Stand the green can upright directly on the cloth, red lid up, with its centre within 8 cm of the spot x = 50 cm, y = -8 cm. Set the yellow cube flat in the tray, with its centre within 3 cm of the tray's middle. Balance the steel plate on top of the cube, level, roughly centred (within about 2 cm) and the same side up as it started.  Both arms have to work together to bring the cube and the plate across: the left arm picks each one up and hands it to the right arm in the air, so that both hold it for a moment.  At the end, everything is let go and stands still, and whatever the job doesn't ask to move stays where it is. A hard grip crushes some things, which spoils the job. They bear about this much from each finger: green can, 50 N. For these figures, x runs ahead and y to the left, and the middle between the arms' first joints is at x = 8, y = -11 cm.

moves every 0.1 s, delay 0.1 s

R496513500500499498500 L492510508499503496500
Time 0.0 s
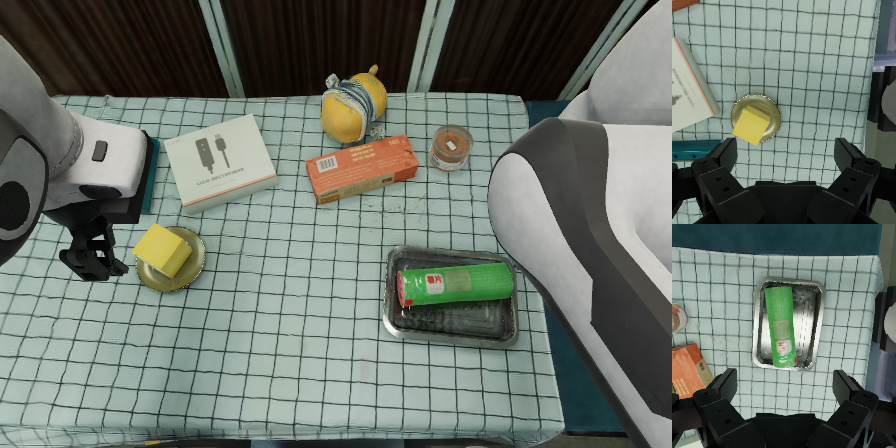C566 R556626308497600500498500400085e559542190 L434628307501600498499498400085e432541191

R491526501500499496500 L483519515498506491500
R491526500500499496500 L484519514497505492500
R489536499499498494500 L482528518495506489500
R487542500499498492500 L482532522494507488500
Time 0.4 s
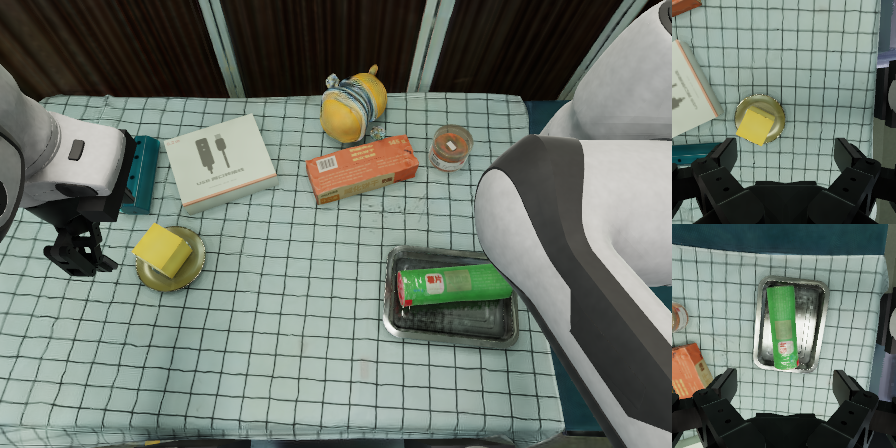C566 R555629309499600501499501400085e558542190 L430631309506600498495498400085e431540194

R486548501499498491500 L481535527494509485500
R489540501498499492500 L486528523495506488500
R489542500498498492500 L485529525495507488500
R490543501498498492500 L485530527495508488500
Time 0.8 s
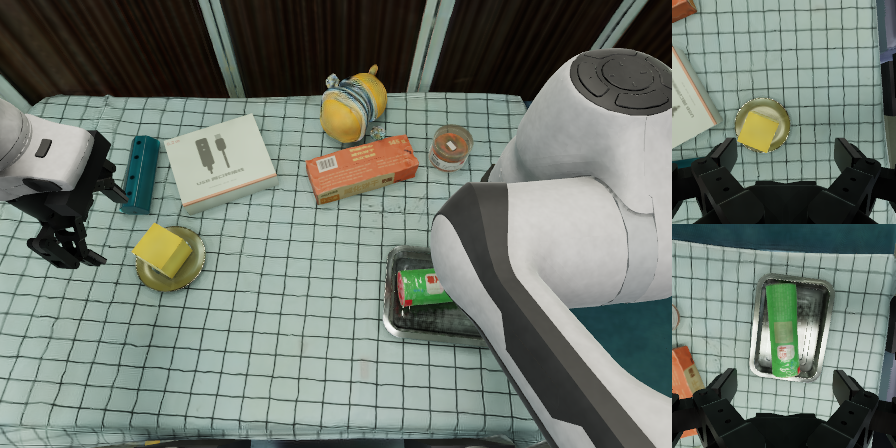C566 R552640308505600501501501400085e557540194 L423639314518598494487496401085e428536206

R489548502499498491500 L483533529495509486500
R490541501498499492500 L485529525495507489500
R490544500498498492500 L483532526495507488500
R491546501498498492500 L484535527494508487500
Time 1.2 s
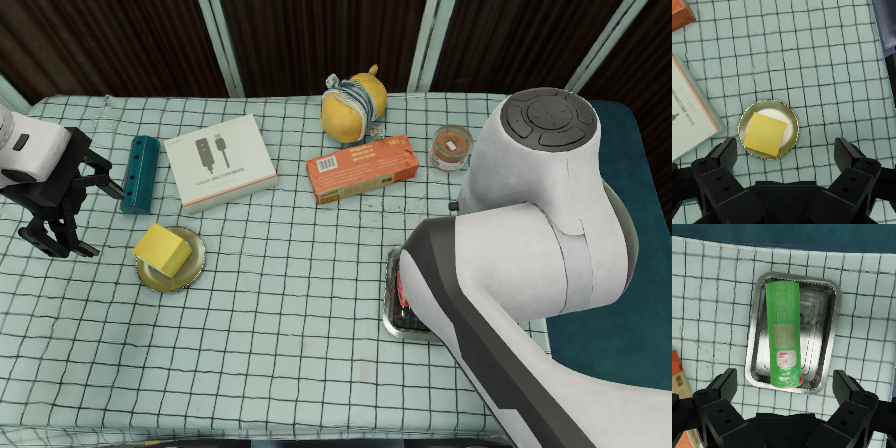C566 R549652309512599502503501400085e555537202 L416648320530595489479496402085e426534223

R492550501499498492500 L482537528494509486500
R494543500498498493500 L485531522494508489500
R497544499498498493500 L485534523494508489500
R500544500498499493500 L486536523494509487500
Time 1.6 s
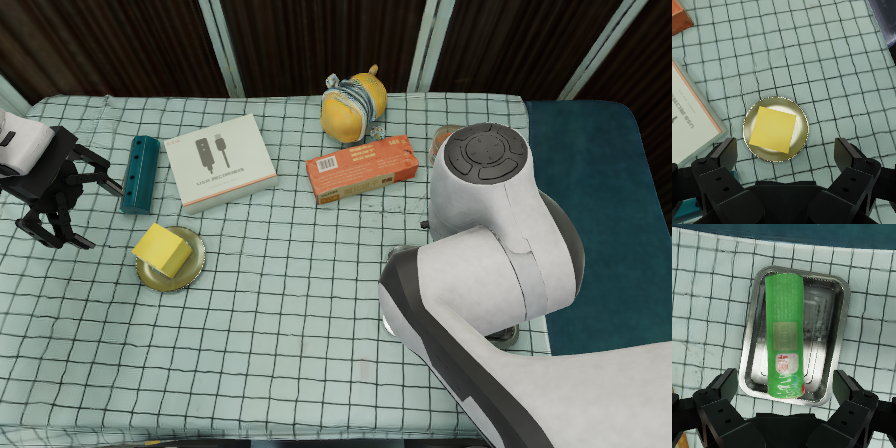C566 R546662309518598502505501400085e553535210 L412655325539591485471496404085e425536239

R501547501499499493500 L484539524494509485500
R500540500498499494500 L485534520495507488500
R500538499498499495500 L485539519495507488500
R501535499498499496500 L489539517495507487500
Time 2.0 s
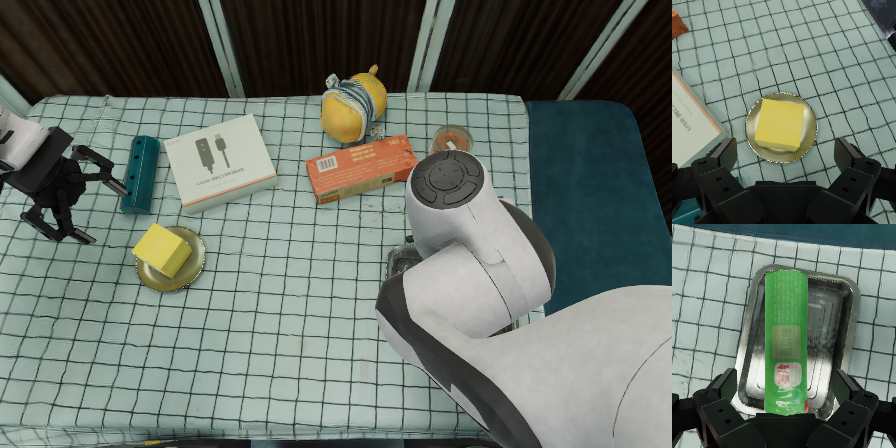C566 R547672310525597503507501400085e551534222 L407665330547585478463496407085e424541257

R502531501499499496500 L492537515495507487500
R501528501499500497500 L494535514496507488500
R500521501 L497525512497505491500
R498514502 L502521509498504492500
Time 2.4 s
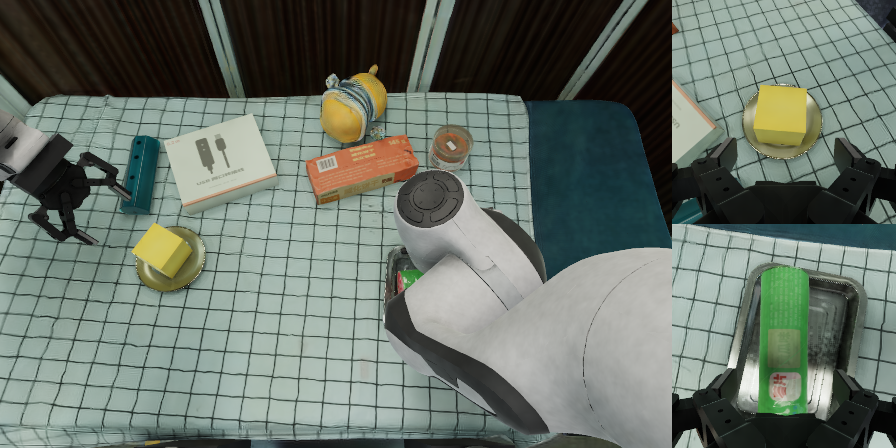C566 R548679309529596503508501400085e551534230 L404675332554579471456497410085e422549271

R497509503 L505516506498503492500
R497506503 L507513503498502492500
R497506502 L507513502498502492500
R497506501 L506513502499502493500
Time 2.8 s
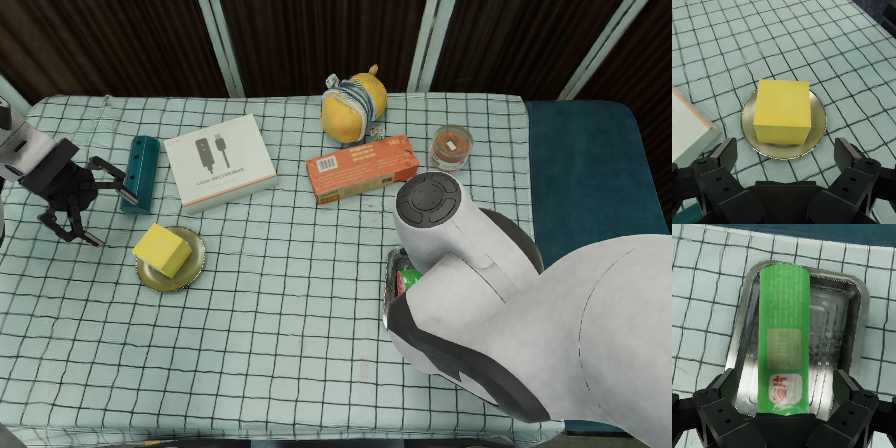C566 R548681309529596503508500400085e551534233 L405679333556576468453498412085e421553277

R498506501 L506513502499501493500
R498505501 L506512502499501493500
R499504501 L506512502499501493500
L505510503499501494500
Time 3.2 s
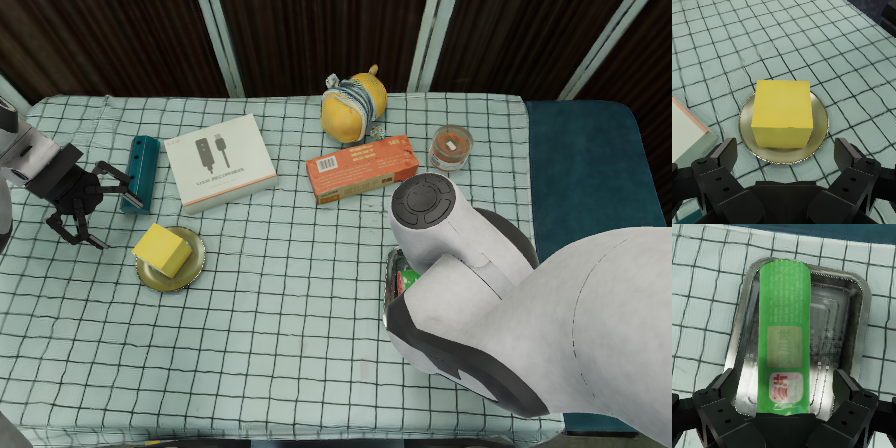C566 R548682309529596502508500400085e551535235 L406682333558574466451499413085e420555279

L504507503499500495500
L503505504499500496500
R501498500 L503503504500500496500
R501498500 L503503504500499496500
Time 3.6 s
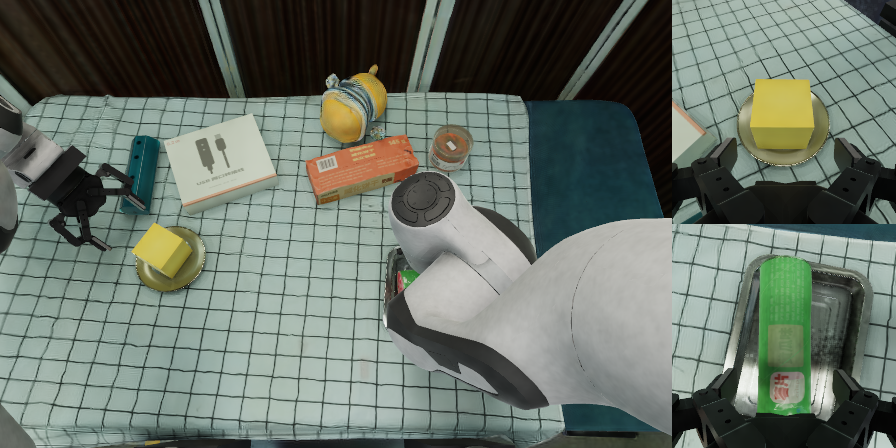C566 R548683310529596502508499400085e551535236 L406683333559573465450499413085e419557281

R501498500 L503503503500499496500
R501498500 L501503502
R501498500 L500503501
R501498499 L500502501
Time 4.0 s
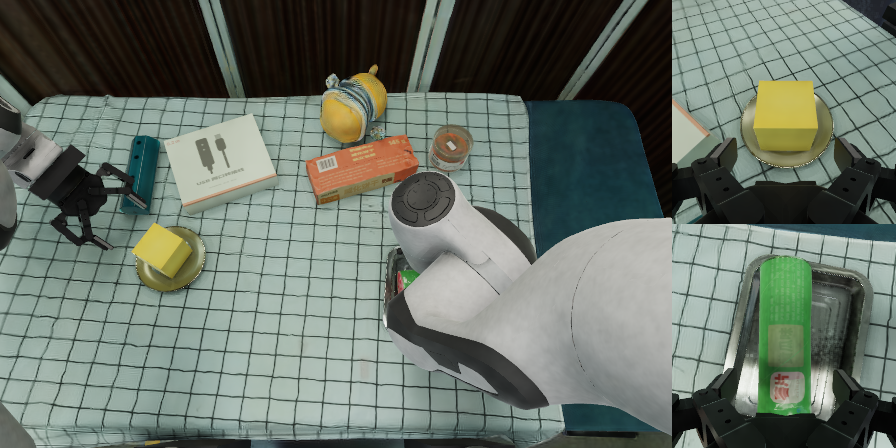C566 R548683310529596502508499400085e551535236 L407684333561571466451500413085e419558281

R501498499
R501498499
R501498499
R501498499
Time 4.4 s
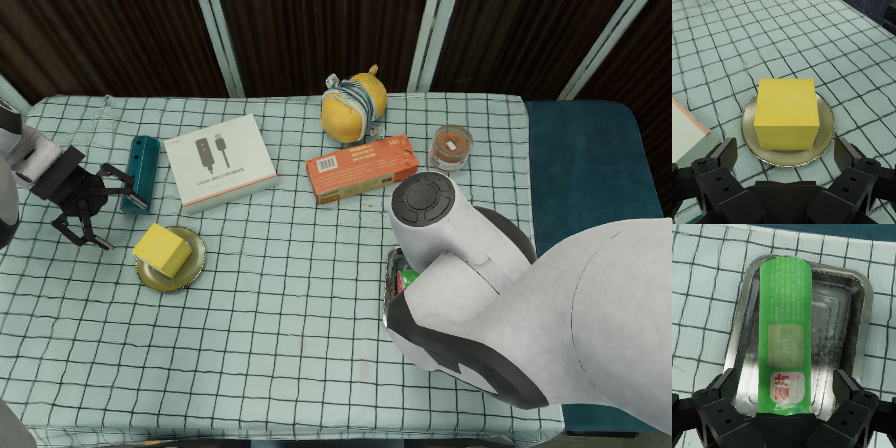C566 R547683310529596502508499400085e552535237 L407684334562571466451501413085e418559282

R501498499
R501498499
R504508500 L508504494501500502500
R507518500 L515510489502500503500
R508527500 L520515486502500503500
R507537497 L523518483502500503500
R505541496497502503500 L521515484502500502500
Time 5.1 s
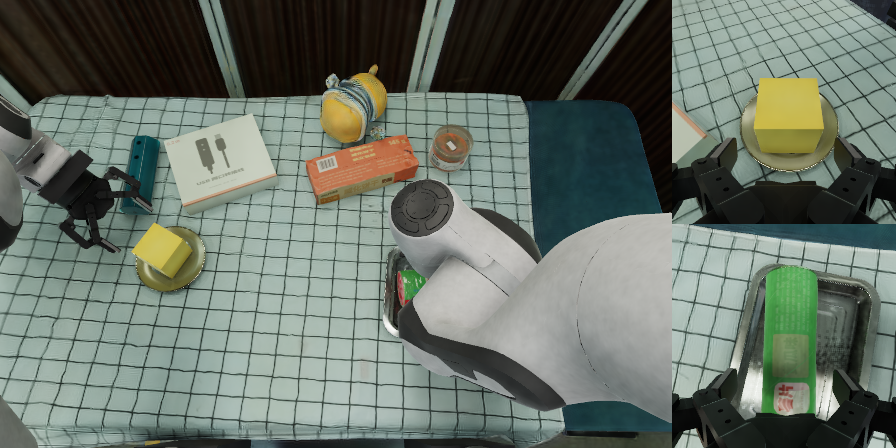C566 R550684311532595506509503400085e552535239 L410687333561571466451501413085e419559283

R503540497496502504500 L517512486502500502500
R502535500496502504500 L511507489503500502500
R501530504496501503500 L508504491503500502500
R501524505497501503500 L505502493502500502460
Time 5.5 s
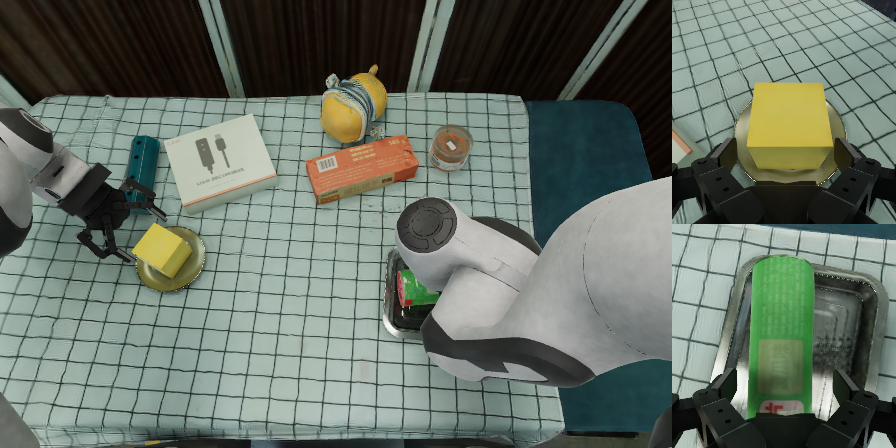C566 R552692309531595505509502400085e556537248 L414692330561571465450500413085e420559283

R500520504498501503500 L505500494502500502460
R499516503498502502460 L503498495502500502460
R499514502498502502460 L503497496502500502460
R499512502498501502460 L502497496502500502460
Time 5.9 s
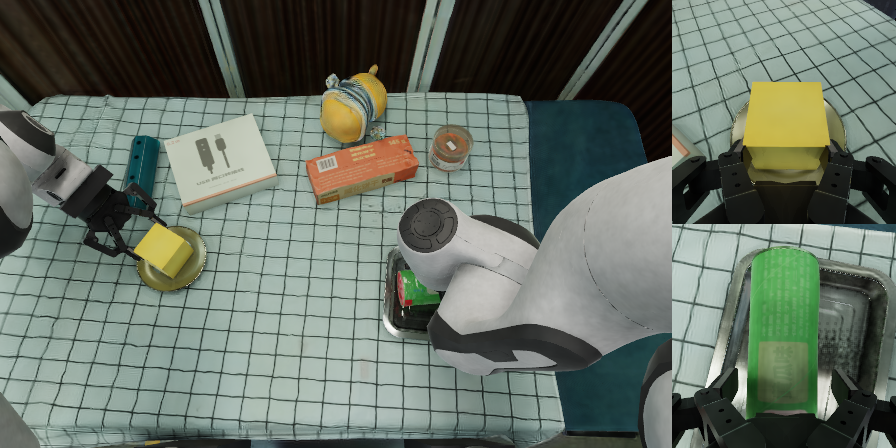C566 R553695310530595504509501400075e558539253 L415692330561571466450501413055e420559283

R499511502498501502460 L501497496502500502460
R499510500498501502460e505505514 L502488495502500502460
R499510500497501502460 L503480495502500502460
R497496501497501502460 L508469492
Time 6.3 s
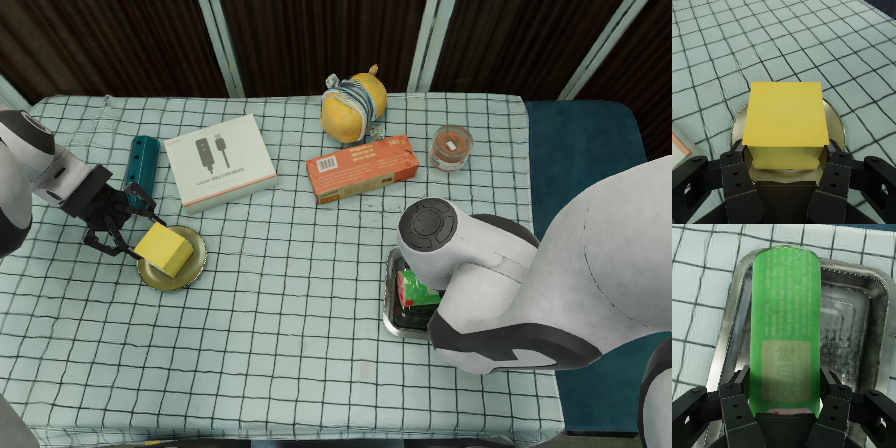C566 R553695310530595504509502400056e557539253 L415692330561572466450501413055e421558282

R495482502497501502490 L514460488501499502490
R489470505497500510490 L523454482500496502490
R486459508497499517490 L529453476499493503490
R482454509499498522490 L536455472499491503490
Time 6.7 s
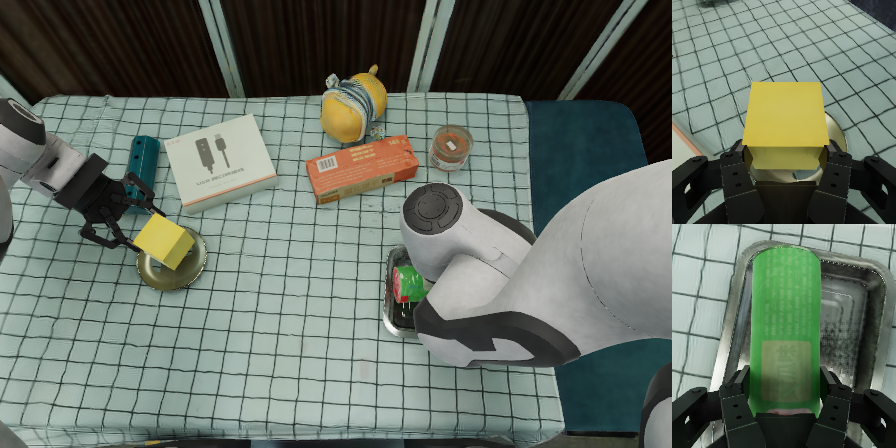C566 R550692311524597500507498400056e556538250 L418683331562572469452503412055e422553276

R479454510500497525490e487489443 L540459469499490502490
R471458510500497527490e492492455 L543465469499489502490
R464462511499497528490 L544470471500489502490
R469472508498497522490 L534480476500491502490
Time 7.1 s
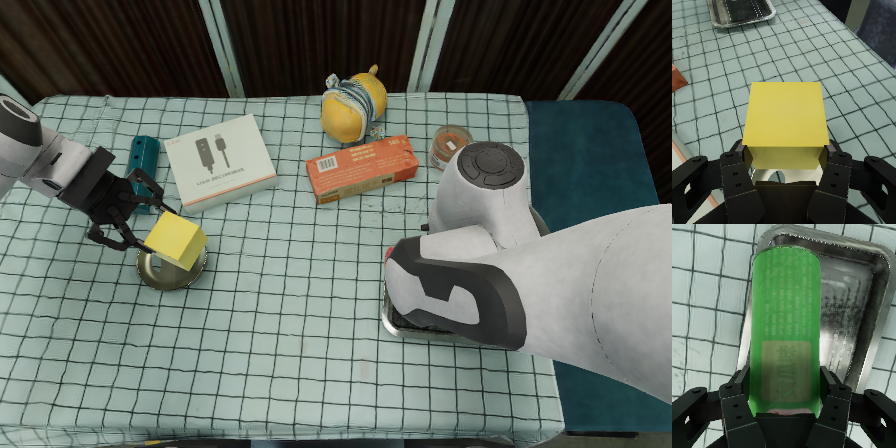C566 R544681315502600498509498400057e553535238 L429671325565571472459502409055e425544264

R467477511498498521490 L535482477500491502490
R464481514497498523490 L537483477500490502490
R470487512497498519490 L530487481500492502490
R467488516497498521490 L535486479501492503490
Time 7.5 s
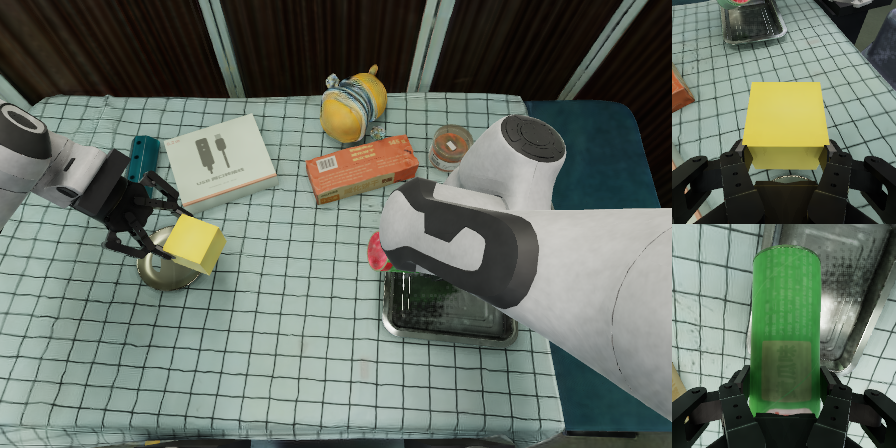C566 R536674318482598496511498401057e553534233 L438666321567570476466501406055e427539254

R463489519497498524490 L538484478501491502490
R467493516497499521490 L532487481501492502490
R465496520497499522490 L535486478501491502490
R461498523496499524490 L538486478500490502490
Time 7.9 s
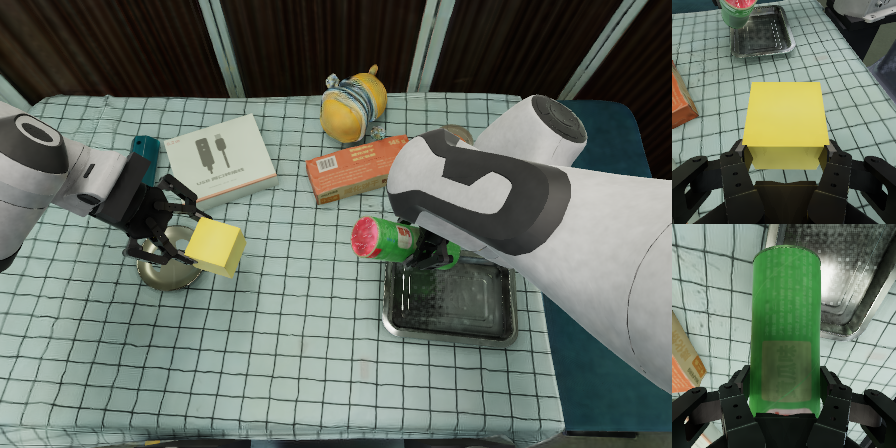C566 R528669321464593494513499401057e554534235 L448662318568570481472501404055e428536245

R466501520497498520490 L531489480500491502490
R464502523497498522490 L535488478500491502490
R460502525497499524490 L537487478501491502490
R466502522498499521490 L530490481501492502490
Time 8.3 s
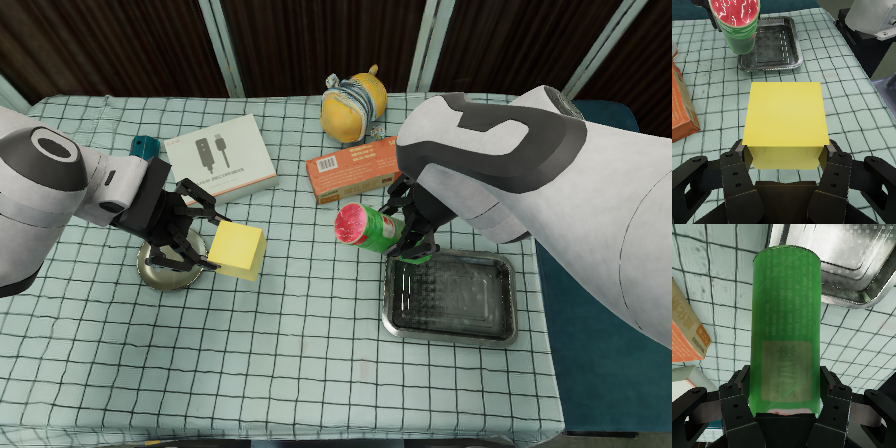C566 R519667324448585491514498401057e555535241 L458658315570570485479500402055e429535236

R464503525498499522490 L534489479501492502490
R461504527498499524490 L537488479500490502490
R467504523498499521490 L530491482500492502490
R465506526498500523490 L533490481500492502490
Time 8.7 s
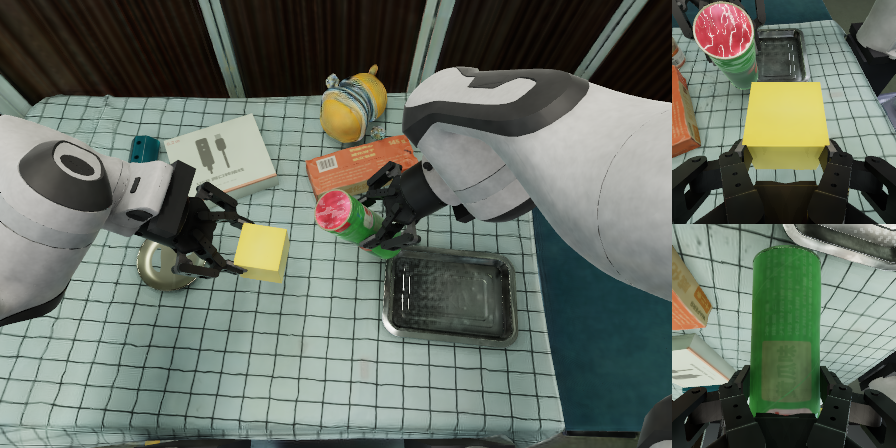C566 R509666327433573487517498401057e555538250 L468655313571570490486500401055e430534228

R463507528498500525490 L535490481501491502490
R470506525499500521490 L527492484501492502490
R471509526499500521490 L526493483501492502490
R472509525499501521490 L522493485500493502490
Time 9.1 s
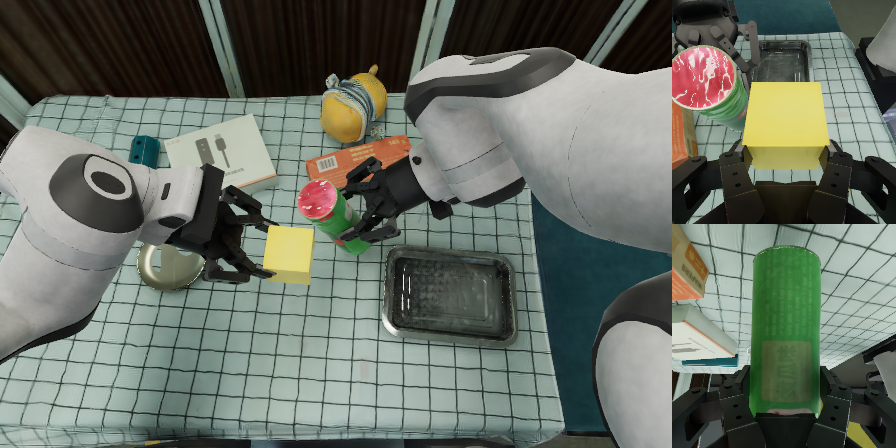C566 R500666331421560483519497402057e555542260 L479652311572570494492500400055e430534221

R471508524499501521490 L520494486500493502490
R477507521499502517490 L514496488500494502490
R479508520500502515490 L510497489501495502490
R481507519500502514490 L507498490501495502490
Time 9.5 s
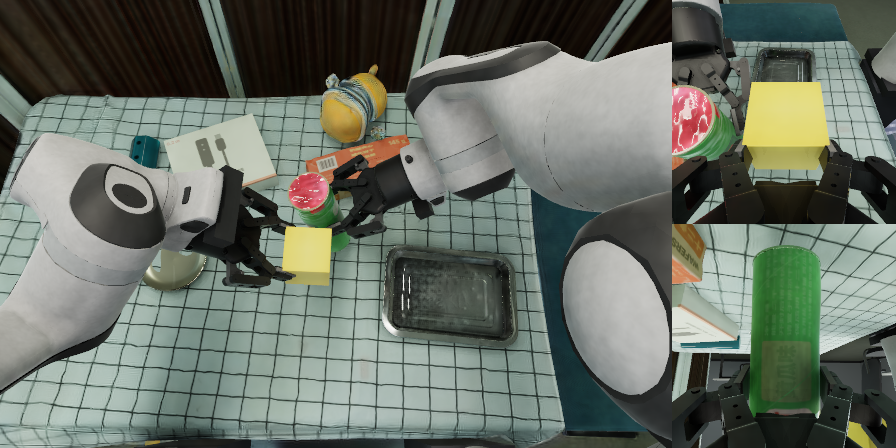C566 R494668334414547481520497402057e556546269 L485650309572570497496499400055e430534217

R482505517501502514490 L506499490501496502490
R483505517501502513490 L506499490501496502490
R485506516501503512490 L506499490500496502490
R486506516501503511490 L506499491500496502490
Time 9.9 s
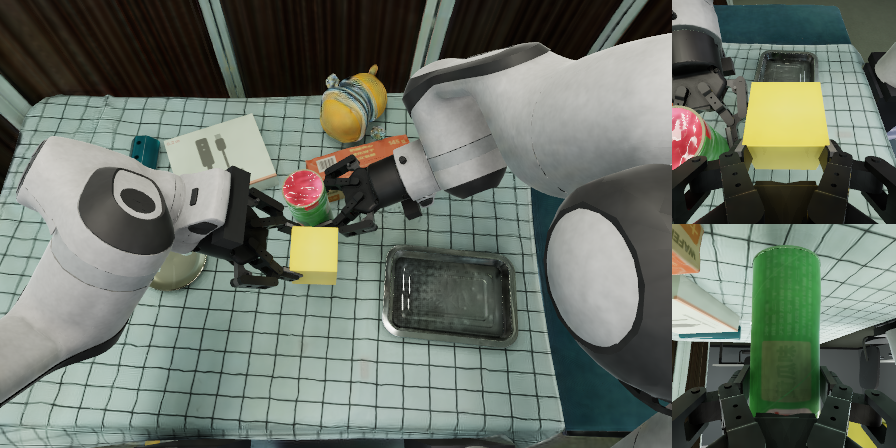C566 R490669335411540480521498402057e556550274 L487649309572570498498500400055e430534216

R486506515500503511490 L505499491500496502490
R487505515500503511490 L504499491501496502490
R489504514501503510490 L502499491501497502490
R492503514501503508490 L501500491501497502490
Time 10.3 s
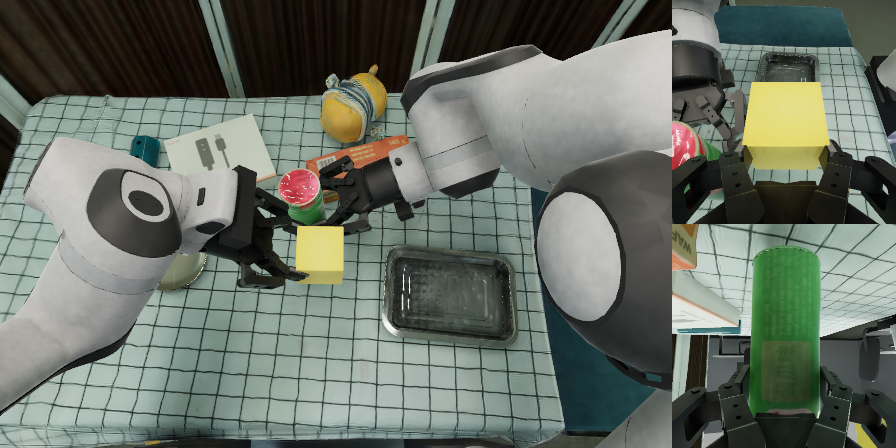C566 R487670336409535479522498402057e556552277 L489649309572570499499499400055e430534216

R494502513502503507490 L499500491501497502490
R495501513502503506490 L499501491501497502490
R495501512502503506490 L499501491501498502490
R495501511501503506490 L499501491
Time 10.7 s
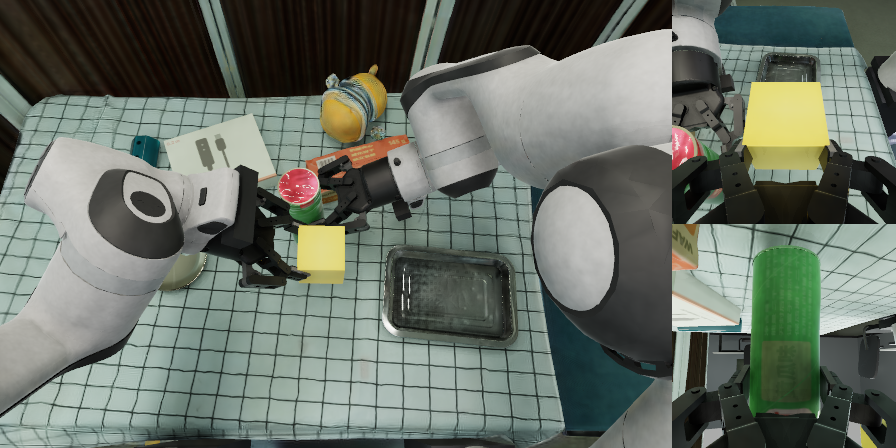C566 R487670337408533479522498402057e557554279 L489649309572570499500500400055e430534215

R496502509501503505490 L499500491
R497503506500502503490 L499499493
R499503504 L499498496
hold
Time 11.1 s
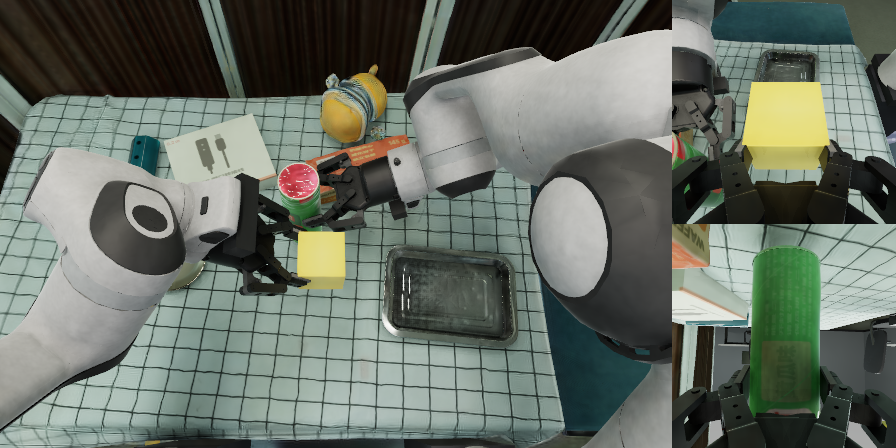C566 R486671339406529482519500402057e557555281 L489649307570571501501500400055e429535212

hold
R499497499 L500501502
R500497498 L500502502
R500498498 L500502502
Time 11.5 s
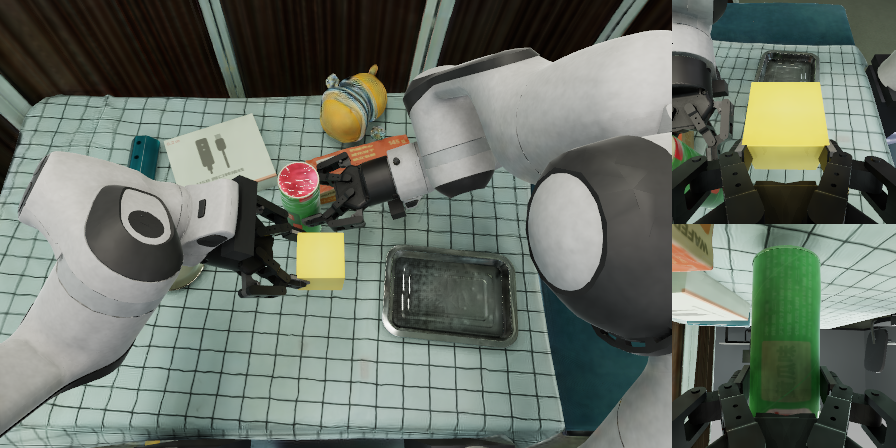C566 R485671339406529482519500402057e557556282 L489648306571571502501501400055e429535210

R501498498 L500502502
R501498498 L500502502
R501498498 L500502502
R501498498 L500502502
R501498498 L500502502
R501504498 L500502502
R501509498 L500502502
R501513498 L500502502
R501517498 L500501503
R501518499 L501500503
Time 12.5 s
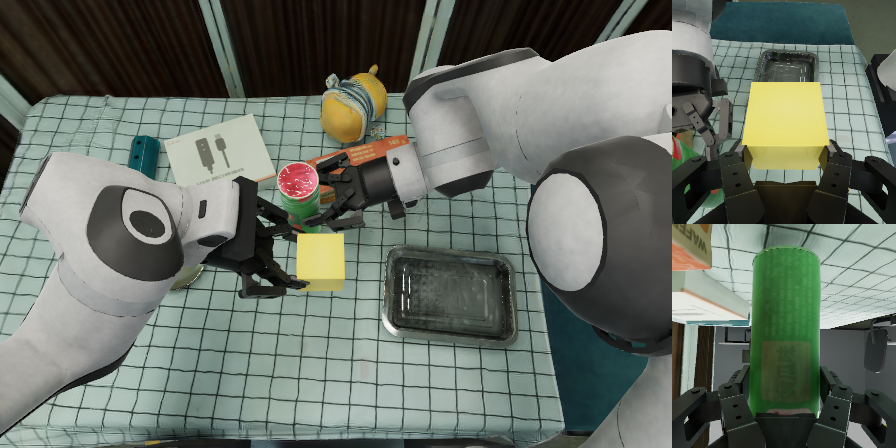C566 R485672339406529482519500402057e557556282 L489649306570571501501500400055e429535211

R501518500 L500499503
R501517500 L500499501
R500516501
R499514501501500500528
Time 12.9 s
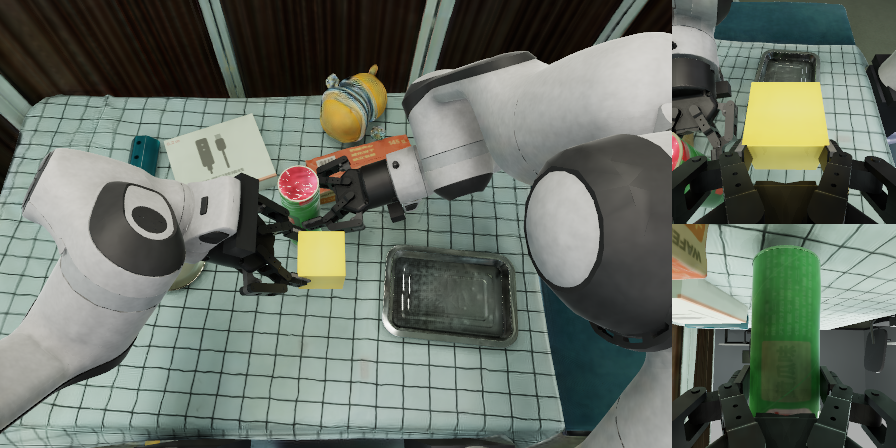C566 R485673339406529482519499402057e557557282 L489649307570571501501500400055e429535212

R498513502501500500528
R498513502501500500528
R497513502501500500521
R509508503501500499509
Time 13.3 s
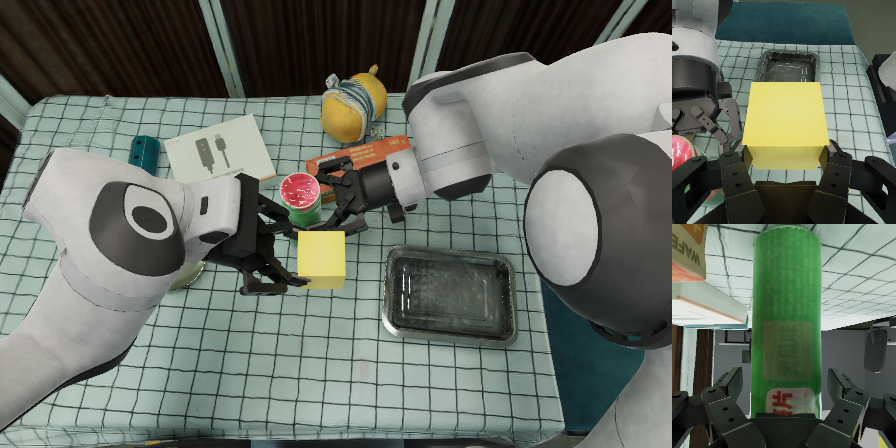C566 R485674338406529482519500402080e557557283 L489649307570571501501500400055e429535212

R522503503
R534496501
R544489496
R547484491
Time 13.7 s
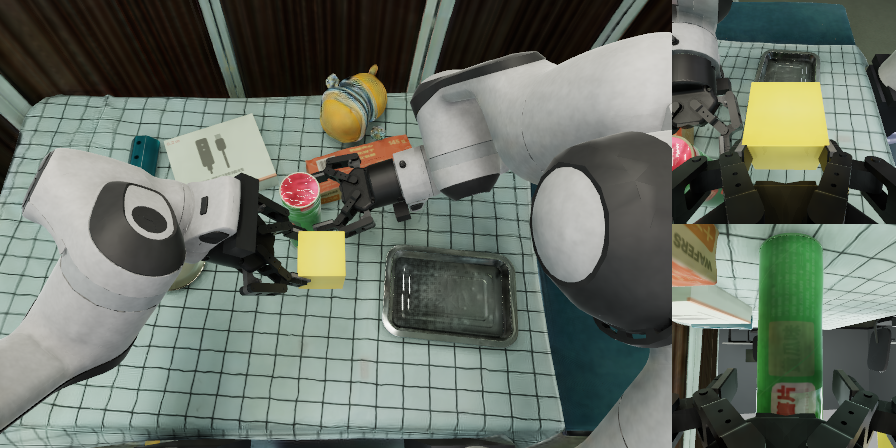C566 R489673340405528484517500401085e559556282 L489649307570571501501500400055e429535212

R550475478501499492500
R550468467501501486500
R545460454500503480500
R540453444500504477500
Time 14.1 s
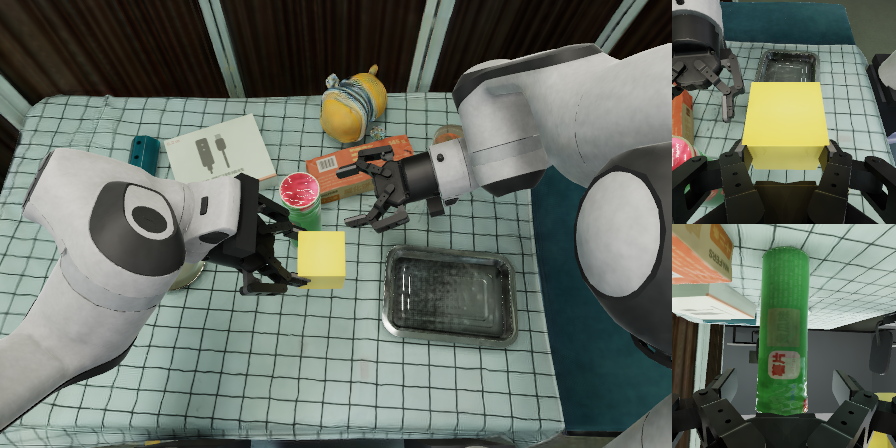C566 R505664338406533487514501401085e562548270 L489649307570571501501500400055e429535212

R530451437500505475500
R522451432501506474500
R511455432501507475500
R502460433502507475500
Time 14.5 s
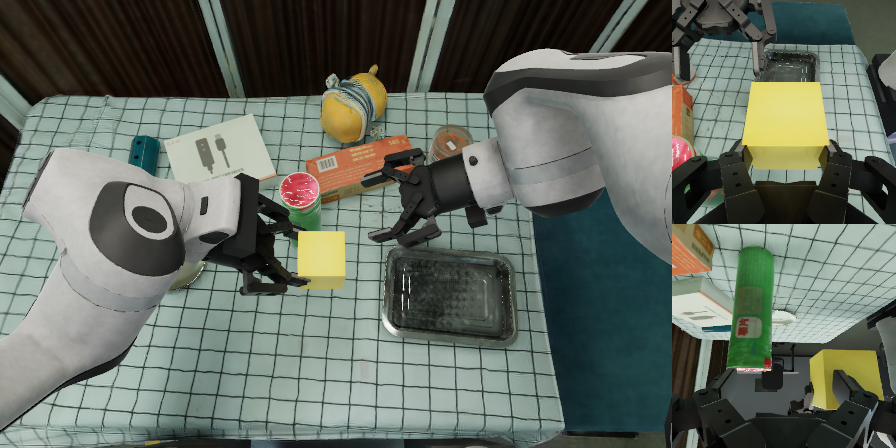C566 R511650326413548492509499400085e558537245 L489649307570571501501500400055e429535212

R496473446502505479500
R494486461501503484500
R496496474501501488500
R499502484500501490500
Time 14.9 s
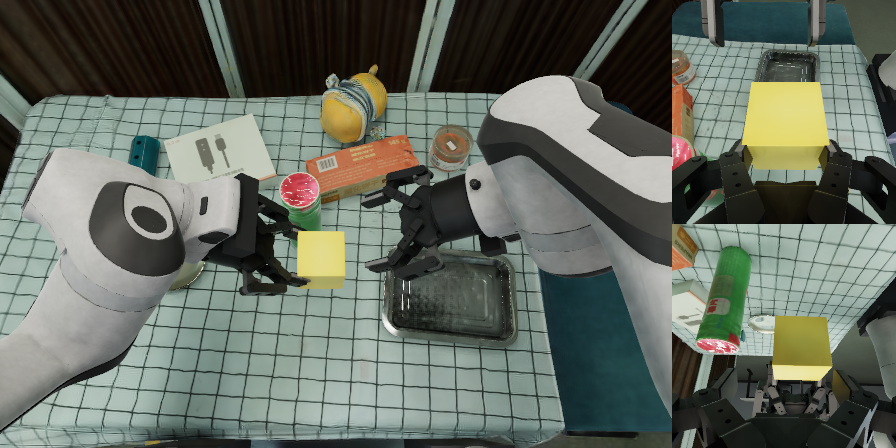C566 R509639311421561498503501400085e553535213 L489649307570571501501500400055e429535212

R500505489499500492500
R499505491499500492500
R498503491499500492500
R497502490499500492500
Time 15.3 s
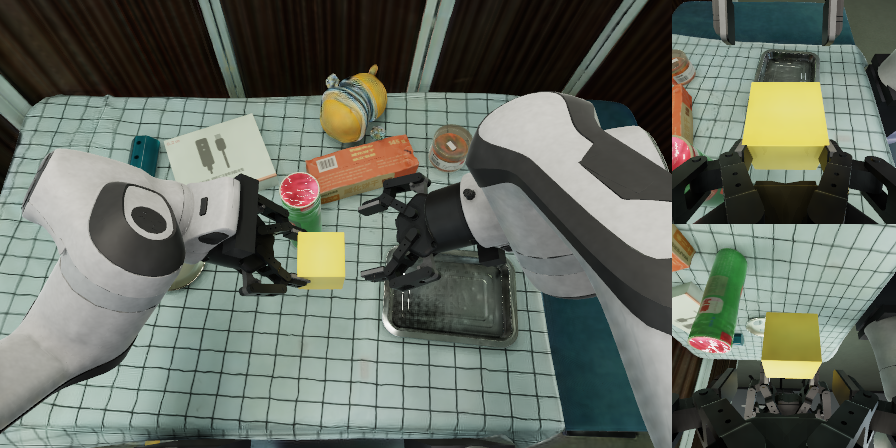C566 R508638309423564500501501400085e551536206 L489649307570571501501500400055e429535212

R499501491499500493500
R501502492500500493500
R503503494500499494500
R503504495500499494500
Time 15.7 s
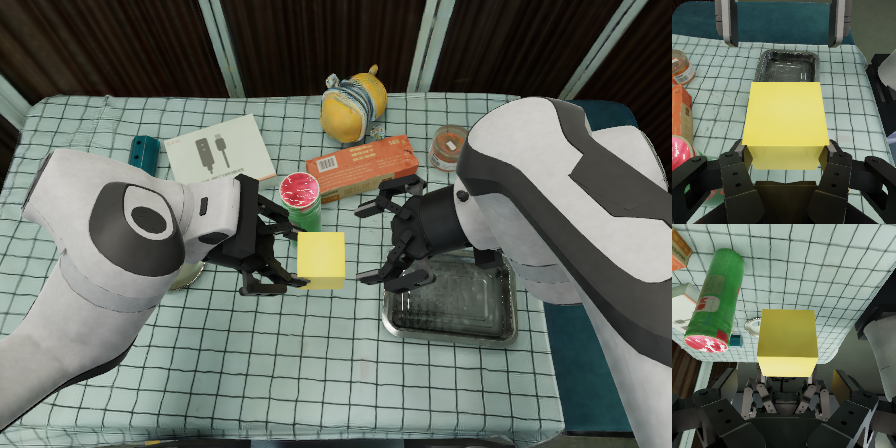C566 R507637308424565500501501400085e551537204 L489649307570571501501500400055e429535212

R503505495500499495500
R503505495499499495500
R502503496500499496500
R501501497
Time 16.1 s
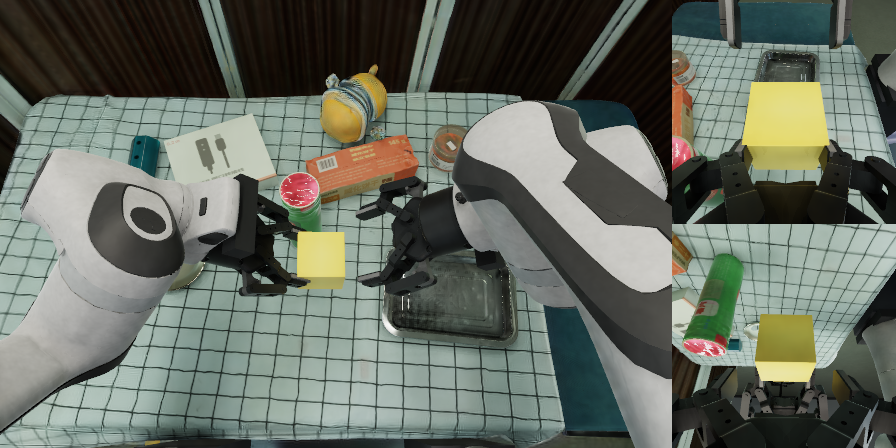C566 R508638307426567499502501400085e551537203 L489648307571571501501500400055e429535211

hold
hold
hold
hold
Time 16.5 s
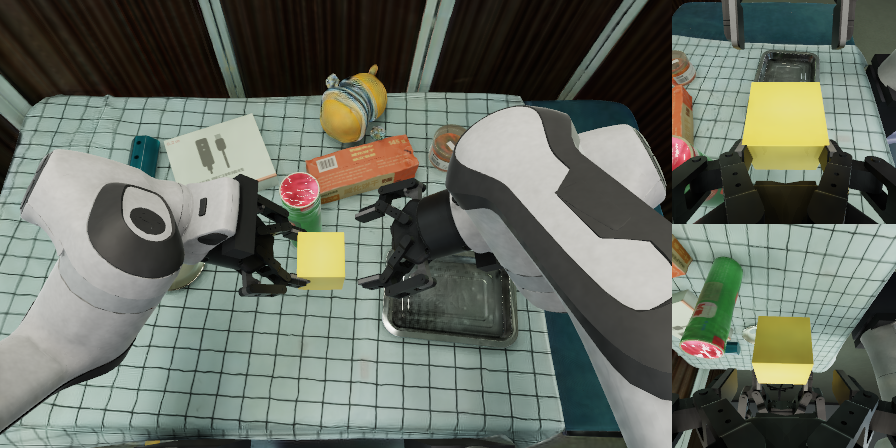C566 R508638306428569499502501400085e551537202 L489648307571571501501500400055e429535211

hold
hold
R492510502499501501500
R483519502499501503500
R476525502499501503500
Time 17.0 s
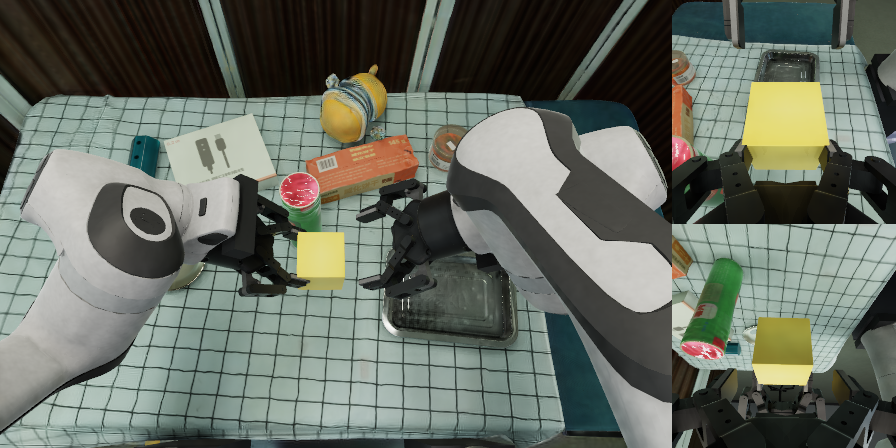C566 R508639306428569500502501400085e552537202 L489648307570571501501500400055e429535211

R470529504499501504500
R471528506499500503500
R474526507499499503500
R480520508500499503500
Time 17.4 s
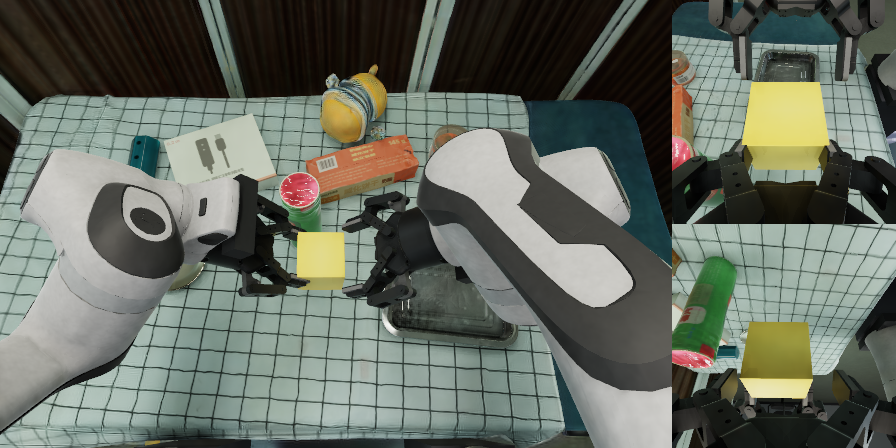C566 R502646305428569500500500400085e553536205 L489648307570571501501500400055e429535211

R484514509500499503500
R486509509500499504460
R487506510501500504460
R487505509501500504460
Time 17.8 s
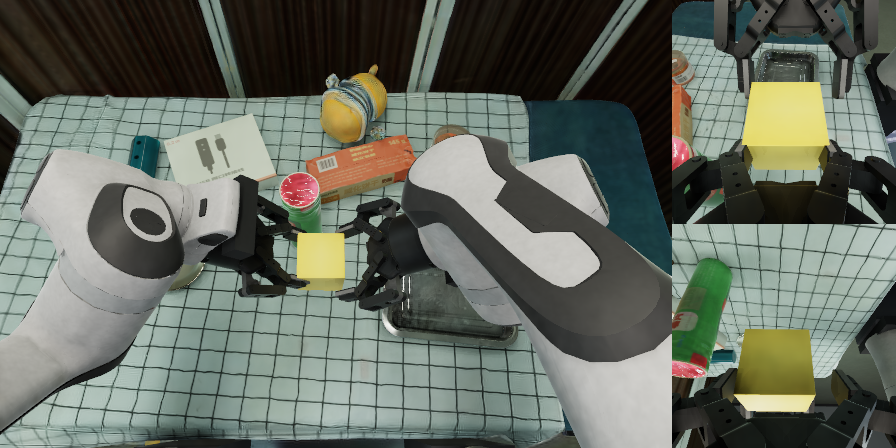C566 R501648305428570500500500400075e552536208 L489649306570571500501500400055e429535211

R487505506500498504460 L501498504
R487505504499498504460 L503497504
R488504504499498504460 L503496505
R488504504499498504460 L503497504
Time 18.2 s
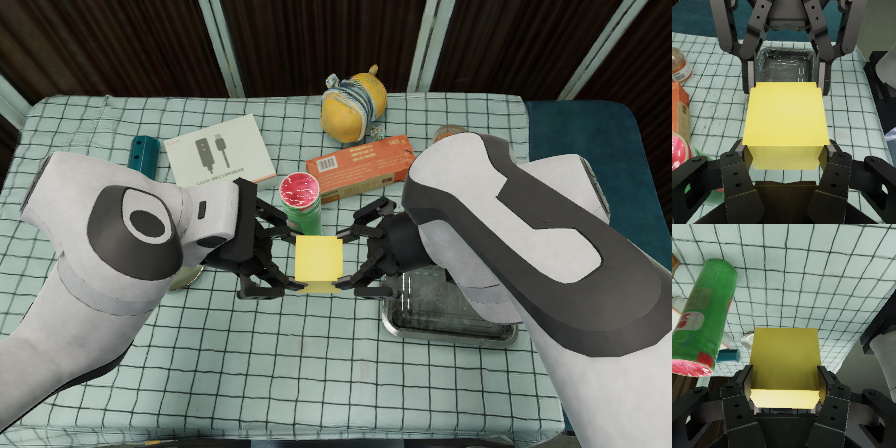C566 R501648306428569501499501400055e552536209 L488649306570572500501500400055e429535211

R489504503499498503490 L504496503
R490503501499499503490 L505496502
R491503500498499503490 L506496501
R491503500498499502490 L506496501499500498530
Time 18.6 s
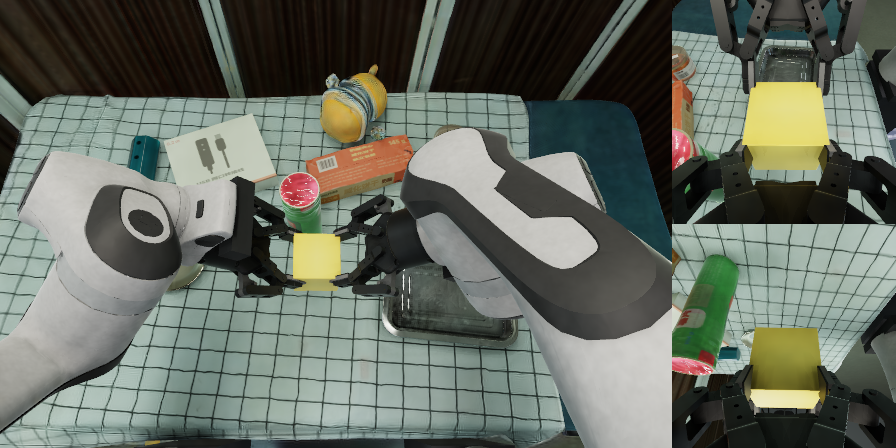C566 R500648307427569501500502400055e552535210 L488650307570572501501501400055e429535211

R491503500498499502490 L506496501499500498530
R491503500498499502490 L505495501499500498530
R492503500 L504495500499500498524
R509503501 L488494501499499500512
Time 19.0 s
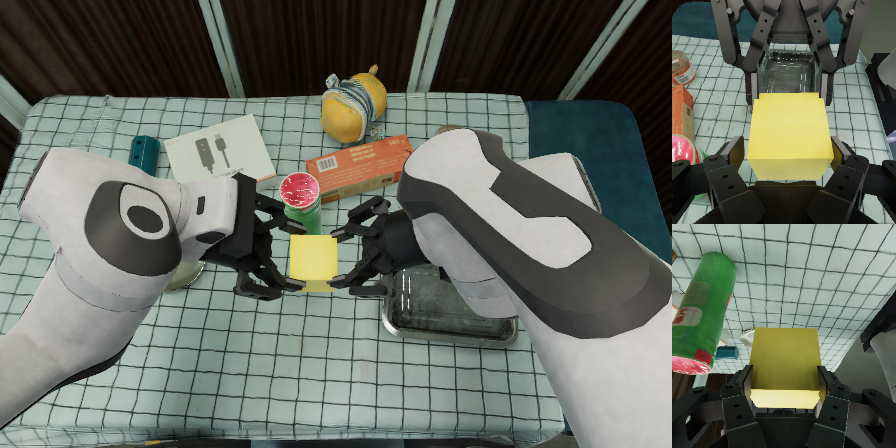C566 R498649306427568500501501400055e552535211 L489648307571571501501501400078e429535211

R527501504 L473494499
R543502503 L459495501497497501500
R555503502 L449498502495495501500
R557504500 L450502501494494501500
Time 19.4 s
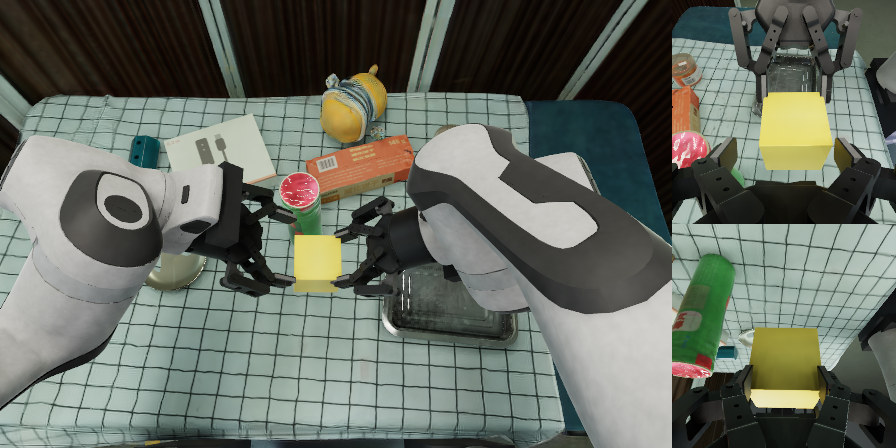C566 R502649307426567499501500400055e552535213 L484644309572570501502499400085e428535209

R558507497500498499490 L453508500491493501500
R557510494500496498490 L457512499488491501500
R556511493500495498490 L458514499486491501500
R556513494499495497490 L458516500485490501500
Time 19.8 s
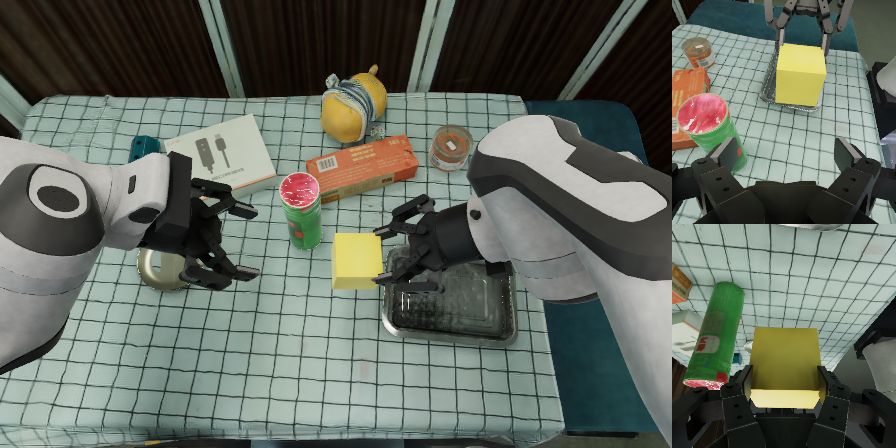C566 R517651308425567499502501400055e553534216 L472643310573568503512492401085e428536208

R556514496499494497490 L458519502484490501500
R555515498499494498490 L458522503484490501500
R554518498499494498490 L458525504483490501460
R553521498499494498490 L457527504483490501460
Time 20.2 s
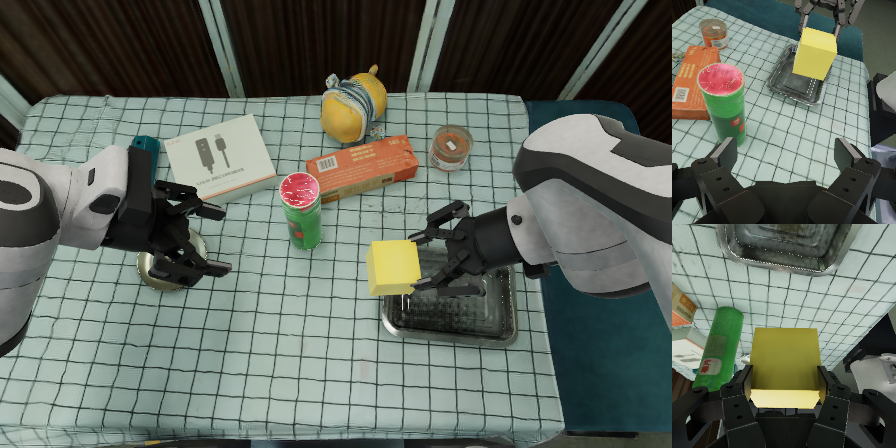C566 R531656307427568496507502400055e556534222 L461643311574567504523480405084e428535210

R552523497498494498490 L458527504483491500460
R550526497498494498490 L458528503483491500460
R549529496498493498490 L458528503482491500461
R548530496498493498490 L458529502482491501472
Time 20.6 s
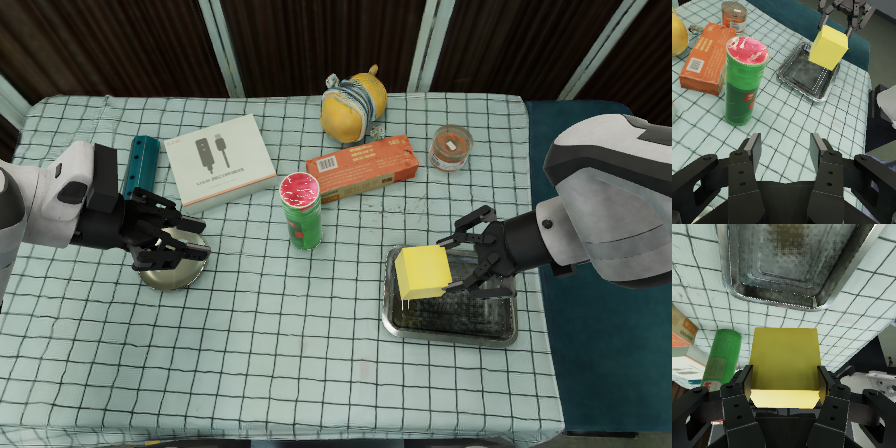C566 R543663308428569493511502401055e560534233 L451646314575566505534467412037e428534217

R544535496498494498490 L457530503481490500486
R541539497498494497490 L456531503481489500500
R536537497499495497490 L459530501483491500500
R530538497499496497490 L457533501482490500500
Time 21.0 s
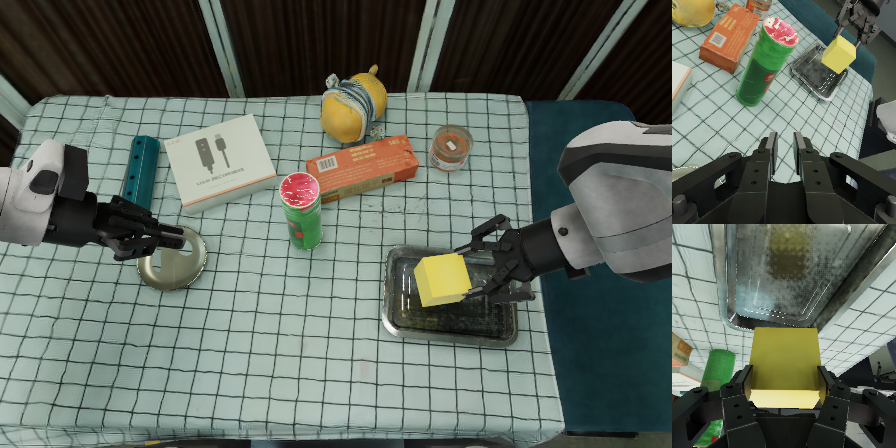C566 R552673308428569490516502401055e565537245 L440650316576564505544454422016e426534225

R525537497499497497490 L455535501480489500500
R521528497499498497490 L462532499483492500500
R517517498 L460534500482491499500
R515506499 L458536500481490499500
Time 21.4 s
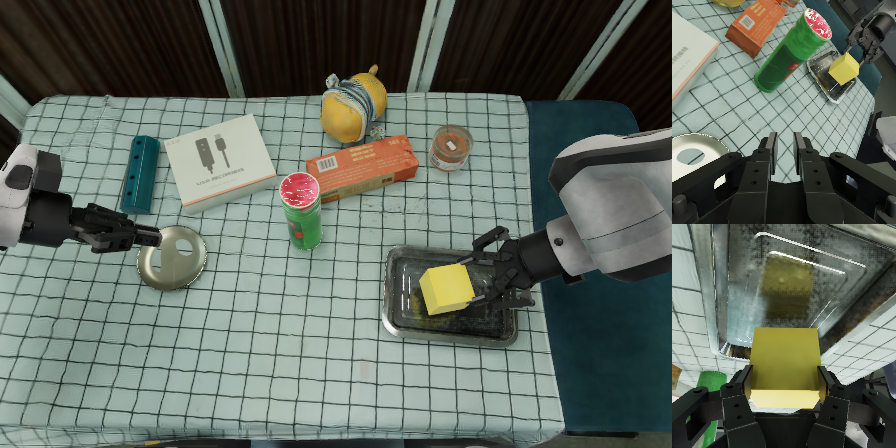C566 R556684307429569486519500402055e569541256 L430655318577563506552443436016e424535235

R514499501 L464533499483492499500
R513496501 L461536499482491499500
R513495500 L460539500481490499500
R512495499 L466535499483492499500
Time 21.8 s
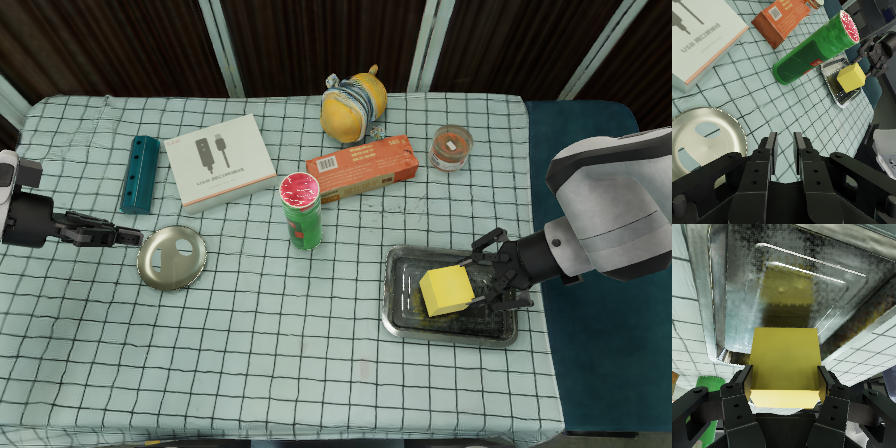C566 R556686307429569486519500402055e570542259 L420660320578562506557434451016e421537245

R511496498 L465538500483490499500
R509496497 L463541500482489498500
R506496496 L469537499484490498500
R502495497 L468541501484489497500
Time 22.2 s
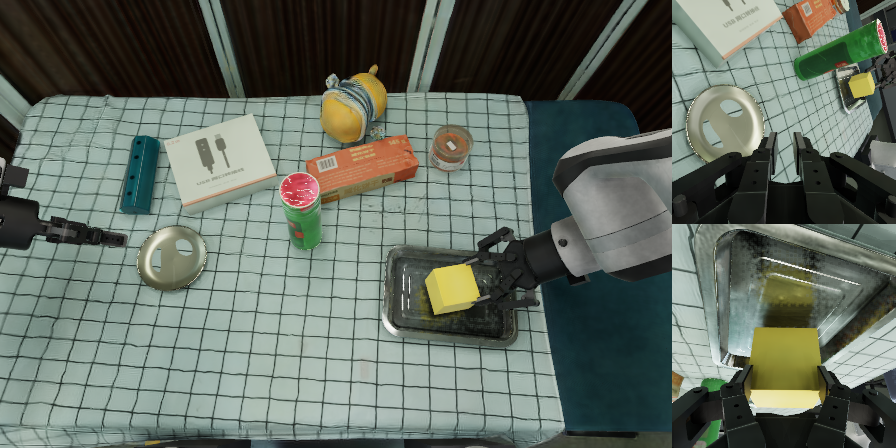C566 R559686308430570487518500402055e571542258 L411666321578563505561427467016e417541255

R499495498 L468545502483487497500
R498496498 L474541502485489498500
R497498497 L476544500485489498500
R497499496 L480544500486489497500
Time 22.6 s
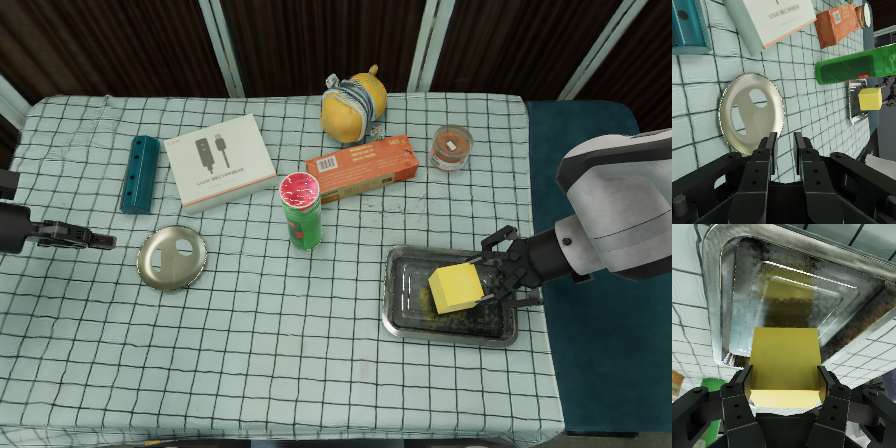C566 R560685308431571487519501402055e570541257 L403674323578562506562423485016e414546264

R496500496 L482543499486490497500
R497500497 L485538497489492498500
R498500499 L488535496492495498500e485523523
L492531495494496499500e486520519
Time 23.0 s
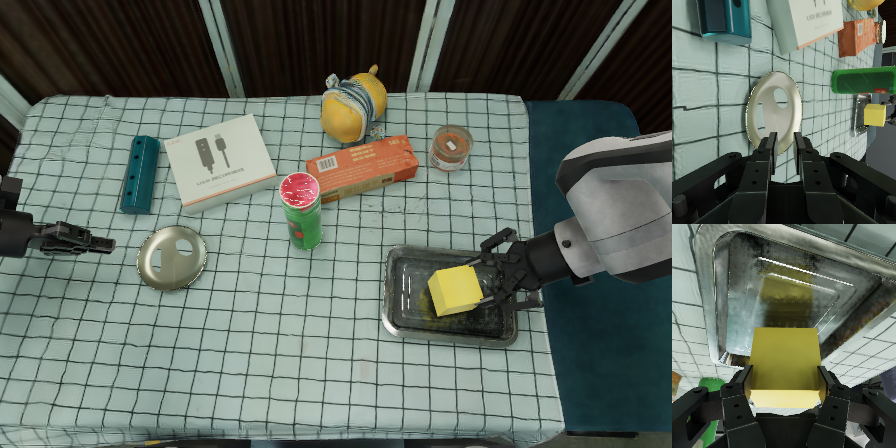C566 R560685307431571487519501402055e570541257 L399682324579561507561421499016e411552271

L495529495496497499500
L496527495496498499500
L496527495497498500500
L496528495497498500500
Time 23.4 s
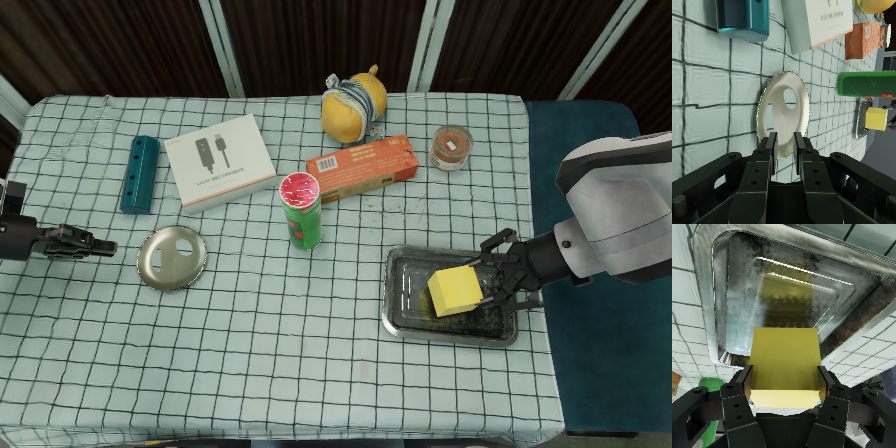C566 R560685307431571487519500402055e570541257 L399686324580560507560420502016e409554274

L495528495497498500500
L495528495497498500500
L495526494
L495523494
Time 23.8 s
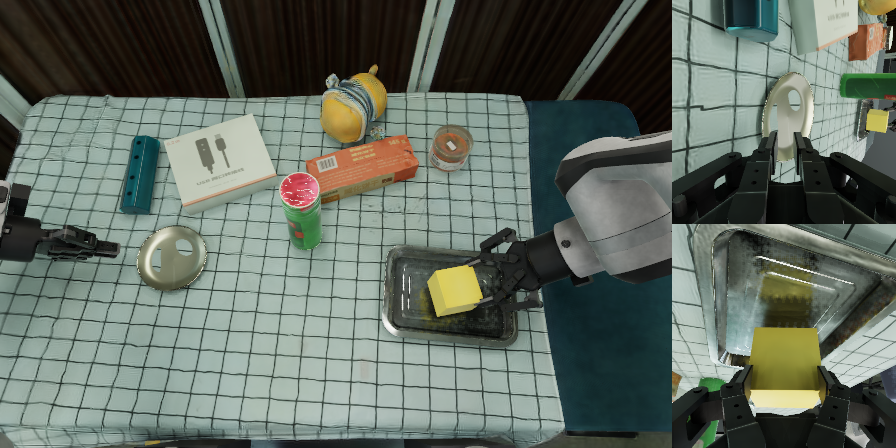C566 R559685307431571487519500402055e570541257 L399688325580560507559420503016e408556276

L495520494
L495519494
L495518494
L496516494
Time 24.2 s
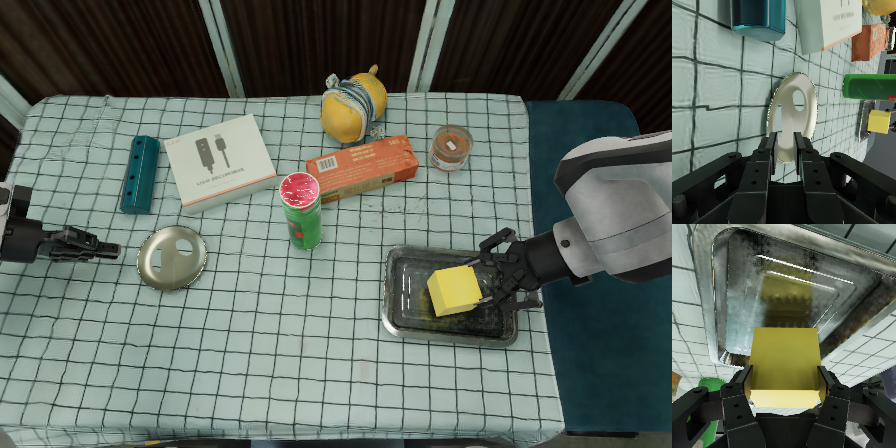C566 R559685307431571487519500402055e570541257 L398690324580560507560420504016e407557277

L498512496
L499507498
hold
hold
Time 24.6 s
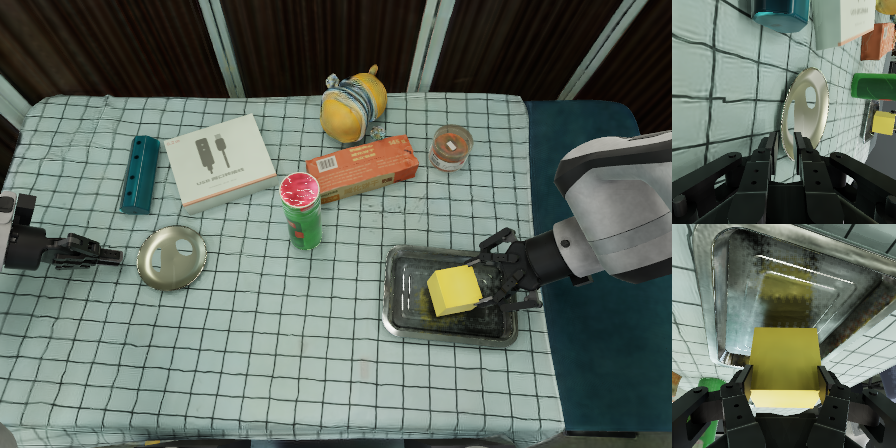C566 R559685307431571487519500402055e570541257 L397694323580560507559420507016e406560279

L500497501
L500497500
L501497499
L501497499
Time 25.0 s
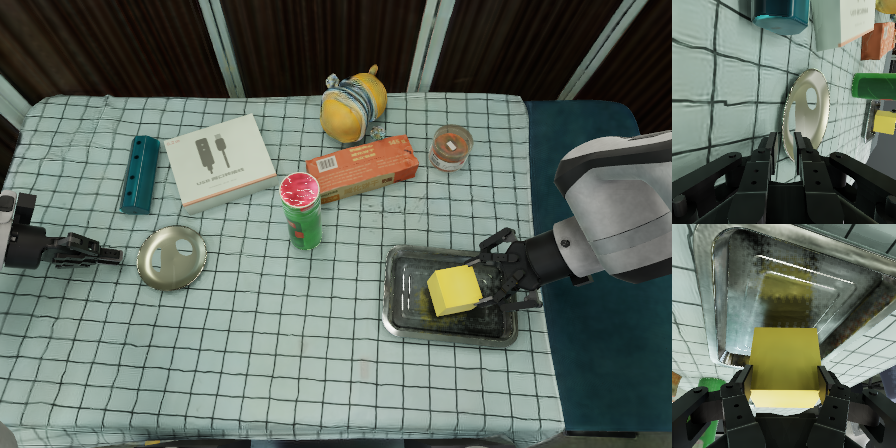C566 R559685307431571487519500402055e570541257 L397694323580560507560420506016e406560279

L501497499
L501497499
L501497499
L501497499
R501505503 L504504500
R501509505500499498490 L507510502
R501513505 L510514502
R501516505501499497490 L513517502
R501517504 L513518500
R501518503 L513517499
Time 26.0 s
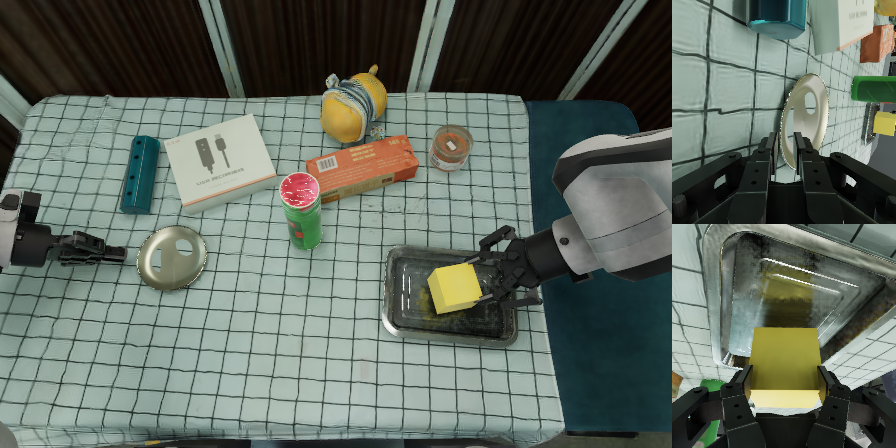C566 R560685308432572487520501402055e570541257 L399695325580560508559420505016e406560279

R500517502 L511515498
R500516502 L510513498
R499515502500500500514 L509512498
R498515503500500500513 L509512498
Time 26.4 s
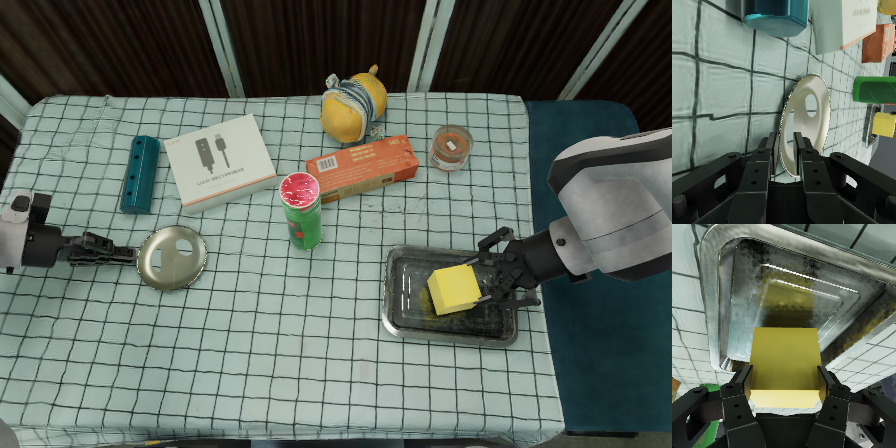C566 R560687308433573486520500402055e570542258 L402697325580559508559420505016e407561280

R497515503501500500530 L509512497
R497515503501500500524 L509512497
R498514504501501500517 L509512497
R498513504501501500508 L509513498
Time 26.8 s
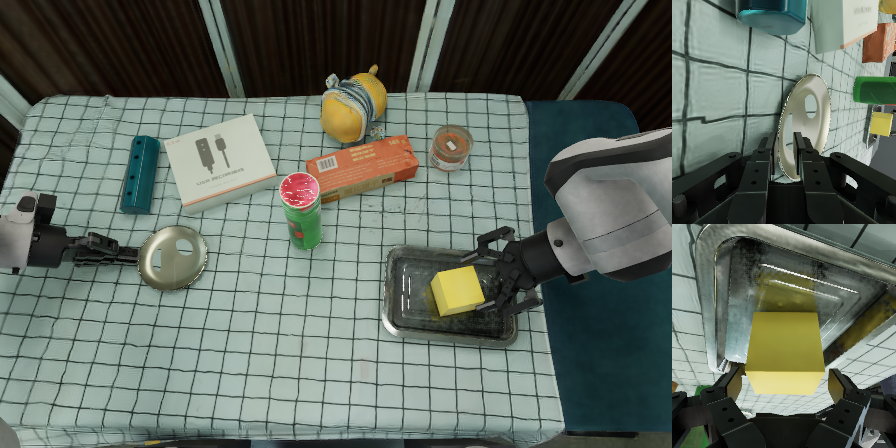C566 R559687307433573486520500402081e570542258 L404698325580559508559420505016e407561280

R499512504 L507512498
R499512504 L505511497
R499512504 L504510497
R498511504 L503510497
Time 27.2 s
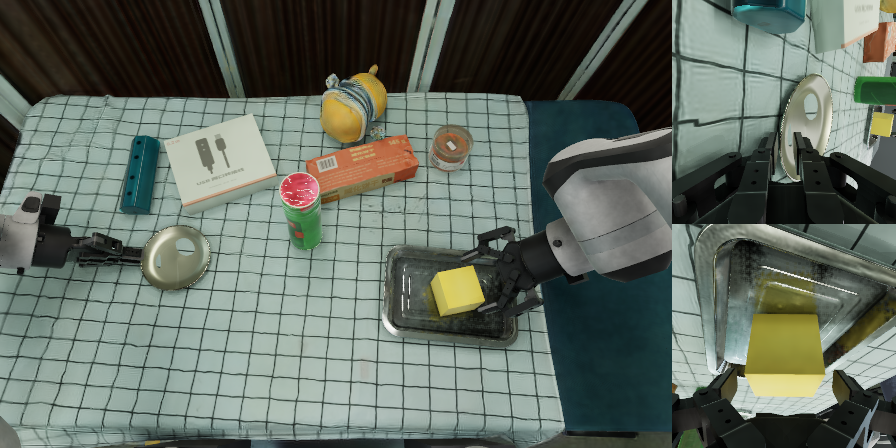C566 R559688308433573486520499402085e570542259 L405699325580559508559420505016e408561281

R498508503 L503510498
R499505502 L503510498
R500501502 L502509498
R501499502 L502506498
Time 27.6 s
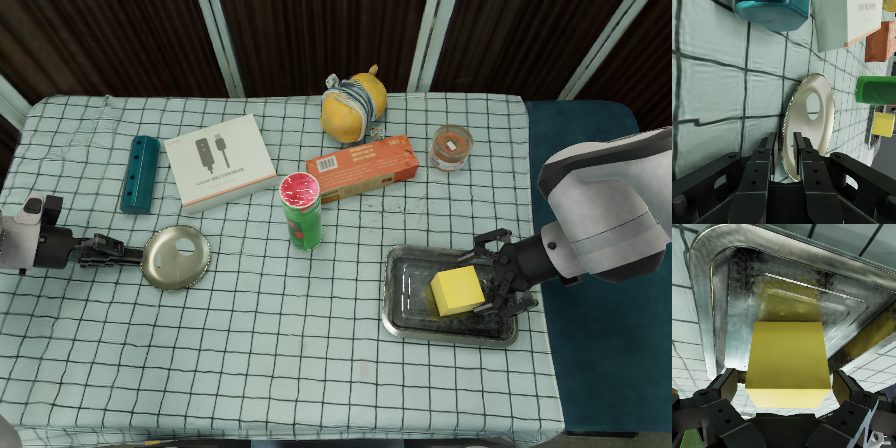C566 R559691308433573486520500402085e571544262 L406700325580560508559420505016e408561281

R501497501 L501505498
R500497500 L501504499
R500497499 L501504499
R500498499 L500504499
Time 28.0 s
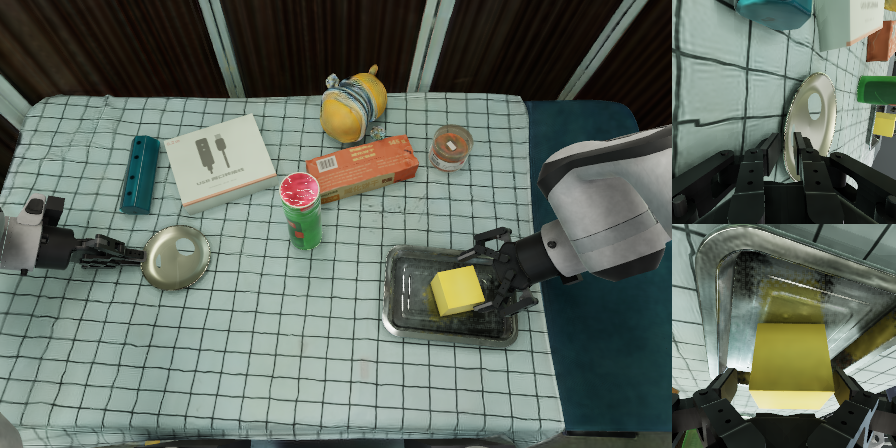C566 R559691309433573487520500402085e571543261 L406700325580560507560420505016e408561281

R500498499 L500504499
R500498499 L500504499
R500498499 L500504499
R500498499 L500504499
R500498499 L500504499
R500498499 L500504499
R500498498 L500504499
R505485497 L502503499
R511473496 L504503500
R512459495497502500500 L504502500500501500484
R512449493494504500500 L504502500500501500484
R510458491493503499500 L503502500500501500485
R503463491488506498500 L501499501500500500494
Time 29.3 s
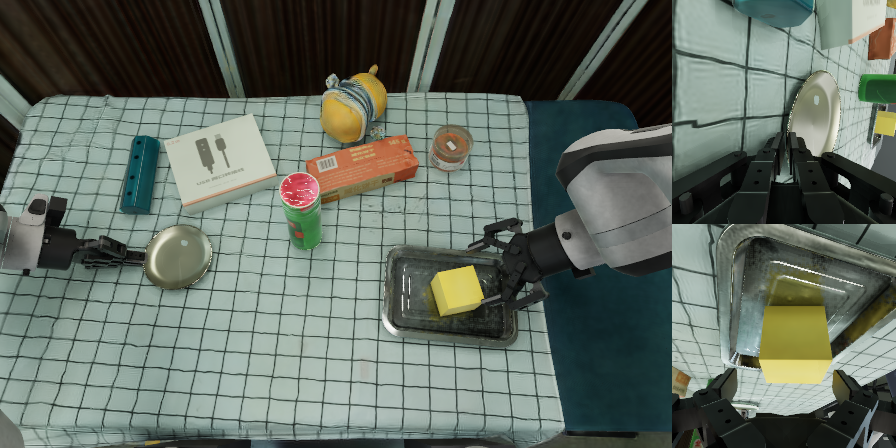C566 R561682310431572489517500401085e570541256 L407701325580560507560420505005e408562282

R498469490482509498500
R491473489477511498460
R488474491476512498460
R484475494475512498460 L502487499499501500496
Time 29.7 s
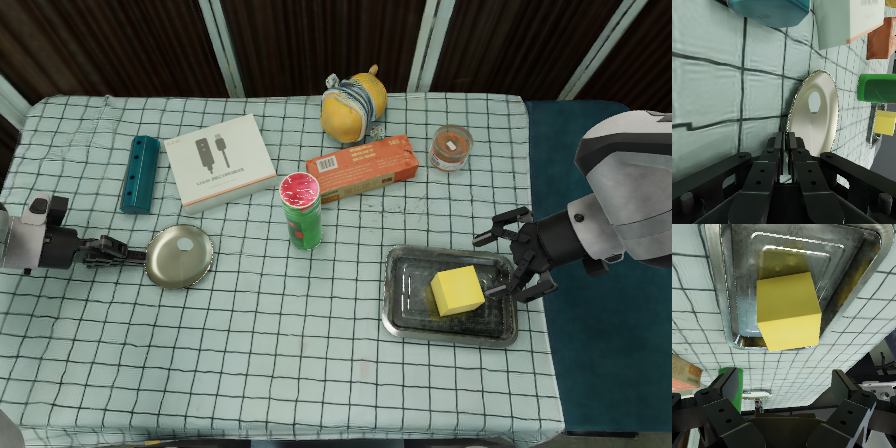C566 R559672310429569487506487401075e567538248 L407700325580560506560420504004e409562282

R482476497475511497463 L506474498499503499496
R482479498477510497478 L515463494499506497496
R483482498478509497489 L524453490499508496496
R486485497481508497500 L528446487499509495496
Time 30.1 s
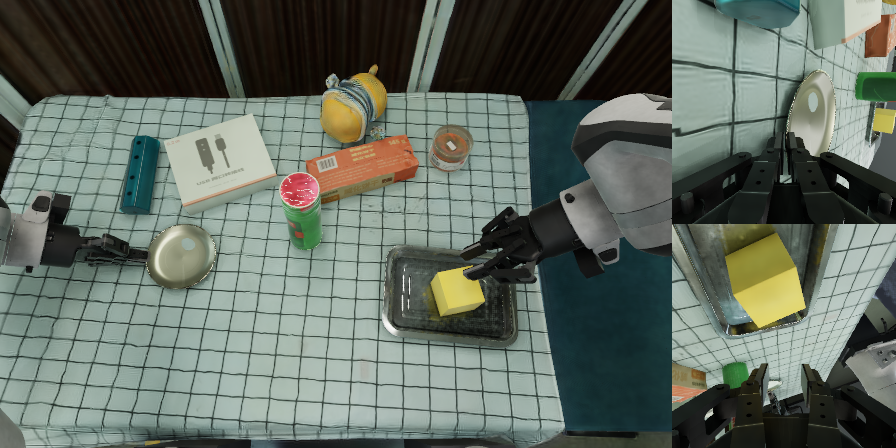C566 R553665310427566482492466406031e566537246 L409699325580559505559419503004e410561281

R486487498482508497500 L533444484498509495496
R486487499482508497500 L536445481498509494497
R484486500482509498500 L539447479498509494497
R488489500487506498500 L529457482498507496497
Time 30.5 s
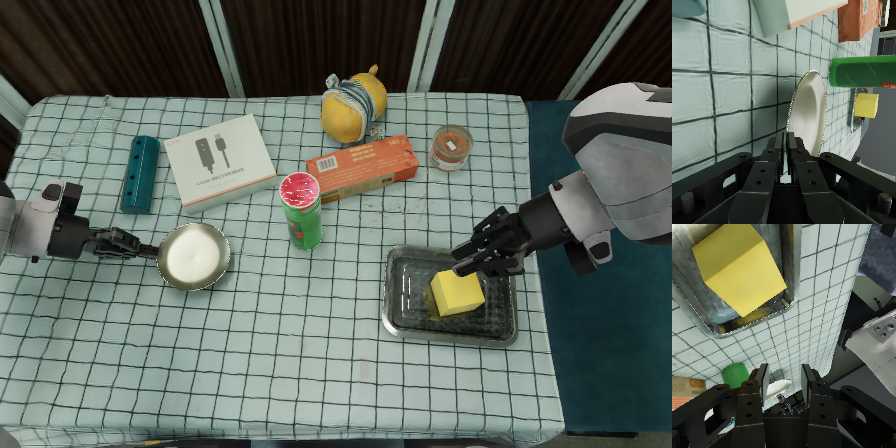C566 R548662310426564478484452414030e565536245 L418689324583556498556417498003e414555277

R487489501487507499500 L530460481498507496497
R485489502486508499500 L532460480498508495497
R482487503484509499500 L537458479498509495497
R486489502488507499500 L528463482498507496497
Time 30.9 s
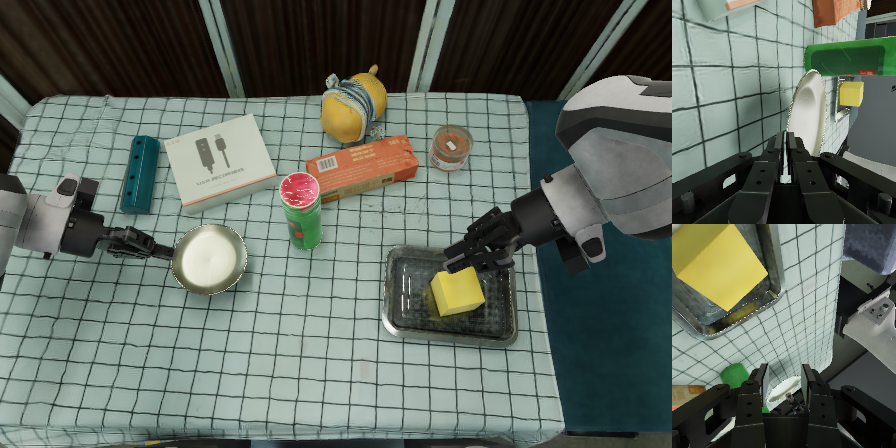C566 R544660310425561477477442422030e564536245 L428683321585553492552415494003e417551273

R485489503487507499500 L530462482498507497497
R484488502486508499500 L532461481498507497497
R482487502484509499500 L537459479498507496497
R486490502488507499500 L528464481498505497497
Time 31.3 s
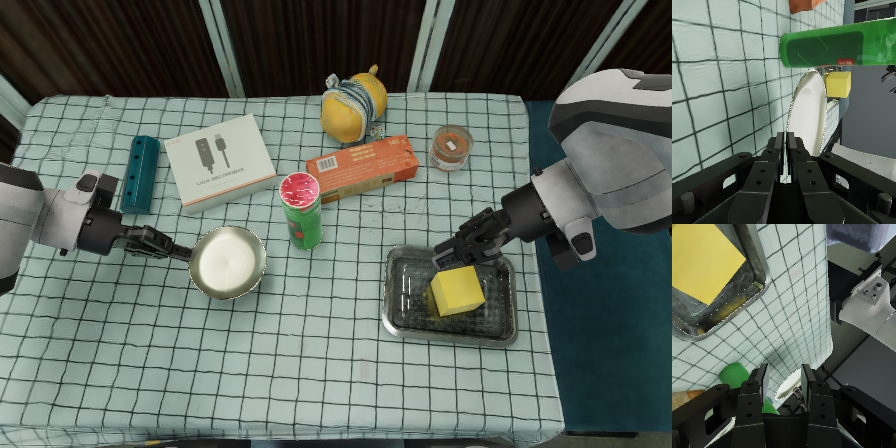C566 R540657311423559475472434430030e563536244 L438678319586550487549413491003e420547269

R485489502488507498500 L530464481498504498497
R484489502486508498500 L532463482
R481487502484509499500 L538461482
R485489501488507499500 L530466485
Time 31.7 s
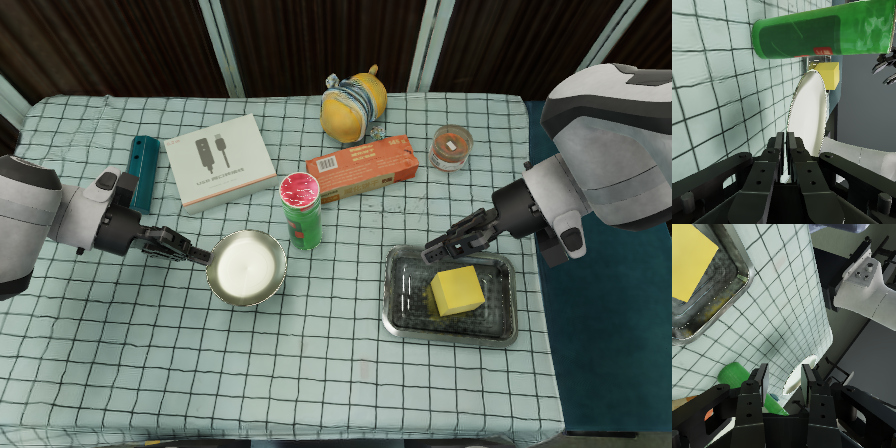C566 R535655312421556475466427440030e563536244 L447673315586548483547412490003e423544264

R485489501487507499500 L532465487
R485489501486508499500 L534465488
R482487501484509499500 L539463487
R486490501488507498500 L530468489
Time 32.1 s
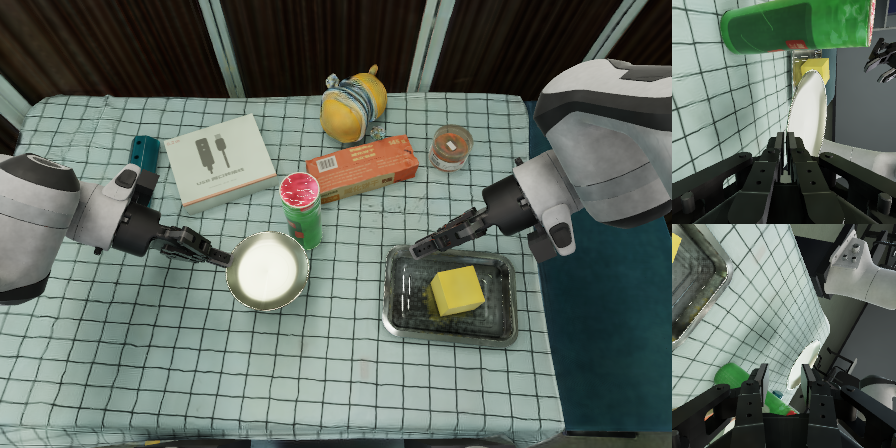C566 R531653312419553475462421452030e562536244 L457667313586548481547412490003e426540257

R485489500487507498500 L531467489
R485489500487507498500 L528468490
R484489499486508499500 L528468491
R485490499487507499500 L526470491
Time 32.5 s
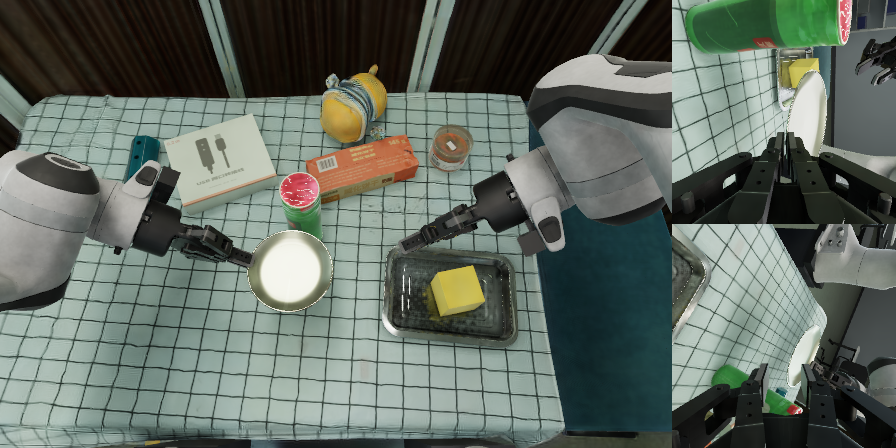C566 R527651313418551476459417463030e561536243 L467662311586548481547412490003e429538250

R486490498488506499500 L522471492
R488491497489506499500 L518473493
R489491497490505498500 L514475494
R490492496491505498500 L512477495
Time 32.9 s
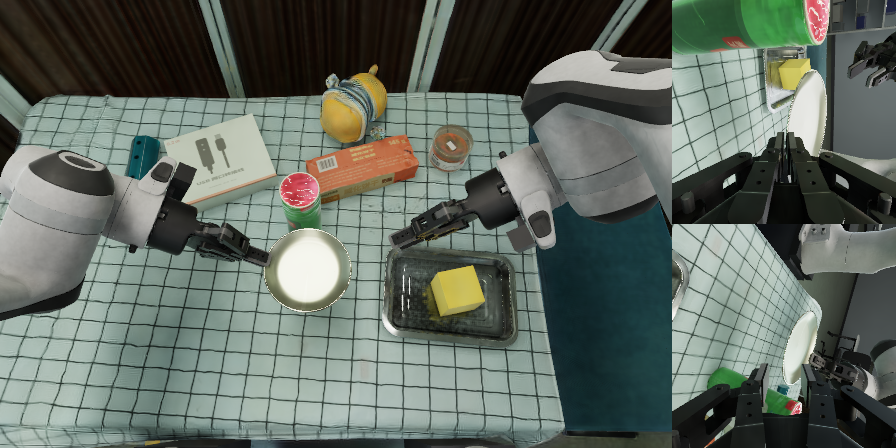C566 R523649314416549476457414474030e561536243 L473658310586548481547412490003e430536245

R491492496492504498500 L510478495
R491493495492504499500 L510479495
R491493494492504499500 L510479495
R492494494492504499500 L510479495
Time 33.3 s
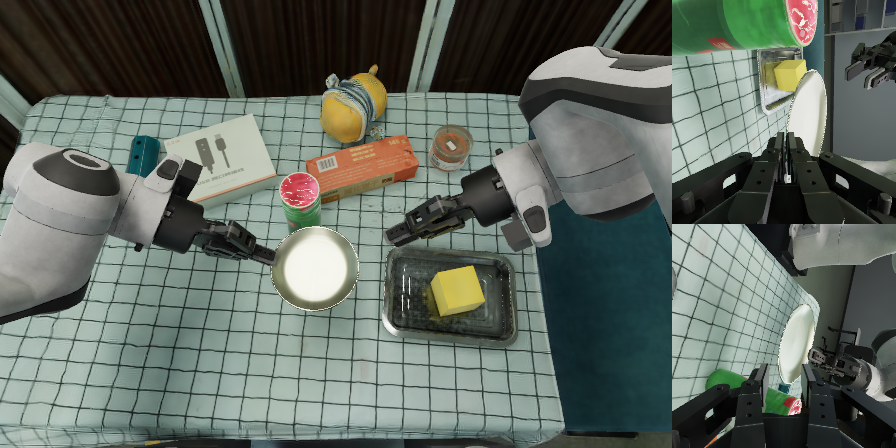C566 R521647314416548477456413480030e560535242 L476656310586548482547412490003e431536243

R494496494493503499500 L507481495
R495497494495502499500 L505482495
R496498494496501499500 L503483495
R496498494496501498500 L502484495
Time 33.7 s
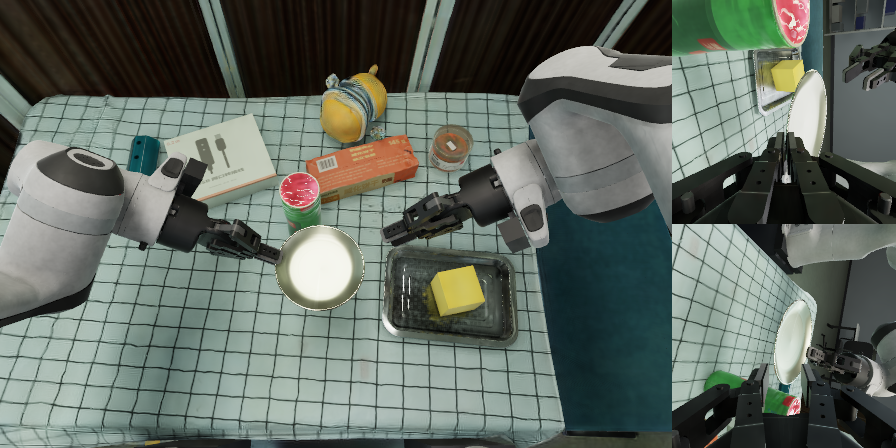C566 R520646315415547477455412484030e560535241 L477655310586548482547412490003e431535242

R497498494496501498500 L502484496
R497498494497500499500 L502484496
R498498495 L502485496
R500499497 L501487497
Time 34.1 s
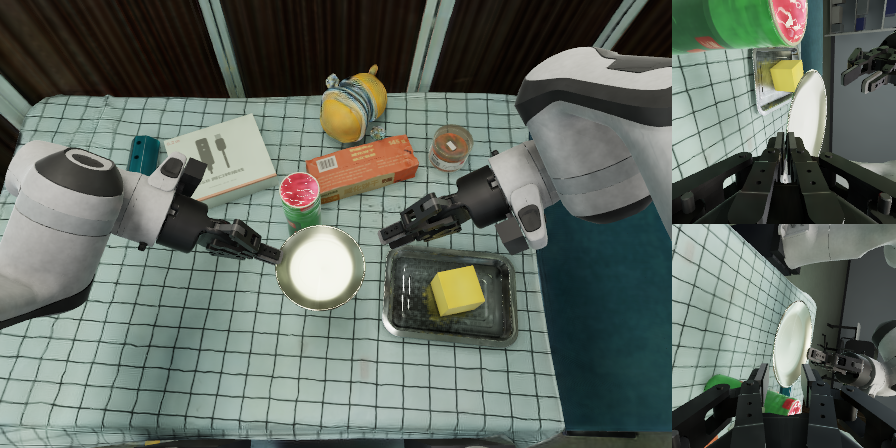C566 R519646313415547476455412486030e560535241 L478654310586548482547412491003e431535240

L500491498
L500496499
L499499499
L499502500
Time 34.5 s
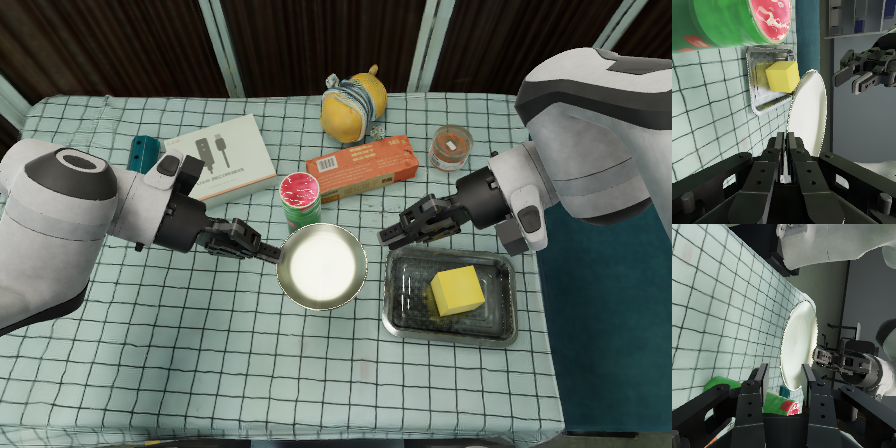C566 R519645313415547476455412487030e559535240 L478651309586548483547413490003e431534236

L499502501
L499502502
L499502502
L499502502
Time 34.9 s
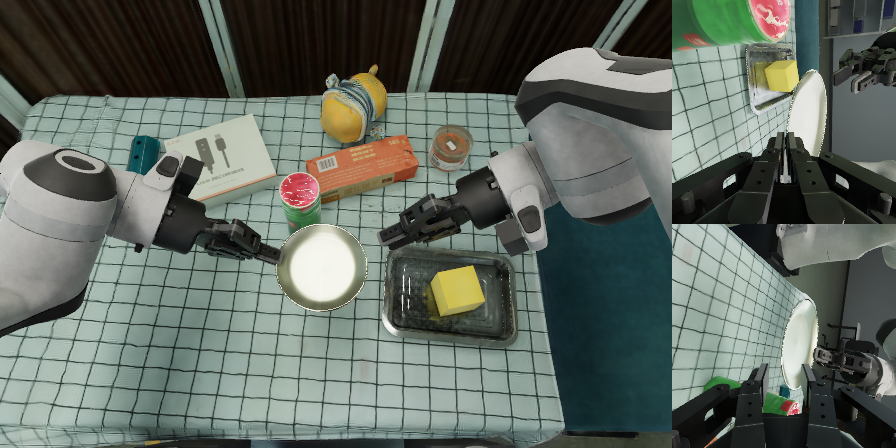C566 R519645313415547476455412487030e559535240 L478651308586548483547412491003e431534235

L499503502
L500503502
L500503502
L500503502
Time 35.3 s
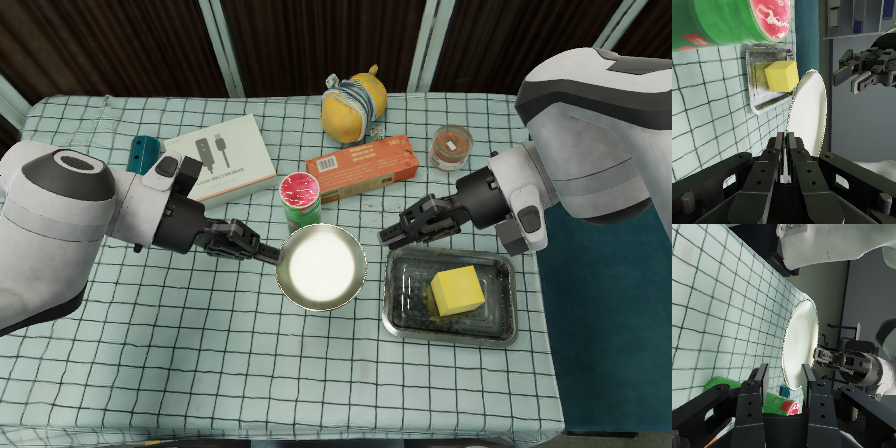C566 R519645313415547476455412487030e559535240 L478651308586548483547412491003e431534236

L500502502
L500501503
L500500502
hold
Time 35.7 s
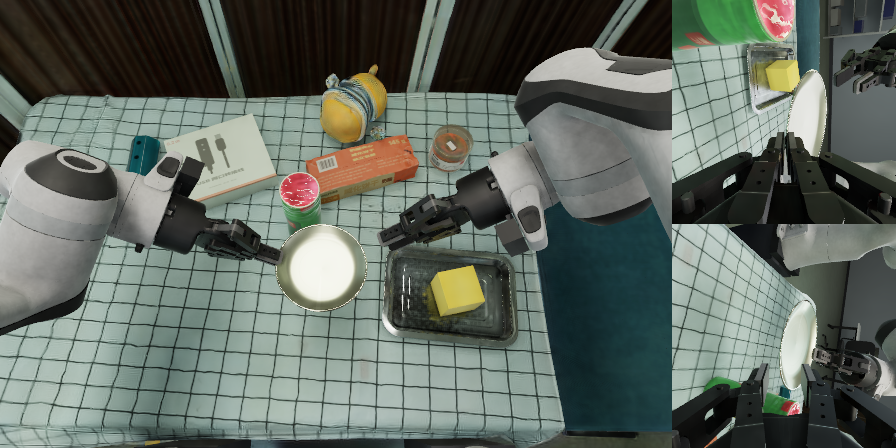C566 R519646313415548476454412487030e559535240 L478651309586548483547412491003e431535237

hold
hold
hold
hold
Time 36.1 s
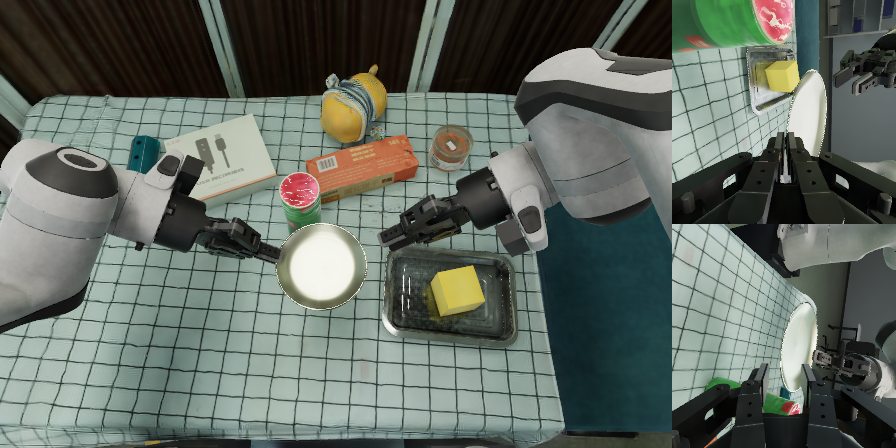C566 R519646312416548476454412487030e559535240 L478651309586548483547412491003e431535237

R493506498
R485512495498500500500
R479516493
R473519492
R472519495
R473516498
R478512500501503501500
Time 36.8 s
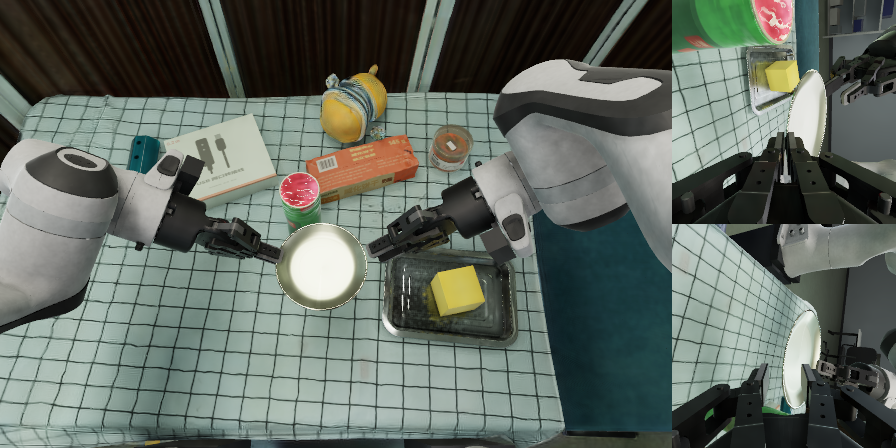C566 R515649309417547472454412488030e559535241 L478651309586548483547412491003e431535237

R483510502502504501500
R487508503502504501470
R489507503502504501470
R490506503502504501472
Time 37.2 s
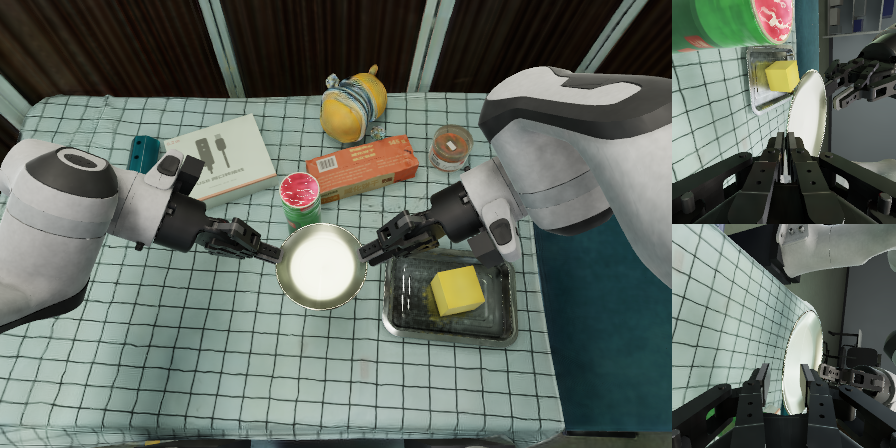C566 R512651309417547472454412488021e558535242 L478651309586548483547412491003e431535237

R490506503502503501487
R489504503502503501500
R489504503502503501500
R489504502502502501500
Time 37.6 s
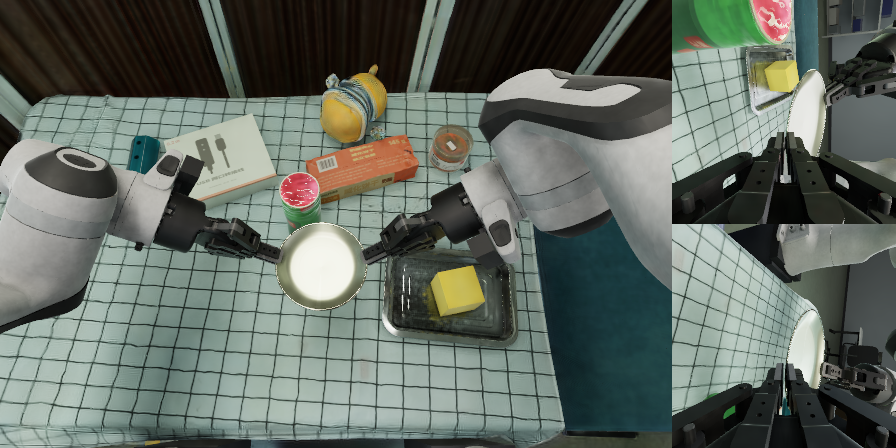C566 R512651309416548473454412489004e558535242 L478651309586548483547412490003e431535237

R491503501
R492501500 L503499498
R494500500 L504498498
R494500500 L504498498499500500527
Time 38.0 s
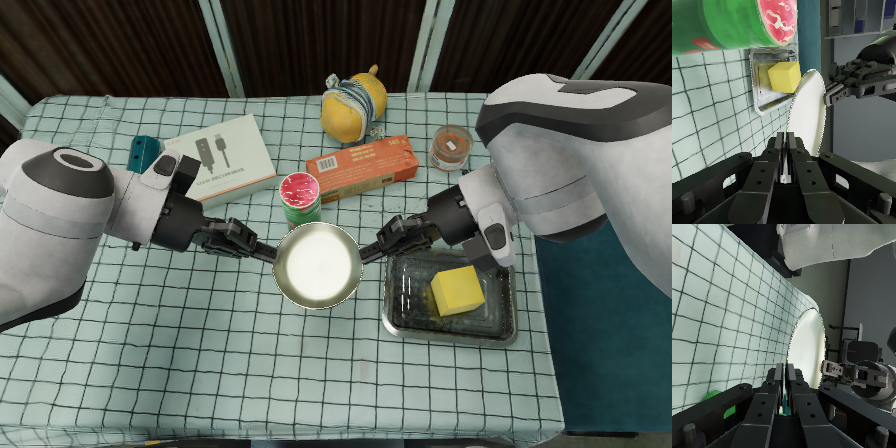C566 R511652309416548475454412489004e558535242 L477652309586548483547413490003e431535237

R495500500 L504498498499500500527
R495500500 L503497498499500500527
L501498499499500500515
R518501501 L488492503
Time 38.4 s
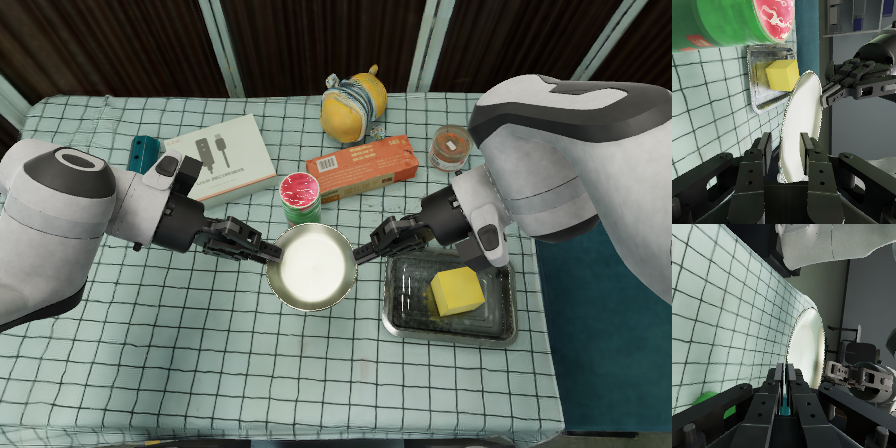C566 R508652309416547475454412487003e558535242 L478651309586548482547412490028e431535237

R535500502 L476486507
R550502501 L465481510500499501540
R560503499 L458477512501498501540
R563503497 L456475512501498502540
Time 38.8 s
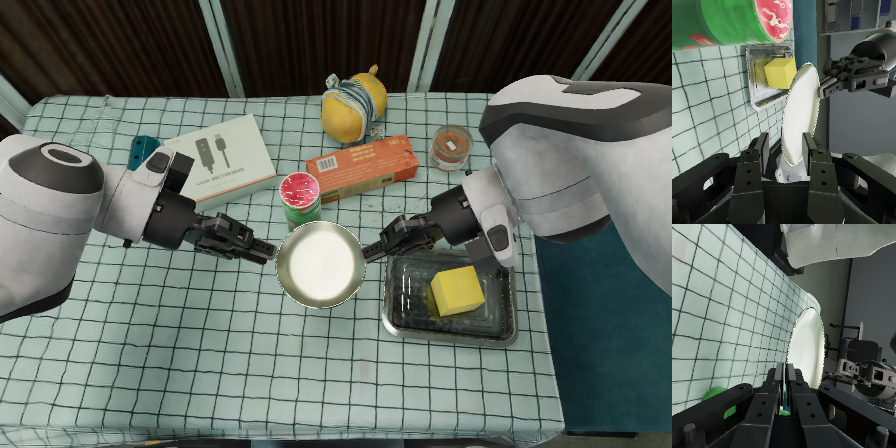C566 R514653310415548477454412487003e559536242 L474649309587547481546412491036e430535237

R562504497 L460476510501499502540
R560505498 L464478508501499502531
R559506499498497501497 L467481508500499502519
R547504499498497501497 L475486506500500502507
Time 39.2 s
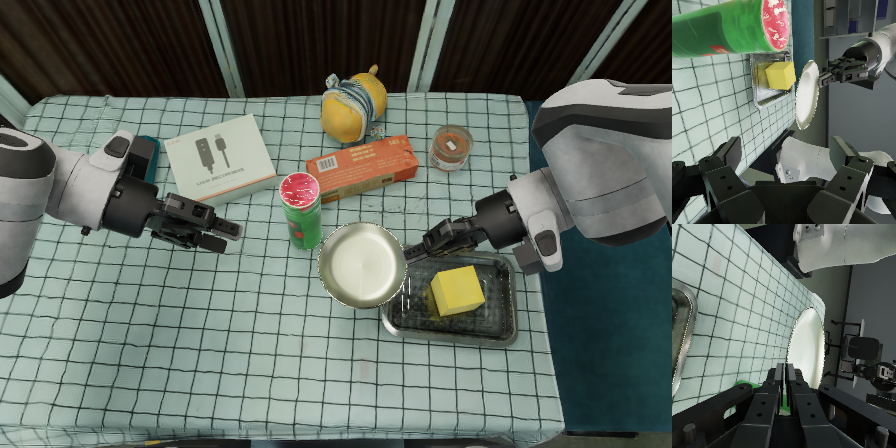C566 R529655310415548479453412487003e562536245 L463643312587546483545411491081e428534235

R547506498498497501497 L482491504
R549509497498496500497 L488495502
R555511496498496500497 L491497501
R547508496497497500497 L492498500
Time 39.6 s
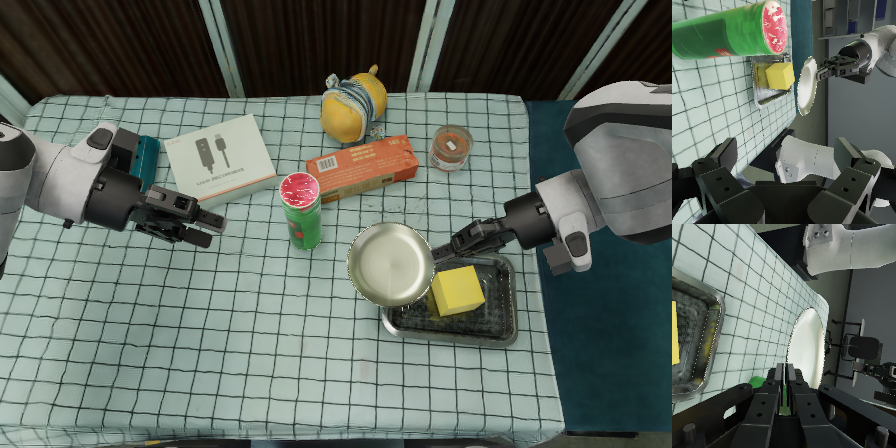C566 R540658311415548479454412486003e566538249 L460641313587546483546411491084e428534235

R548511495497497501497 L492497501
R549514495497497501497 L494497501
R553518494497496500497 L496497501
R545514494497497500497 L499498500
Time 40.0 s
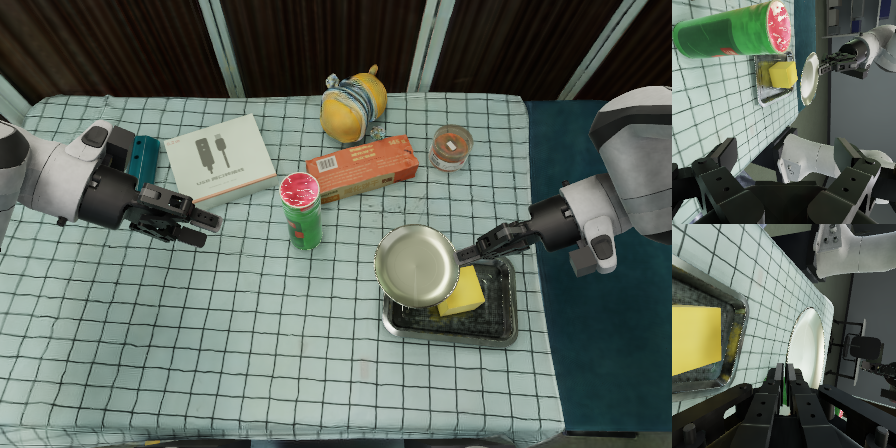C566 R551662312415549480453413486003e570540255 L458640313586548482547412491084e427534234

R544518494497497501497
R540520493497496501497
R538521493497496501497
R536520493497496501497 L501501499
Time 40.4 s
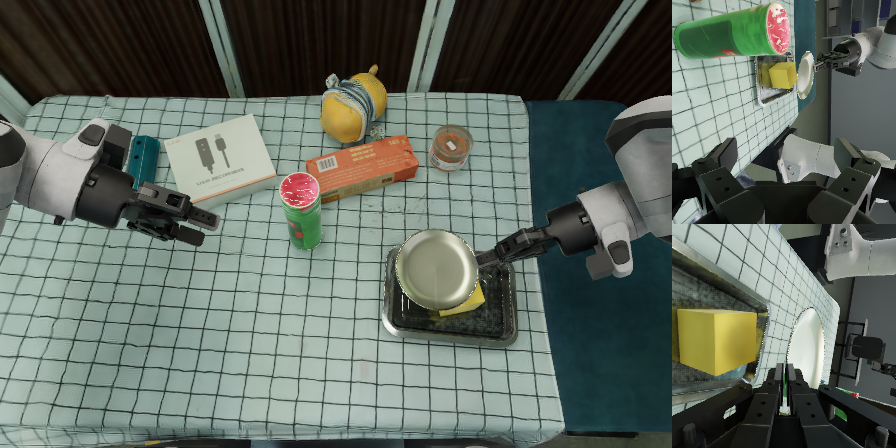C566 R560669312415549480453413486003e575544261 L458640313586548483547412491084e427534234

R531518493497497500497 L501501499
R526516493497497500497 L501501499
R522513492497497500497 L501501499
R521510492497497499497 L501501499
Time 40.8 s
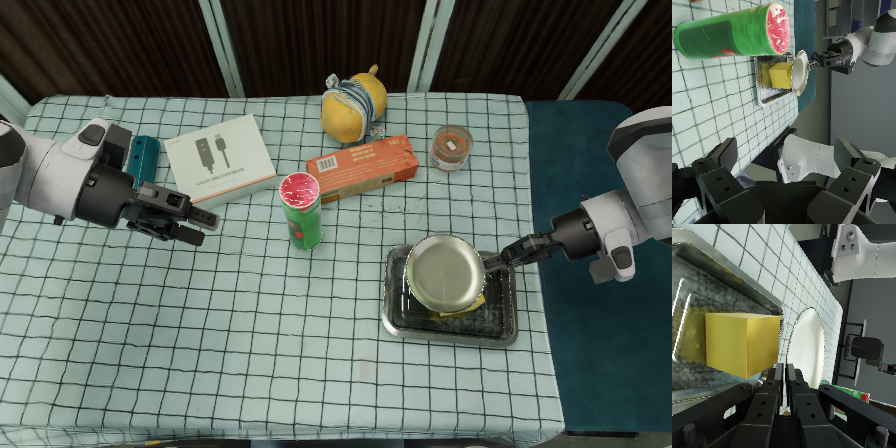C566 R564675312414547479455412486003e578548266 L458640313586548483547412491084e427534234

R520509493498497499497 L501501499
R520508493498497499497 L501501499
R520508493498497499497 L501501499
R521508493498497499497 L501501499
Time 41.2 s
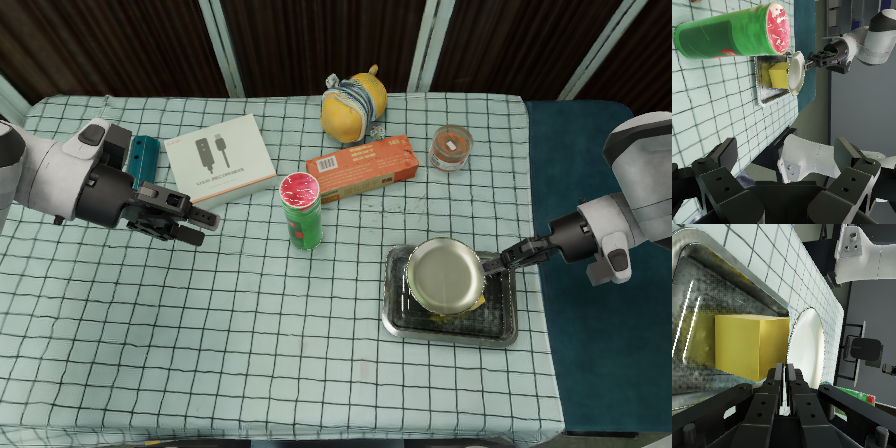C566 R564678312414547479455412486003e580550269 L458640313586548483547412491084e427534234

R520506493498498499497
R519503493498498499497
R518500493498498499497
R518499493498498499497
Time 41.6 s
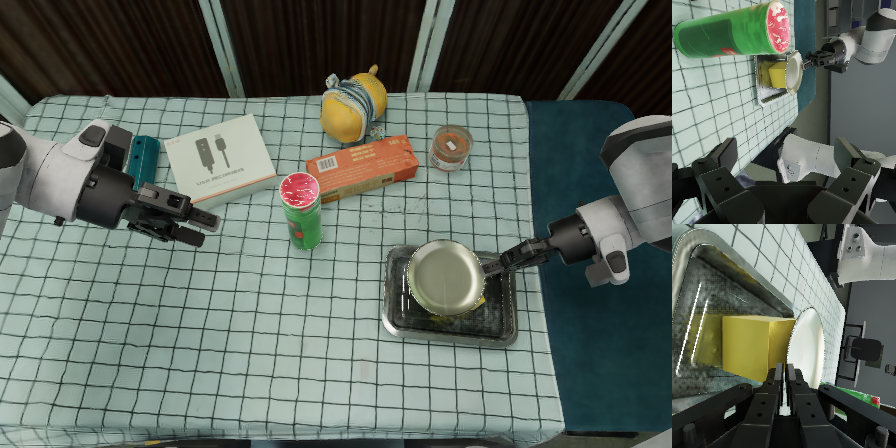C566 R565680312414547479455412486003e580551271 L458640313586548483547412491084e427534234

R517498493498498498497
R515498494498498499497
R510498495
R504497497
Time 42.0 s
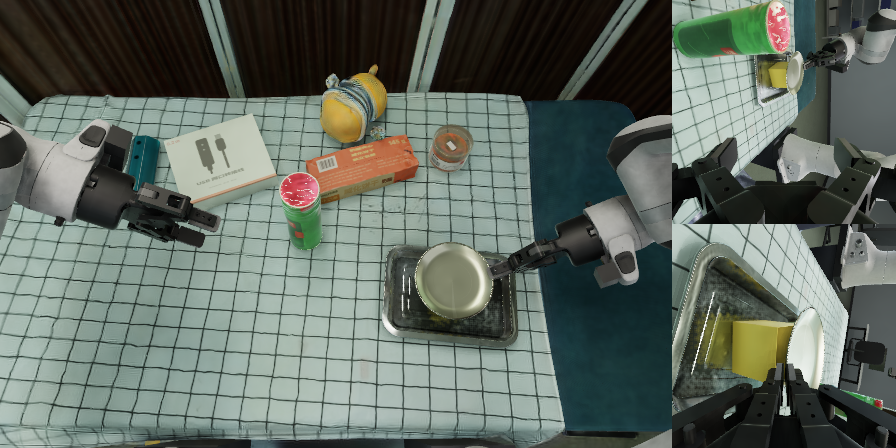C566 R569681311416549477454413485003e581551270 L458640313586548482547412491084e427534234

R500498498
R498499499
R497500500
R498500501
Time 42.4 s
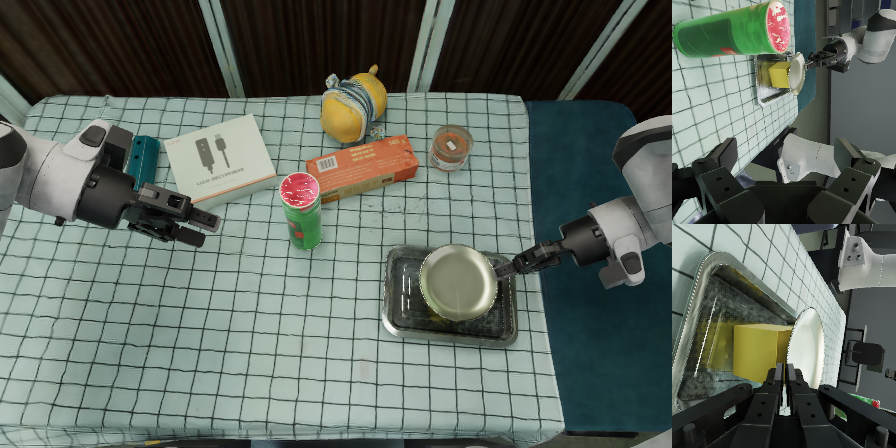C566 R570680311415548476455412486003e582552270 L458640313586548482547412491084e427534234

R498500501
R498500501
hold
hold
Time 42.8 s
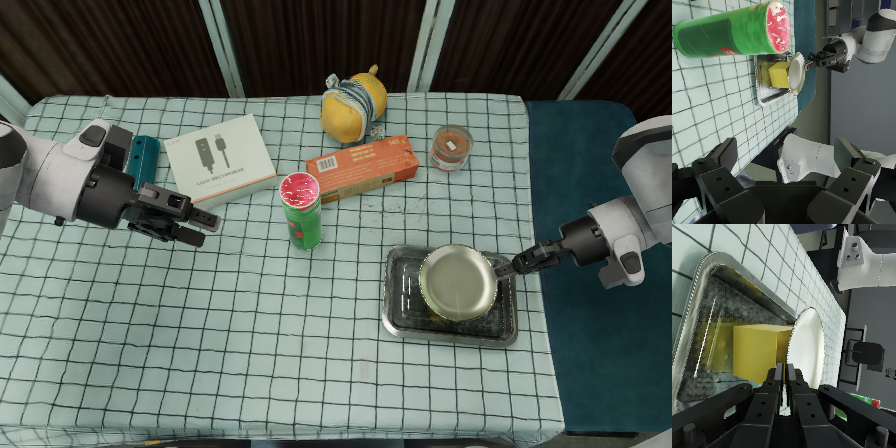C566 R570680311415547476454412487003e582552270 L458640313586548482547412491084e427534234

hold
hold
hold
hold
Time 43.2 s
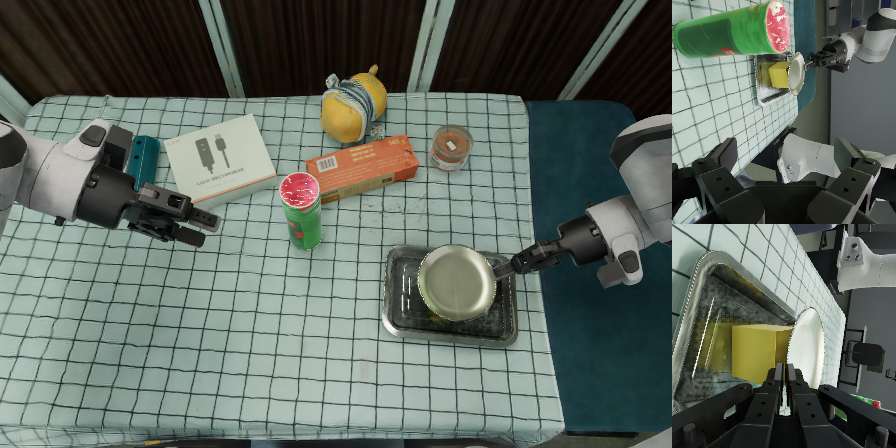C566 R569680311415547476454412487003e582552271 L458640313586548482547412491084e427534234

hold
R505501505501500492497
R510503510502500484497
R509504509502500485497
R504501505502500489497
R502501501502500493497
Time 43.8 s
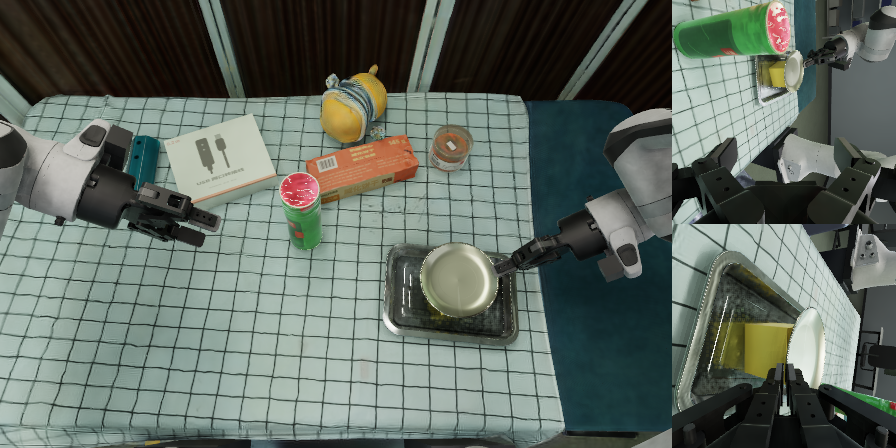C566 R571682313420555475447416486003e580551270 L458640313586548483547412491084e427534234

R502504498502501495497
R502505496502501496497
R502506496502501497497
R502507496502501497497
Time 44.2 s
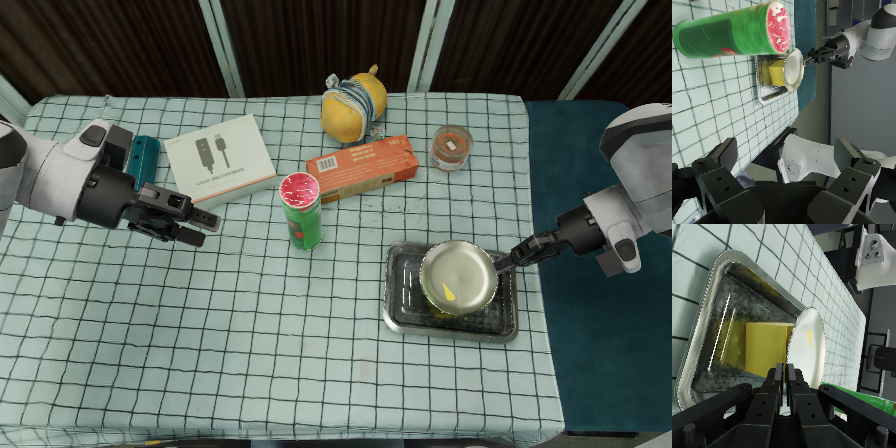C566 R571682314421557475445418486003e579551270 L458640313586548483547412491084e427534234

R502508496502501497497
R502508496502501497520
R502508496502501497520
R502508496502501497520
R500506495501501498508
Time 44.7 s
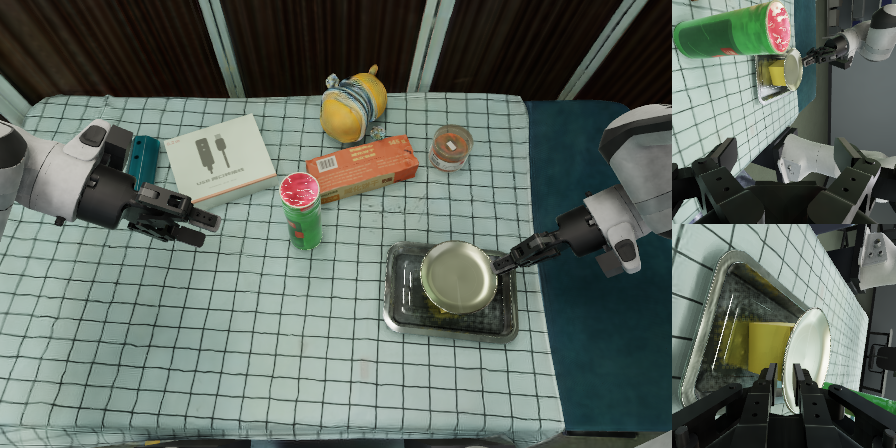C566 R572683314422558476444418486020e579551270 L458640313586548483547412491084e427534234

R505498497
R511491500
R521479505
R530469508
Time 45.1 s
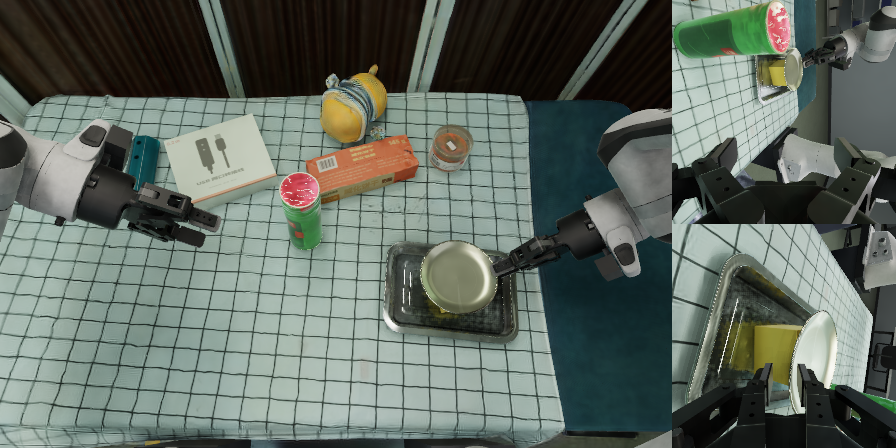C566 R573684313423559476443419486024e579550270 L458640313586548483547412491084e427534234

R535456510501500501540
R537448510501500501540
R533447509500501501540
R528449507500501500540
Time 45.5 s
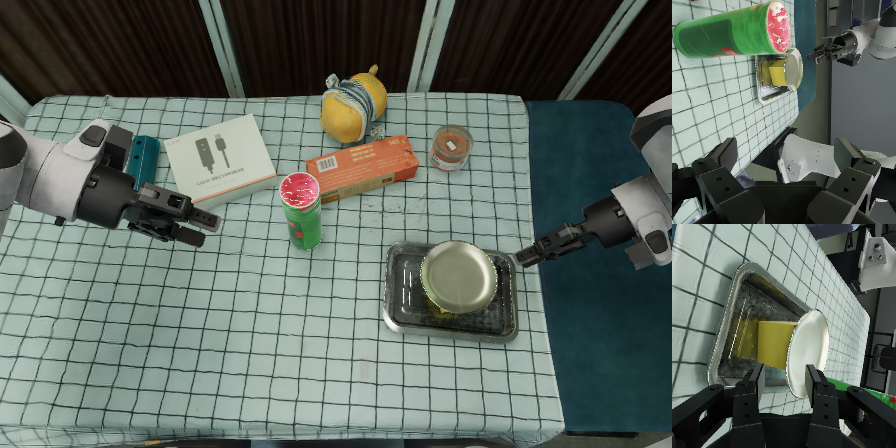C566 R581676316423559476443420484044e580549267 L458640313586548483547412491084e427534234

R518462504499501500535
R510475501499500500523
R504485498498500501511
R502491497
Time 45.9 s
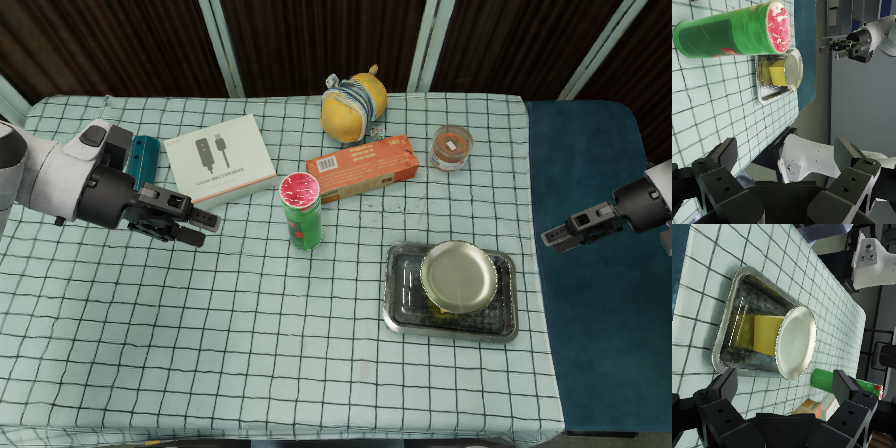C566 R587667319423560478442420484085e580547264 L458640313586548483547412491084e427534234

R502492497
R502492498
R503493499
R503494500
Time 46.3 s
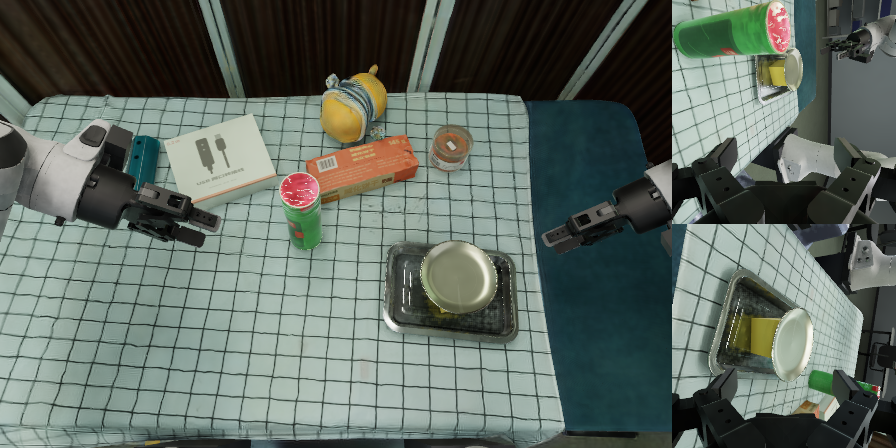C566 R586666318423559477443419485085e580547264 L458640313586548483547412491084e427534234

R502496500
R501497500
hold
hold
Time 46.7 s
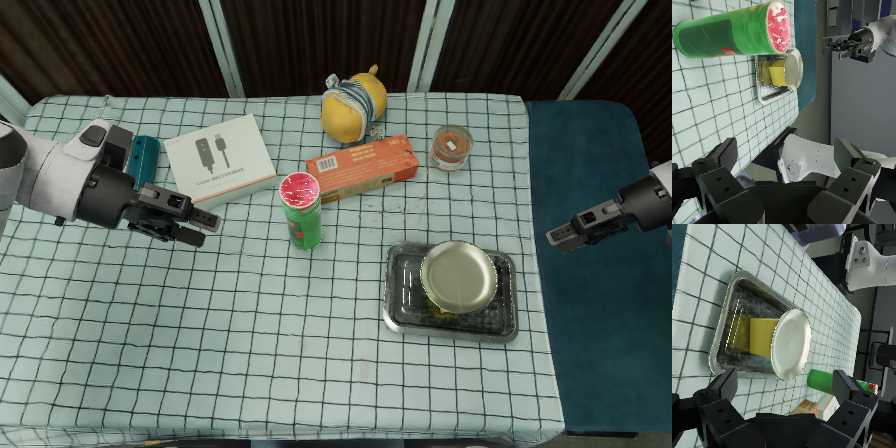C566 R587665318423559477443419486085e581547264 L458640313586548483547412491084e427534234

hold
hold
hold
hold
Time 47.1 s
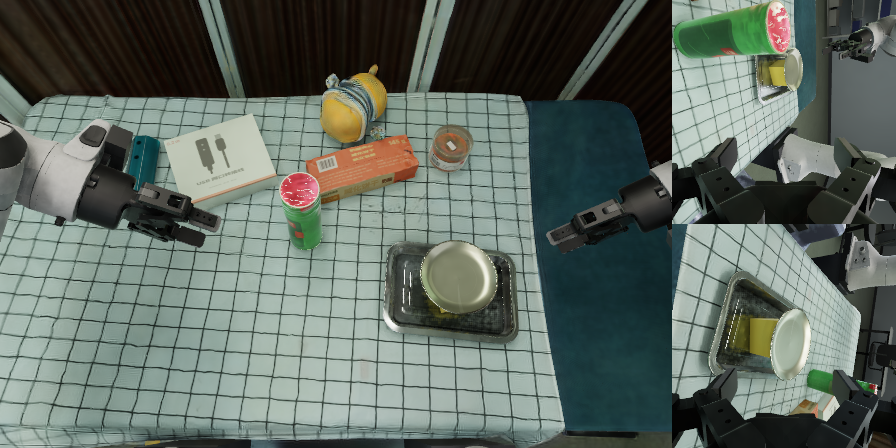C566 R587665318423559477443419486085e581547264 L458640313586548483547412491084e427534234

hold
hold
hold
hold
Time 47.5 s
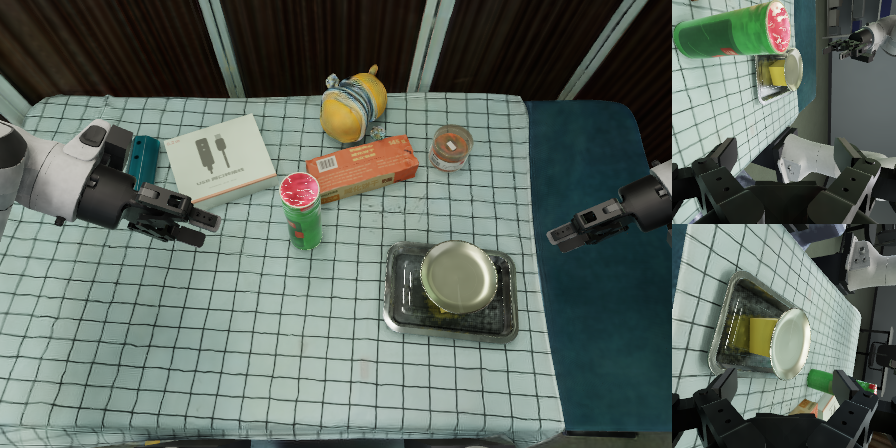C566 R587664318423559477443419485085e581547264 L458640313586548483547412491084e427534234

hold
hold
hold
hold
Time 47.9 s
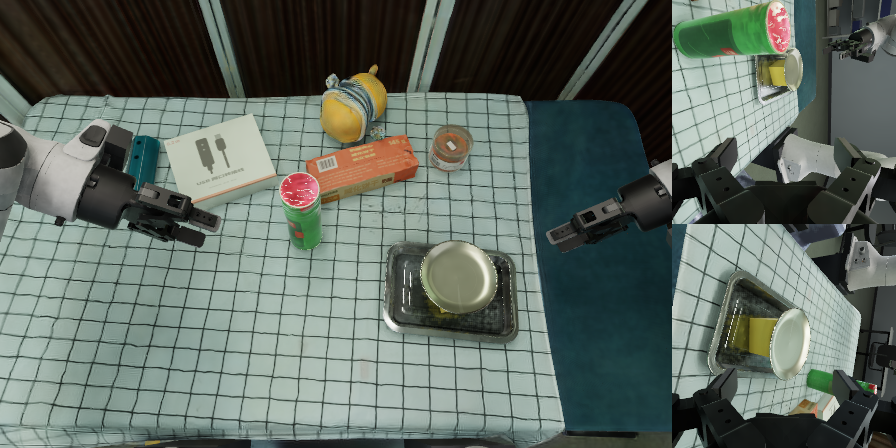C566 R587664318423559476443419485085e581547264 L458640313586548483547412491084e427534234

done
